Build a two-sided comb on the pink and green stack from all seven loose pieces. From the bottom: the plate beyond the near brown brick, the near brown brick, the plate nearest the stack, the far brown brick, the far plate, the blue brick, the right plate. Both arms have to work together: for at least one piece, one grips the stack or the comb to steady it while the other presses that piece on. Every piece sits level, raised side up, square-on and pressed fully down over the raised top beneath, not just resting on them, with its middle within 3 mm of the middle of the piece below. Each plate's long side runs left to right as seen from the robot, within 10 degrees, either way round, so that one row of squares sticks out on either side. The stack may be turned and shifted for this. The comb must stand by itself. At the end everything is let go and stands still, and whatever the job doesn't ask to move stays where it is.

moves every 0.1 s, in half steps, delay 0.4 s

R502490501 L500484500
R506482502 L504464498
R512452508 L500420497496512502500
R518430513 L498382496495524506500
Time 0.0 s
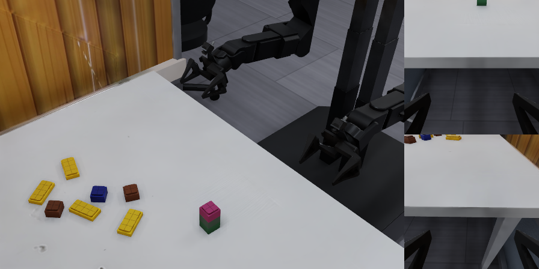C540 R492702546429534439435500576099e577701632 L570705459430538439435501576099e667701530

R530406523497494503500 L501350480488532505500
R544398535499492502500 L503350479488534505500
R554396551502494504500 L489354482488536505500
R563396556502492504500 L478364489489536504500
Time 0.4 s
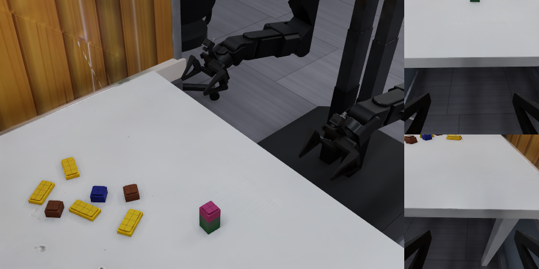C540 R493698546429536439435499576099e577701632 L569700462427543447441498580099e668700527

R567412557502492504500 L466390487489534504500
R564426557500492506500 L462418489492536503500
R556458548502492501500 L460466492497538500500
R546476542503494503500 L460496485498534496500
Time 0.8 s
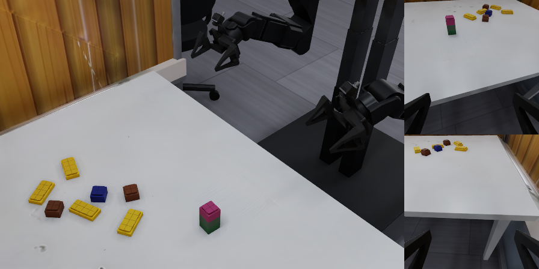C540 R503681553433539436431502573099e578700637 L566675461414541469465497594099e669694506

R532490527504494501500 L460510485501534496500
R523496519503492500500 L459506486500534497500
R508496509 L463506482500530494500
R502500510 L467506483501526496500
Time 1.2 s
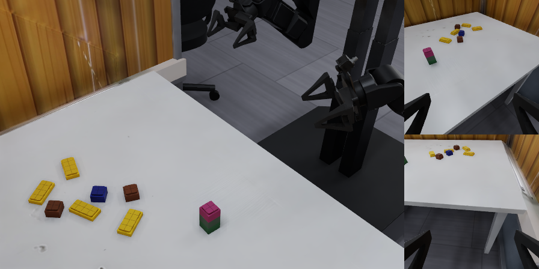C540 R514670562437539433428501569099e581698645 L558660462407536494494501600099e663686488

R502498504 L477504483500518497500
R502500504e505500497 L483506483500516497500
Re507502495 L486502488501516498500
L486502483500512497500
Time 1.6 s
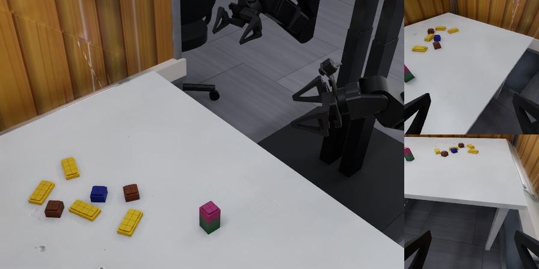C540 R518669565440540431425502566099e583696650 L550660463409537519521501598099e658678477

L489502485500512497500
L492500485501510498500
L492500485501514498500
L492500488501522498500
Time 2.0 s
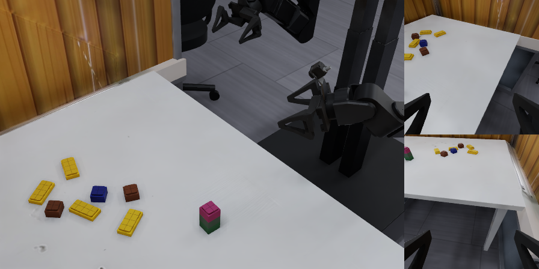C540 R517669565439540431425500566099e583696650 L545660463413537532535501594099e652673472

L494502482500512497500
L500504479
L506506487
L508506491
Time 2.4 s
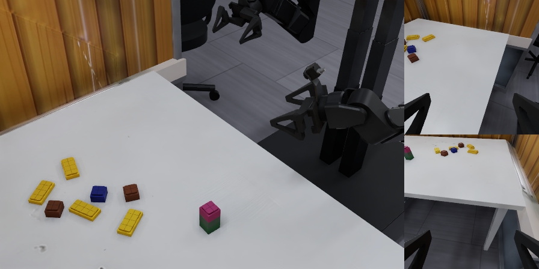C540 R518669565439540431425500566099e584696651 L543660464418536544547501588099e648669468

L508504491
L508504491
L505502494
hold
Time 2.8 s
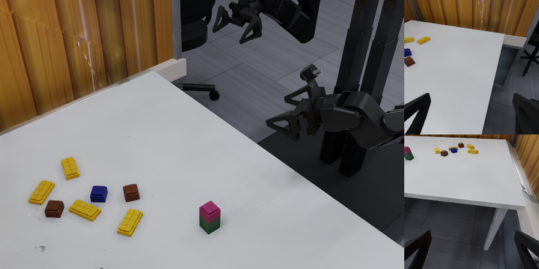C540 R518669565439540431425500566099e584696650 L541660463419536547551501586099e645666466

hold
hold
hold
B505502500
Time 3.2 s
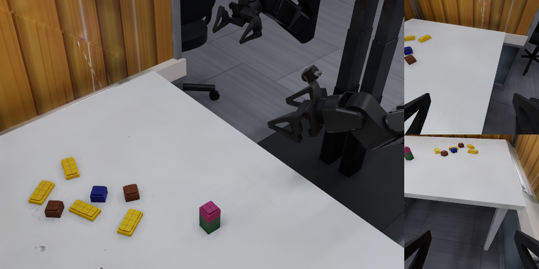C540 R518669565439540431425500566099e584696650 L542660462419537546550501587099e646665465

B509504500
B514506500
B517508500
B518509500
B518509500
B518509500
B518509500
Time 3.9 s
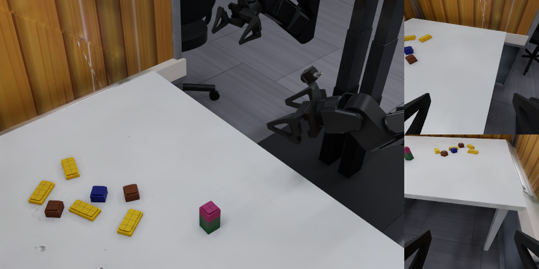C540 R517669564439540431425500566099e583696649 L541660461419537546550501587099e645665464

B519509500
B519509500
B519509500
B519509500
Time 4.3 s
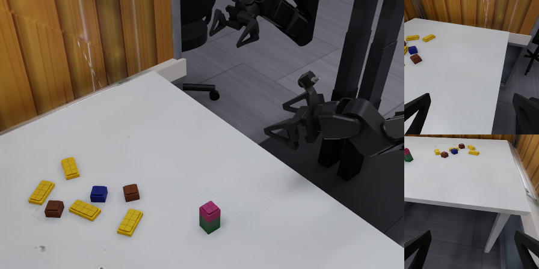C540 R515669560439540431425500566099e581696645 L539660456419537546550501587099e643665459

B518509500
B518509500
B518509500
B518509500
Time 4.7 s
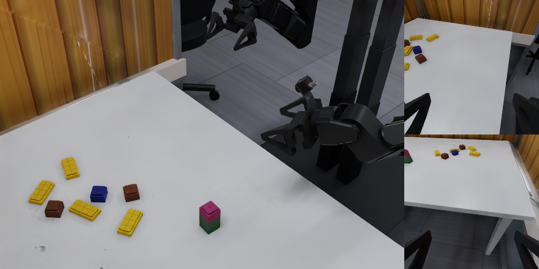C540 R513669555439540431425500566099e579696640 L537660452419537546550501587099e641665455

B518509500
B518509500
B518509500
B519509500
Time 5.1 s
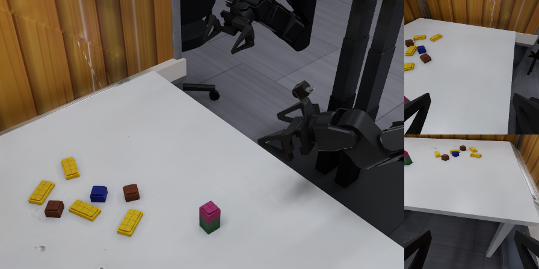C540 R511669551439540431425500566099e577696636 L536660448419537546550501587099e639665451

B519509500
B519509500
B519510500
B518510500
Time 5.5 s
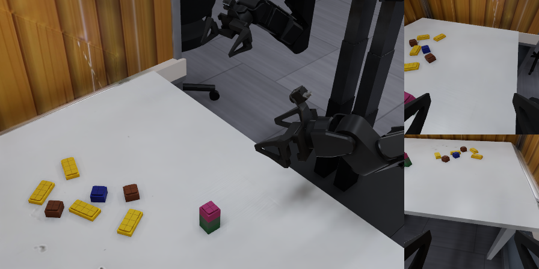C540 R509669547439540431425500566099e575696632 L534660444419537546550501587099e637665447

B518510500
B518509500
B518509500
B518509500
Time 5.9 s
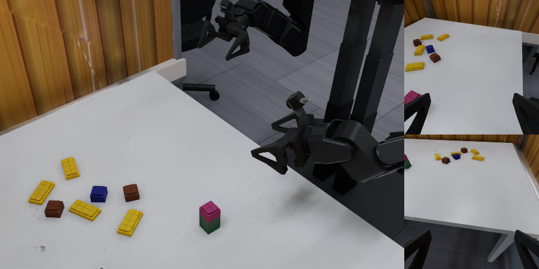C540 R507669542439540431425500566099e573696627 L531660438419537546550501587099e635665442

B519509500
B519509500
B519509500
B519509500
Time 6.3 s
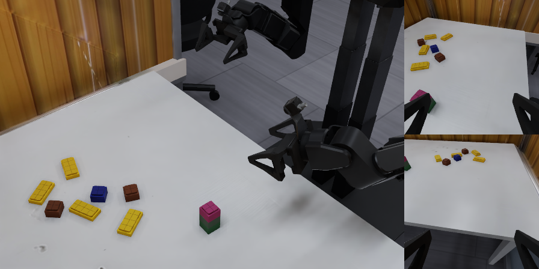C540 R505669538439540431425500566099e571696623 L530660435419537546550501587099e633665438

B518509500
B518509500
B518509500
B518509500
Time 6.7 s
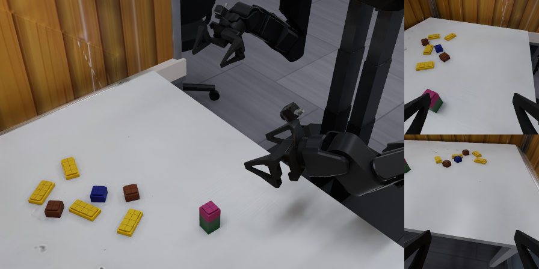C540 R503669534439540431425500566099e569696619 L527660430419537546550501587099e631665433

B518509500
B519509500
B519509500
B519509500
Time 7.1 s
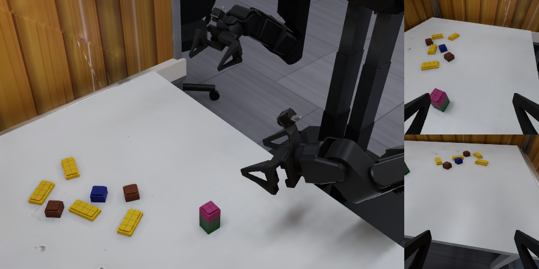C540 R501669529439540431425500566099e567696614 L525660425419537546550501587099e629665428

B519509500
B518509500
B518509500
B518509500
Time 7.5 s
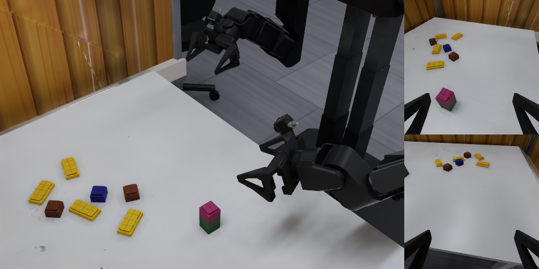C540 R499669524439540431425500566099e565696609 L523660421419537546550501587099e627665424

B518509500
B518509500
B518509500
B518509500
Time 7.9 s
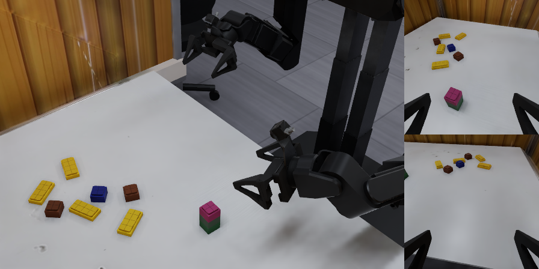C540 R497669520439540431425500566099e563696605 L521660416419537546550501587099e625665420

B519509500
B519509500
B519509500
B519509500
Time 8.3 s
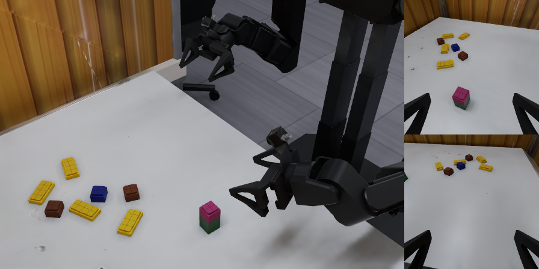C540 R495669515439540431425500566099e561696600 L519660412419537546550501587099e623665415

B518509500
B518509500
B518509500
B518509500
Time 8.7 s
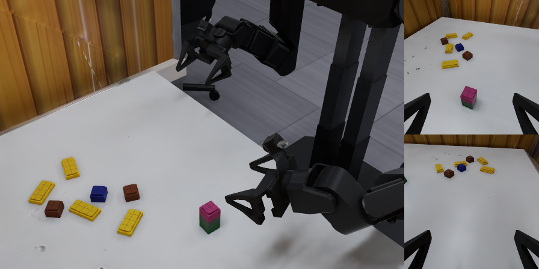C540 R493669511439540431425500566099e559696596 L517660408419537546550501587099e621665411

B518509500
B519509500
B519509500
B519509500
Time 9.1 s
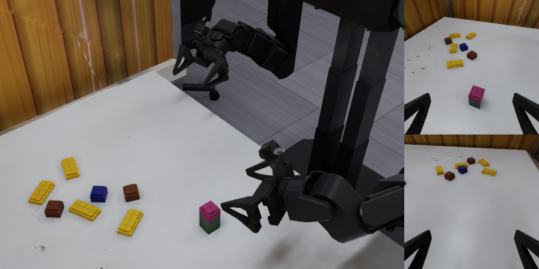C540 R491669507439540431425500566099e557696592 L515660404419537546550501587099e619665407

B519509500
B518510500
B518509500
B518509500
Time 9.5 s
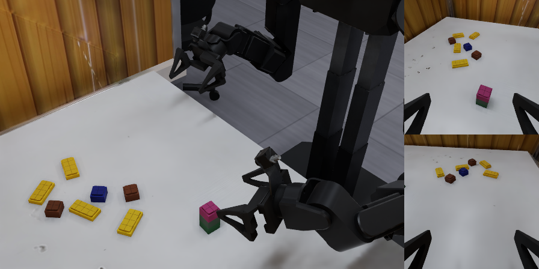C540 R488669502439540431425500566099e555696587 L513660399419537546550501587099e617665402

B518509500
B518509500
B518509500
B519509500
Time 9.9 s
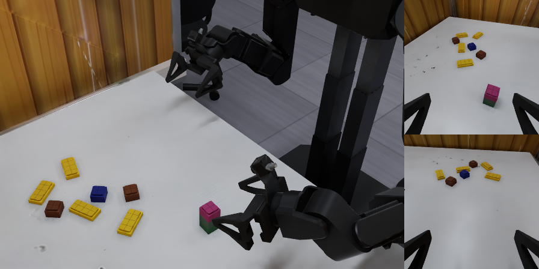C540 R486669498439540431425500566099e553696583 L511660394419537546550501587099e615665398

B519509500
B519509500
B519509500
B518509500
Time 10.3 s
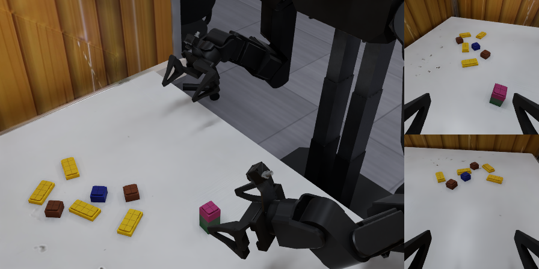C540 R485669494439540431425500566099e551696579 L509660390419537546550501587099e613665394

B518509500
B518509500
B518509500
B518509500
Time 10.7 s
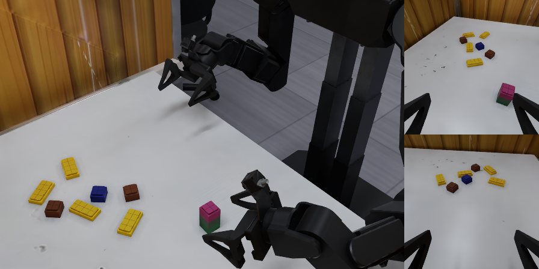C540 R482669489439540431425500566099e548696574 L507660385419537546550501587099e610665389

B519509500
B519510500
B519510500
B519510500
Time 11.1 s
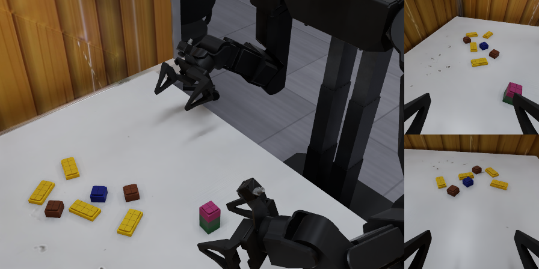C540 R480669484439540431425500566099e546696569 L505660381419537546550501587099e608665384

B518509500
B518509500
B518509500
B518509500
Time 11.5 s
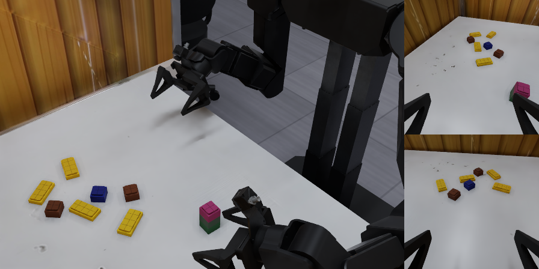C540 R478669480439540431425500566099e544696565 L503660377419537546550501587099e606665380

B518509500
B518509500
B519509500
B519509500
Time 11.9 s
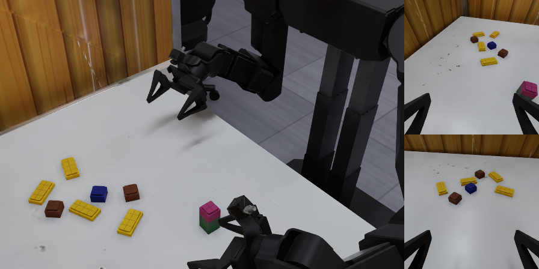C540 R477669476439540431425500566099e543696561 L501660373419537546550501587099e605665376

B519509500
B514507500
B509505500
B505503500
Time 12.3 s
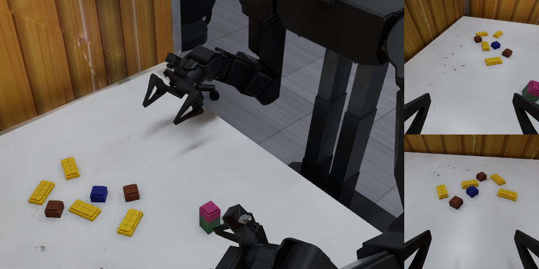C540 R474669471439540431425500566099e540696556 L499660368419537546550501587099e602665371

hold
hold
hold
hold
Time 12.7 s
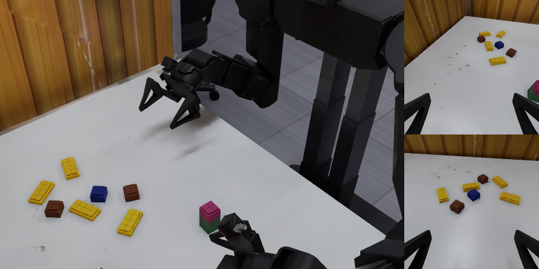C540 R473669468439540431425500566099e539696553 L497660364419537546550501587099e601665368

R503484503511498493493
R506470505522496487493
R492422485521490491488
R482406474525488489492
R462414455520488496489
R463460466545482494493e115150545
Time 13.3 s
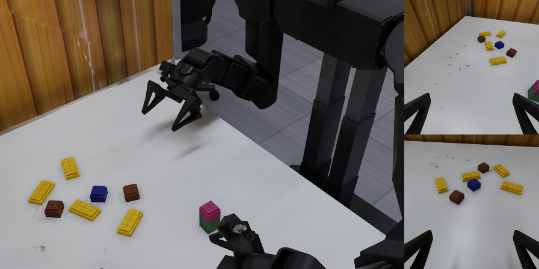C540 R474671469443551435425501566094e532695551 L497660364419537546550501587099e601665367

R455480469546490489500e227188493
R430490472546500489500e324254469
R411504472545504491500e401328465
R415500464529506496500
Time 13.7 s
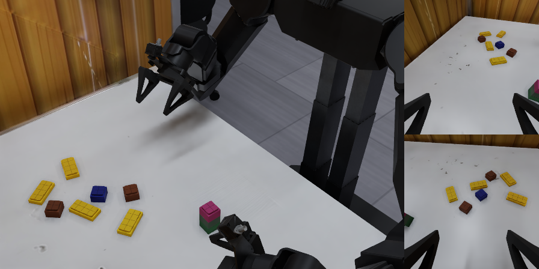C540 R472657461454560434420505560078e489679548 L497660364419537546550501587099e601665367

R435510455526502488500
R443508444524498484500e470442446
R432492444519502490500
R434500451523502488500
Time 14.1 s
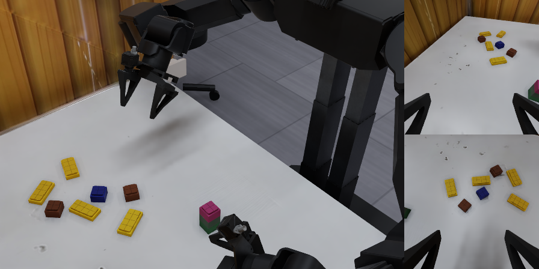C540 R463654453464578449416497554076e455640542 L497660364419537546550501587099e601665367

R439508448524500484500e480440441
R433500449522502490500
R431512454522504490500
R440530454523502485500
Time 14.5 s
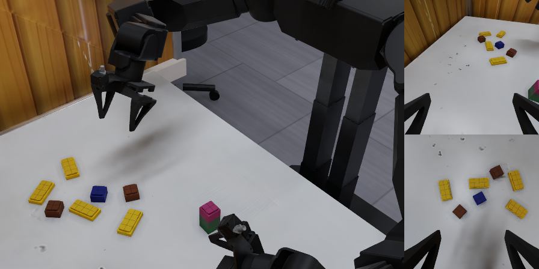C540 R455654444473587459414497551076e451632534 L497660364420537546550501587099e601665367

R438536455524502487500
R454518474514504493500
R462530483508506496500
R468554486510502495500e500480469
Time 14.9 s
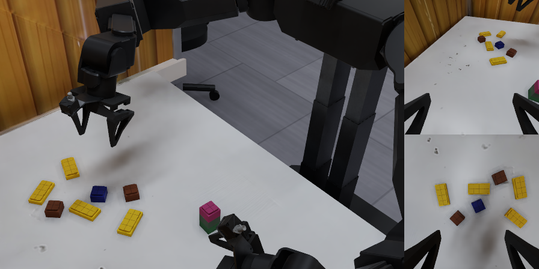C540 R446657433486596475411499546076e448622521 L497660364420537546550501587099e601665367

R473560485511504493500e501476464
R473556498509504502500
R482554500
R492566506
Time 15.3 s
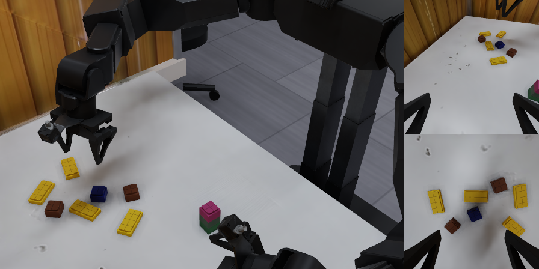C540 R440664426493598483410501544076e447619512 L497660364419537546550501587099e601665367

R499576510505504497500e502508488
R498564509507502498500e502498486
R491544511507502501500
R486522498
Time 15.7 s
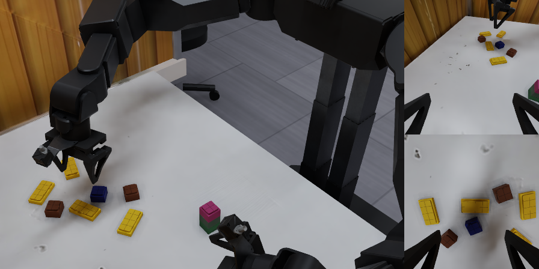C540 R437673423493599485410501544076e447618508 L497660364419537546550501587099e601665367

R490524502
R495526503
R498530506e501496493
R498526506e501492493
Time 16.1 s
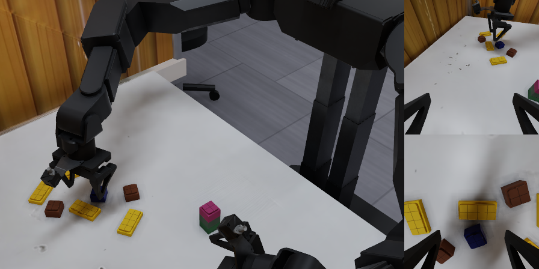C540 R438685425495599488410501544076e448620506 L497660364419537546550501587099e601665367

R494520510
R487508500
R488508498
R492506501
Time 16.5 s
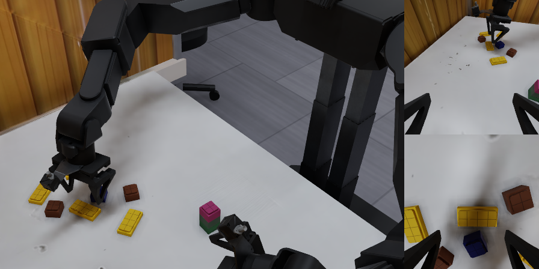C540 R438689424495599487411501545076e448621505 L497660364419537546550501587099e601665367

R493504502
R493502502
R493502502
R493502502
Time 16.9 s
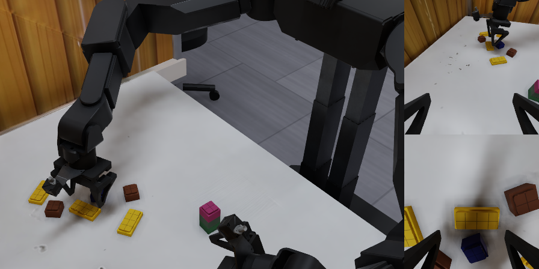C540 R438691424495599487411501545076e448621505 L497660364419537546550501587099e601665367

R496500502
R496500502
hold
hold
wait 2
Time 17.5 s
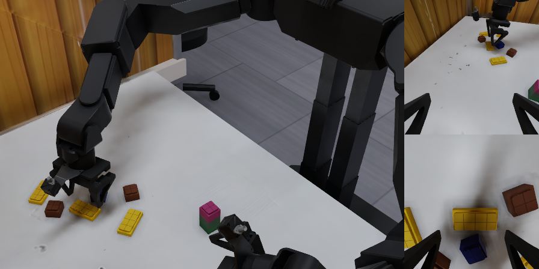C540 R437691424494599487411501546076e448621504 L497660364419537546550501587099e601665367

R500506503
R502510507
R500520506
R502528507
R502530510
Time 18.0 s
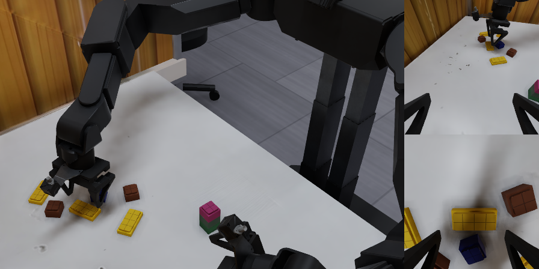C540 R437691424494599487411501546076e448621504 L497660364419537546550501587099e601665367

R503526508
R503522503
R503524503
R505526504
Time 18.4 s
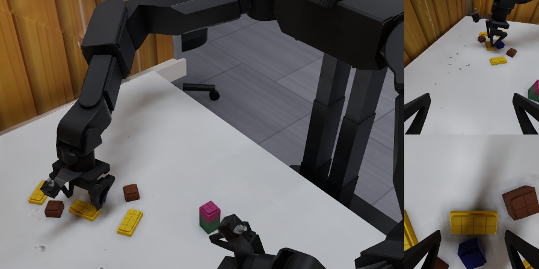C540 R436694425494599487411501546076e448622504 L497660364419537546550501587099e601665367

R505524504
R505522504
R503516503
R505512504
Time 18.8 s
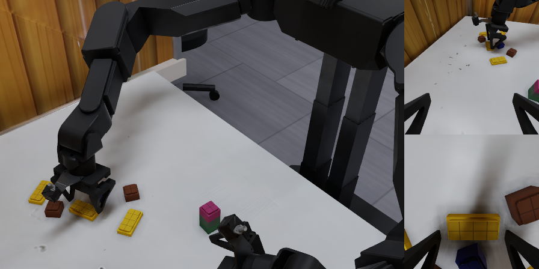C540 R436696425494599487411501546076e448624504 L497660364419537546550501587099e601665367

R502510504
R502508504
R503508503
R505508504
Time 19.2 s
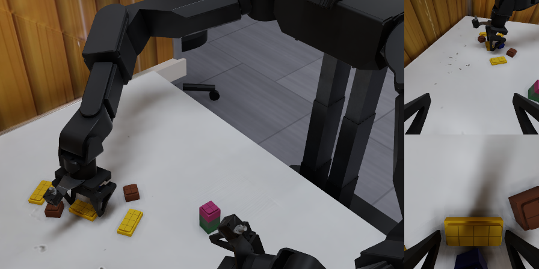C540 R436699425494599487411501546076e449625504 L497660364419537546550501587099e601665367

R503508503
R502504501
hold
hold
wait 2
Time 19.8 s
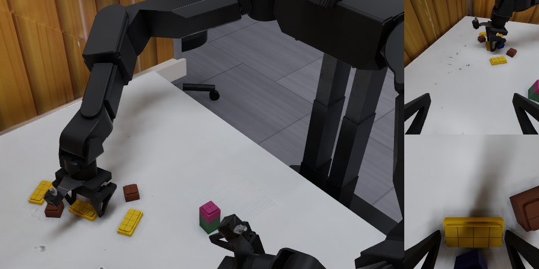C540 R436699425494599487411501546076e449625504 L497660364419537546550501587099e601665367

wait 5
R502502501500500500491
R502504501500500500491
R504504501500498500477
R507504501500498500482
R507492501501498498487
R507482501501498498487
R506448500500496500487
R505414497
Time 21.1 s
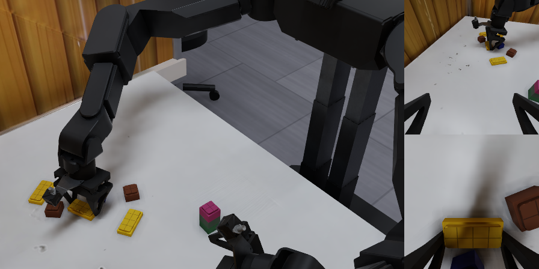C540 R435699425493599487411500546063e449625504 L497660364420537546550501587099e600665367

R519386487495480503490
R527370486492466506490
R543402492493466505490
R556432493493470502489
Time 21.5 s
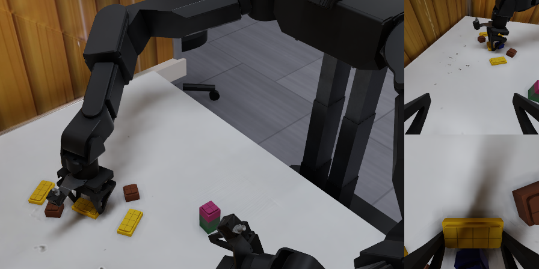C540 R439698426496599490410500545063e449624504 L497660364420537546550501587099e600665367

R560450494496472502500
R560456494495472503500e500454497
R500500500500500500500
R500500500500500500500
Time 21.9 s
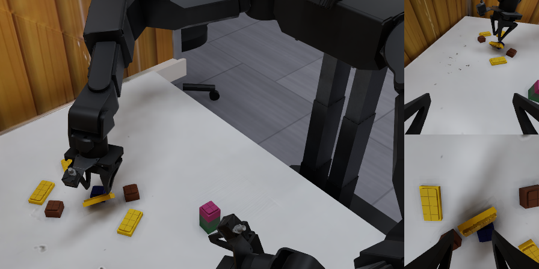C540 R445683424497599488404500528045e448616506 L497660364420537546550501587099e600665367

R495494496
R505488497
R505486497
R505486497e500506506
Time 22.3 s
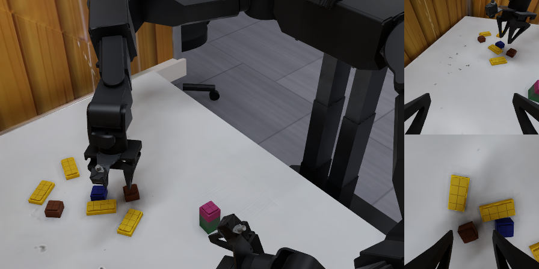C540 R456680424500599488401501513047e448612505 L497660364420537546550501587099e600665367

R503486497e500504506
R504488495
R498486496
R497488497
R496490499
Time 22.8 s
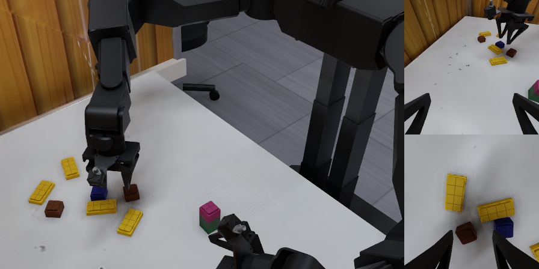C540 R455682424501599489401502515047e448613505 L497660364420537546550501587099e600665367

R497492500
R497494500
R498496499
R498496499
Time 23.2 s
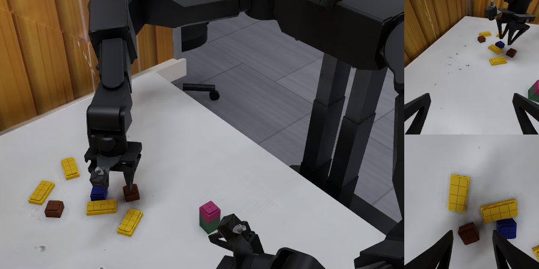C540 R456682424501599488401503514047e448614505 L497660364420537546550501587099e600665367

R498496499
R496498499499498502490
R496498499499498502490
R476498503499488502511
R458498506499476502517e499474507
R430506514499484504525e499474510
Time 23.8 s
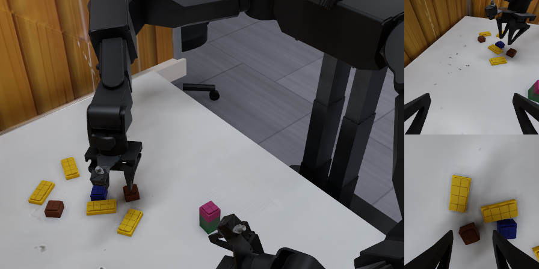C540 R456681424501599488401503513045e448614505 L497660364420537546550501587099e600665367

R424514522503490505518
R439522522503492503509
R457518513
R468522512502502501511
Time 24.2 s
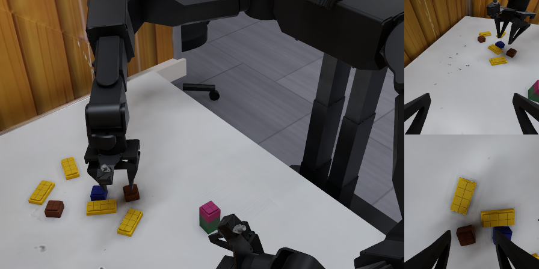C540 R455680422503599485400502497056e448612505 L497660364420537546550501587099e600665367

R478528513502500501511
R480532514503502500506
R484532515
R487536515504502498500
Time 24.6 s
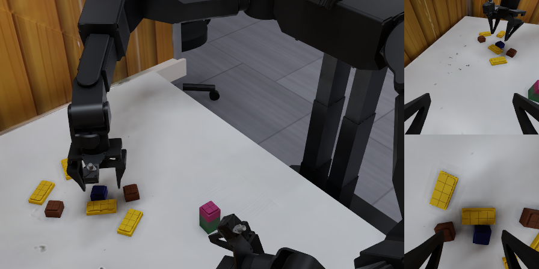C540 R447681423502599484401500489071e447610506 L497660364420537546550501587099e600665367

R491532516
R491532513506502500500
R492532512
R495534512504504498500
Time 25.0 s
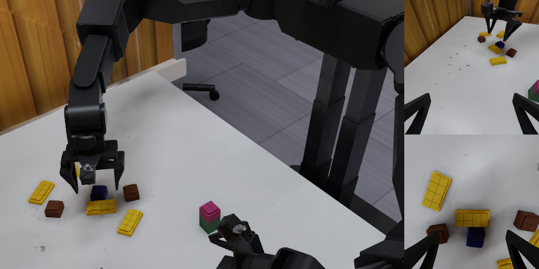C540 R445682423501599483401499487079e447611506 L497660364420537546550501587099e600665367

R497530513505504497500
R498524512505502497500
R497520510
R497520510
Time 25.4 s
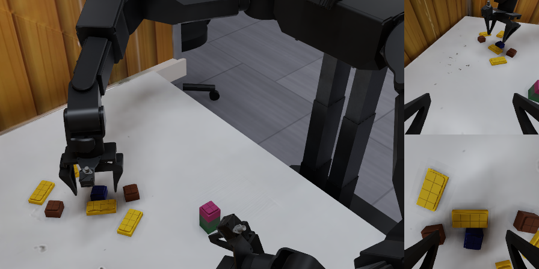C540 R444684424501599483401498487079e447611506 L497660364420537546550501587099e600665367

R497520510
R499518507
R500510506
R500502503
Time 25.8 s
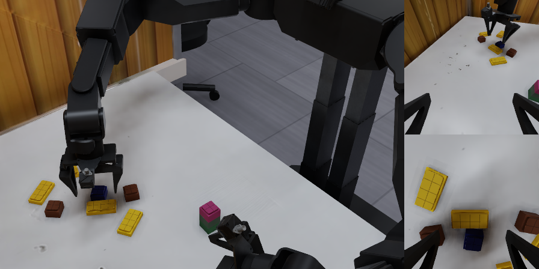C540 R444685424501599483401499487079e447612506 L497660364420537546550501587099e600665367

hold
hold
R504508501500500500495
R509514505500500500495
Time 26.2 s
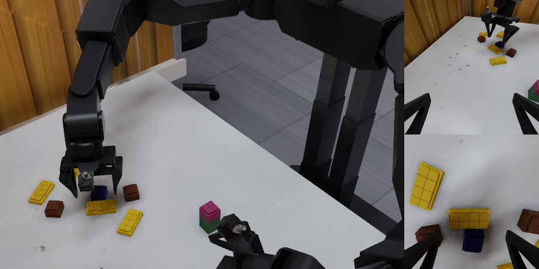C540 R443688425501599485401500488079e447613506 L497660364420537546550501587099e600665367

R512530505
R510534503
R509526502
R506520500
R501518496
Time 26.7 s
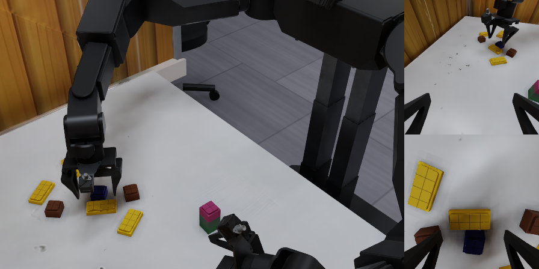C540 R443690426502599485401500489074e448614506 L497660364420537546550501587099e600665367

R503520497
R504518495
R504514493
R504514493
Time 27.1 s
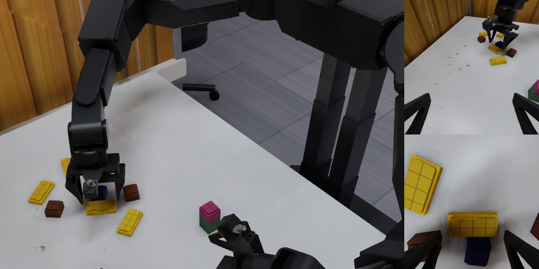C540 R444695427502599485401500488074e448616506 L497660364420537546550501587099e600665367

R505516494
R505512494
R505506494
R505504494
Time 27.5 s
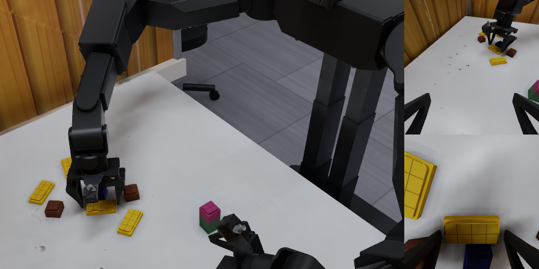C540 R444698427502599485401500489074e448618505 L497660364420537546550501587099e600665367

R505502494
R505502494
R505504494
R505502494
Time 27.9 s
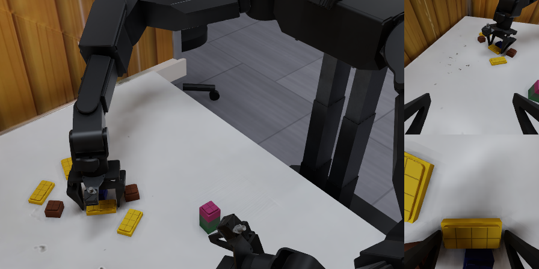C540 R444699427502599485401500489074e448619505 L497660364420537546550501587099e600665367

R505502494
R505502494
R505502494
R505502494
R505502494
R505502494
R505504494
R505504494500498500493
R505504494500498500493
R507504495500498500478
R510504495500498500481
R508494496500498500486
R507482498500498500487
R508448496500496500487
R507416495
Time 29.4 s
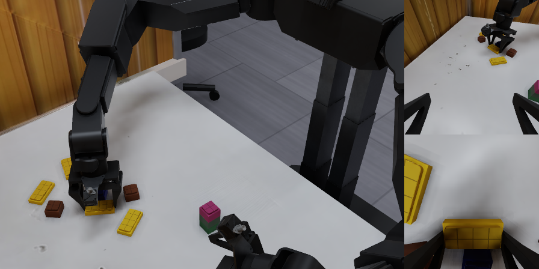C540 R444699426502599485401500489063e448619504 L497660364420537546550501587099e600665367

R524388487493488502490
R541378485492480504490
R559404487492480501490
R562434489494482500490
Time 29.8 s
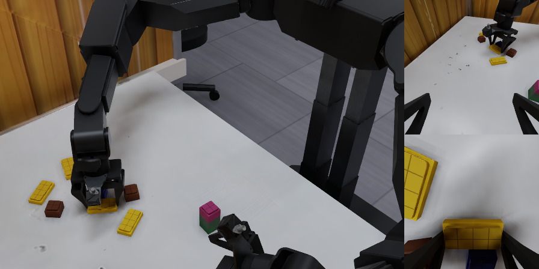C540 R445699428502599488401501488063e448619504 L497660364420537546550501587099e600665367

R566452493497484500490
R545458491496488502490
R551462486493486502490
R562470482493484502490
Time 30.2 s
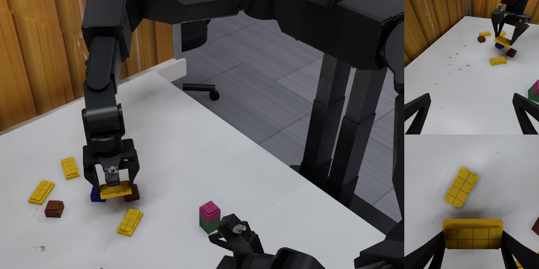C540 R456683425504599488403501475063e448610505 L497660364420537546550501587099e600665367

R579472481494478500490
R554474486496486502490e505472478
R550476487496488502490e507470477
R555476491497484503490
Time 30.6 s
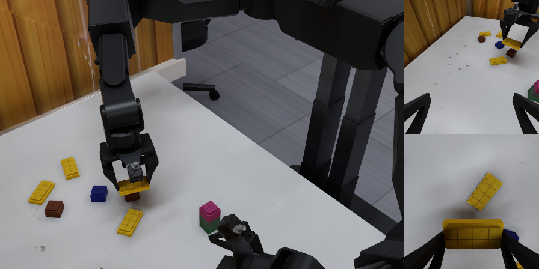C540 R466680425505599489405501469063e448609504 L497660364420537546550501587099e600665367

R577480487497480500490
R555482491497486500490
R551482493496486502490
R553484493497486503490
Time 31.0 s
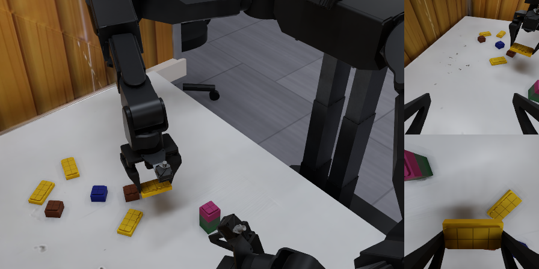C540 R477679422506599488408500460063e449607498 L497660364420537546550501587099e601665367

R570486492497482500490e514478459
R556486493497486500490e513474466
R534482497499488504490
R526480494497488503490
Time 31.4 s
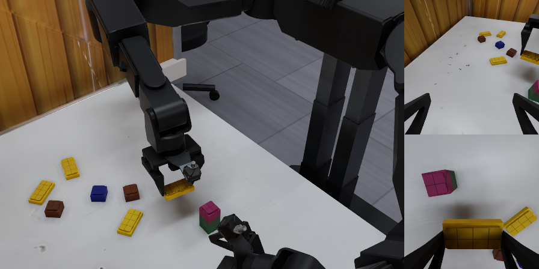C540 R489678420508599488412501452063e450607493 L497660364419537546550501587099e601665367

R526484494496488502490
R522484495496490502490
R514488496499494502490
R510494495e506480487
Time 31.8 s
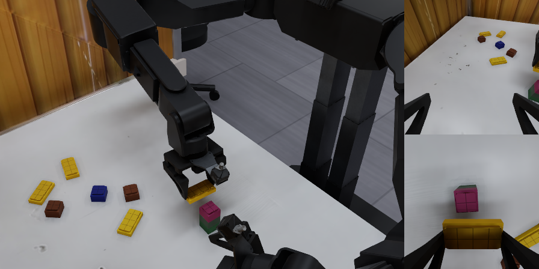C540 R499678419508599489417501444063e452606486 L497660364420537546550501587099e601665367

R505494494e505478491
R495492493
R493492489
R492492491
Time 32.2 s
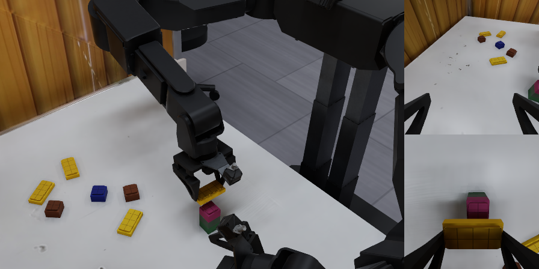C540 R503678418509599489419501441063e453606483 L497660364420537546550501587099e601665367

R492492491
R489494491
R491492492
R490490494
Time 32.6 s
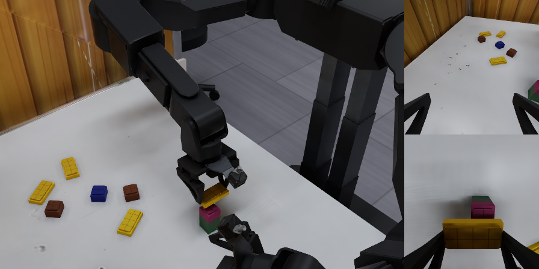C540 R505680418510599490421501439063e454606481 L497660364420537546550501587099e601665367

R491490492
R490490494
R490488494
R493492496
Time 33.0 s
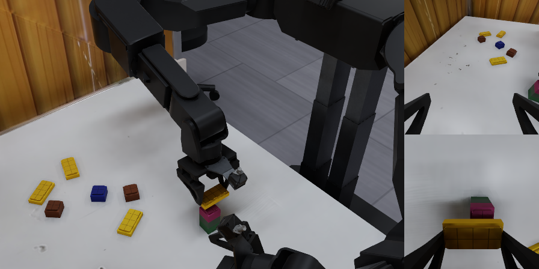C540 R505681417509599490421501439063e455606480 L497660364420537546550501587099e601665367

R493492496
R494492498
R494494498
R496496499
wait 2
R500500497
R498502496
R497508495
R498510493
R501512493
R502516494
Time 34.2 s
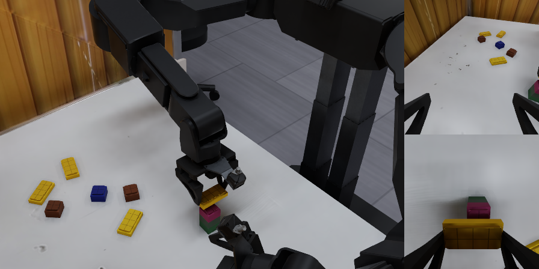C540 R504680417509599489420500440063e455605480 L497660364420537546550501587099e601665367

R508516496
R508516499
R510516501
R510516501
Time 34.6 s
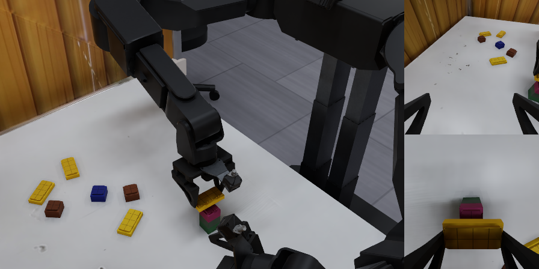C540 R502680415508599488420499441063e455605480 L497660364420537546550501587099e601665367

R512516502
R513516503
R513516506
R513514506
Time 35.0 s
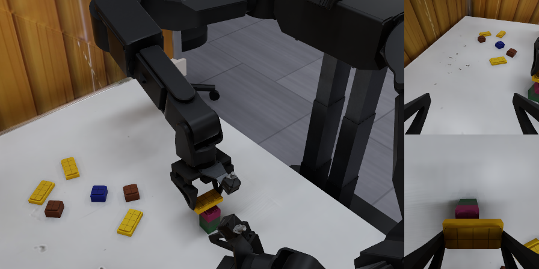C540 R501681414508599487419499441063e455605480 L497660364420537546550501587099e601665367

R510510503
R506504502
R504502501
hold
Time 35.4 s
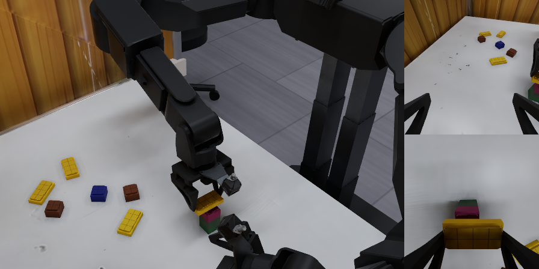C540 R502682414508599488420499440063e455606479 L497660364420537546550501587099e601665367

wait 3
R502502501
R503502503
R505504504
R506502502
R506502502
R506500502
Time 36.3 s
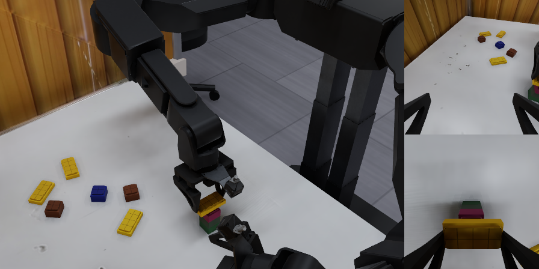C540 R503683414508599489420500440063e455607479 L497660364420537546550501587099e601665367

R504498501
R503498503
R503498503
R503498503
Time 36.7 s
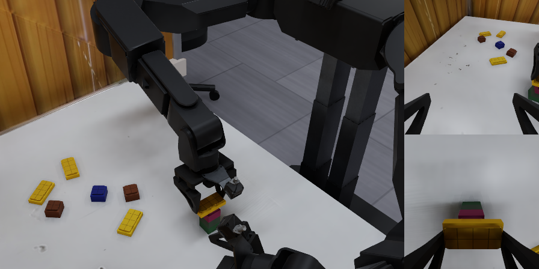C540 R503683414508599489420500440063e455607478 L497660364420537546550501587099e601665367

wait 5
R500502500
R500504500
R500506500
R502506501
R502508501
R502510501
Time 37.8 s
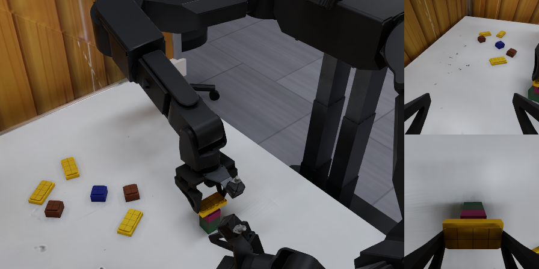C540 R504683414508599488420500440063e456607478 L497660364420537546550501587099e601665367

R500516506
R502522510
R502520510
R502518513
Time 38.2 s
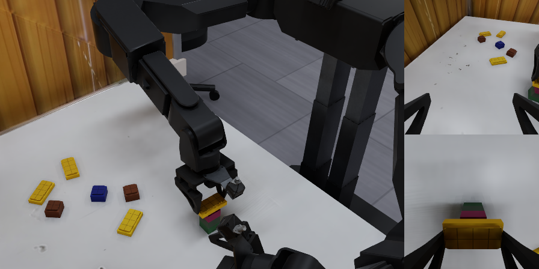C540 R504684414508599488420499440063e456608478 L497660364420537546550501587099e601665367

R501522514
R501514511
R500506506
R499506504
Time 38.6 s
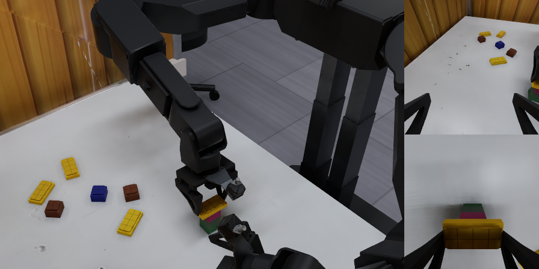C540 R504685414508599487420498440063e455608478 L497660364420537546550501587099e601665367

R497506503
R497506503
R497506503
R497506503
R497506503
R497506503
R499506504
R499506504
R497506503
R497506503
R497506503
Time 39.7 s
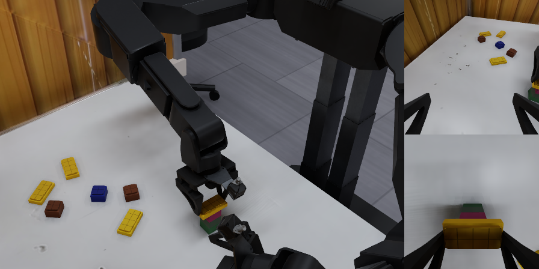C540 R504685414508599487421498439063e455608478 L497660364420537546550501587099e601665367

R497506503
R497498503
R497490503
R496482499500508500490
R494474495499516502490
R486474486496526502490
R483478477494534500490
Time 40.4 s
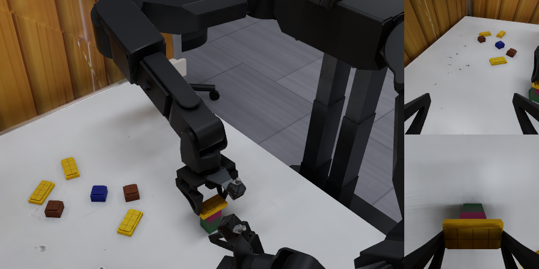C540 R504685414508599487420499440063e455608478 L497660364420537546550501587099e601665367

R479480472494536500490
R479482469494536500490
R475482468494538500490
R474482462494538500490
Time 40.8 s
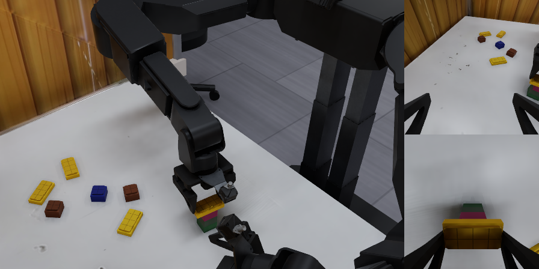C540 R501685414506599489411500453063e455608478 L497660364420537546550501587099e601665367

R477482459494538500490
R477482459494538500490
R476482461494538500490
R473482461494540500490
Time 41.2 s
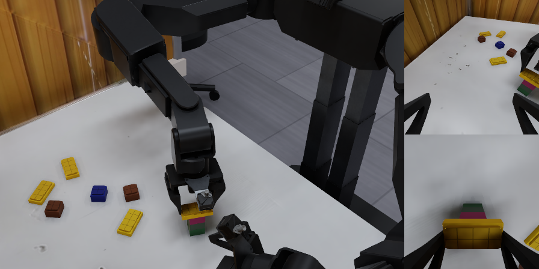C540 R496685411502599488402500481063e456610478 L497660364420537546550501587099e601665367

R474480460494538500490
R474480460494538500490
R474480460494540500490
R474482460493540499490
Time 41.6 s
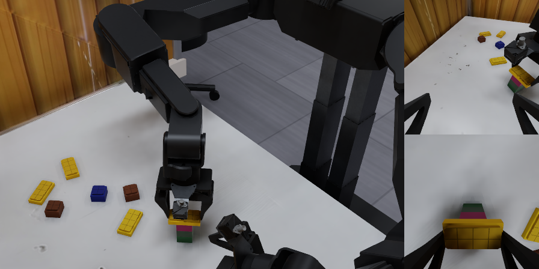C540 R491685407498599488400499510063e457612475 L497660364420537546550501587099e601665367

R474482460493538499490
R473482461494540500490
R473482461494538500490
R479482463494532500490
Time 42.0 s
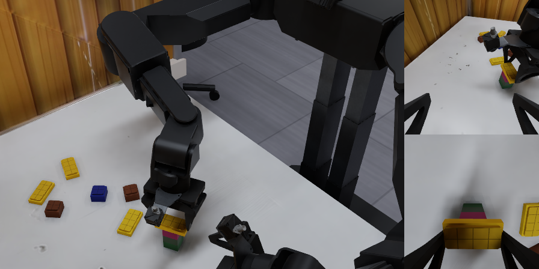C540 R486684403494599489406498535063e459614472 L497660364420537546550501587099e601665367

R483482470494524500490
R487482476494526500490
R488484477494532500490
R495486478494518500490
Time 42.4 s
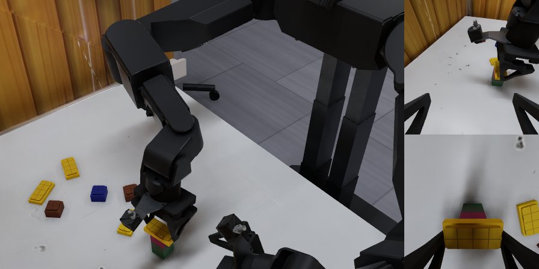C540 R480685397491599491421499561063e462617467 L497660364420537546550501587099e601665367

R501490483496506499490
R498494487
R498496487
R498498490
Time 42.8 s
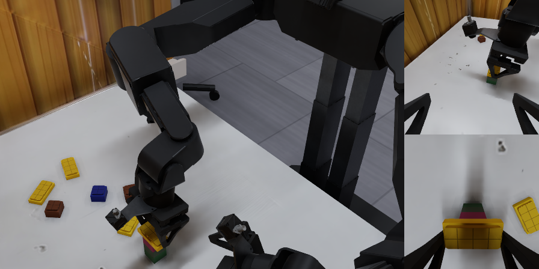C540 R478685395489599493434498575063e464619464 L497660364420537546550501587099e601665367

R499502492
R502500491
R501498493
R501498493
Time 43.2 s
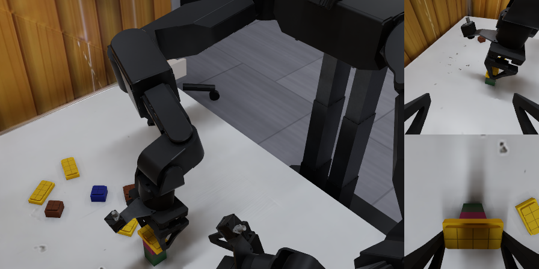C540 R477685394489599492435499576063e464620464 L497660364420537546550501587099e601665367

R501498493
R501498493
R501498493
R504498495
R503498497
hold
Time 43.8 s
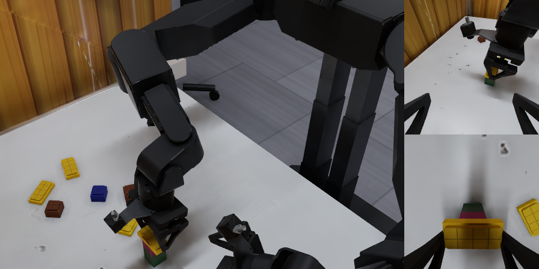C540 R477685394490599491435500576063e464620464 L497660364420537546550501587099e601665367

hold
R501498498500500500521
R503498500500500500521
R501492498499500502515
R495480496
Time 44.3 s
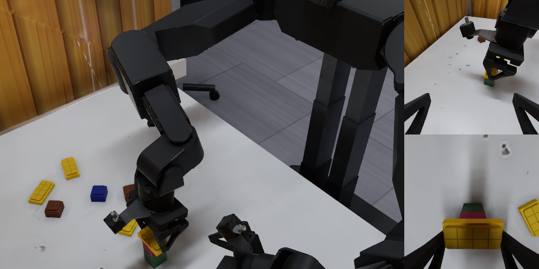C540 R478685393490599491436501577063e465621464 L497660364420537546550501587099e601665367

R495450496 L499508502503506503500
R495424496 L499516504505512504500
R491418495495492503500 L487540512509516505500
R490434499495486506500 L475550523511520509500
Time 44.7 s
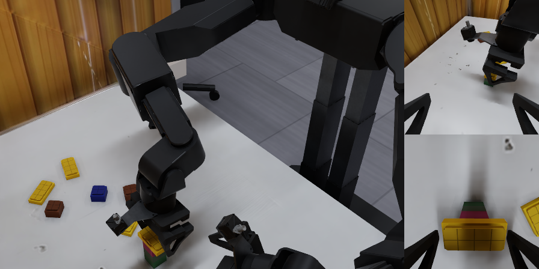C540 R479686393491599491436501577081e465622463 L497660364420537546550501587099e601665367

R487466521497478503500 L462562536512518505500
R472478536497474503500 L457558545513516506500
R462480541499478504500 L464542535510512506500
R464478548499474504490 L463534534512512508500e441514526
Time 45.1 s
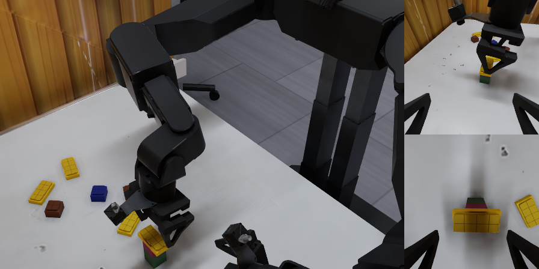C540 R479678392491599491434501575081e464615464 L498665365423533555558502581099e599666368

R469478555499468504490 L460538540509516508500e451492505
R467480551499478504495 L464522533512512508500
R462480554498476506490 L475508526507512504500
R466478561496464505490e469458579 L475514529502514504500
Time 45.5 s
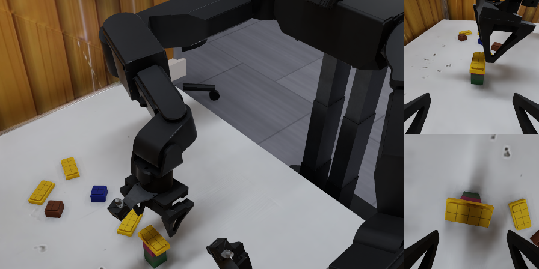C540 R478677397494599489421502561079e460613470 L493678373429528565568500573099e589670372

R456484576496464505486e468460593 L480502523503510503500
R451488579498464506491 L487492515
R460504574499464504495 L489496509e500480484
R464512569499466504500 L492496509e504474480
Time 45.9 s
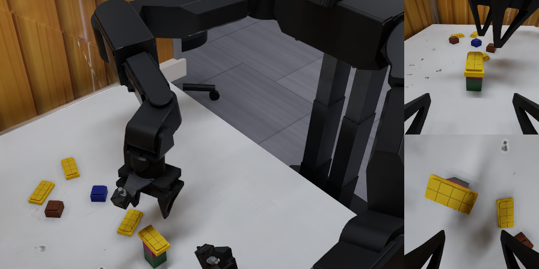C540 R475677406497599488409502542063e454610481 L488684378434521572574500567099e583668372

R470504548499480504500 L502502504
R471508549500482503500 L506498487
R477512549497474503500 L497490495
R470512551499482502500 L496496499e508468478
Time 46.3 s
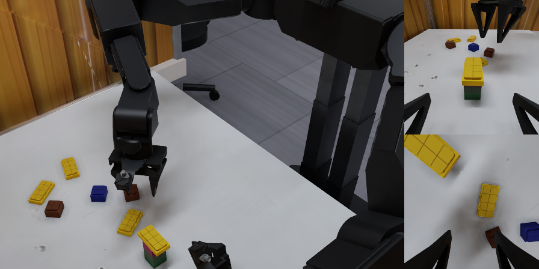C540 R468680420500599486401502514051e449607497 L486684382437518575576499565099e581665370

R474512543499484502500 Le509464474
R478514531500482503500 L508508499493502496500
R478516532502484501500
R475514526500490503500 L498496506
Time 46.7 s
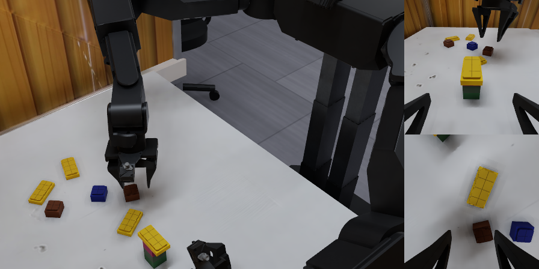C540 R464683428502599485400501496051e448607505 L485683382436518575576499565099e581663369

R475512520500494503500 L499498504e503470481
R481512516502492501500e500510516 L502502504e505466478
R481512513500492503500e500512513 L508510496494502495500
R484512510499494502500 L497492495
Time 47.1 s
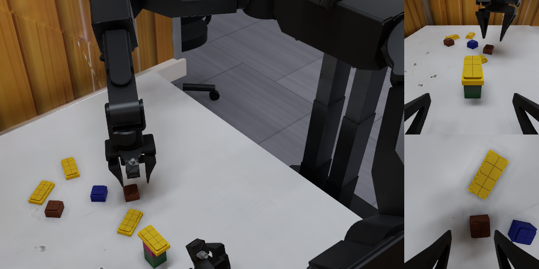C540 R463687433504599485402501480051e447608510 L485683381437521575577500564099e581659366

R480498504 L493492499
R480498504 L496496502e498474487
R485502505 Le499472486
R486500507 L507508498
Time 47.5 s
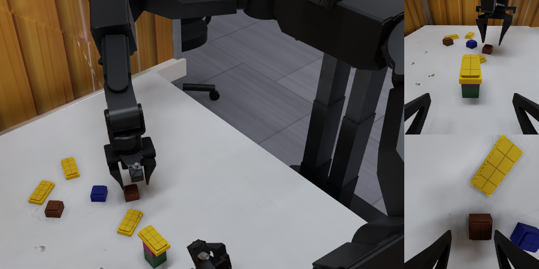C540 R463691435505599487404501471051e447610511 L486684382437521575577499564099e582656364

R488496505 L503502497
R488494505
R488494505
R488494505
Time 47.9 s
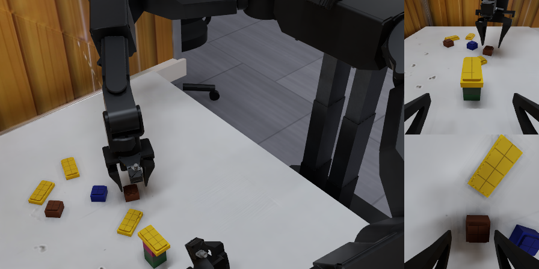C540 R462692435505599487405501470051e447610511 L485684382437521575577500564099e582653362

R488492505
R488494505 L500496497
R492494504
R494494500
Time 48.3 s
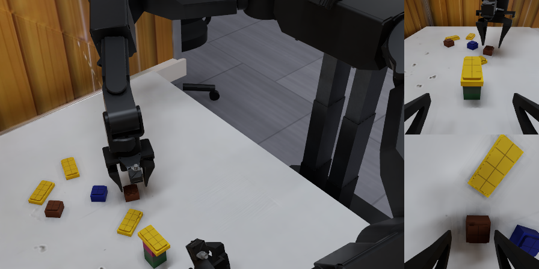C540 R462692435505599487405501470051e447611511 L485684382437520575576499565099e582653362

R498494499
R497496500
hold
R498502499 L496504505
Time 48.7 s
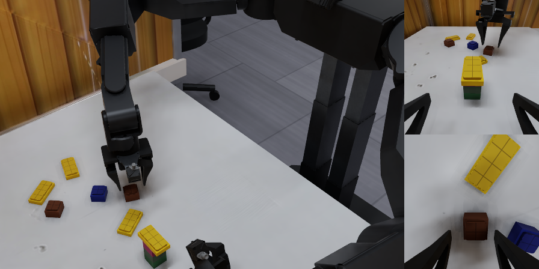C540 R461692436504599487404500471051e447611512 L485684382437520575576500565099e582653362

R497504497 L495508509502502501500
R496512499 L486520520500502500493
R496516499 L477532530498502499493
R498518499 L476536537501502498481e470504511
R504522498 L474534546503504497485e468504512
R507524501 L480530538501506496493
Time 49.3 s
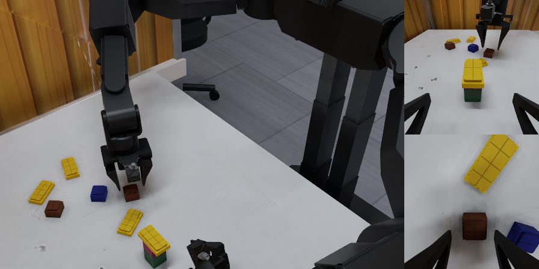C540 R461692436504599486404500471051e447611512 L485683382436517575576500565099e582653362

R507518501 L481510523
R507514501 L482510521498502499485
R506512500 L483510523500500500485
R506514500 L481508528503502500493
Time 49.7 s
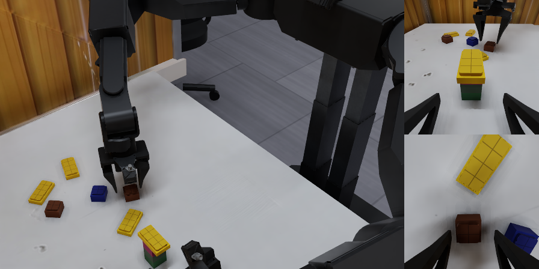C540 R459694435503599484404499472051e447611512 L483689386437519575576500565076e579653363

R507512498 L483510533
R508506496 L483510530
R507504495 L485512527501502498485
R507504495 L486510525501502498485
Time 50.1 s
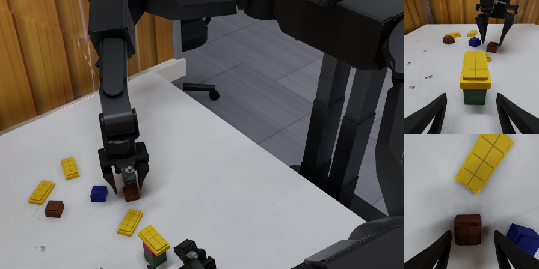C540 R458695436503599485404499473051e447612512 L481690386436520574576501565060e577653364

R507502495 L489508525501502498492
R508502496 L491506523
R505502497 L493504520e489498504
R504502498 L493504520e489498504
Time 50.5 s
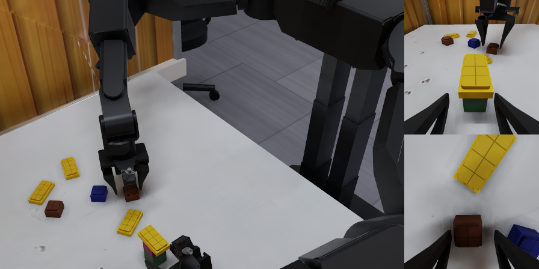C540 R458696436503599485404499473051e447613512 L479690389436520574576501565049e576654365

L499510517
L495498509
L494500510
L495500509
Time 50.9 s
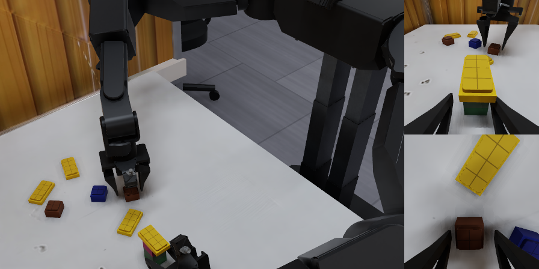C540 R459697435504599486404500472051e447613511 L478691390436520574576500565045e575654365

L495498509
L499500504
hold
hold
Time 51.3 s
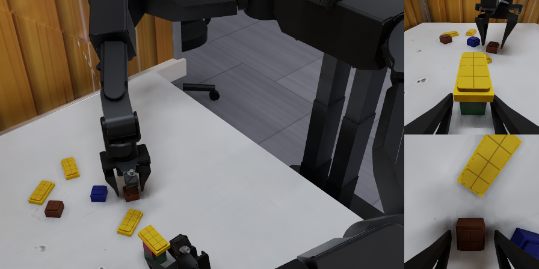C540 R459697435504599486404500472051e447613511 L478692391437520575576500565045e575654365

R500500500500500500485 L500500500502500501494
R500500500500500500485 L500500500502500501494
R500500500500500500474 L499500502500500500490
R500500500500500500482 L499500502500500500493
R500488500500500500487 L500500500500500500479
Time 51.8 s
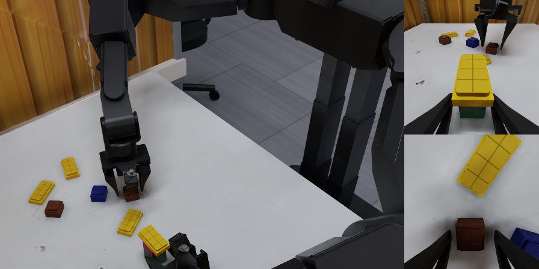C540 R459697435504599486404500472047e447613511 L478691391437520575576500565044e574654365

R500478500500500500487 L500500500500500500483
R500448497500502500487 L500502500500500500485
R500422497 L500502500500500500485
R499426492493500502490 L500502500500500500485
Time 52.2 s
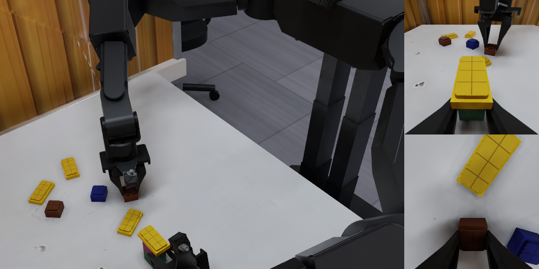C540 R459697435504599486404500472030e447613511 L477691392437519575576500564032e574654365

R501424483493512502490
R506424487497526500490 L501504498
R508414478493522502490e501472511
R518418463493522502490e502474491
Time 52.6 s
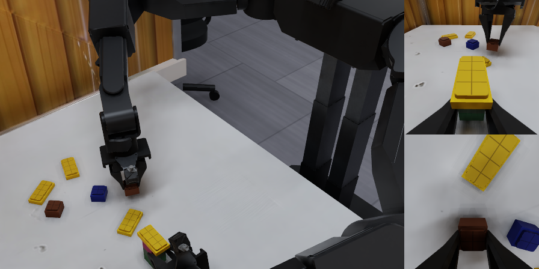C540 R460691435504599489404501472030e447610511 L477691392437519575577500564031e574654365

R527432452494530500490
R529448457494516500490
R534462450494514500490
R526474451497532500490
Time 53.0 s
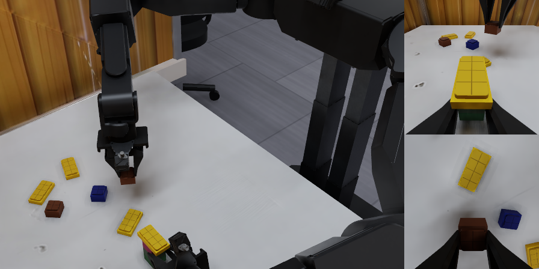C540 R460679433501599488400500492031e447606511 L477691392437519575577500564031e574654365

R535478438497532500490e515486426
R537482435497532500490e518488421
R525482437497534503490
R520482436496536502490 Le498490496
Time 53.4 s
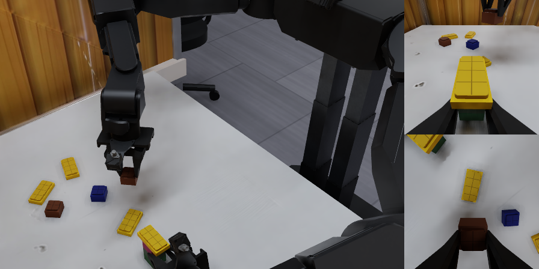C540 R463674425498599487401500514031e448604504 L477691392437519575577500564031e574654365

R523484436497538500490 Le498490496
R525486437497536500490 L504504498
R518492460497520497490 L504500495
R516498469498518496490 L502498494
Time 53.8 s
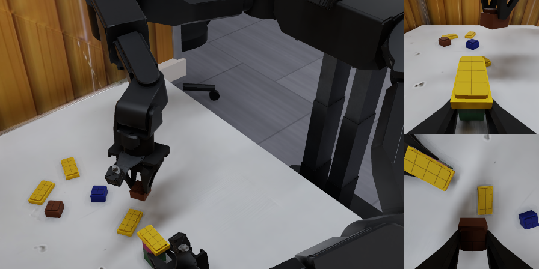C540 R469673413494599488408499539031e452604489 L477691392437518575577500564031e574654365

R507496470498528499490
R516496463498524499490
R519496474500510497490
R507500482500516497490
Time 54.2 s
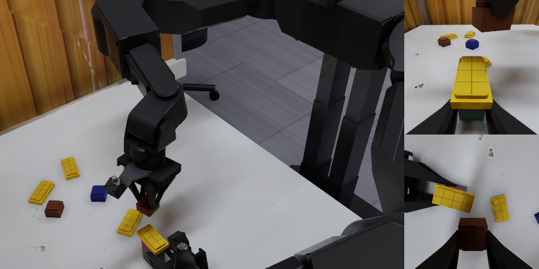C540 R474671403491599489418499558031e457605476 L477691392437519575577500564031e573653365

R499500486498524499490
R510502482498518496490
R512504486498508496490
R503508490
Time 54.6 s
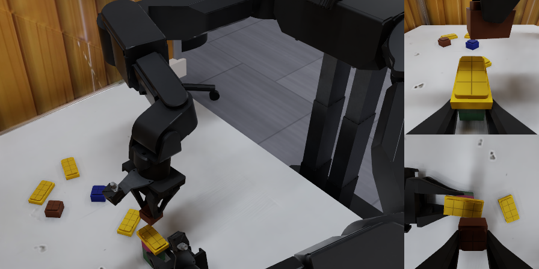C540 R475671398489599490428499569031e461607469 L477691392437519575577500564031e573653365

R500508494
R502508494
R505504494
R504500495
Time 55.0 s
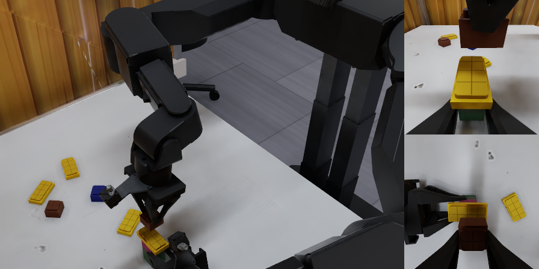C540 R476672396488599491435499576031e462609466 L477691392437519575577500564031e573653365

R503498497
R500496497
R501496498e500490500
R501496498e500490500
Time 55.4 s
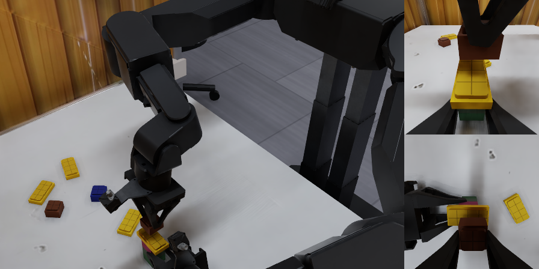C540 R476674395489599491436499577031e463611465 L477691392437519575577500564031e573653365

R497488497
R497492497
R498494499
R498494499
R498494499
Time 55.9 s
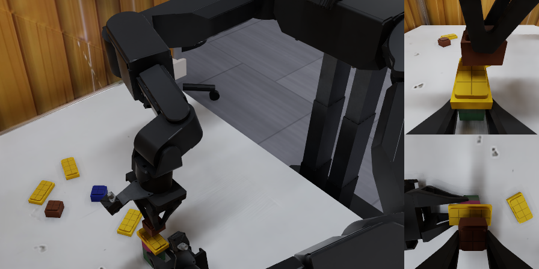C540 R477675395490599491436501577031e463611465 L477691392437519575577500564031e573653365

R498494499
hold
hold
hold
hold
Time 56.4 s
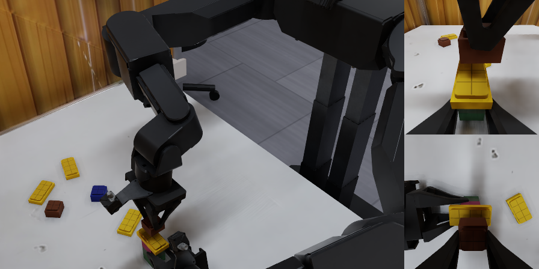C540 R477675395490599490436501576031e463610465 L477691392437519575577500564031e573653365

R498502499
R498504499
R497508497
R497512497
R498516496
R501518496
R503518497
R506520500
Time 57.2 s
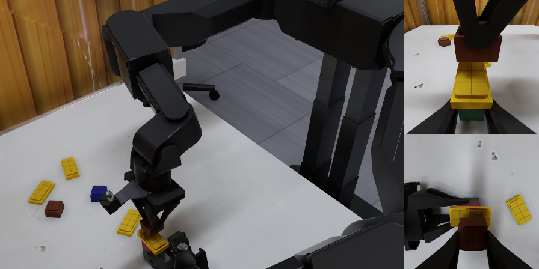C540 R476674394489599490436501576030e463610465 L477691392437519575577500564031e573653365

R507522501
R509522502
R509520502
R507518504
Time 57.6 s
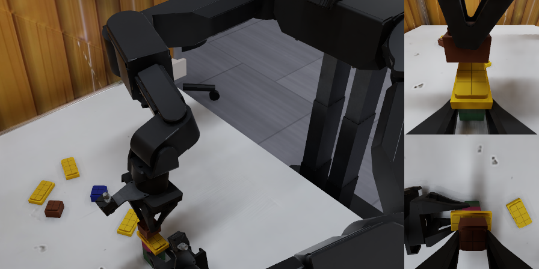C540 R475674393489599489436501577030e463610465 L477691392437519575577500564031e573653365

R507518504
R507518504
R507518504
R506512502
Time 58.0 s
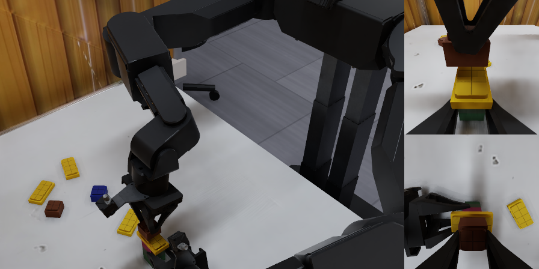C540 R475675393489599489436501577030e463611464 L477691392437519575577500564031e573653365

R503506500
hold
hold
hold
hold
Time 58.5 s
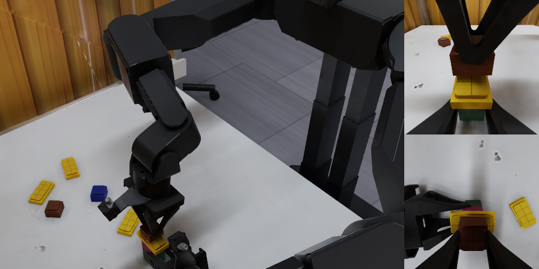C540 R476677393490599490436501577030e464612464 L477691392437519575577500564031e573653365

hold
R499502502
R499502504
R498504506
R498504506
R498504506
R498500506
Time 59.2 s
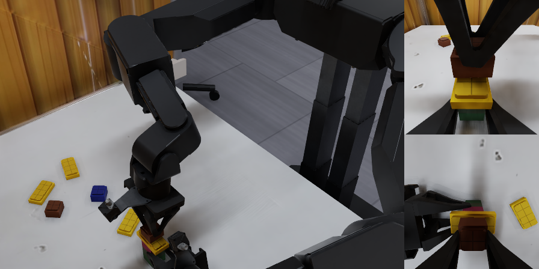C540 R476678393490599490436501577030e464612464 L477691392437519575577500564031e573653365

R496498505
R496498505
R496498505
hold
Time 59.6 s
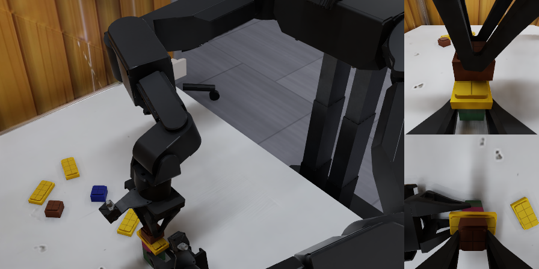C540 R476679393490599490436501577030e464613464 L477691392437519575577500564031e573653365

hold
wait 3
R496498502
R496498502
R494498500
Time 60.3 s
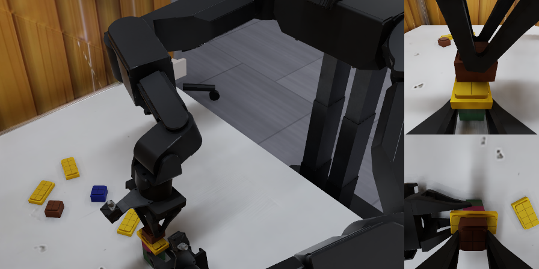C540 R477679393490599490435501576030e464613464 L477691392437519575577500564031e573653365

R496498499
R496498499
R496500499
R496498499
R497498500
R497500500
hold
R496502499
R496502499
R497504500
R497508500
R499512502
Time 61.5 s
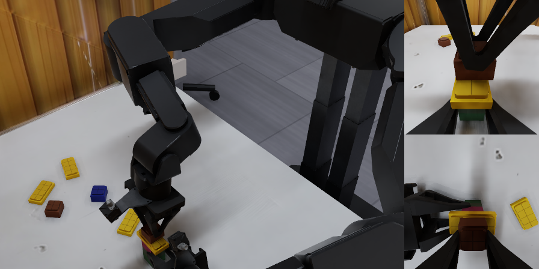C540 R477679394490599490435501576030e463613464 L477691392437519575577500564031e573653365

R502518504
R503524508
R503520508
R505524510
R504522511
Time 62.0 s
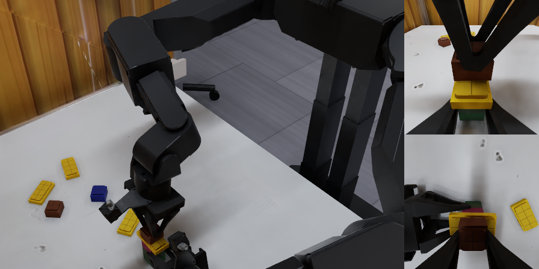C540 R476679393490599489435501576030e463613464 L477691392437519575577500564031e573653365

R503514508
R500506506
R500506506
R500506503
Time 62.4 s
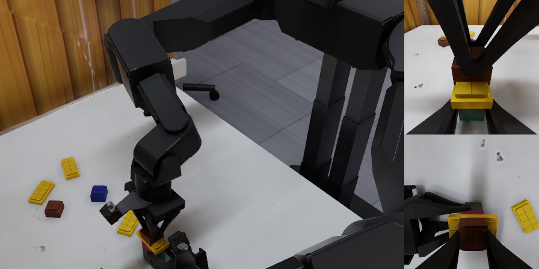C540 R476680393489599489435501576030e463614464 L477691392437519575577500564031e573653365

R502506504
R500506506
R502506504
R502506504
R500506503
R500506503
R500506503
R500504503
R500504503
R500504503
R499504502
R500504503
R499504502
R499504502
R499504502
R500504503500502500521
R499504502500502500521
R500498500500500500515
R500482494
R498452496
R497422495
R495414490495496503500
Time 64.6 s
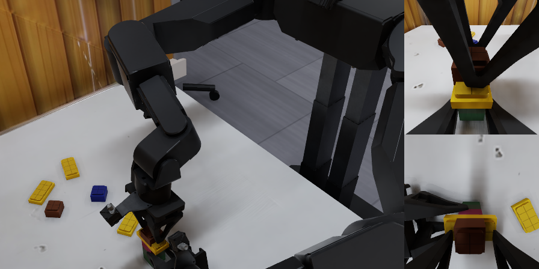C540 R476682394490599490436501577047e463615465 L477691392437519575577500564031e573653365

R496418489493490505500
R489450517495474503500
R473470538495462503500
R459476557496466505500
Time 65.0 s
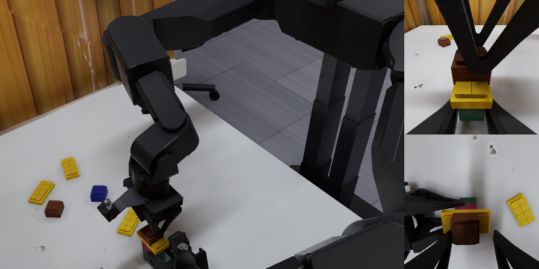C540 R476677395491599493437500578049e463612466 L477691392437519575577500564031e573653365

R459472557496470505500
R470468548495468503500
R469482545495464503500
R468496544495462503500
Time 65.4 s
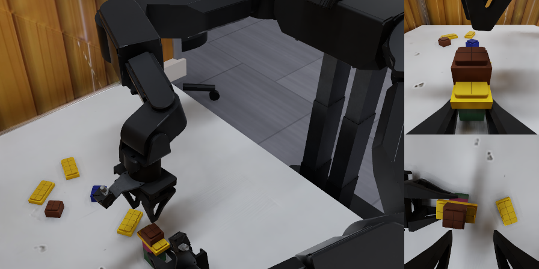C540 R471673401493599491424501565049e458606473 L477691392437519575577500564031e574653365

R482522527496466505500
R496536507496474505500
R512534495497480500500
R511532493498490499500
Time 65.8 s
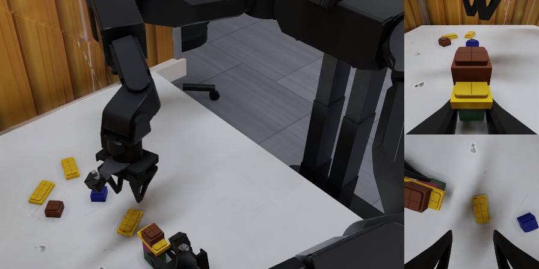C540 R463674412496599489411502546049e452604487 L477691392437519575577500564031e574653365

R502522486
R503518484
R506514487
R507508485
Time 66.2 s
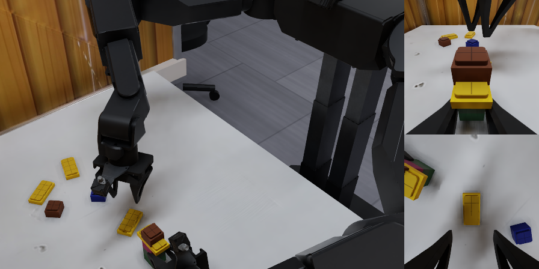C540 R461682416497599488405501531049e450607493 L477691392437519575577500564031e574653365

R507502482
R508496481
R511496481
R513498479496496502500
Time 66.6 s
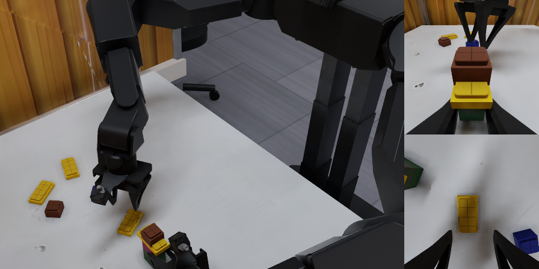C540 R460688417497599488405501532049e450610493 L477691392437519575577500564031e574653365

R514502480e503514490
R513500479496496502500e503514490
R515494479
R511480475494496500500
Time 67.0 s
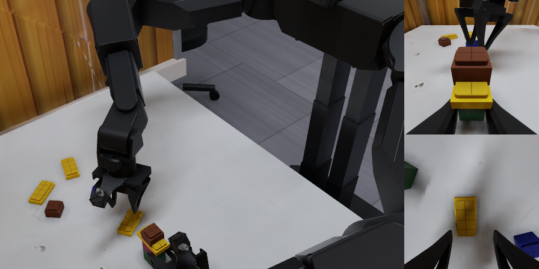C540 R459690417497599488406501533049e450612493 L477691392437519575577500564031e574653365

R511476472493496502500
R511478472493496502500
R511478472493496502500
R512478474493496502500
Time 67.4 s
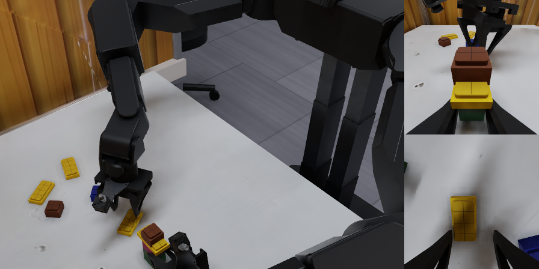C540 R460694418496599490405500533049e450614492 L477691392437519575577500564031e574653365

R510482479496496502500
R503488490
R501490493
R500490494
R500492494
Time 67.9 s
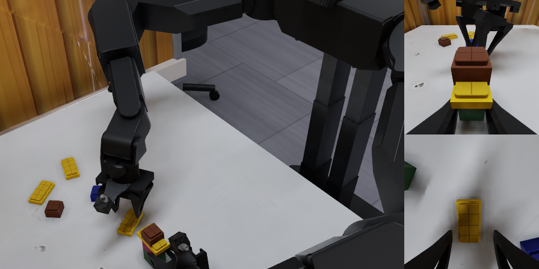C540 R461693416496599488405500532049e450614492 L477691392437519575577500564031e574653365

R500494497
R501496498
hold
hold
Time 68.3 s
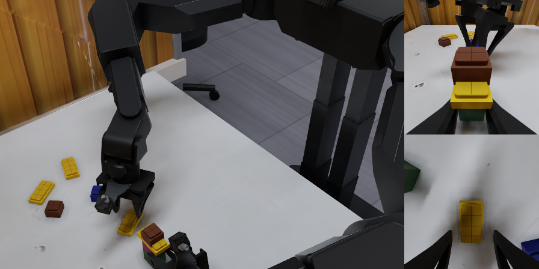C540 R461692415496599488405500531049e450614491 L477691392437519575577500564031e574653365

hold
R502504501
R506508502
R506520502
R507530504
R506528505
R508534509
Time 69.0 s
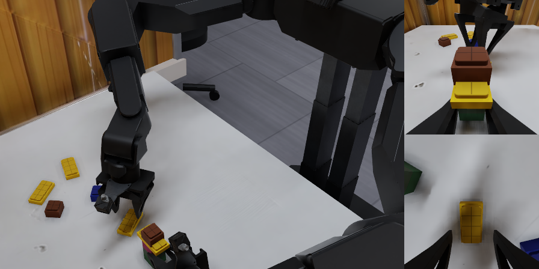C540 R461692415496599487405500531049e451614491 L477691392437519575577500564031e574653365

R503536508
R502536510
R502534510
R502534510
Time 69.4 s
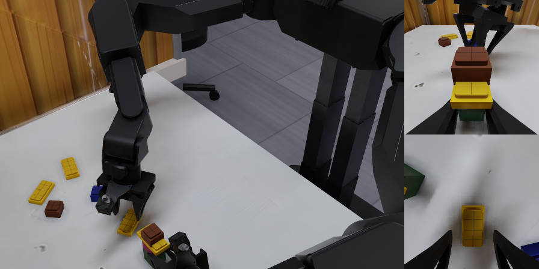C540 R461692414495599485405500530049e451615490 L477691392437519575577500564031e574653365

R502534510
R504530511
R502526513
R502522513
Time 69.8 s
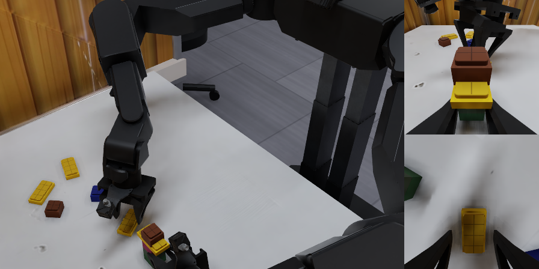C540 R461695413495599485405500531049e451616490 L477691392437519575577500564031e574653365

R501522511
R501522511
R502518510
R502508504
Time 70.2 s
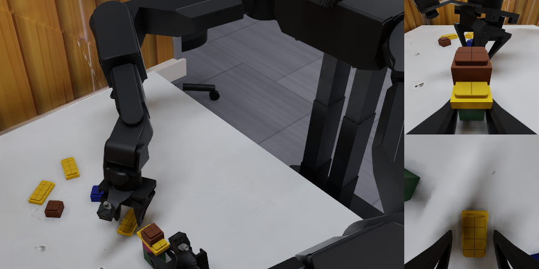C540 R461696413495599485405500531049e451617490 L477691392437519575577500564031e574653365

hold
hold
hold
R500504500
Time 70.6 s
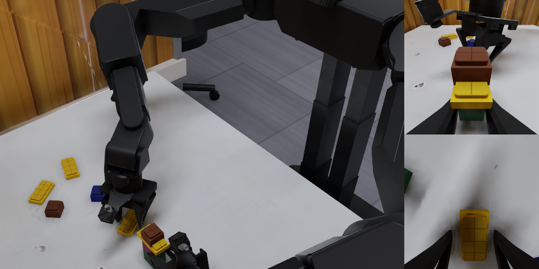C540 R462698414496599486405500531049e451618490 L477691392437519575577500564031e574653365

R500504500
R500506500500500500492
R500506500498500499492
R500504500498500499490
R502502501500500500495
hold
R503502503
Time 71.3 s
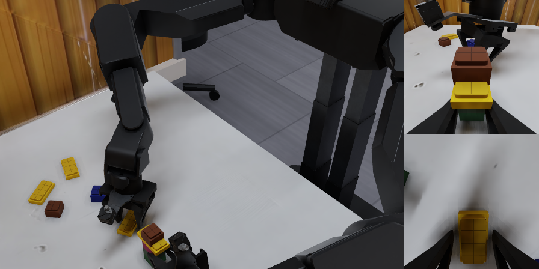C540 R462699415496599486405500531043e451619490 L477691392437519575577500564031e574653365

R503502503
R503502503
R503502503501500498481
R503502503501500498481
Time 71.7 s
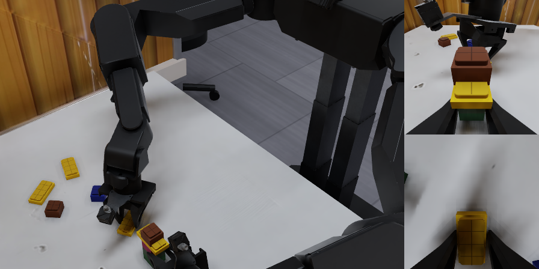C540 R461699415496599486405500531036e451619490 L477691392437519575577500564031e573653365

R504490501501500498486
R503480500500498500487
R500446500500498500487
R500414497
R495384490493500502490
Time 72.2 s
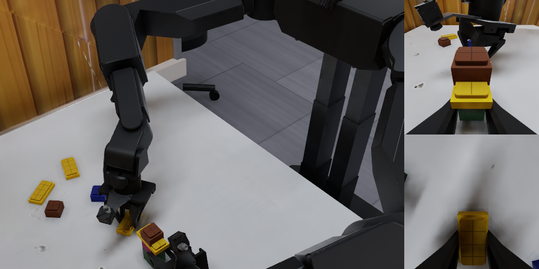C540 R461699415495599486405500532031e451619490 L477691392437519575577500564031e573653365

R485370493492502503490
R488378495495496503490
R491390492495490503490e498444524
R500418484493476502490e500458513
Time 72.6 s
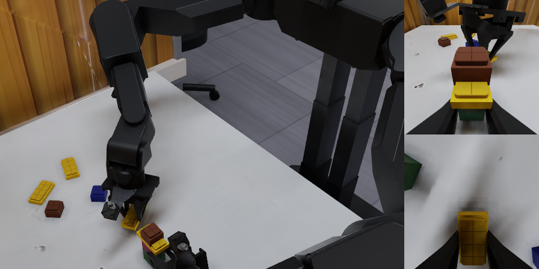C540 R463693416497599489405501530031e451615490 L477691392437519575577500564031e573653365

R504440480493466502490
R502460476497466503490
R500470463496466505490
R504476459496466505490
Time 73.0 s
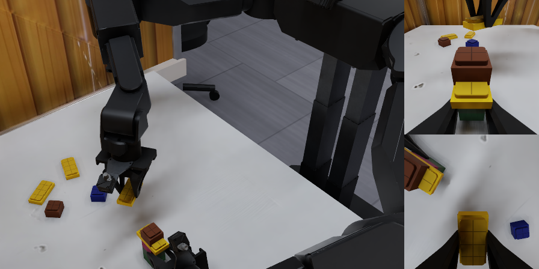C540 R464675415499599488403501523031e450605492 L477691392437519575577500564031e573653365

R511478457496464505490
R507478458496466505490e517470462
R504478459496468505490e519466459
R502476457498466506490
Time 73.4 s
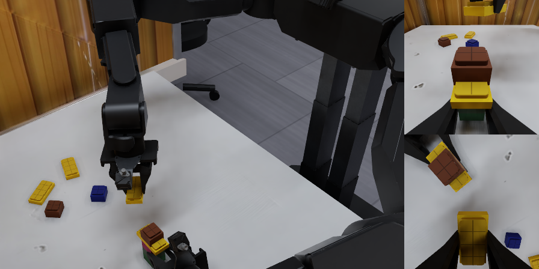C540 R468671411504599487400503494030e451602491 L477691392437519575577500564031e573653365

R507478458496466505490
R496480471496484505490
R494480474496484505490
R498480475497476503490
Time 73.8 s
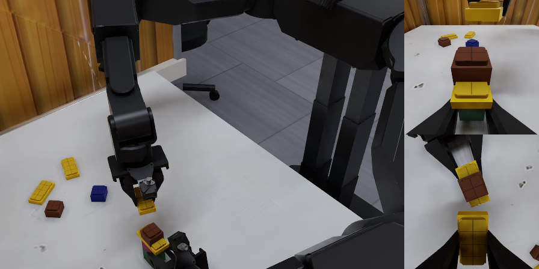C540 R473671404507599488406502465030e454601484 L477691392437519575577500564031e573653365

R498482472497484503490
R495486475496486505490
R490490481496482505490e514482478
R490490484497490503490e513480482
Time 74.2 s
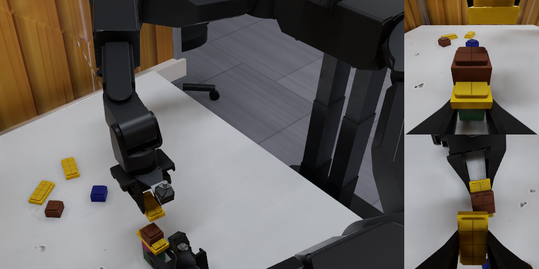C540 R476671400510599489415503447030e456600478 L477691392437519575577500564031e573653365

R486488486499500507490
R487486484496502505490
R489488485
R490490487
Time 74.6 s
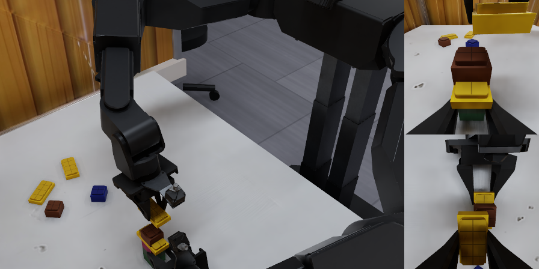C540 R478672397512599490423503436030e458600474 L477691392437519575577500564031e573653365

R493492489
R494490492
R492488494
R492488494
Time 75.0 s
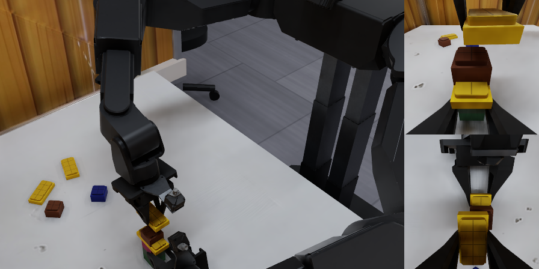C540 R477673396511599489424502436031e459600472 L477691392437519575577500564031e573653365

R492488494
R492488494
R495490493
R497492495
R497492497
R497494497
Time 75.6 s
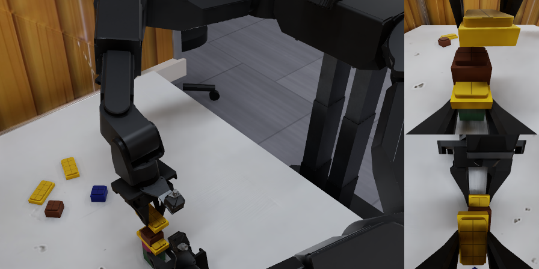C540 R477673396511599489423501436031e459600472 L477691392437519575577500564031e573653365

R497494497
R498494499
hold
hold
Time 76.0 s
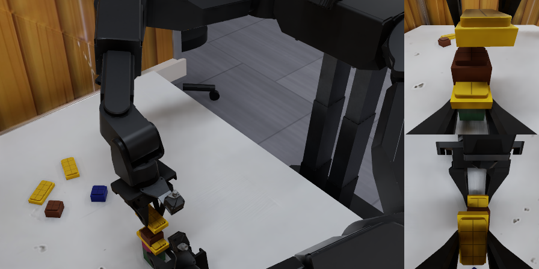C540 R477673395510599489423501436031e460600472 L477691392437519575577500564031e573653365

hold
hold
R500502500
R501506498
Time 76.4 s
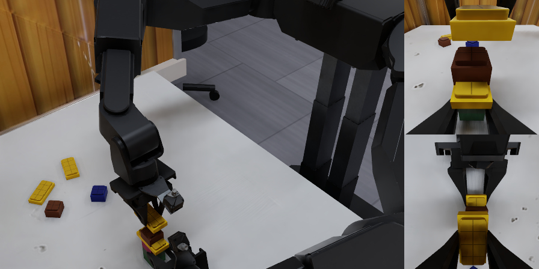C540 R476672395510599489423500436030e460599472 L477691392437519575577500564031e573653365

R501510496
R502514494
R502518494
R504520495
R503520497
R506522500
R504524501
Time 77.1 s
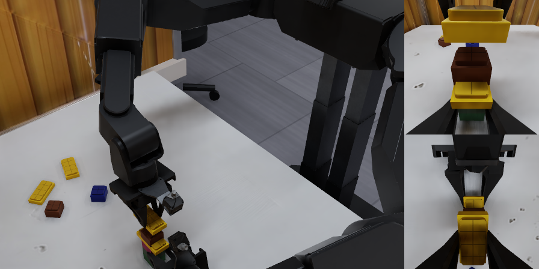C540 R476672394509599488423499436030e460599471 L477691392437519575577500564031e573653365

R506524502
R505522504
R505518504
R505516504
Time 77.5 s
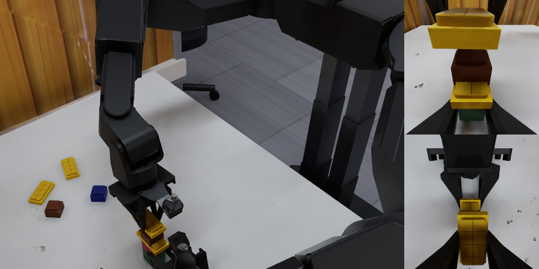C540 R476673392508599487423498436030e461600470 L477691392437519575577500564031e573653365

R506516505
R507516504
R505512504
R502506501
hold
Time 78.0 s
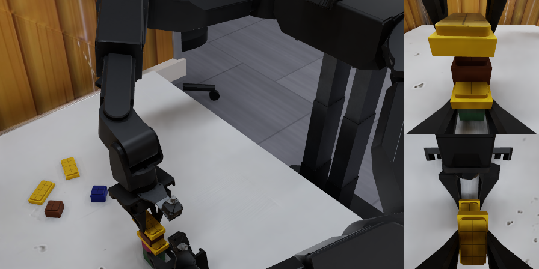C540 R476674392509599487423498436030e461600469 L477691392437519575577500564031e573653365

hold
hold
hold
hold
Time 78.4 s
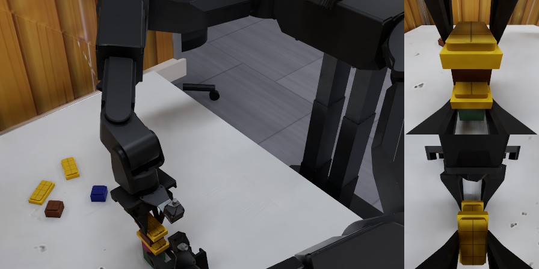C540 R477675393509599488423500436030e461601469 L477691392437519575577500564031e573653365

hold
R502500501
R502502501
R503504503
R505504504
R505502504
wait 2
R503500503
R503500503
hold
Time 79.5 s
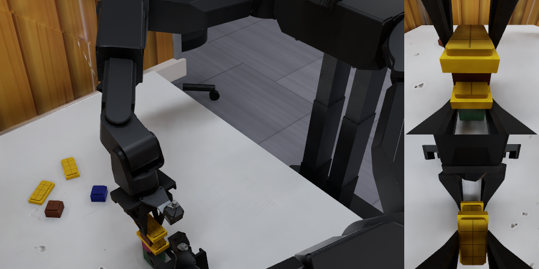C540 R476676392509599488423500436030e461602469 L477691392437519575577500564031e573653365

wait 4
R499502502
R499504502
R502504501
R503504500
R502506501
R502510501
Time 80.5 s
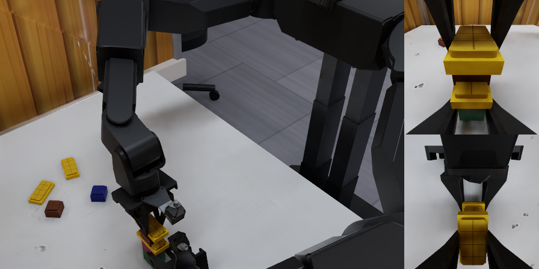C540 R477676393509599488423500436030e461602469 L477691392437519575577500564031e573653365

R502516504
R502520507
R505520510
R505520510
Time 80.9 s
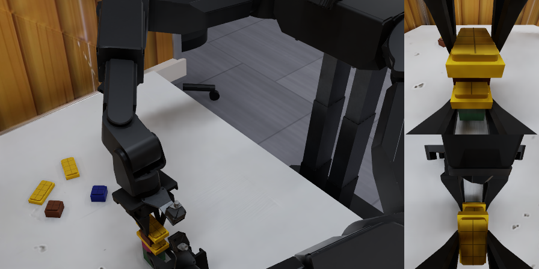C540 R477677393509599488423499436030e461602469 L477691392437519575577500564031e573653365

R505520512
R503512508
R503504505
R503504503
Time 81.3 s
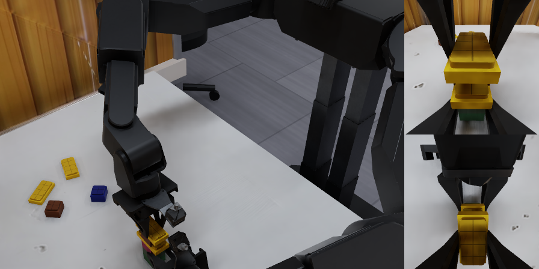C540 R477678392509599487423498436031e461603469 L477691392437519575577500564031e573653365

R500506503
R499506504
R497506503
R499506504
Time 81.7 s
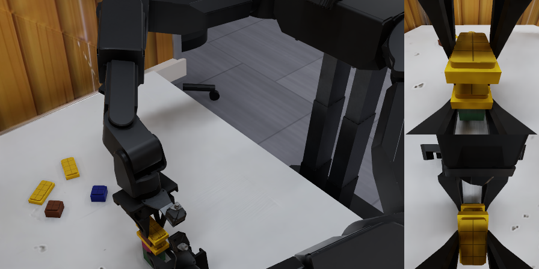C540 R477678392508599487423498436031e461603469 L477691392437519575577500564031e573653365

R497506503
R499506504
R500506503
R500506503
R500506503
R500506503
R500506503
R500506503
R500504503500502500521
R500504503500502500521
R502500501501500498516
R500478494
R493440489
R493412489495502503500
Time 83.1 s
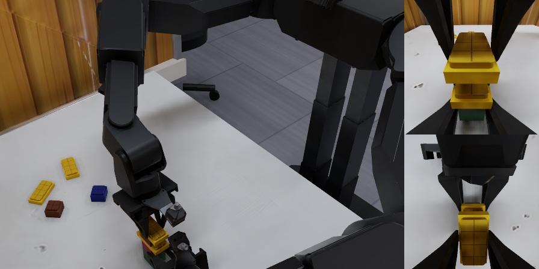C540 R477678393509599487423498436033e461603469 L477691392437519575577500564031e573653365

R488410487493504505500
R486418488490504505500
R461446506492516503500
R438462521493528502500
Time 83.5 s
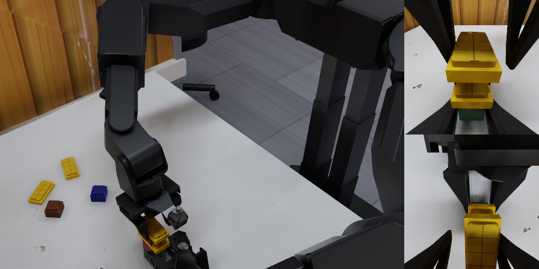C540 R478680395511599492423504436050e460604469 L477691393438519576577500564031e573653365

R420466529493528502500
R423466529495522503500
R428466525495522503500
R453464509493514505500
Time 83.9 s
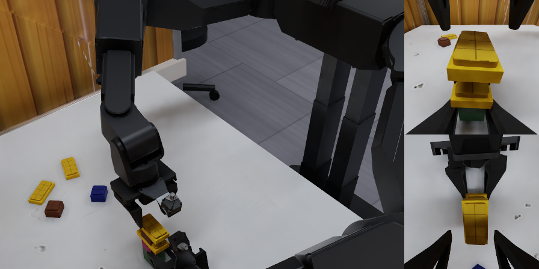C540 R476673395509599491420502440050e460599471 L477691392437519575577500564031e573653365

R446466511493516505500
R433468517493518505500
R417470526495524503500
R430472517495520503500
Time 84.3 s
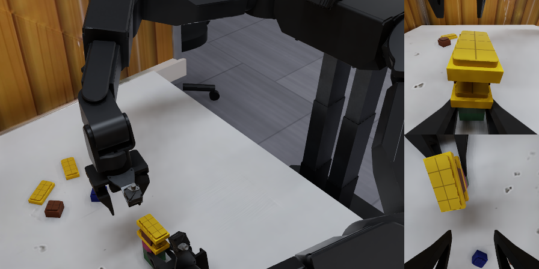C540 R463672402508599490411503454050e455599480 L477691392437519575577500564031e574653365

R435482515493518505500
R433492517493520505500
R418498528496524505500
R432496524497520503500
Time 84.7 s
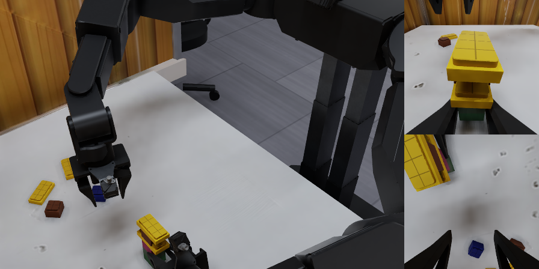C540 R453672407507599489406503465050e453599486 L477691392437519575577500564031e574653365

R436506522497518503500
R434510522495520503500
R419516531497524503500
R431508528497520503500
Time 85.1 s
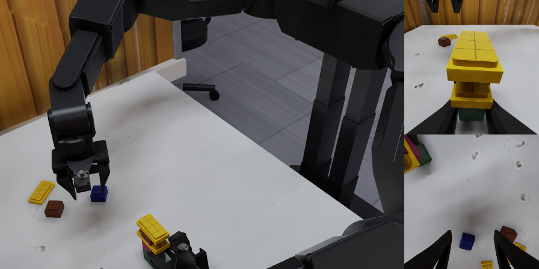C540 R443673412505599487403502475050e452600490 L477691392437519575577500564031e573653365

R434506522496522505500
R438506520496520505500
R434510525497520503500
R452500519497516503500
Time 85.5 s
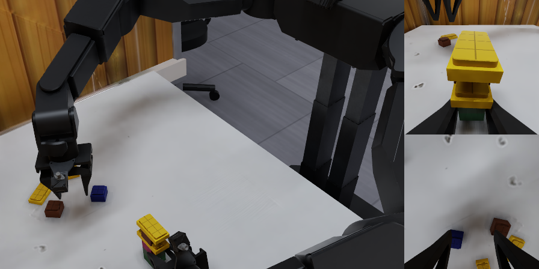C540 R433679416504599487401502486050e451603492 L477691392437519575577500564031e573653365

R461500512496516505500
R466502505496514505500
R469508508497514503500
R471504507497512503500e498514509
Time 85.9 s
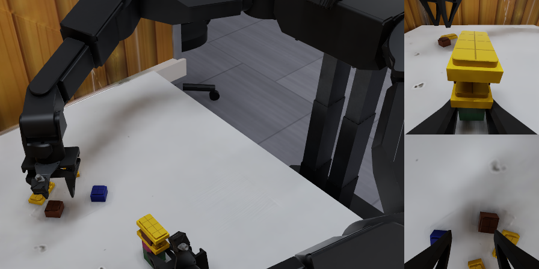C540 R425683420503599487400502496050e450606493 L477691392437519575577500564031e573653365

R479498500497508503500e498510506
R483494496494506500500
R484490494495504503500
R484492491495504503500
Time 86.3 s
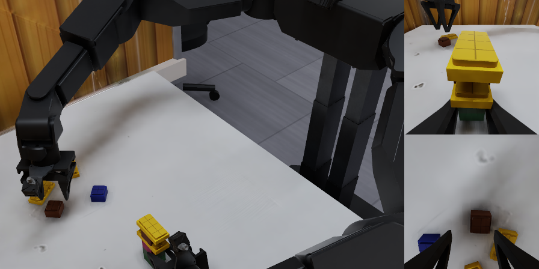C540 R422688422501599487400501503050e450609493 L477691392437519575577500564031e573653365

R487492491495502503500
R485492493496504505500
R485486493496504505500
R488482492
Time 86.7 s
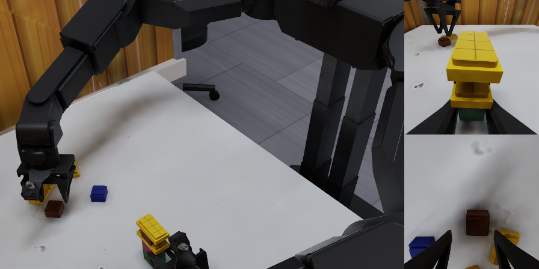C540 R421691423501599488400502505050e450611494 L477691392437519575577500564031e573653365

R488482492
R489482491
R491482489
R489482491
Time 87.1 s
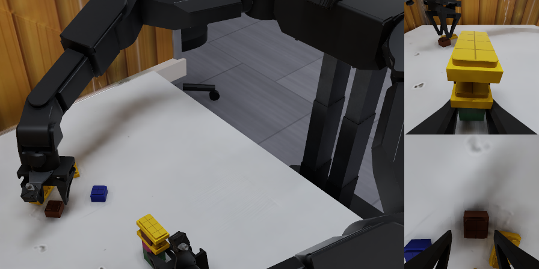C540 R420692424501599488400501506050e450612494 L477691392437519575577500564031e573653365

R491482492
R492484494
R494488495
R495492496
R497492497
R497492497
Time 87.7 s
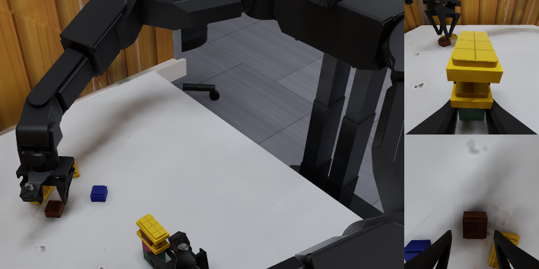C540 R420692424500599487400501506050e450612494 L477691392437519575577500564031e573653365

R498494499
R500494497
R500494497
R501496498
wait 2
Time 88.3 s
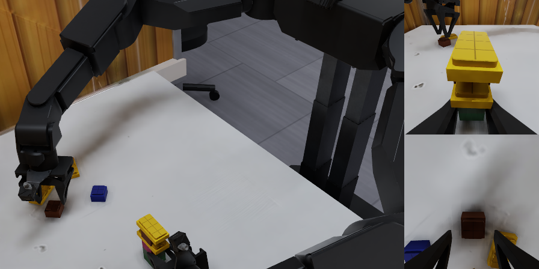C540 R419692423500599486400501507050e450612494 L477691392437519575577500564031e573653365

hold
R502504501
R502508504
R502516504
R505524504
R506524505
R503526508
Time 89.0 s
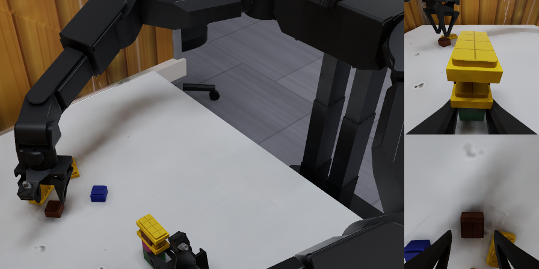C540 R419691423499599486400500507050e450612494 L477691392437519575577500564031e573653365

R502532510
R504538511
R505534510
R508530506
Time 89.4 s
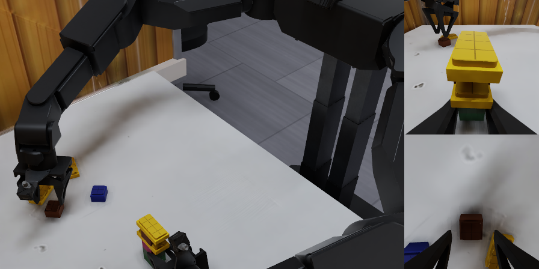C540 R419691422498599484400499507050e450612494 L477691392437519575577500564031e573653365

R507528504
R507528504
R510526503
R509522502
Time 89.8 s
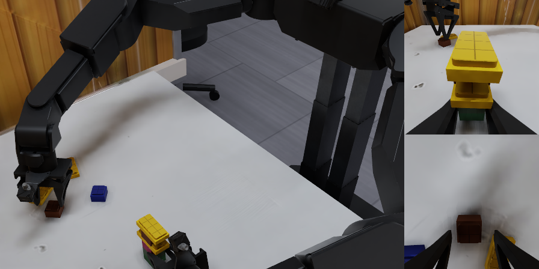C540 R418693423498599484400499507050e450613494 L477691392437519575577500564031e573653365

R509522502
R509522502
R510522503
R509516502
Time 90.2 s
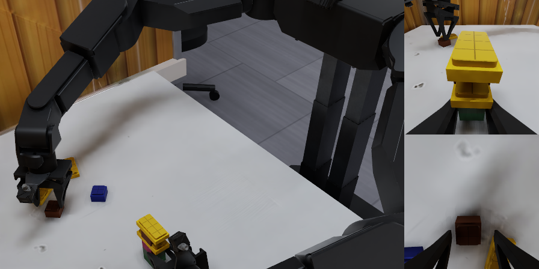C540 R418694423498599484400499507050e450613493 L477691392437519575577500564031e573653365

R503508503
hold
hold
R502504501
R500506500
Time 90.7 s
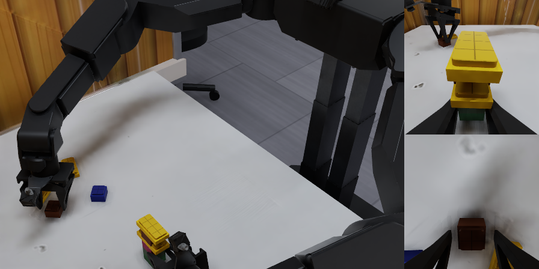C540 R419696423499599485400500507050e450615493 L477691392437519575577500564031e573653365

R500506500501500498490
R500506500501500498490
R499502502500502500490
hold
hold
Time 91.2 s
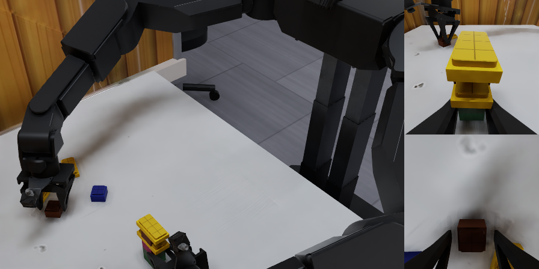C540 R419697423499599485400500507048e450615493 L477691392437519575577500564031e573653365

hold
hold
hold
R502500501498500499481
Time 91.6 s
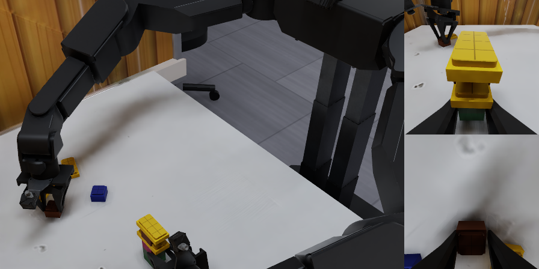C540 R419697423499599485400500508035e450615492 L477691392437519575577500564031e573653365

R502500501500498500481
R502488501500498500487
R503476500500500500487
R503444497500500500487
R500416497497502500490
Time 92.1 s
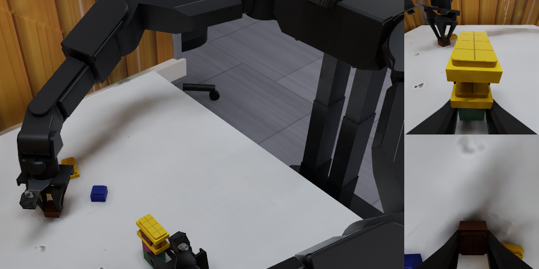C540 R419697423499599485400500508030e450615492 L477691392437519575577500564031e573653365

R510386482495518503490
R532378475495530503490
R575388456492522501490e498454524
R592398447494520500490e502458504
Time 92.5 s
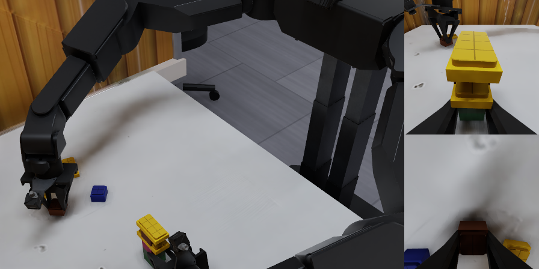C540 R421695424500599489400501507030e450614493 L477691392437519575577500564031e573653365

R590422450494516500490
R576438451493512502490
R580450450494510500490
R559460461497504500490
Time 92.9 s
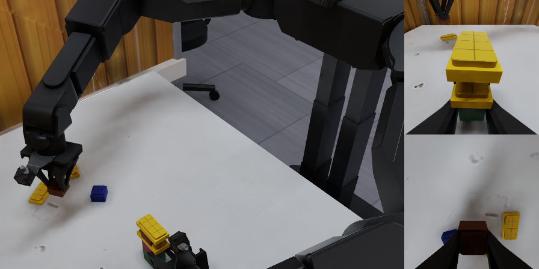C540 R428676420496599489405499531030e449605497 L477691392437519575577500564031e573653365

R557466462496506502490
R559474461496518502490e517474459
R580476453496514499490e521476447
R554474462
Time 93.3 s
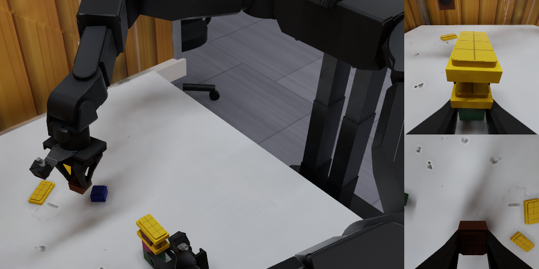C540 R441669414494599489410499544030e450601494 L477691392437519575577500564031e573653365

R551482468497506503490
R554484467497520503490
R577484456497516500490
R566486459
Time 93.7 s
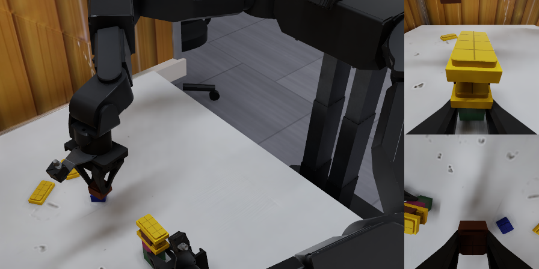C540 R452666408494599489417501555030e453599487 L477691392437519575577500564031e573653365

R551488468496506499490
R542492475497518500490
R550494472498512499490
R556498469498506496490
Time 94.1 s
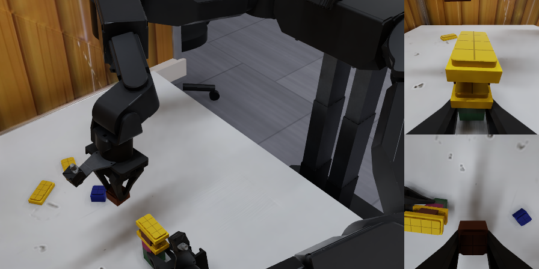C540 R460666405490599491425498566030e456598479 L477691392437519575577500564031e573653365

R531496479
R519500484498506499490
R516502485498508499490
R523502480498506499490
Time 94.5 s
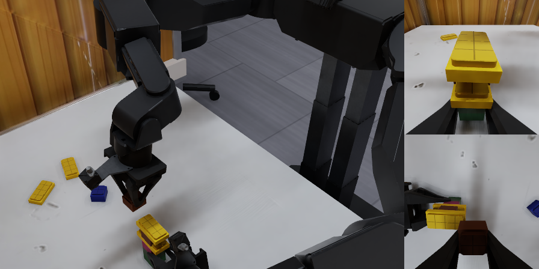C540 R469664399489599491432499573030e460599472 L477691392437519575577500564031e574653365

R516500485
R506502487
R503508487
R503510487
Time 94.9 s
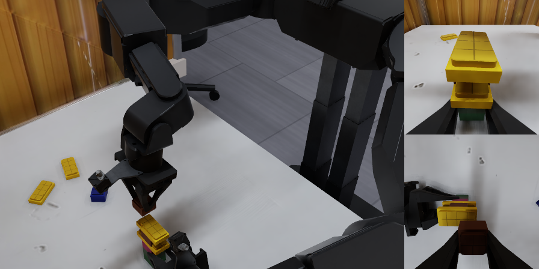C540 R473665398488599491434499575031e461600469 L477691392437519575577500564031e574653365

R503508487
R502502486
R501500490
R502498491
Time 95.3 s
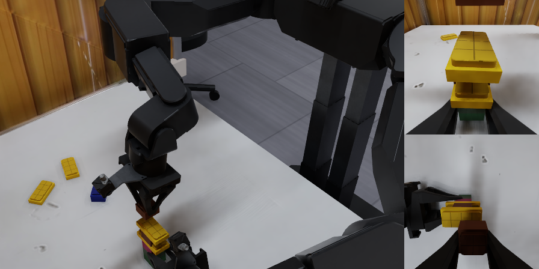C540 R474667396488599492436499577031e463602466 L477691392437519575577500564031e574653365

R502496491
R502496491
R502496491
R501498493
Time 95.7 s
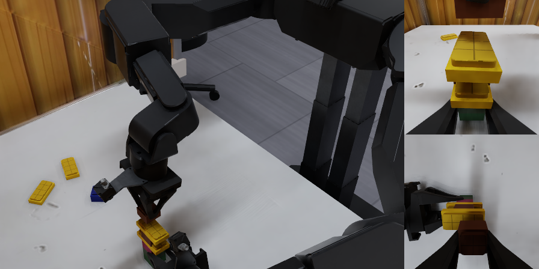C540 R475668396488599492436499577031e463603466 L477691392437519575577500564031e574653365

R501498496
hold
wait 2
R500502497
R501504498
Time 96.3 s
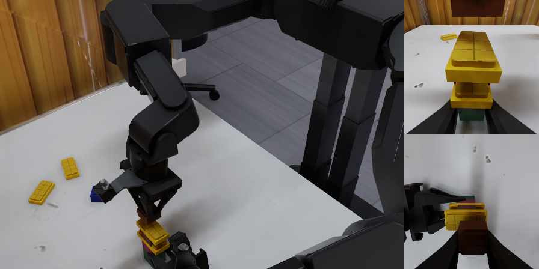C540 R475668395489599491436500577031e463603465 L477691392437519575577500564031e574653365

R503508497
R504510495
R505512494
R505512494
R504510495
R500506497
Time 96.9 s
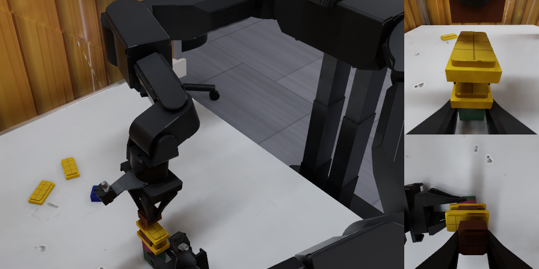C540 R475669394489599491436500577031e463604465 L477691392437519575577500564031e574653365

R498504496
R498504496
hold
hold
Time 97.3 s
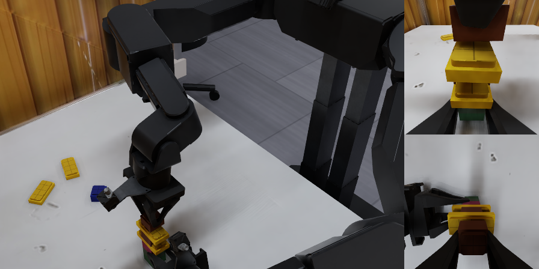C540 R476671393490599492436500577031e464606464 L477691392437519575577500564031e574653365

hold
hold
hold
hold
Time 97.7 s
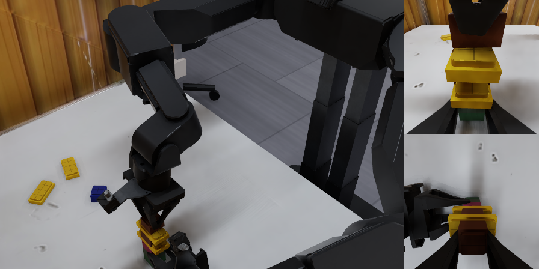C540 R477672393490599492436500577031e464606463 L477691392437519575577500564031e574653365

R499500502
R499502502
R500504500
R500506500
R502508501
R502510501
R505514504
R506520508
R506518508
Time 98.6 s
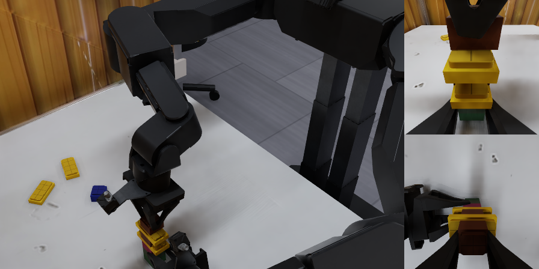C540 R476672393489599491436500577030e464607463 L477691392437519575577500564031e574653365

R508520509
R507518511
R506510508
R503502505
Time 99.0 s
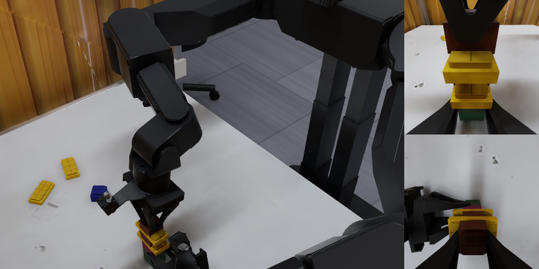C540 R476673392488599490436500577030e464608463 L477691392437519575577500564031e574653365

R502500504
R502500504
R502500504
R502500504
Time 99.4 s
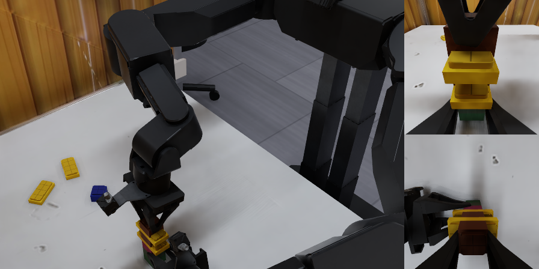C540 R476674392489599490437501578030e464609463 L477691392437519575577500564031e574653365

R502500504
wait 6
R500500503500498500521
R500500503500498500521
R500494503500498500516
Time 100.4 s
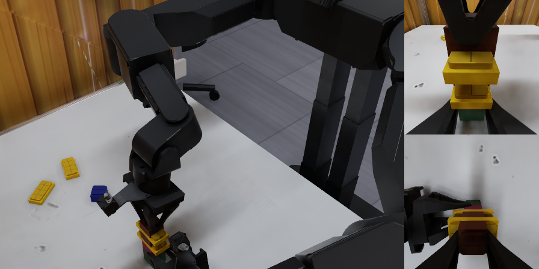C540 R476674392489599490437501577030e464609463 L477691392437519575577500564031e574653365

R500488500
R500462500
R498434499
R490428497496504505500
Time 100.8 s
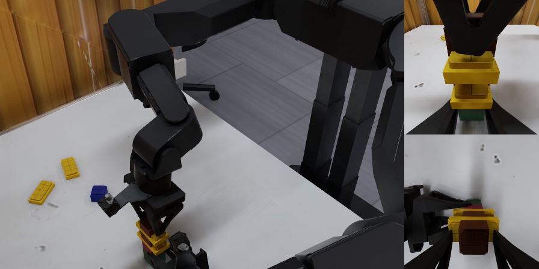C540 R477674392489599490436500576048e464608463 L477691392437519575577500564031e574653365

R486444498496508505500
R469476518498518499500
R446486533498528499500
R451488527497520500500
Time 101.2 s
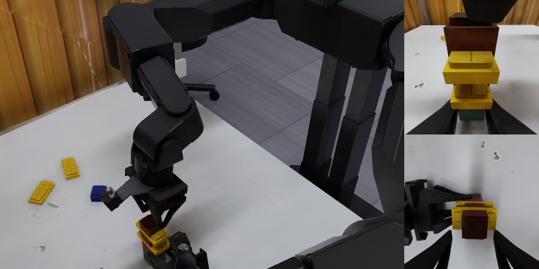C540 R477668393490599491435500576049e464604464 L477691392437519575577500564031e574653365

R449490525497516500511
R446492530498520499511
R430494542498524499507
R446494530497518500500
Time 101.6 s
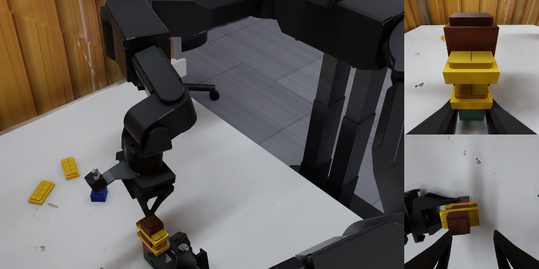C540 R471664397488599494445499584049e463601466 L477691392437519575577500564031e574653365

R448494527496518499512
R443492530496520499511
R424494543498526499506
R440498533498520499500
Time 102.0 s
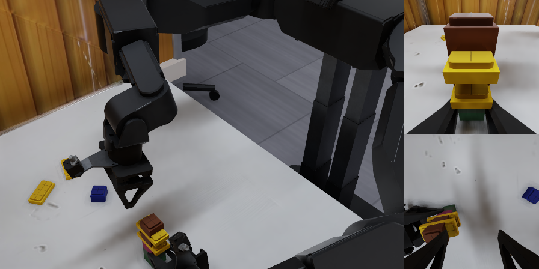C540 R462664403487599495455498589060e459601472 L477691392437519575577500564031e574653365

R444498528498520499512
R442500534498522499512
R424500546498528499507
R442502534498522499500
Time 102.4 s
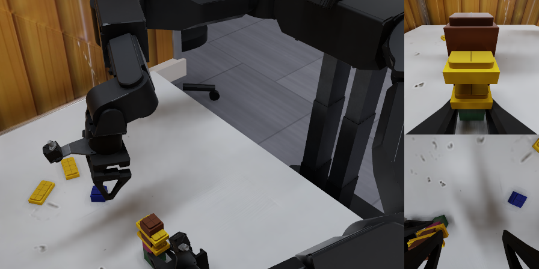C540 R452663409486599495465499594071e456601478 L477691392437519575577500564031e574653365

R447510531498520499500
R444520534498520499500
R428528547498526499500
R439522540500522497500
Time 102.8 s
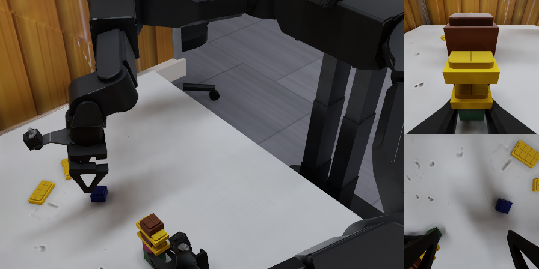C540 R443663415485599497476499597082e454601483 L477691392437519575577500564031e574653365

R446524535500520497500
R442530534500522500500
R433542545498526499500
R444534541498522499500
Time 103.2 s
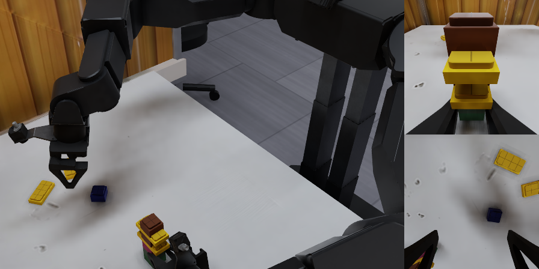C540 R434666420486599498487500599082e452604487 L477691392437519575577500564031e574653365

R445530540498522499500
R439532537500522500500
R434540546500524500500
R453528536500518500500
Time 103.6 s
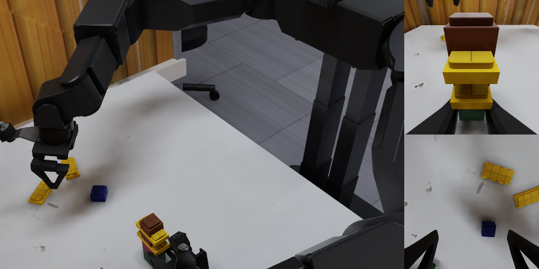C540 R425672426487599500498500600082e451608490 L477691392437519575577500564031e574653365

R464530533500520497500
R462530526500522500500
R467540527500522500500
R477534520500516500500
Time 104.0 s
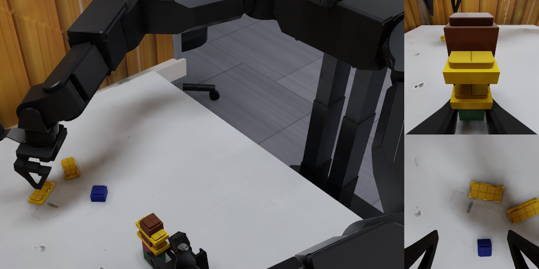C540 R417677430486599501507500600082e450612491 L477691392437519575577500564031e574653365

R490528505500508497500e502512491
R496524499e503506490
R498520499500504500500
R499520502
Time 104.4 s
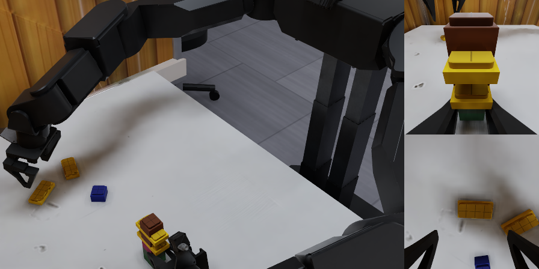C540 R409683436486599503521500598082e450616492 L477691392437519575577500564031e573653365

R502526501500504497500
R501520498
R503516497
R501516498
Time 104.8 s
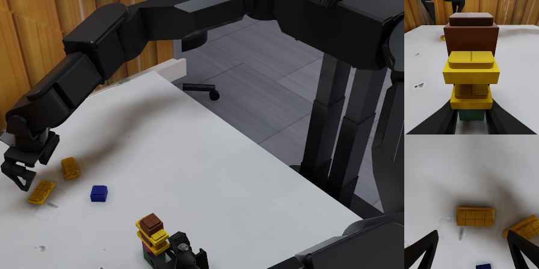C540 R408686437485599503523501597082e451618492 L477691392437519575577500564031e573653365

R501516498
R501512498
R503506497
R503506497
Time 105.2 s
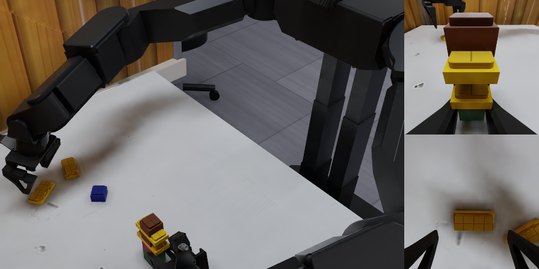C540 R407688437485599503523500597082e451620491 L477691392437519575577500564031e573653365

R503506497
R501506498
hold
hold
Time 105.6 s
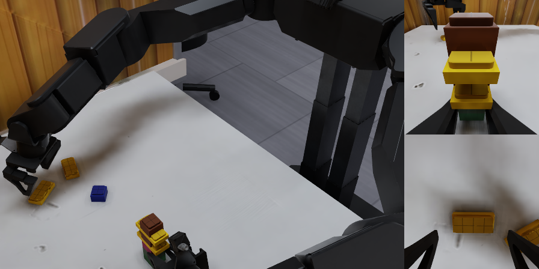C540 R407690437486599503523500597082e451621491 L477691392437519575577500564031e573653365

hold
hold
R506506502
R510512503
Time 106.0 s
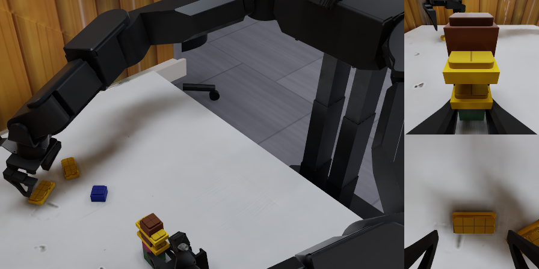C540 R408690437486599503524500597082e451621491 L477691392437519575577500564031e573653365

R512522502
R507526501
R504518501
R503514500
R500512497
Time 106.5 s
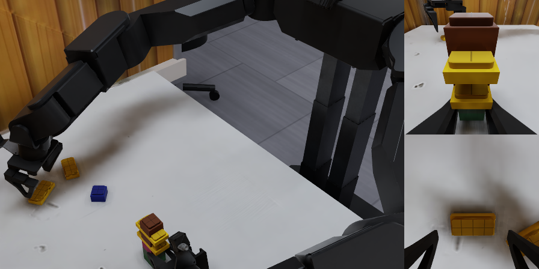C540 R408692437486599504525500597082e451623491 L477691392437519575577500564031e573653365

R501514498
R500516500
R500510500
R499508502
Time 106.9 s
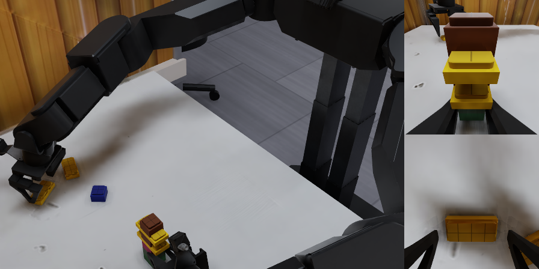C540 R409696437486599503524500597082e451625491 L477691392437519575577500564031e573653365

R500510500
R500508500
R500504500
hold
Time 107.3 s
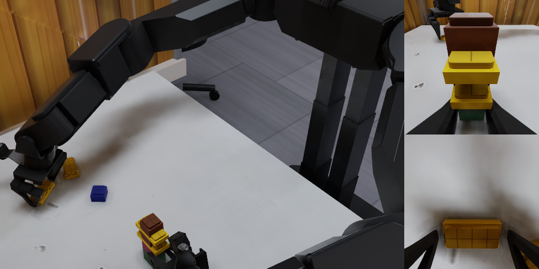C540 R409699437486599503524500597082e452627491 L477691392437519575577500564031e573653365

hold
hold
R502504501
hold
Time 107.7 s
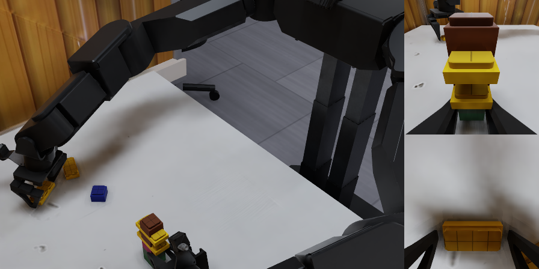C540 R409699437486599503525501597083e452628491 L477691392437519575577500564031e573653365

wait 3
R502504501
hold
hold
R502504501500500500484
R502504501500500500484
R501506498500500500472
R501506498500498500481
R502492501500498500487
R503480500500498500487
R501444498500498500487
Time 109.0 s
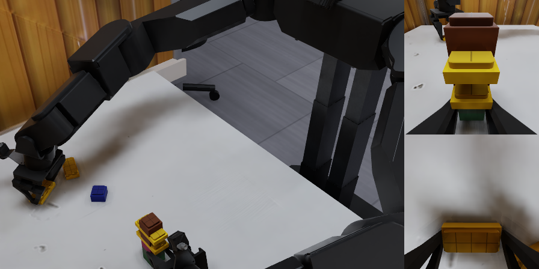C540 R409699438486599503526500597065e452628491 L477691392437519576577500564031e573653365

R498412496499496502490
R507382482496480507490
R521368476496470507490
R548378465498466506490
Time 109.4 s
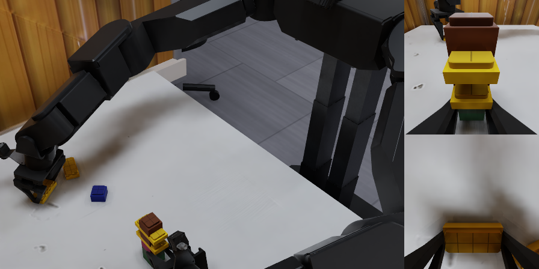C540 R410699438488599504526499597063e452626491 L477691392437519576577500564031e573653365

R566392456498468506490
R577402450496466505490
R581406448496466505490
R573426452499470504490
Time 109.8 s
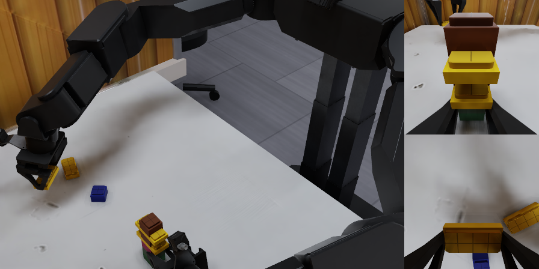C540 R415685435489599502515499599062e450617493 L477691392437519575577500564031e573653365

R571448450499470504490
R569464456499472504490
R545472475497482503490
R543474474497482503490
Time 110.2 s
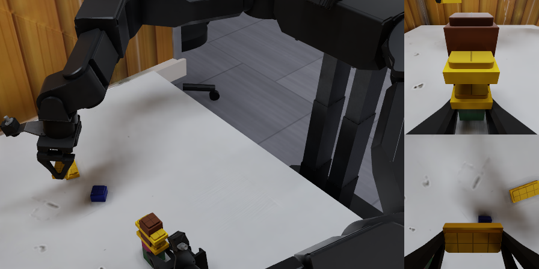C540 R430667425488599499493500600062e451605491 L477691392437519575577500564031e573653365

R553476466497480503490
R569476456497474503490
R548476468497480503490
R542474472497482503490
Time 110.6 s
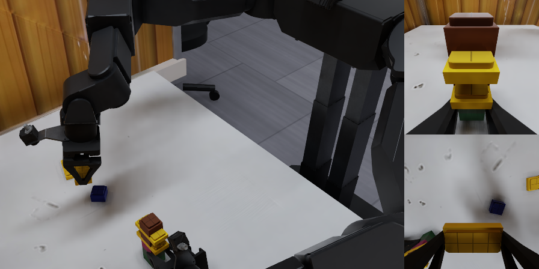C540 R442664418488599497478500598062e453602486 L477691392437519575577500564031e573653365

R547474469497480503490
R566476459497474503490
R550478472499480504490
R544480477499482504490
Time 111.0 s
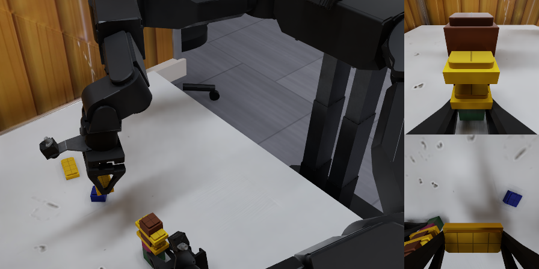C540 R452664412488599495466500594063e455602481 L477691392437519575577500564031e573653365

R545478472499480504490
R555478466497478503490
R545478472497482503490
R531480482499484504490
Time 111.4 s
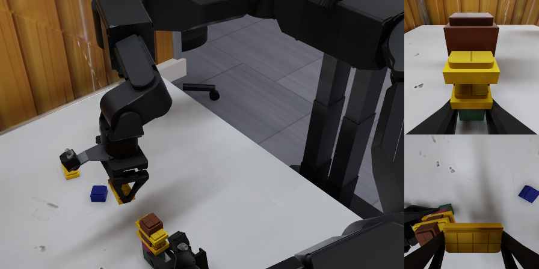C540 R462664405489599493454501589063e458601475 L477691392437519575577500564031e573653365

R523480485499484504490
R523480485499484504490
R518478489499488504490
R511484491499492504490
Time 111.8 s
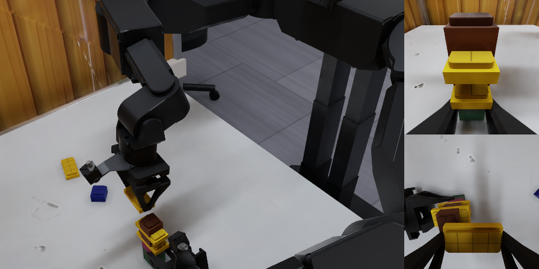C540 R471664400490599492444501583063e461600470 L477691392437519575577500564031e573653365

R506488490496496505490
R502488494
R501494496e505484497
R500498494e507486495
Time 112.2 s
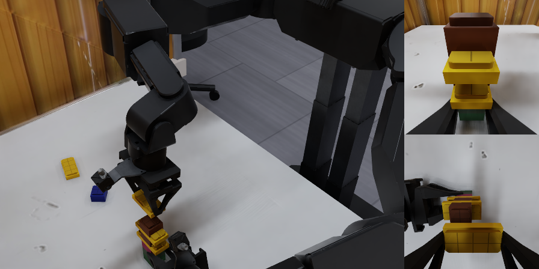C540 R476664397491599492437501578063e462600468 L477691392437519575577500564031e573653365

R495494496
R491490495
R490490497
R490488497
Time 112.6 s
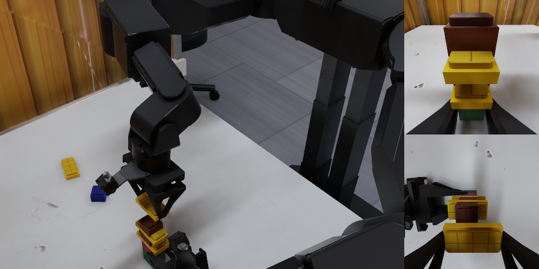C540 R478665396492599491436502577063e463600467 L477691392437519575577500564031e573653365

R490488497
R491488498
R490488499
R493492499
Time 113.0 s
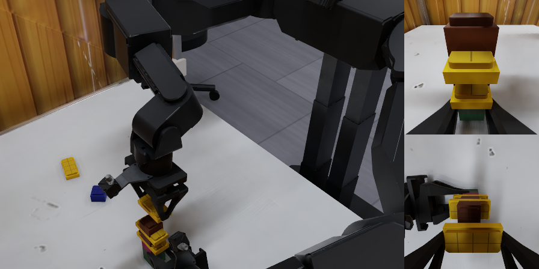C540 R478666396492599491436502577063e463600466 L477691392437519575577500564031e573653365

R494492500
R496492499
R496492499
R497494500
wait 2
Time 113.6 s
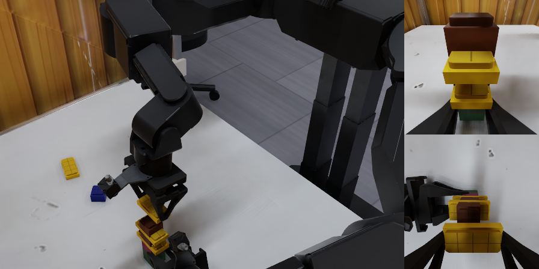C540 R478666396491599491436501577062e463600466 L477691392437519575577500564031e573653365

hold
R498500499
R497504497
R495508493
R495512490
R498516490
R502518491
R504518493
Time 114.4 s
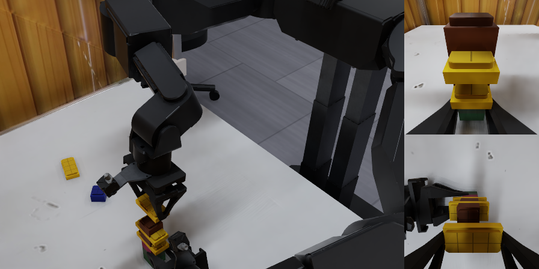C540 R477665396490599490436501577062e463599466 L477691392437519575577500564031e573653365

R507520495
R508520497
R510522498
R508520499
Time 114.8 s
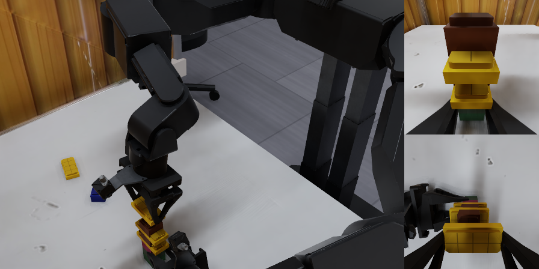C540 R475665394489599489436501577062e464599465 L477691392437519575577500564031e573653365

R509520502
R510518501
R510518501
R510518501
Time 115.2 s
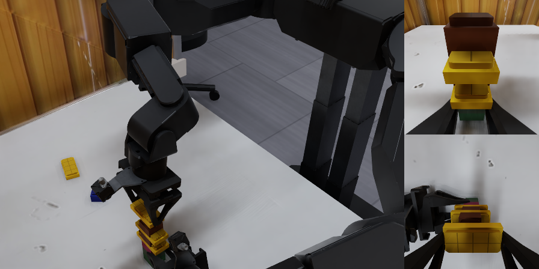C540 R475666393489599489436501577062e464599465 L477691392437519575577500564031e573653365

R510518501
R507512501
R503504500
hold
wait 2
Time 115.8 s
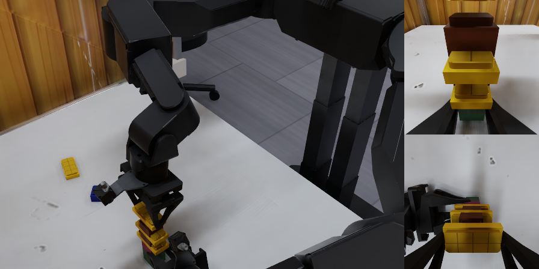C540 R476668393490599490436501577062e464601464 L477691392437519575577500564031e573653365

R503502500
R504504501
R506506502
R506504502
R506502500
R506498500
R506498500
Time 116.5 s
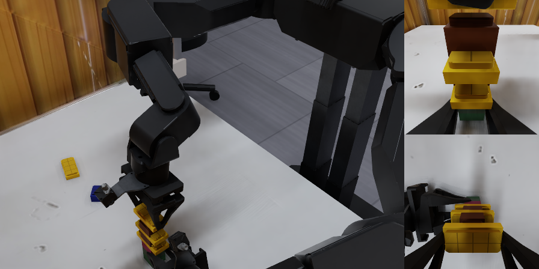C540 R476669393490599490436501577062e464601464 L477691392437519575577500564031e573653365

R506498500
R506498500
hold
hold
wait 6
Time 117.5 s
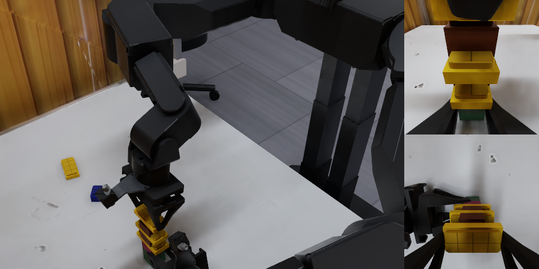C540 R476669393490599491436501577062e464602464 L477691392437519575577500564031e573653365

R498500499
R498502499
R498502499
R498504499
R497506500
R499510502
R502516504
R505522507
R505520507
R506516508
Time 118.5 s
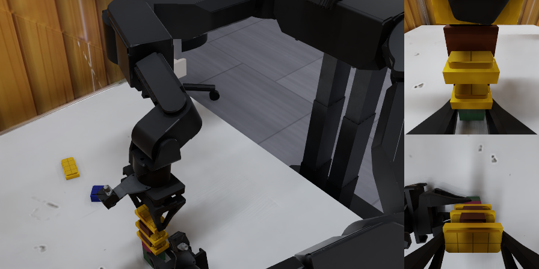C540 R476670393489599490436501577062e464602464 L477691392437519575577500564031e573653365

R507520511
R505512507
R502504504
R500504503
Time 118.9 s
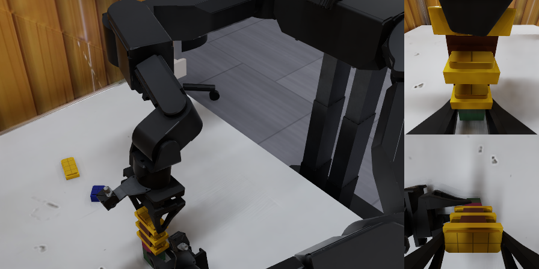C540 R476671393489599489437501577062e464604464 L477691392437519575577500564031e573653365

R497504503
R497502503
R497502503
R497502503
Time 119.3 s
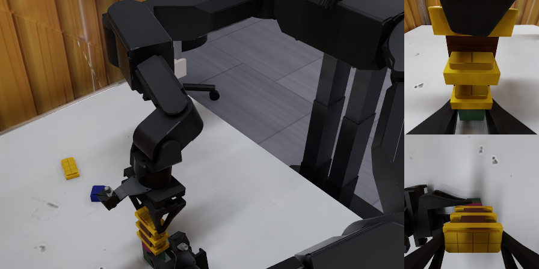C540 R476671393488599489436501577062e464604464 L477691392437519575577500564031e573653365

R497502503
R497502503
R497502503
R497504503
R497502503
R497502503
R497502503
R497504503
R497502503501500498521
R497502503501500498521
R496498505501502498515
R495492503
R494462500
R493432499
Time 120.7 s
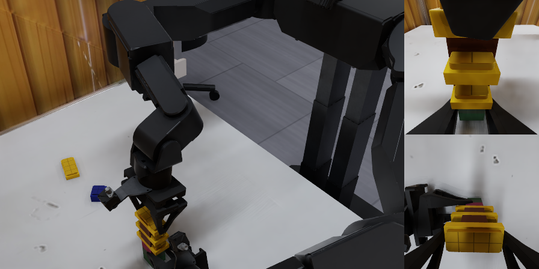C540 R477671393489599489436502577066e464604464 L477691392437519575577500564031e573653365

R486424498496498505500
R483432499495494506500
R474466528497478503500
R452482551500466503500
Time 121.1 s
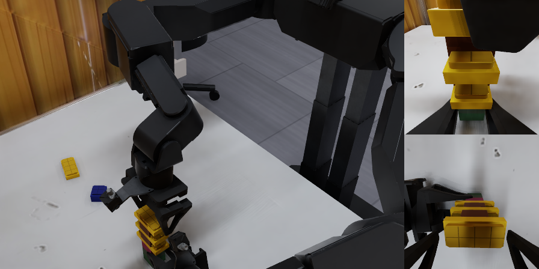C540 R478670394492599492436501577081e464603464 L477691392437519575577500564031e573653365

R429486571499472504491
R430484566498478506491
R442484564497476503495
R460484540497488503500
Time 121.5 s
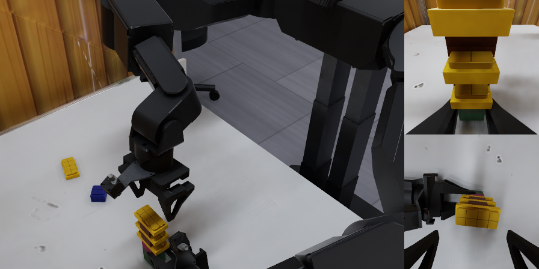C540 R478662395494599489426502567081e463595467 L477691392437519575577500564031e574653365

R459492541499490504490
R458500546499478504490
R444506562499478502495e474506580
R447498549497490503500e481504565
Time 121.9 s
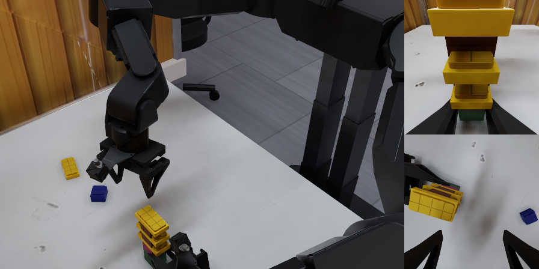C540 R467662406495599488415502552072e456592482 L477691392437519575577500564031e574653365

R459512541499492502491
R468528541499480502491
R457540556500482500500
R457532553501492498500
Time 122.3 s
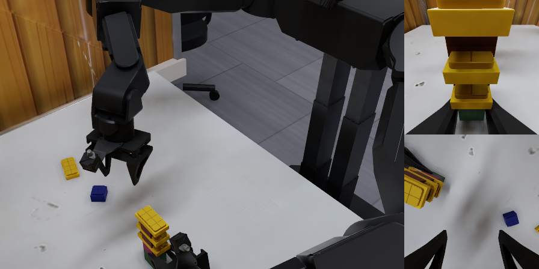C540 R459663415495599487408501539061e452592493 L478691391437519575576500564031e574653365

R459532544500492500500
R458536540499484502500
R446544554502488501500
R443548551502490501500
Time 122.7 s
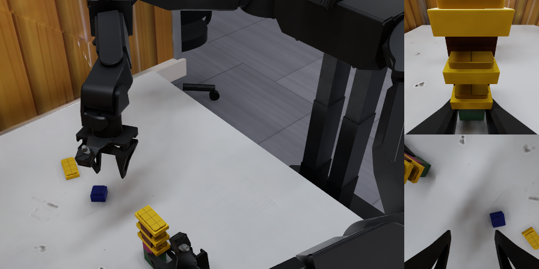C540 R454668421497599485404501527052e450594501 L477691392437519575577500564031e574653365

R456544536502488501500e492532530
R464542527502490501500e496532520
R473528519498496499500
R472514511
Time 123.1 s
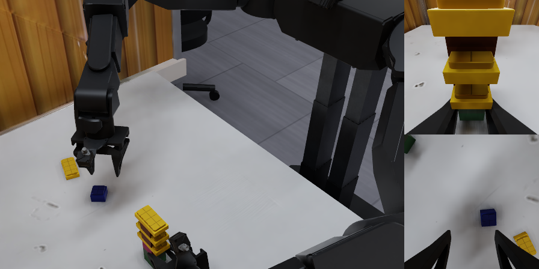C540 R448676429500599485401501511052e448598508 L477691392437519575577500564031e574653365

R477514509
R482520508499502502500
R484518507
R482512506
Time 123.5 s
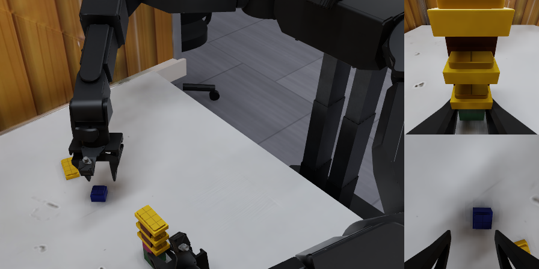C540 R445685433501599487400501501052e447603510 L477691392437519575577500564031e574653365

R485510505
R486512507
R488514505
R488512505
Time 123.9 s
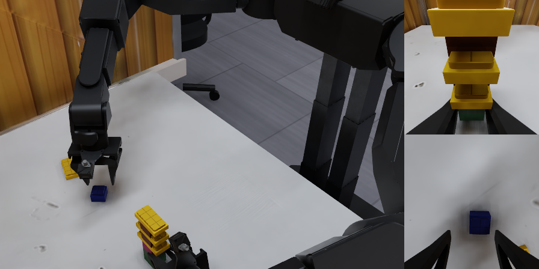C540 R444688433501599485400501501052e447605510 L477691392437519575577500564031e574653365

R486506504
R486502504
R486500504
R489500504
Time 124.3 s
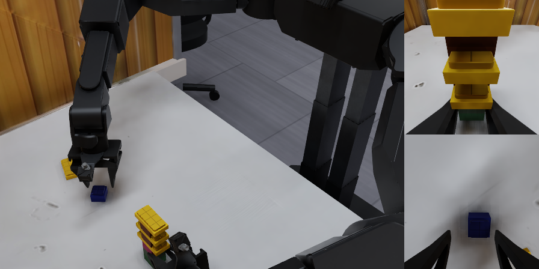C540 R444690434501599485400501501052e447606510 L477691392437519575577500564031e574653365

R489500504
R489500504
R490500502
R493500502
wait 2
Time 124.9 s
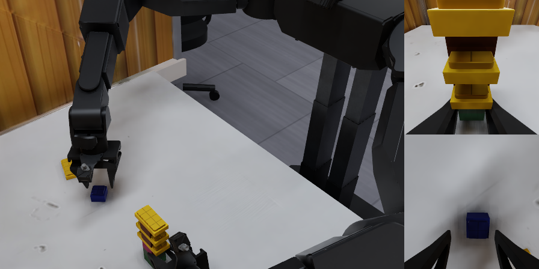C540 R443691434501599485400501502052e447607510 L477691392437519575577500564031e574653365

hold
R499504504
R498508509
R497516510
R497518510
R495516509
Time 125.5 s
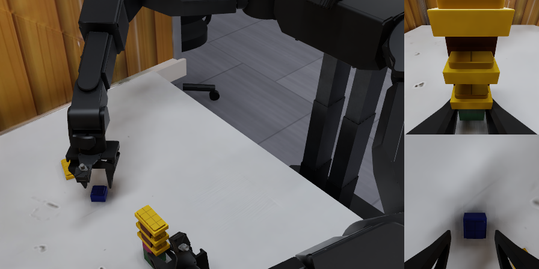C540 R442691434500599485400500502052e447607510 L477691392437519575577500564031e574653365

R495512506
R495512503
R497514503
R500510503
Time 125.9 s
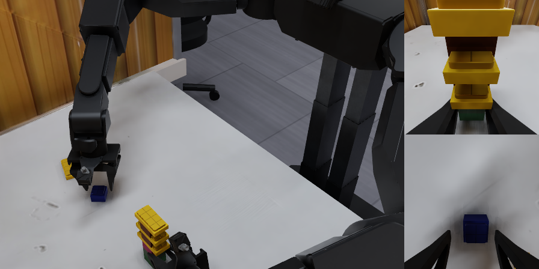C540 R443693434500599485400500501052e447608510 L477691392437519575577500564031e574653365

R499508502
R498508499
R499506502
hold
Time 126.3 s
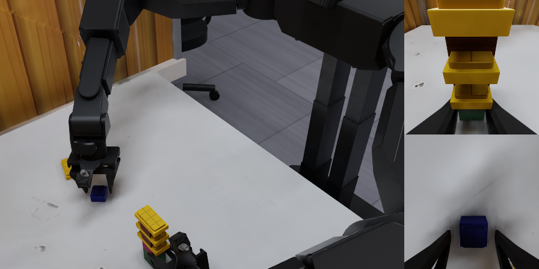C540 R442696435500599485400500502052e447610510 L477691392437519575577500564031e574653365

hold
hold
R501498498500500500483
R501498498500500500483
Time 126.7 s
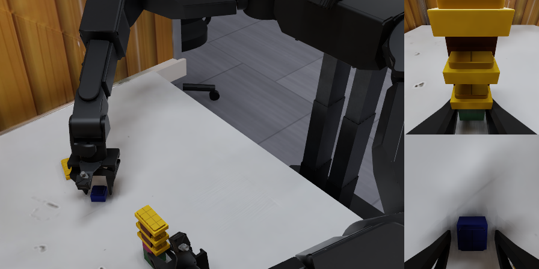C540 R442698436500599485400500503052e447610510 L477691392437519575577500564031e574653365

R501500498500500500473
R501500498500500500482
R501488498500500500487
R501476498500500500487
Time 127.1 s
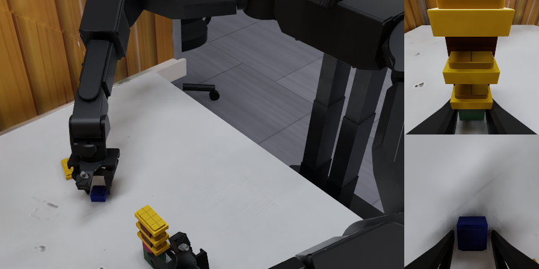C540 R442698436500599485400500503039e447610510 L477691392437519575577500564031e574653365

R501444498500500500487
R502416494
R511388478493512502490
R519382469493528502490
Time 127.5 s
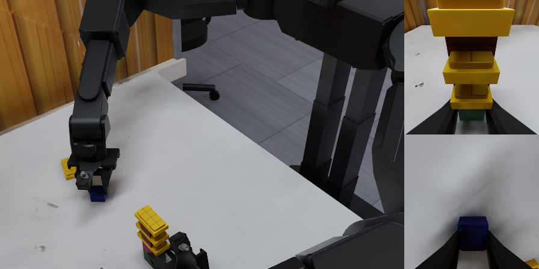C540 R442698436500599486400500503031e447610510 L477691392437519575577500564031e574653365

R548386447494526500490e505466488
R567392428494524500490e507468461
R585400410493522499490
R588400407496520502490
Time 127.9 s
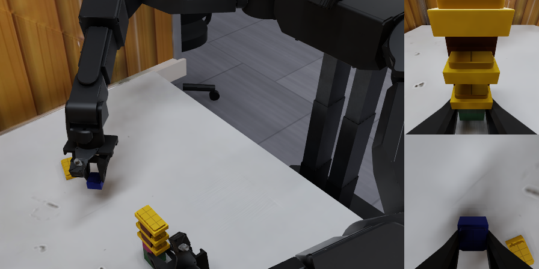C540 R442685436498599489401500513031e447604511 L477691392437519575577500564031e574653365

R576422417494518500490
R565448429495516503490
R561464441497518500490
R545470459497508500490
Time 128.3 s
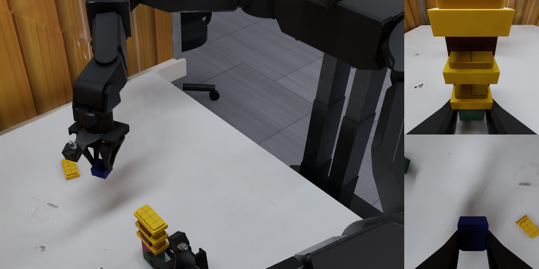C540 R451668425495599490408500539031e449598504 L477691392437519575577500564031e573653365

R540472453496510502490e524474447
R538478449497522500490e529478435
R546478437497520503490
R539486454497510500490
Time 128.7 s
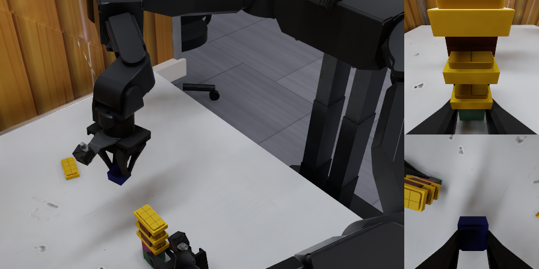C540 R462661413493599490415499552031e453595490 L477691392437519575577500564031e573653365

R527488465497512500490
R520490470497520500490
R529492467498516499490
R533496470500510497490
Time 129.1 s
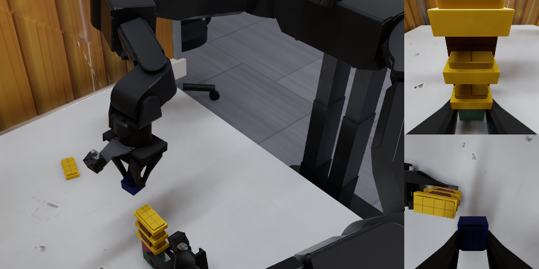C540 R470659405491599490422499563031e457593479 L477691392437519575577500564031e573653365

R521504478500510497490
R514506483498512496490
R515508486498508496490
R516508487
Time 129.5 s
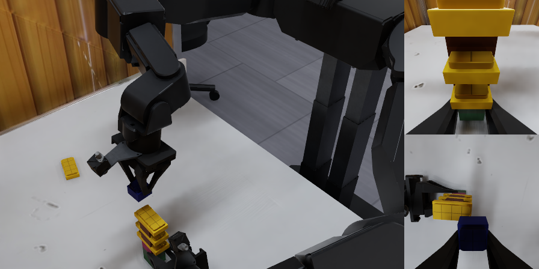C540 R473657400488599491431499572031e461593472 L477691392437519575577500564031e573653365

R512510489
R509508492
R509506492e508496491
R511502491e508492491
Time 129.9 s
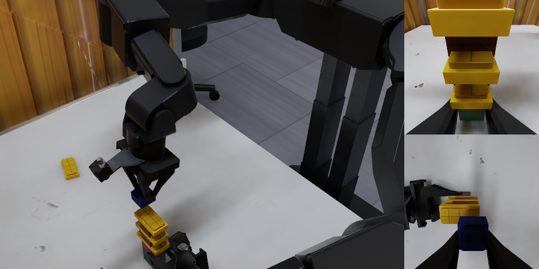C540 R474658397488599491436499576031e463595468 L477691392437519575577500564031e573653365

R505494491
R502494494
R503494497
R503494497
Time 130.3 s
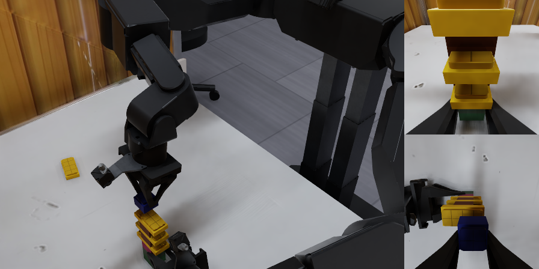C540 R476661397491599491436501577031e463596467 L477691392437519575577500564031e573653365

R503494497
R503494497
R503494497
R500494497
R500494497
R498496499
hold
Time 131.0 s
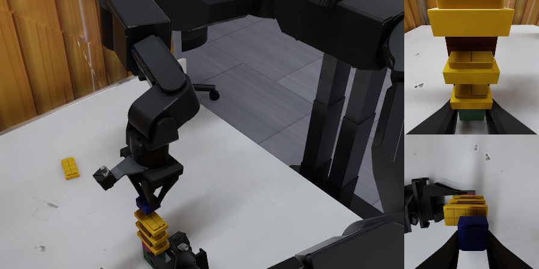C540 R476661396491599491436501577031e463596467 L477691392437519575577500564031e573653365

hold
hold
R501502498
R503504497
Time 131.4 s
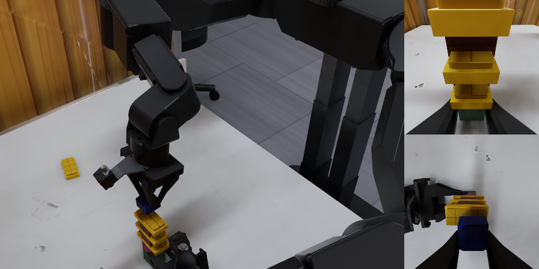C540 R476661396490599491436501576031e464596467 L477691392437519575577500564031e573653365

R504508495
R504514495
R504518495
R505518497
R507520498
R507524501
R507524501
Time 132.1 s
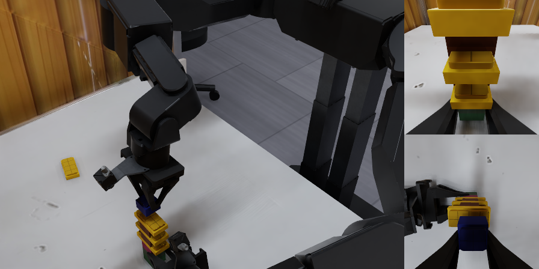C540 R476661395490599490436501576031e464596466 L477691392437519575577500564031e573653365

R504522501
R504518501
R503518503
R505518504
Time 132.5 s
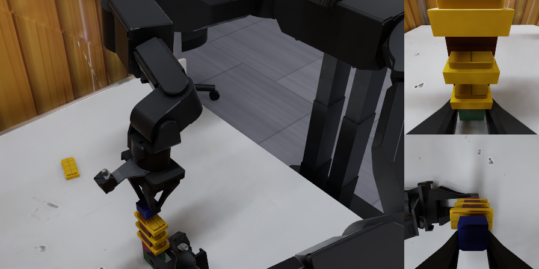C540 R477661394489599490436501577031e465596465 L477691392437519575577500564031e573653365

R505516504
R506516502
R506516502
R505512504
R502506501
hold
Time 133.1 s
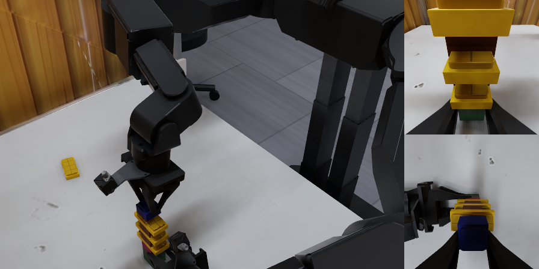C540 R477662393490599490436501577031e465597465 L477691392437519575577500564031e573653365

hold
R500504500
R499506502
R499508502
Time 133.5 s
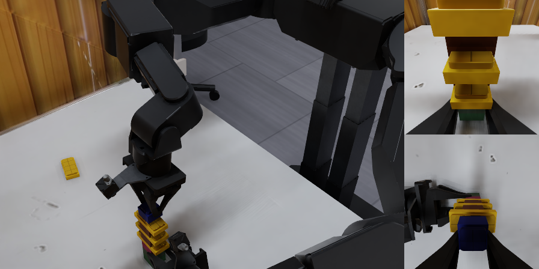C540 R477664393490599490436501576031e465598464 L477691392437519575577500564031e573653365

R499508502
R500504500
R500504500
R502508501
R503510503
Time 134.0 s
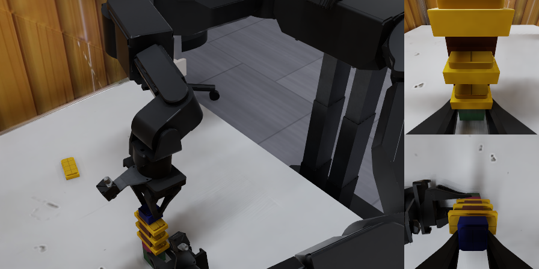C540 R477665394490599490436501576031e464599464 L477691392437519575577500564031e573653365

R503516505
R505520507
R505516507
R506518508
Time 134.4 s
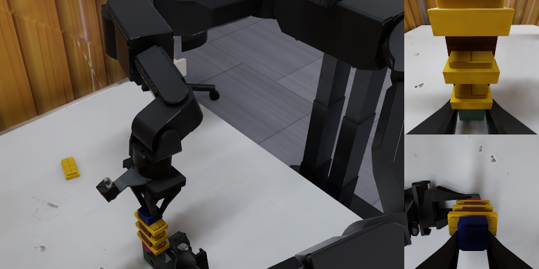C540 R477666393490599490435501576031e464600464 L477691392437519575577500564031e573653365

R507522511
R503514508
R503506505
R503506505
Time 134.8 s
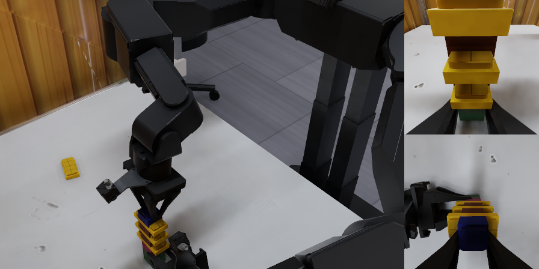C540 R477666393490599490436501577030e464601464 L477691392437519575577500564031e573653365

R500506506
R500506506
R500506506
R500506506
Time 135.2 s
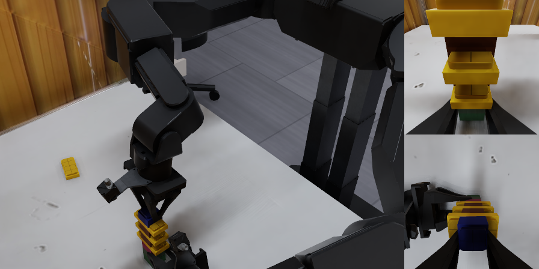C540 R477666393489599489436501577030e464601464 L477691392437519575577500564031e573653365

R500506506
R500506506
R500506506
R500506506
R500506506
R500506506
R500506506
R500506506
R500506506501500498521
R500506506501500498521
R500500506501500498516
R499492504
R499462502
R497432500
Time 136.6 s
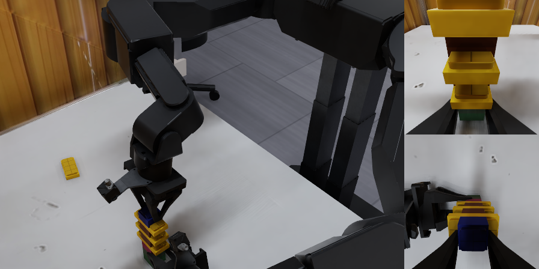C540 R477667393490599489436501577041e464601464 L477691392437519575577500564031e573653365

R493422499
R490428499496502505500
R478460523499504502500
R461480543499506502500
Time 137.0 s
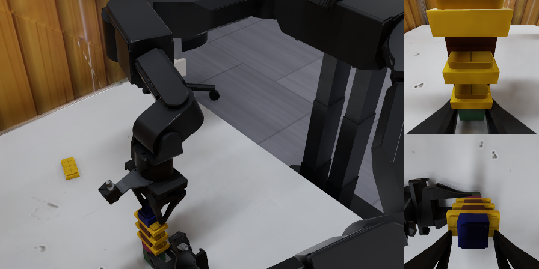C540 R478666394492599491436501577049e464600464 L477691392437519575577500564031e573653365

R444486560499510502510
R441486563499508502510
R448484561499506502506
R467482538
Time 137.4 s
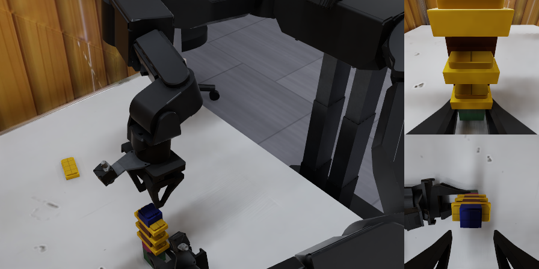C540 R476657396491599491437501577049e464593467 L477691392437519575577500564031e574653365

R466480537497504503512
R460482547497504503512
R444482563497506503506
R456482542497506503500
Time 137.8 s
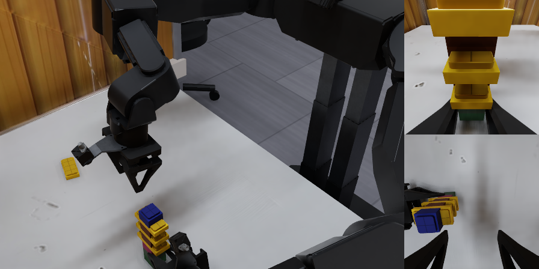C540 R466658407490599493442500581059e458593478 L477691392437519575577500564031e574653365

R463482537497504503512
R461482543497502503512
R445482561497506503506
R457480544497508503500
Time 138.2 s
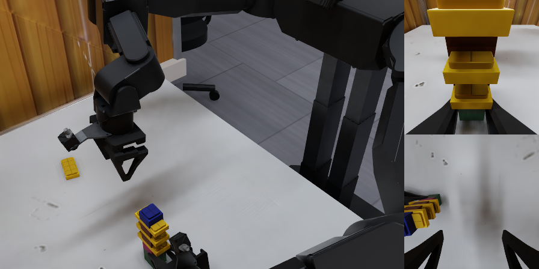C540 R458658415490599493444500583070e454593487 L477691392437519575577500564031e574653365

R465486538497506503500
R462492541497502503500
R448496558497506503500
R457494547499508502500
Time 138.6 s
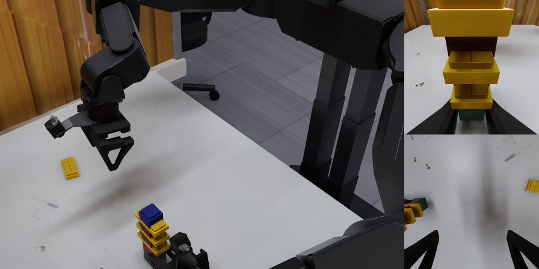C540 R452658422490599493446500584081e452592495 L477691392437519575577500564031e574653365

R466504539499506502500
R463516540
R453528552499506502500
R463528550500508500500
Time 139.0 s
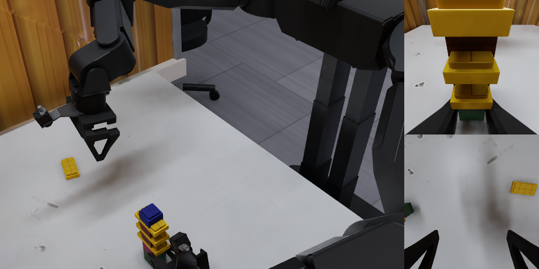C540 R443659432490599493449500586081e450593504 L477691392437519575577500564031e574653365

R468532544500508500500e493530539
R461532540499506502500e495532540
R457544553498508496500
R459526541498510499500
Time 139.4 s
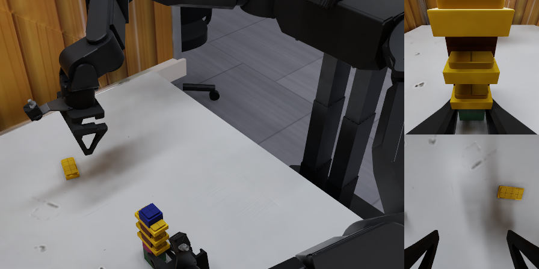C540 R437663439489599493451501587081e449595512 L477691392437519575577500564031e574653365

R458522540499512502500
R458528537497508503500
R457536547499510502500
R459540544499512502500
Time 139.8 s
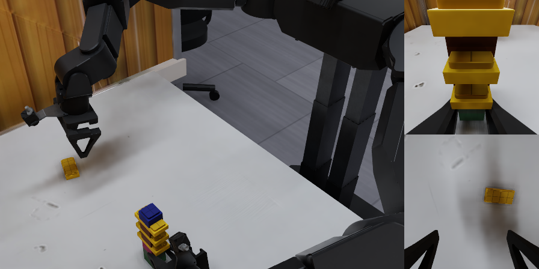C540 R431672447489599495452500588081e447601518 L477691392437519575577500564031e574653365

R468536528499510502500
R477534520498508499500
R479520516497506500500
R481514513499506502500
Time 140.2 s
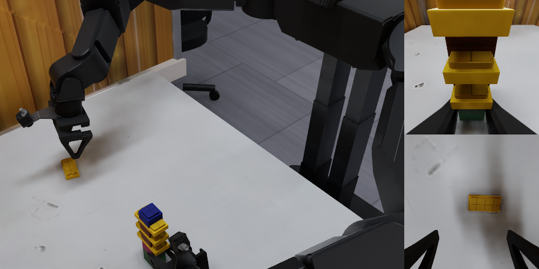C540 R426678453489599494455500589081e447604522 L477691392437519575577500564031e574653365

R487512510499506502500
R489512507e501520508
R492510503e501520508
R493510502
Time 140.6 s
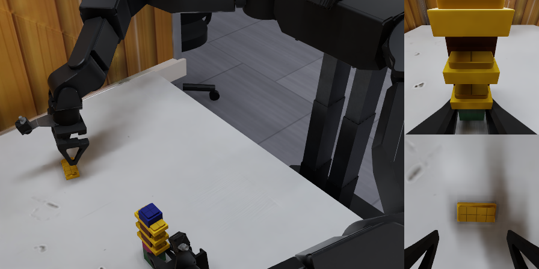C540 R422686456488599495457500590081e447609524 L477691392437519575577500564031e574653365

R493504502
R492502501
R492504501
R492504501
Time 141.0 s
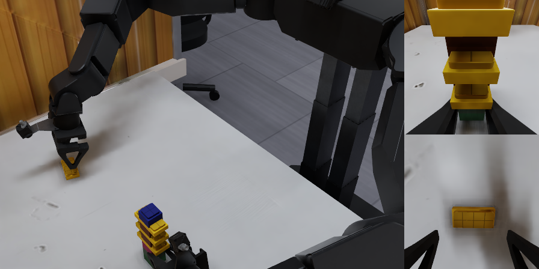C540 R422690457488599495458499591081e447612524 L477691392437519575577500564031e574653365

R493500499
R493494499
R493492499
R493492499
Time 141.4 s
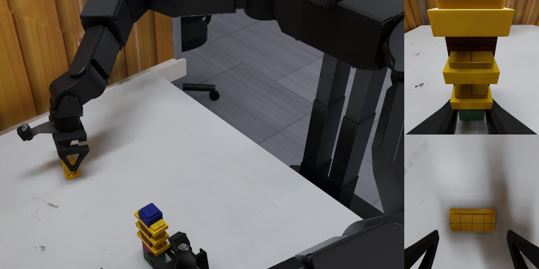C540 R421692457488599495458499591081e447613524 L477691392437519575577500564031e574653365

R493492499
R494494500
R496496499
R498496499
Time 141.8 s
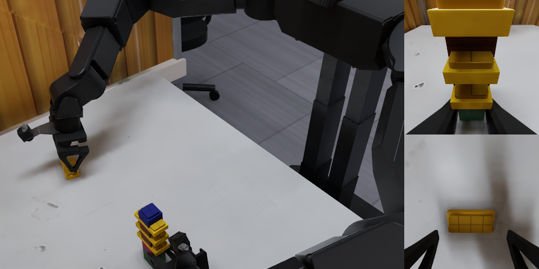C540 R421692458488599495459500591081e447614524 L477691392437519575577500564031e574653365

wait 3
R501502498
R501508498500502500500
R503518500
R503528503
R503524503
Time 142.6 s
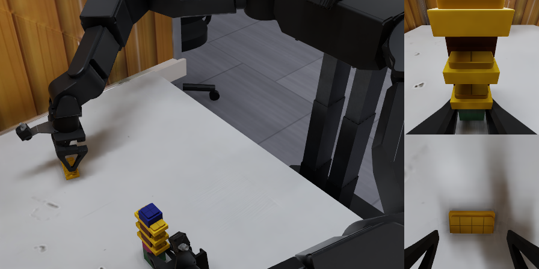C540 R421692457488599494459500591081e447614524 L477691392437519575577500564031e574653365

R504520498
R502516494
R507520495
R508520494
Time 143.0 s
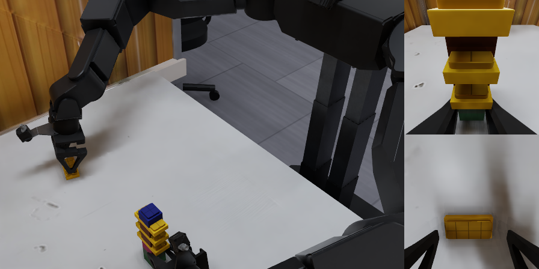C540 R420694458487599495461500592081e447615525 L477691392437519575577500564031e574653365

R509518492
R508518494
R508512494
R506508492
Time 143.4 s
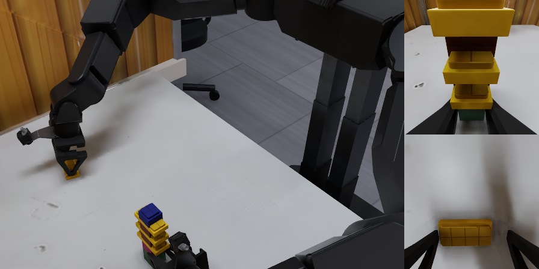C540 R419697459486599495461500592081e447617524 L477691392437519575577500564031e574653365

R506504492
R506504492
R508504494
R508504494
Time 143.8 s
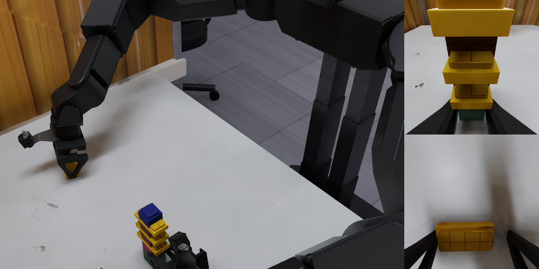C540 R419699459486599495461499592081e447618524 L477691392437519575577500564031e574653365

R507504495
R504504495
R501502498
hold
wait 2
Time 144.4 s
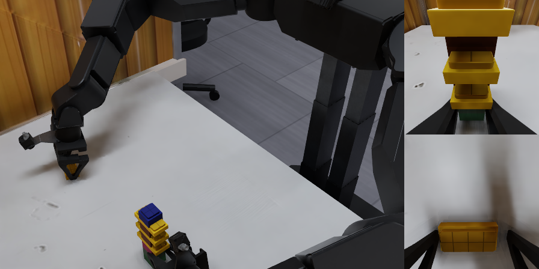C540 R420699458487599495461500592081e447618523 L477691392437519575577500564031e574653365

R500500500500500500486
R500502500500500500486
R500502500500500500474
R500502503500500500482
R500490503500500500487
R500480503500500500487
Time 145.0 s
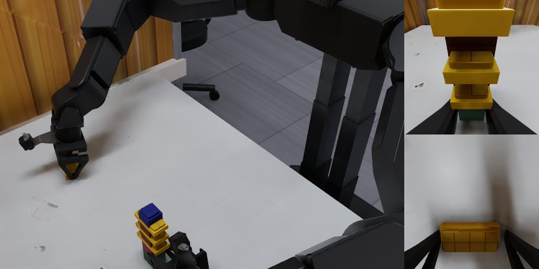C540 R420699458487599495460500592071e447618523 L477691392437519575577500564031e574653365

R500446500499500502487
R501416496
R512386471496492505490
R524382463496488505490
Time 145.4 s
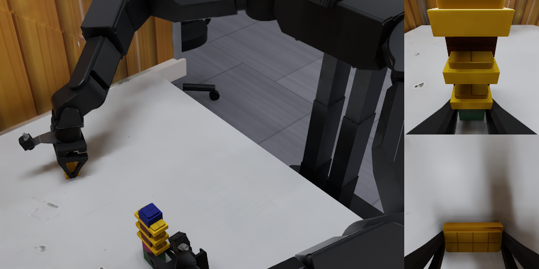C540 R420699457487599494460500592063e447619523 L477691392437519575577500564031e574653365

R547394445497486503490
R559402434499486504490
R570404415496482505490e501458446
R571402416496482505490e505456441
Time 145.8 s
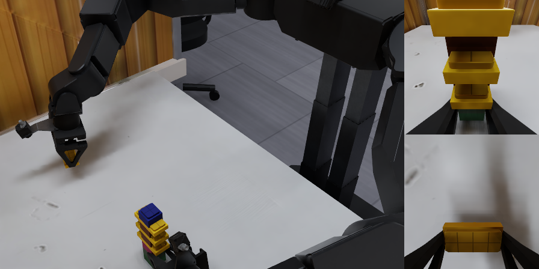C540 R422688455489599495461501592063e447612523 L477691392437519575577500564031e574653365

R570410418496486505490
R568408414495486506490
R566434420496484505490
R556458435496486505490
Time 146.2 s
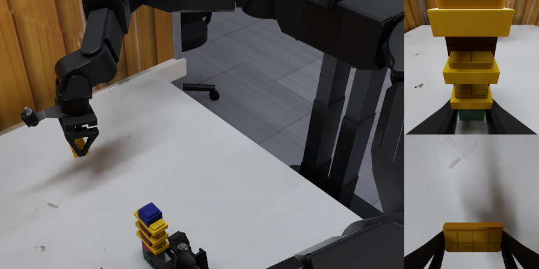C540 R434670444490599496455499589063e447602515 L477691392437519575577500564031e573653365

R551472443499490502490
R531474463497494503490
R531476458496494505490
R533478452496494502490e519472456
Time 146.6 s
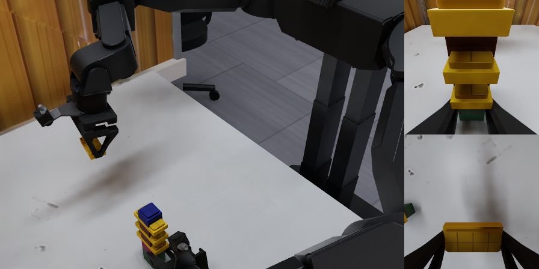C540 R446658429488599494449499586063e449596502 L477691392437519575577500564031e573653365

R546480437496492502490e525472440
R524472457496494507490
R521482463498496506490
R528484455499496504490
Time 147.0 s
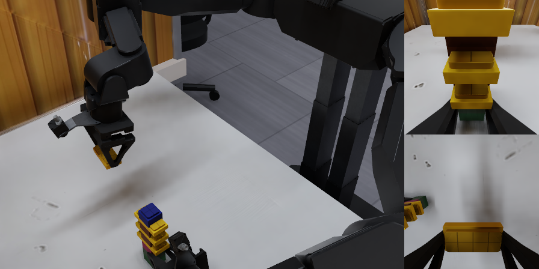C540 R455658421491599494445500584063e452595493 L477691392437519575577500564031e574653365

R544484440499492504490
R531484458497494503490
R520486467497498503490
R516486469497498503490
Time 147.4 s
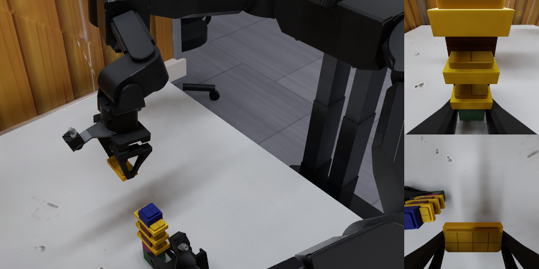C540 R462656413491599493442501581063e455593485 L477691392437519575577500564031e574653365

R524488463
R527488465499494502490
R511486478
R503490484
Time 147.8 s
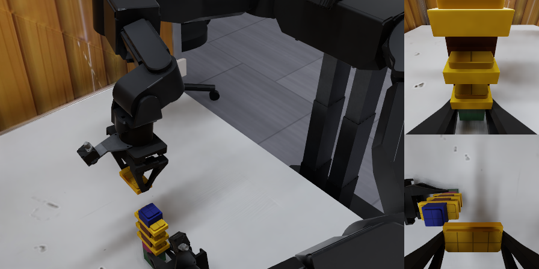C540 R469656405490599493439500579063e459593476 L477691392437519575577500564031e574653365

R503494484
R509494484497498503490e512486486
R506492487e511484491
R498494493
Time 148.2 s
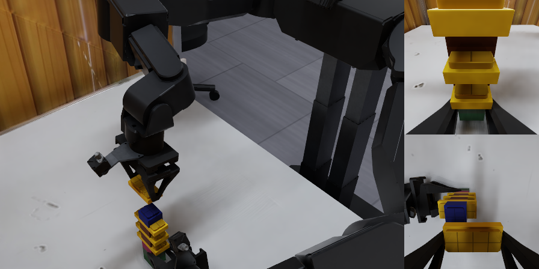C540 R474656399491599492436500577063e462593469 L477691392437519575577500564031e574653365

R492496491
R494500492
R495500493
R495502496
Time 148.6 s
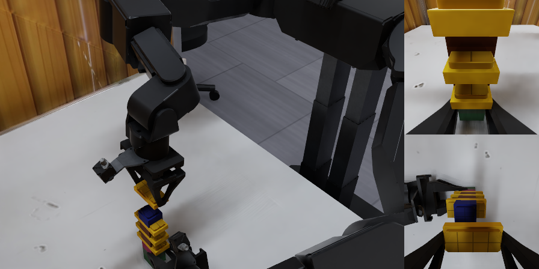C540 R477657397492599492436502577063e464593467 L477691392437519575577500564031e574653365

R494502498
R496502499
hold
R496498499
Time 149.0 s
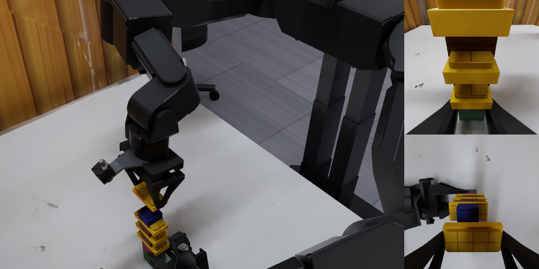C540 R477657395491599491436502577063e464593467 L477691392437519575577500564031e574653365

hold
hold
hold
hold
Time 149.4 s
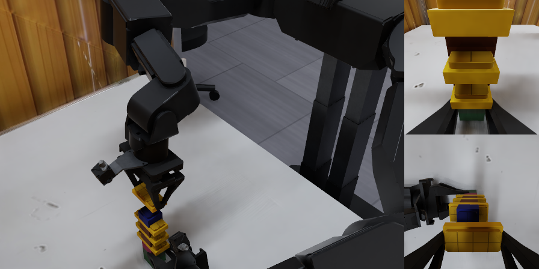C540 R476657395491599491436502577063e464593466 L477691392437519575577500564031e574653365

R498500499
R500502497
R501508496
R502512494
R504516495
R503516497
R503514497
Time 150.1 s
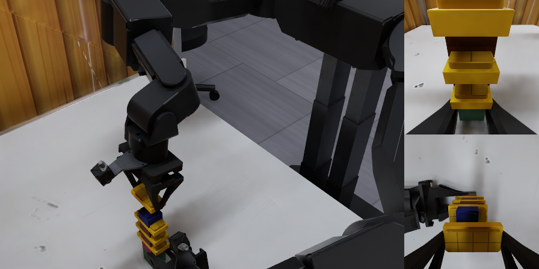C540 R476658395490599490436501577063e464593466 L477691392437519575577500564031e574653365

R503514497
R501512498
R501510498
R500506500
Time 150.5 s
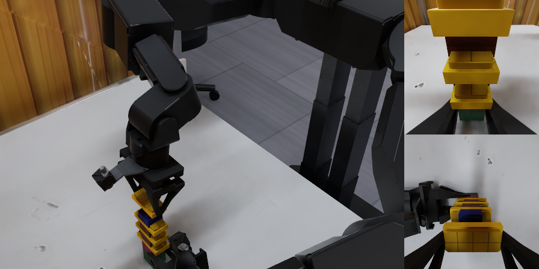C540 R476660393490599490436501577063e465595465 L477691392437519575577500564031e574653365

R500504500
R502504501
R502504501
R502504501
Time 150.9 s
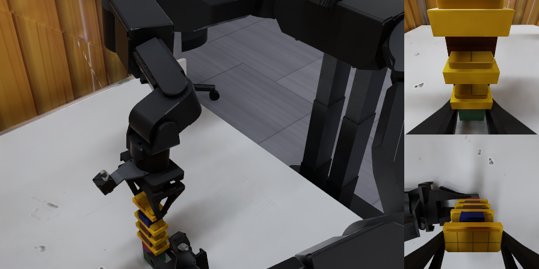C540 R476661393490599490436501577063e465596464 L477691392437519575577500564031e574653365

hold
hold
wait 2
R500504500
R502508501
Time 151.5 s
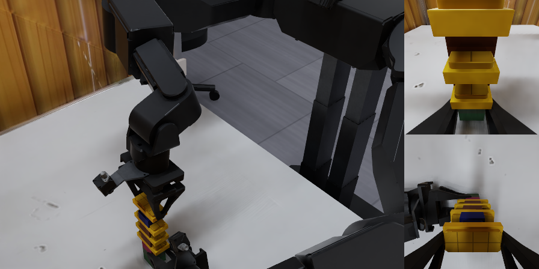C540 R476662393490599490436501577063e465596464 L477691392437519575577500564031e574653365

R502508501
R503504500
R503506500
R504510501
R505516504
R506520505
R506514505
R506518508
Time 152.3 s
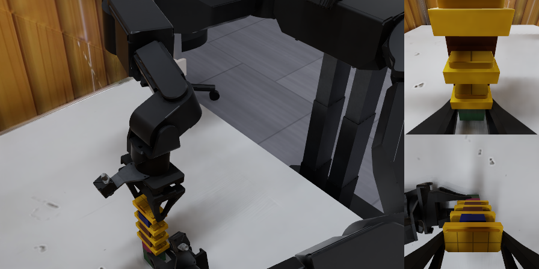C540 R476663393489599490436501577063e465597464 L477691392437519575577500564031e574653365

R507522511
R505514507
R503506505
R503506505
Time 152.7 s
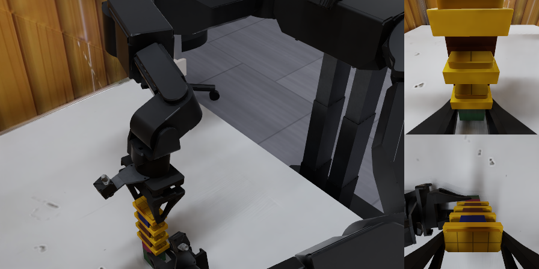C540 R476664393489599490437501577063e465598464 L477691392437519575577500564031e574653365

R502506504
R500506506
R500506506
R500506506
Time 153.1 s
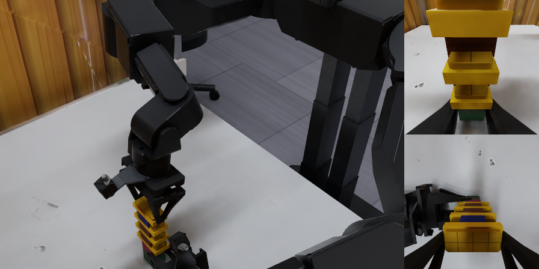C540 R476664392489599489436501577063e465599464 L477691392437519575577500564031e574653365

R500506506
R500506506
R500506506
R500506506
R500506506
R500506506
R500506506
R500506506
R500506506503500497524
R500506506503500497524
R499500504501500498517
R499490502
R497460500 L499500502500500500514
R496430499 L500500500500500500512
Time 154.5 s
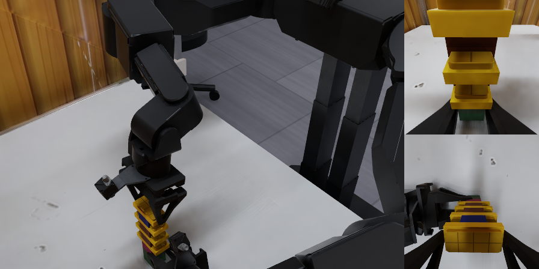C540 R477664393489599490436501577075e465599464 L477691392437519575577500564031e574653365

R490422499 L500500500500500500523
R487428500496500505500 L500500500500500500514
R475462529 L508500494500500500508
R461476551 L514500483
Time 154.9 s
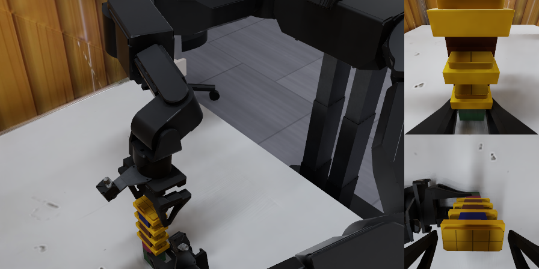C540 R478663394491599492436501577084e465598464 L477691392437519575577500564036e574653365

R464482545 L511500483
R464480545 L520504470
R466478552 L530502462
R461478561 L532502456
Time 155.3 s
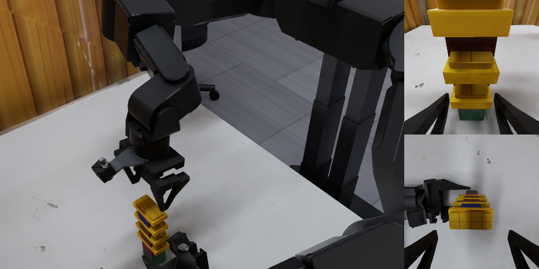C540 R476655395490599491435500576084e465591466 L477691392437518575577500564054e574653365

R454478560 L537490445
R466478549 L537476445
R476480537 L530476449
R485480524 L524476460
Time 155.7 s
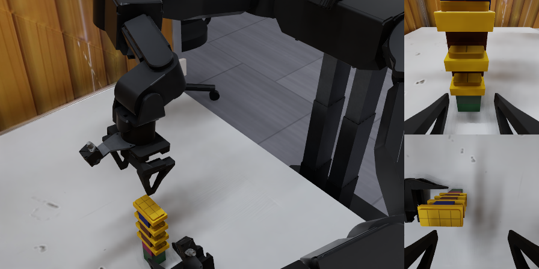C540 R469654404490599491435500576084e460590476 L481691389437517576577500564054e576652364

R494482513 L519476472e514470483
R496482507 L515474473e511468484
R493482508 L516476475
R492482509 L514482480
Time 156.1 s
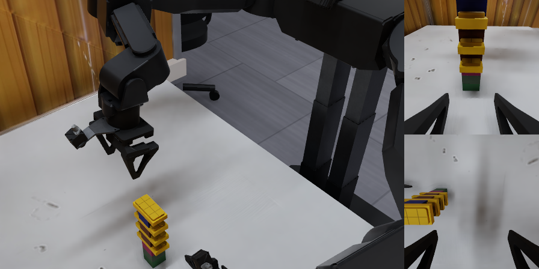C540 R463653412490599491436500577084e456589485 L487688381436518575576499565054e581649361

R492482509 L510484485
R493482508 L509482487
R495482506 L509480484
R495482506 L510480482e508472488
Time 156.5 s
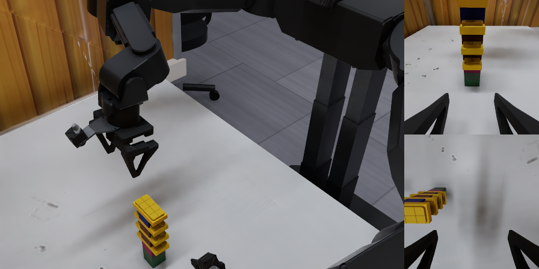C540 R463653413490599492435500576084e455589486 L490685377437519575576499565054e583645358

R495486503 L509482484e505472488
R499494502 L508488488
L505492494
L504494495
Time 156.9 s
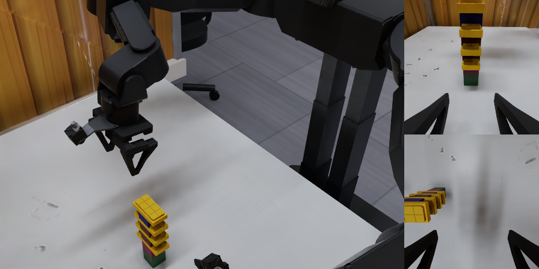C540 R462652414490599491435500576084e455588487 L491684375437518575576499564054e584644357

L504492495
L502494494
L502492494
L502496494
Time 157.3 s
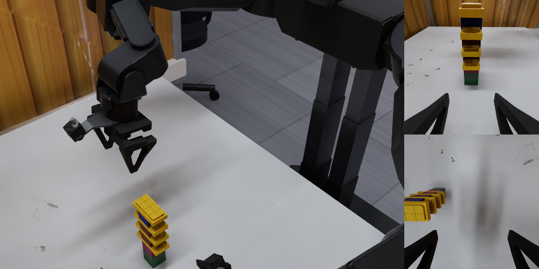C540 R462651414489599491435500576084e455587487 L492683374437519575577499564054e584641356

L501496496
hold
hold
hold
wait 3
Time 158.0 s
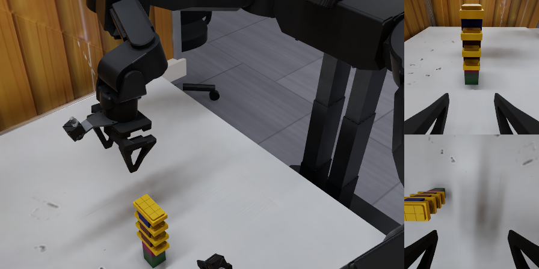C540 R462651414489599491435500576084e455587487 L493682374437519575576500565054e585641356

hold
hold
hold
hold
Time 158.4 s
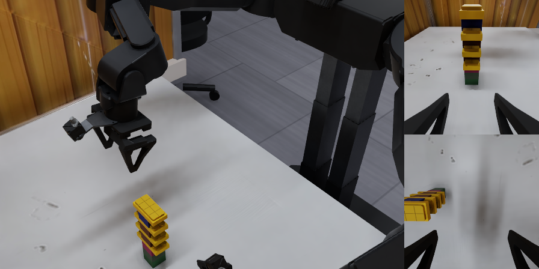C540 R462651414489599491435500576084e455587487 L493682374437519575576500565054e585640356

hold
hold
hold
hold
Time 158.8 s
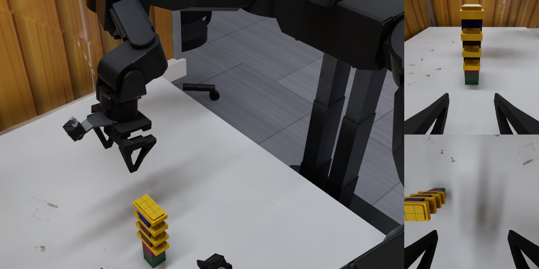C540 R462651414489599491435500576084e455587487 L493682374437519575576500565054e585640356

hold
hold
hold
hold
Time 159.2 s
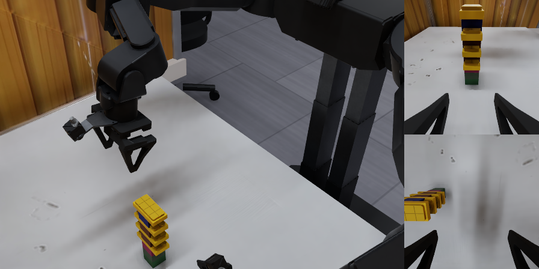C540 R462651414489599491435500576084e455587487 L493682374437519575576500565054e585640356

done
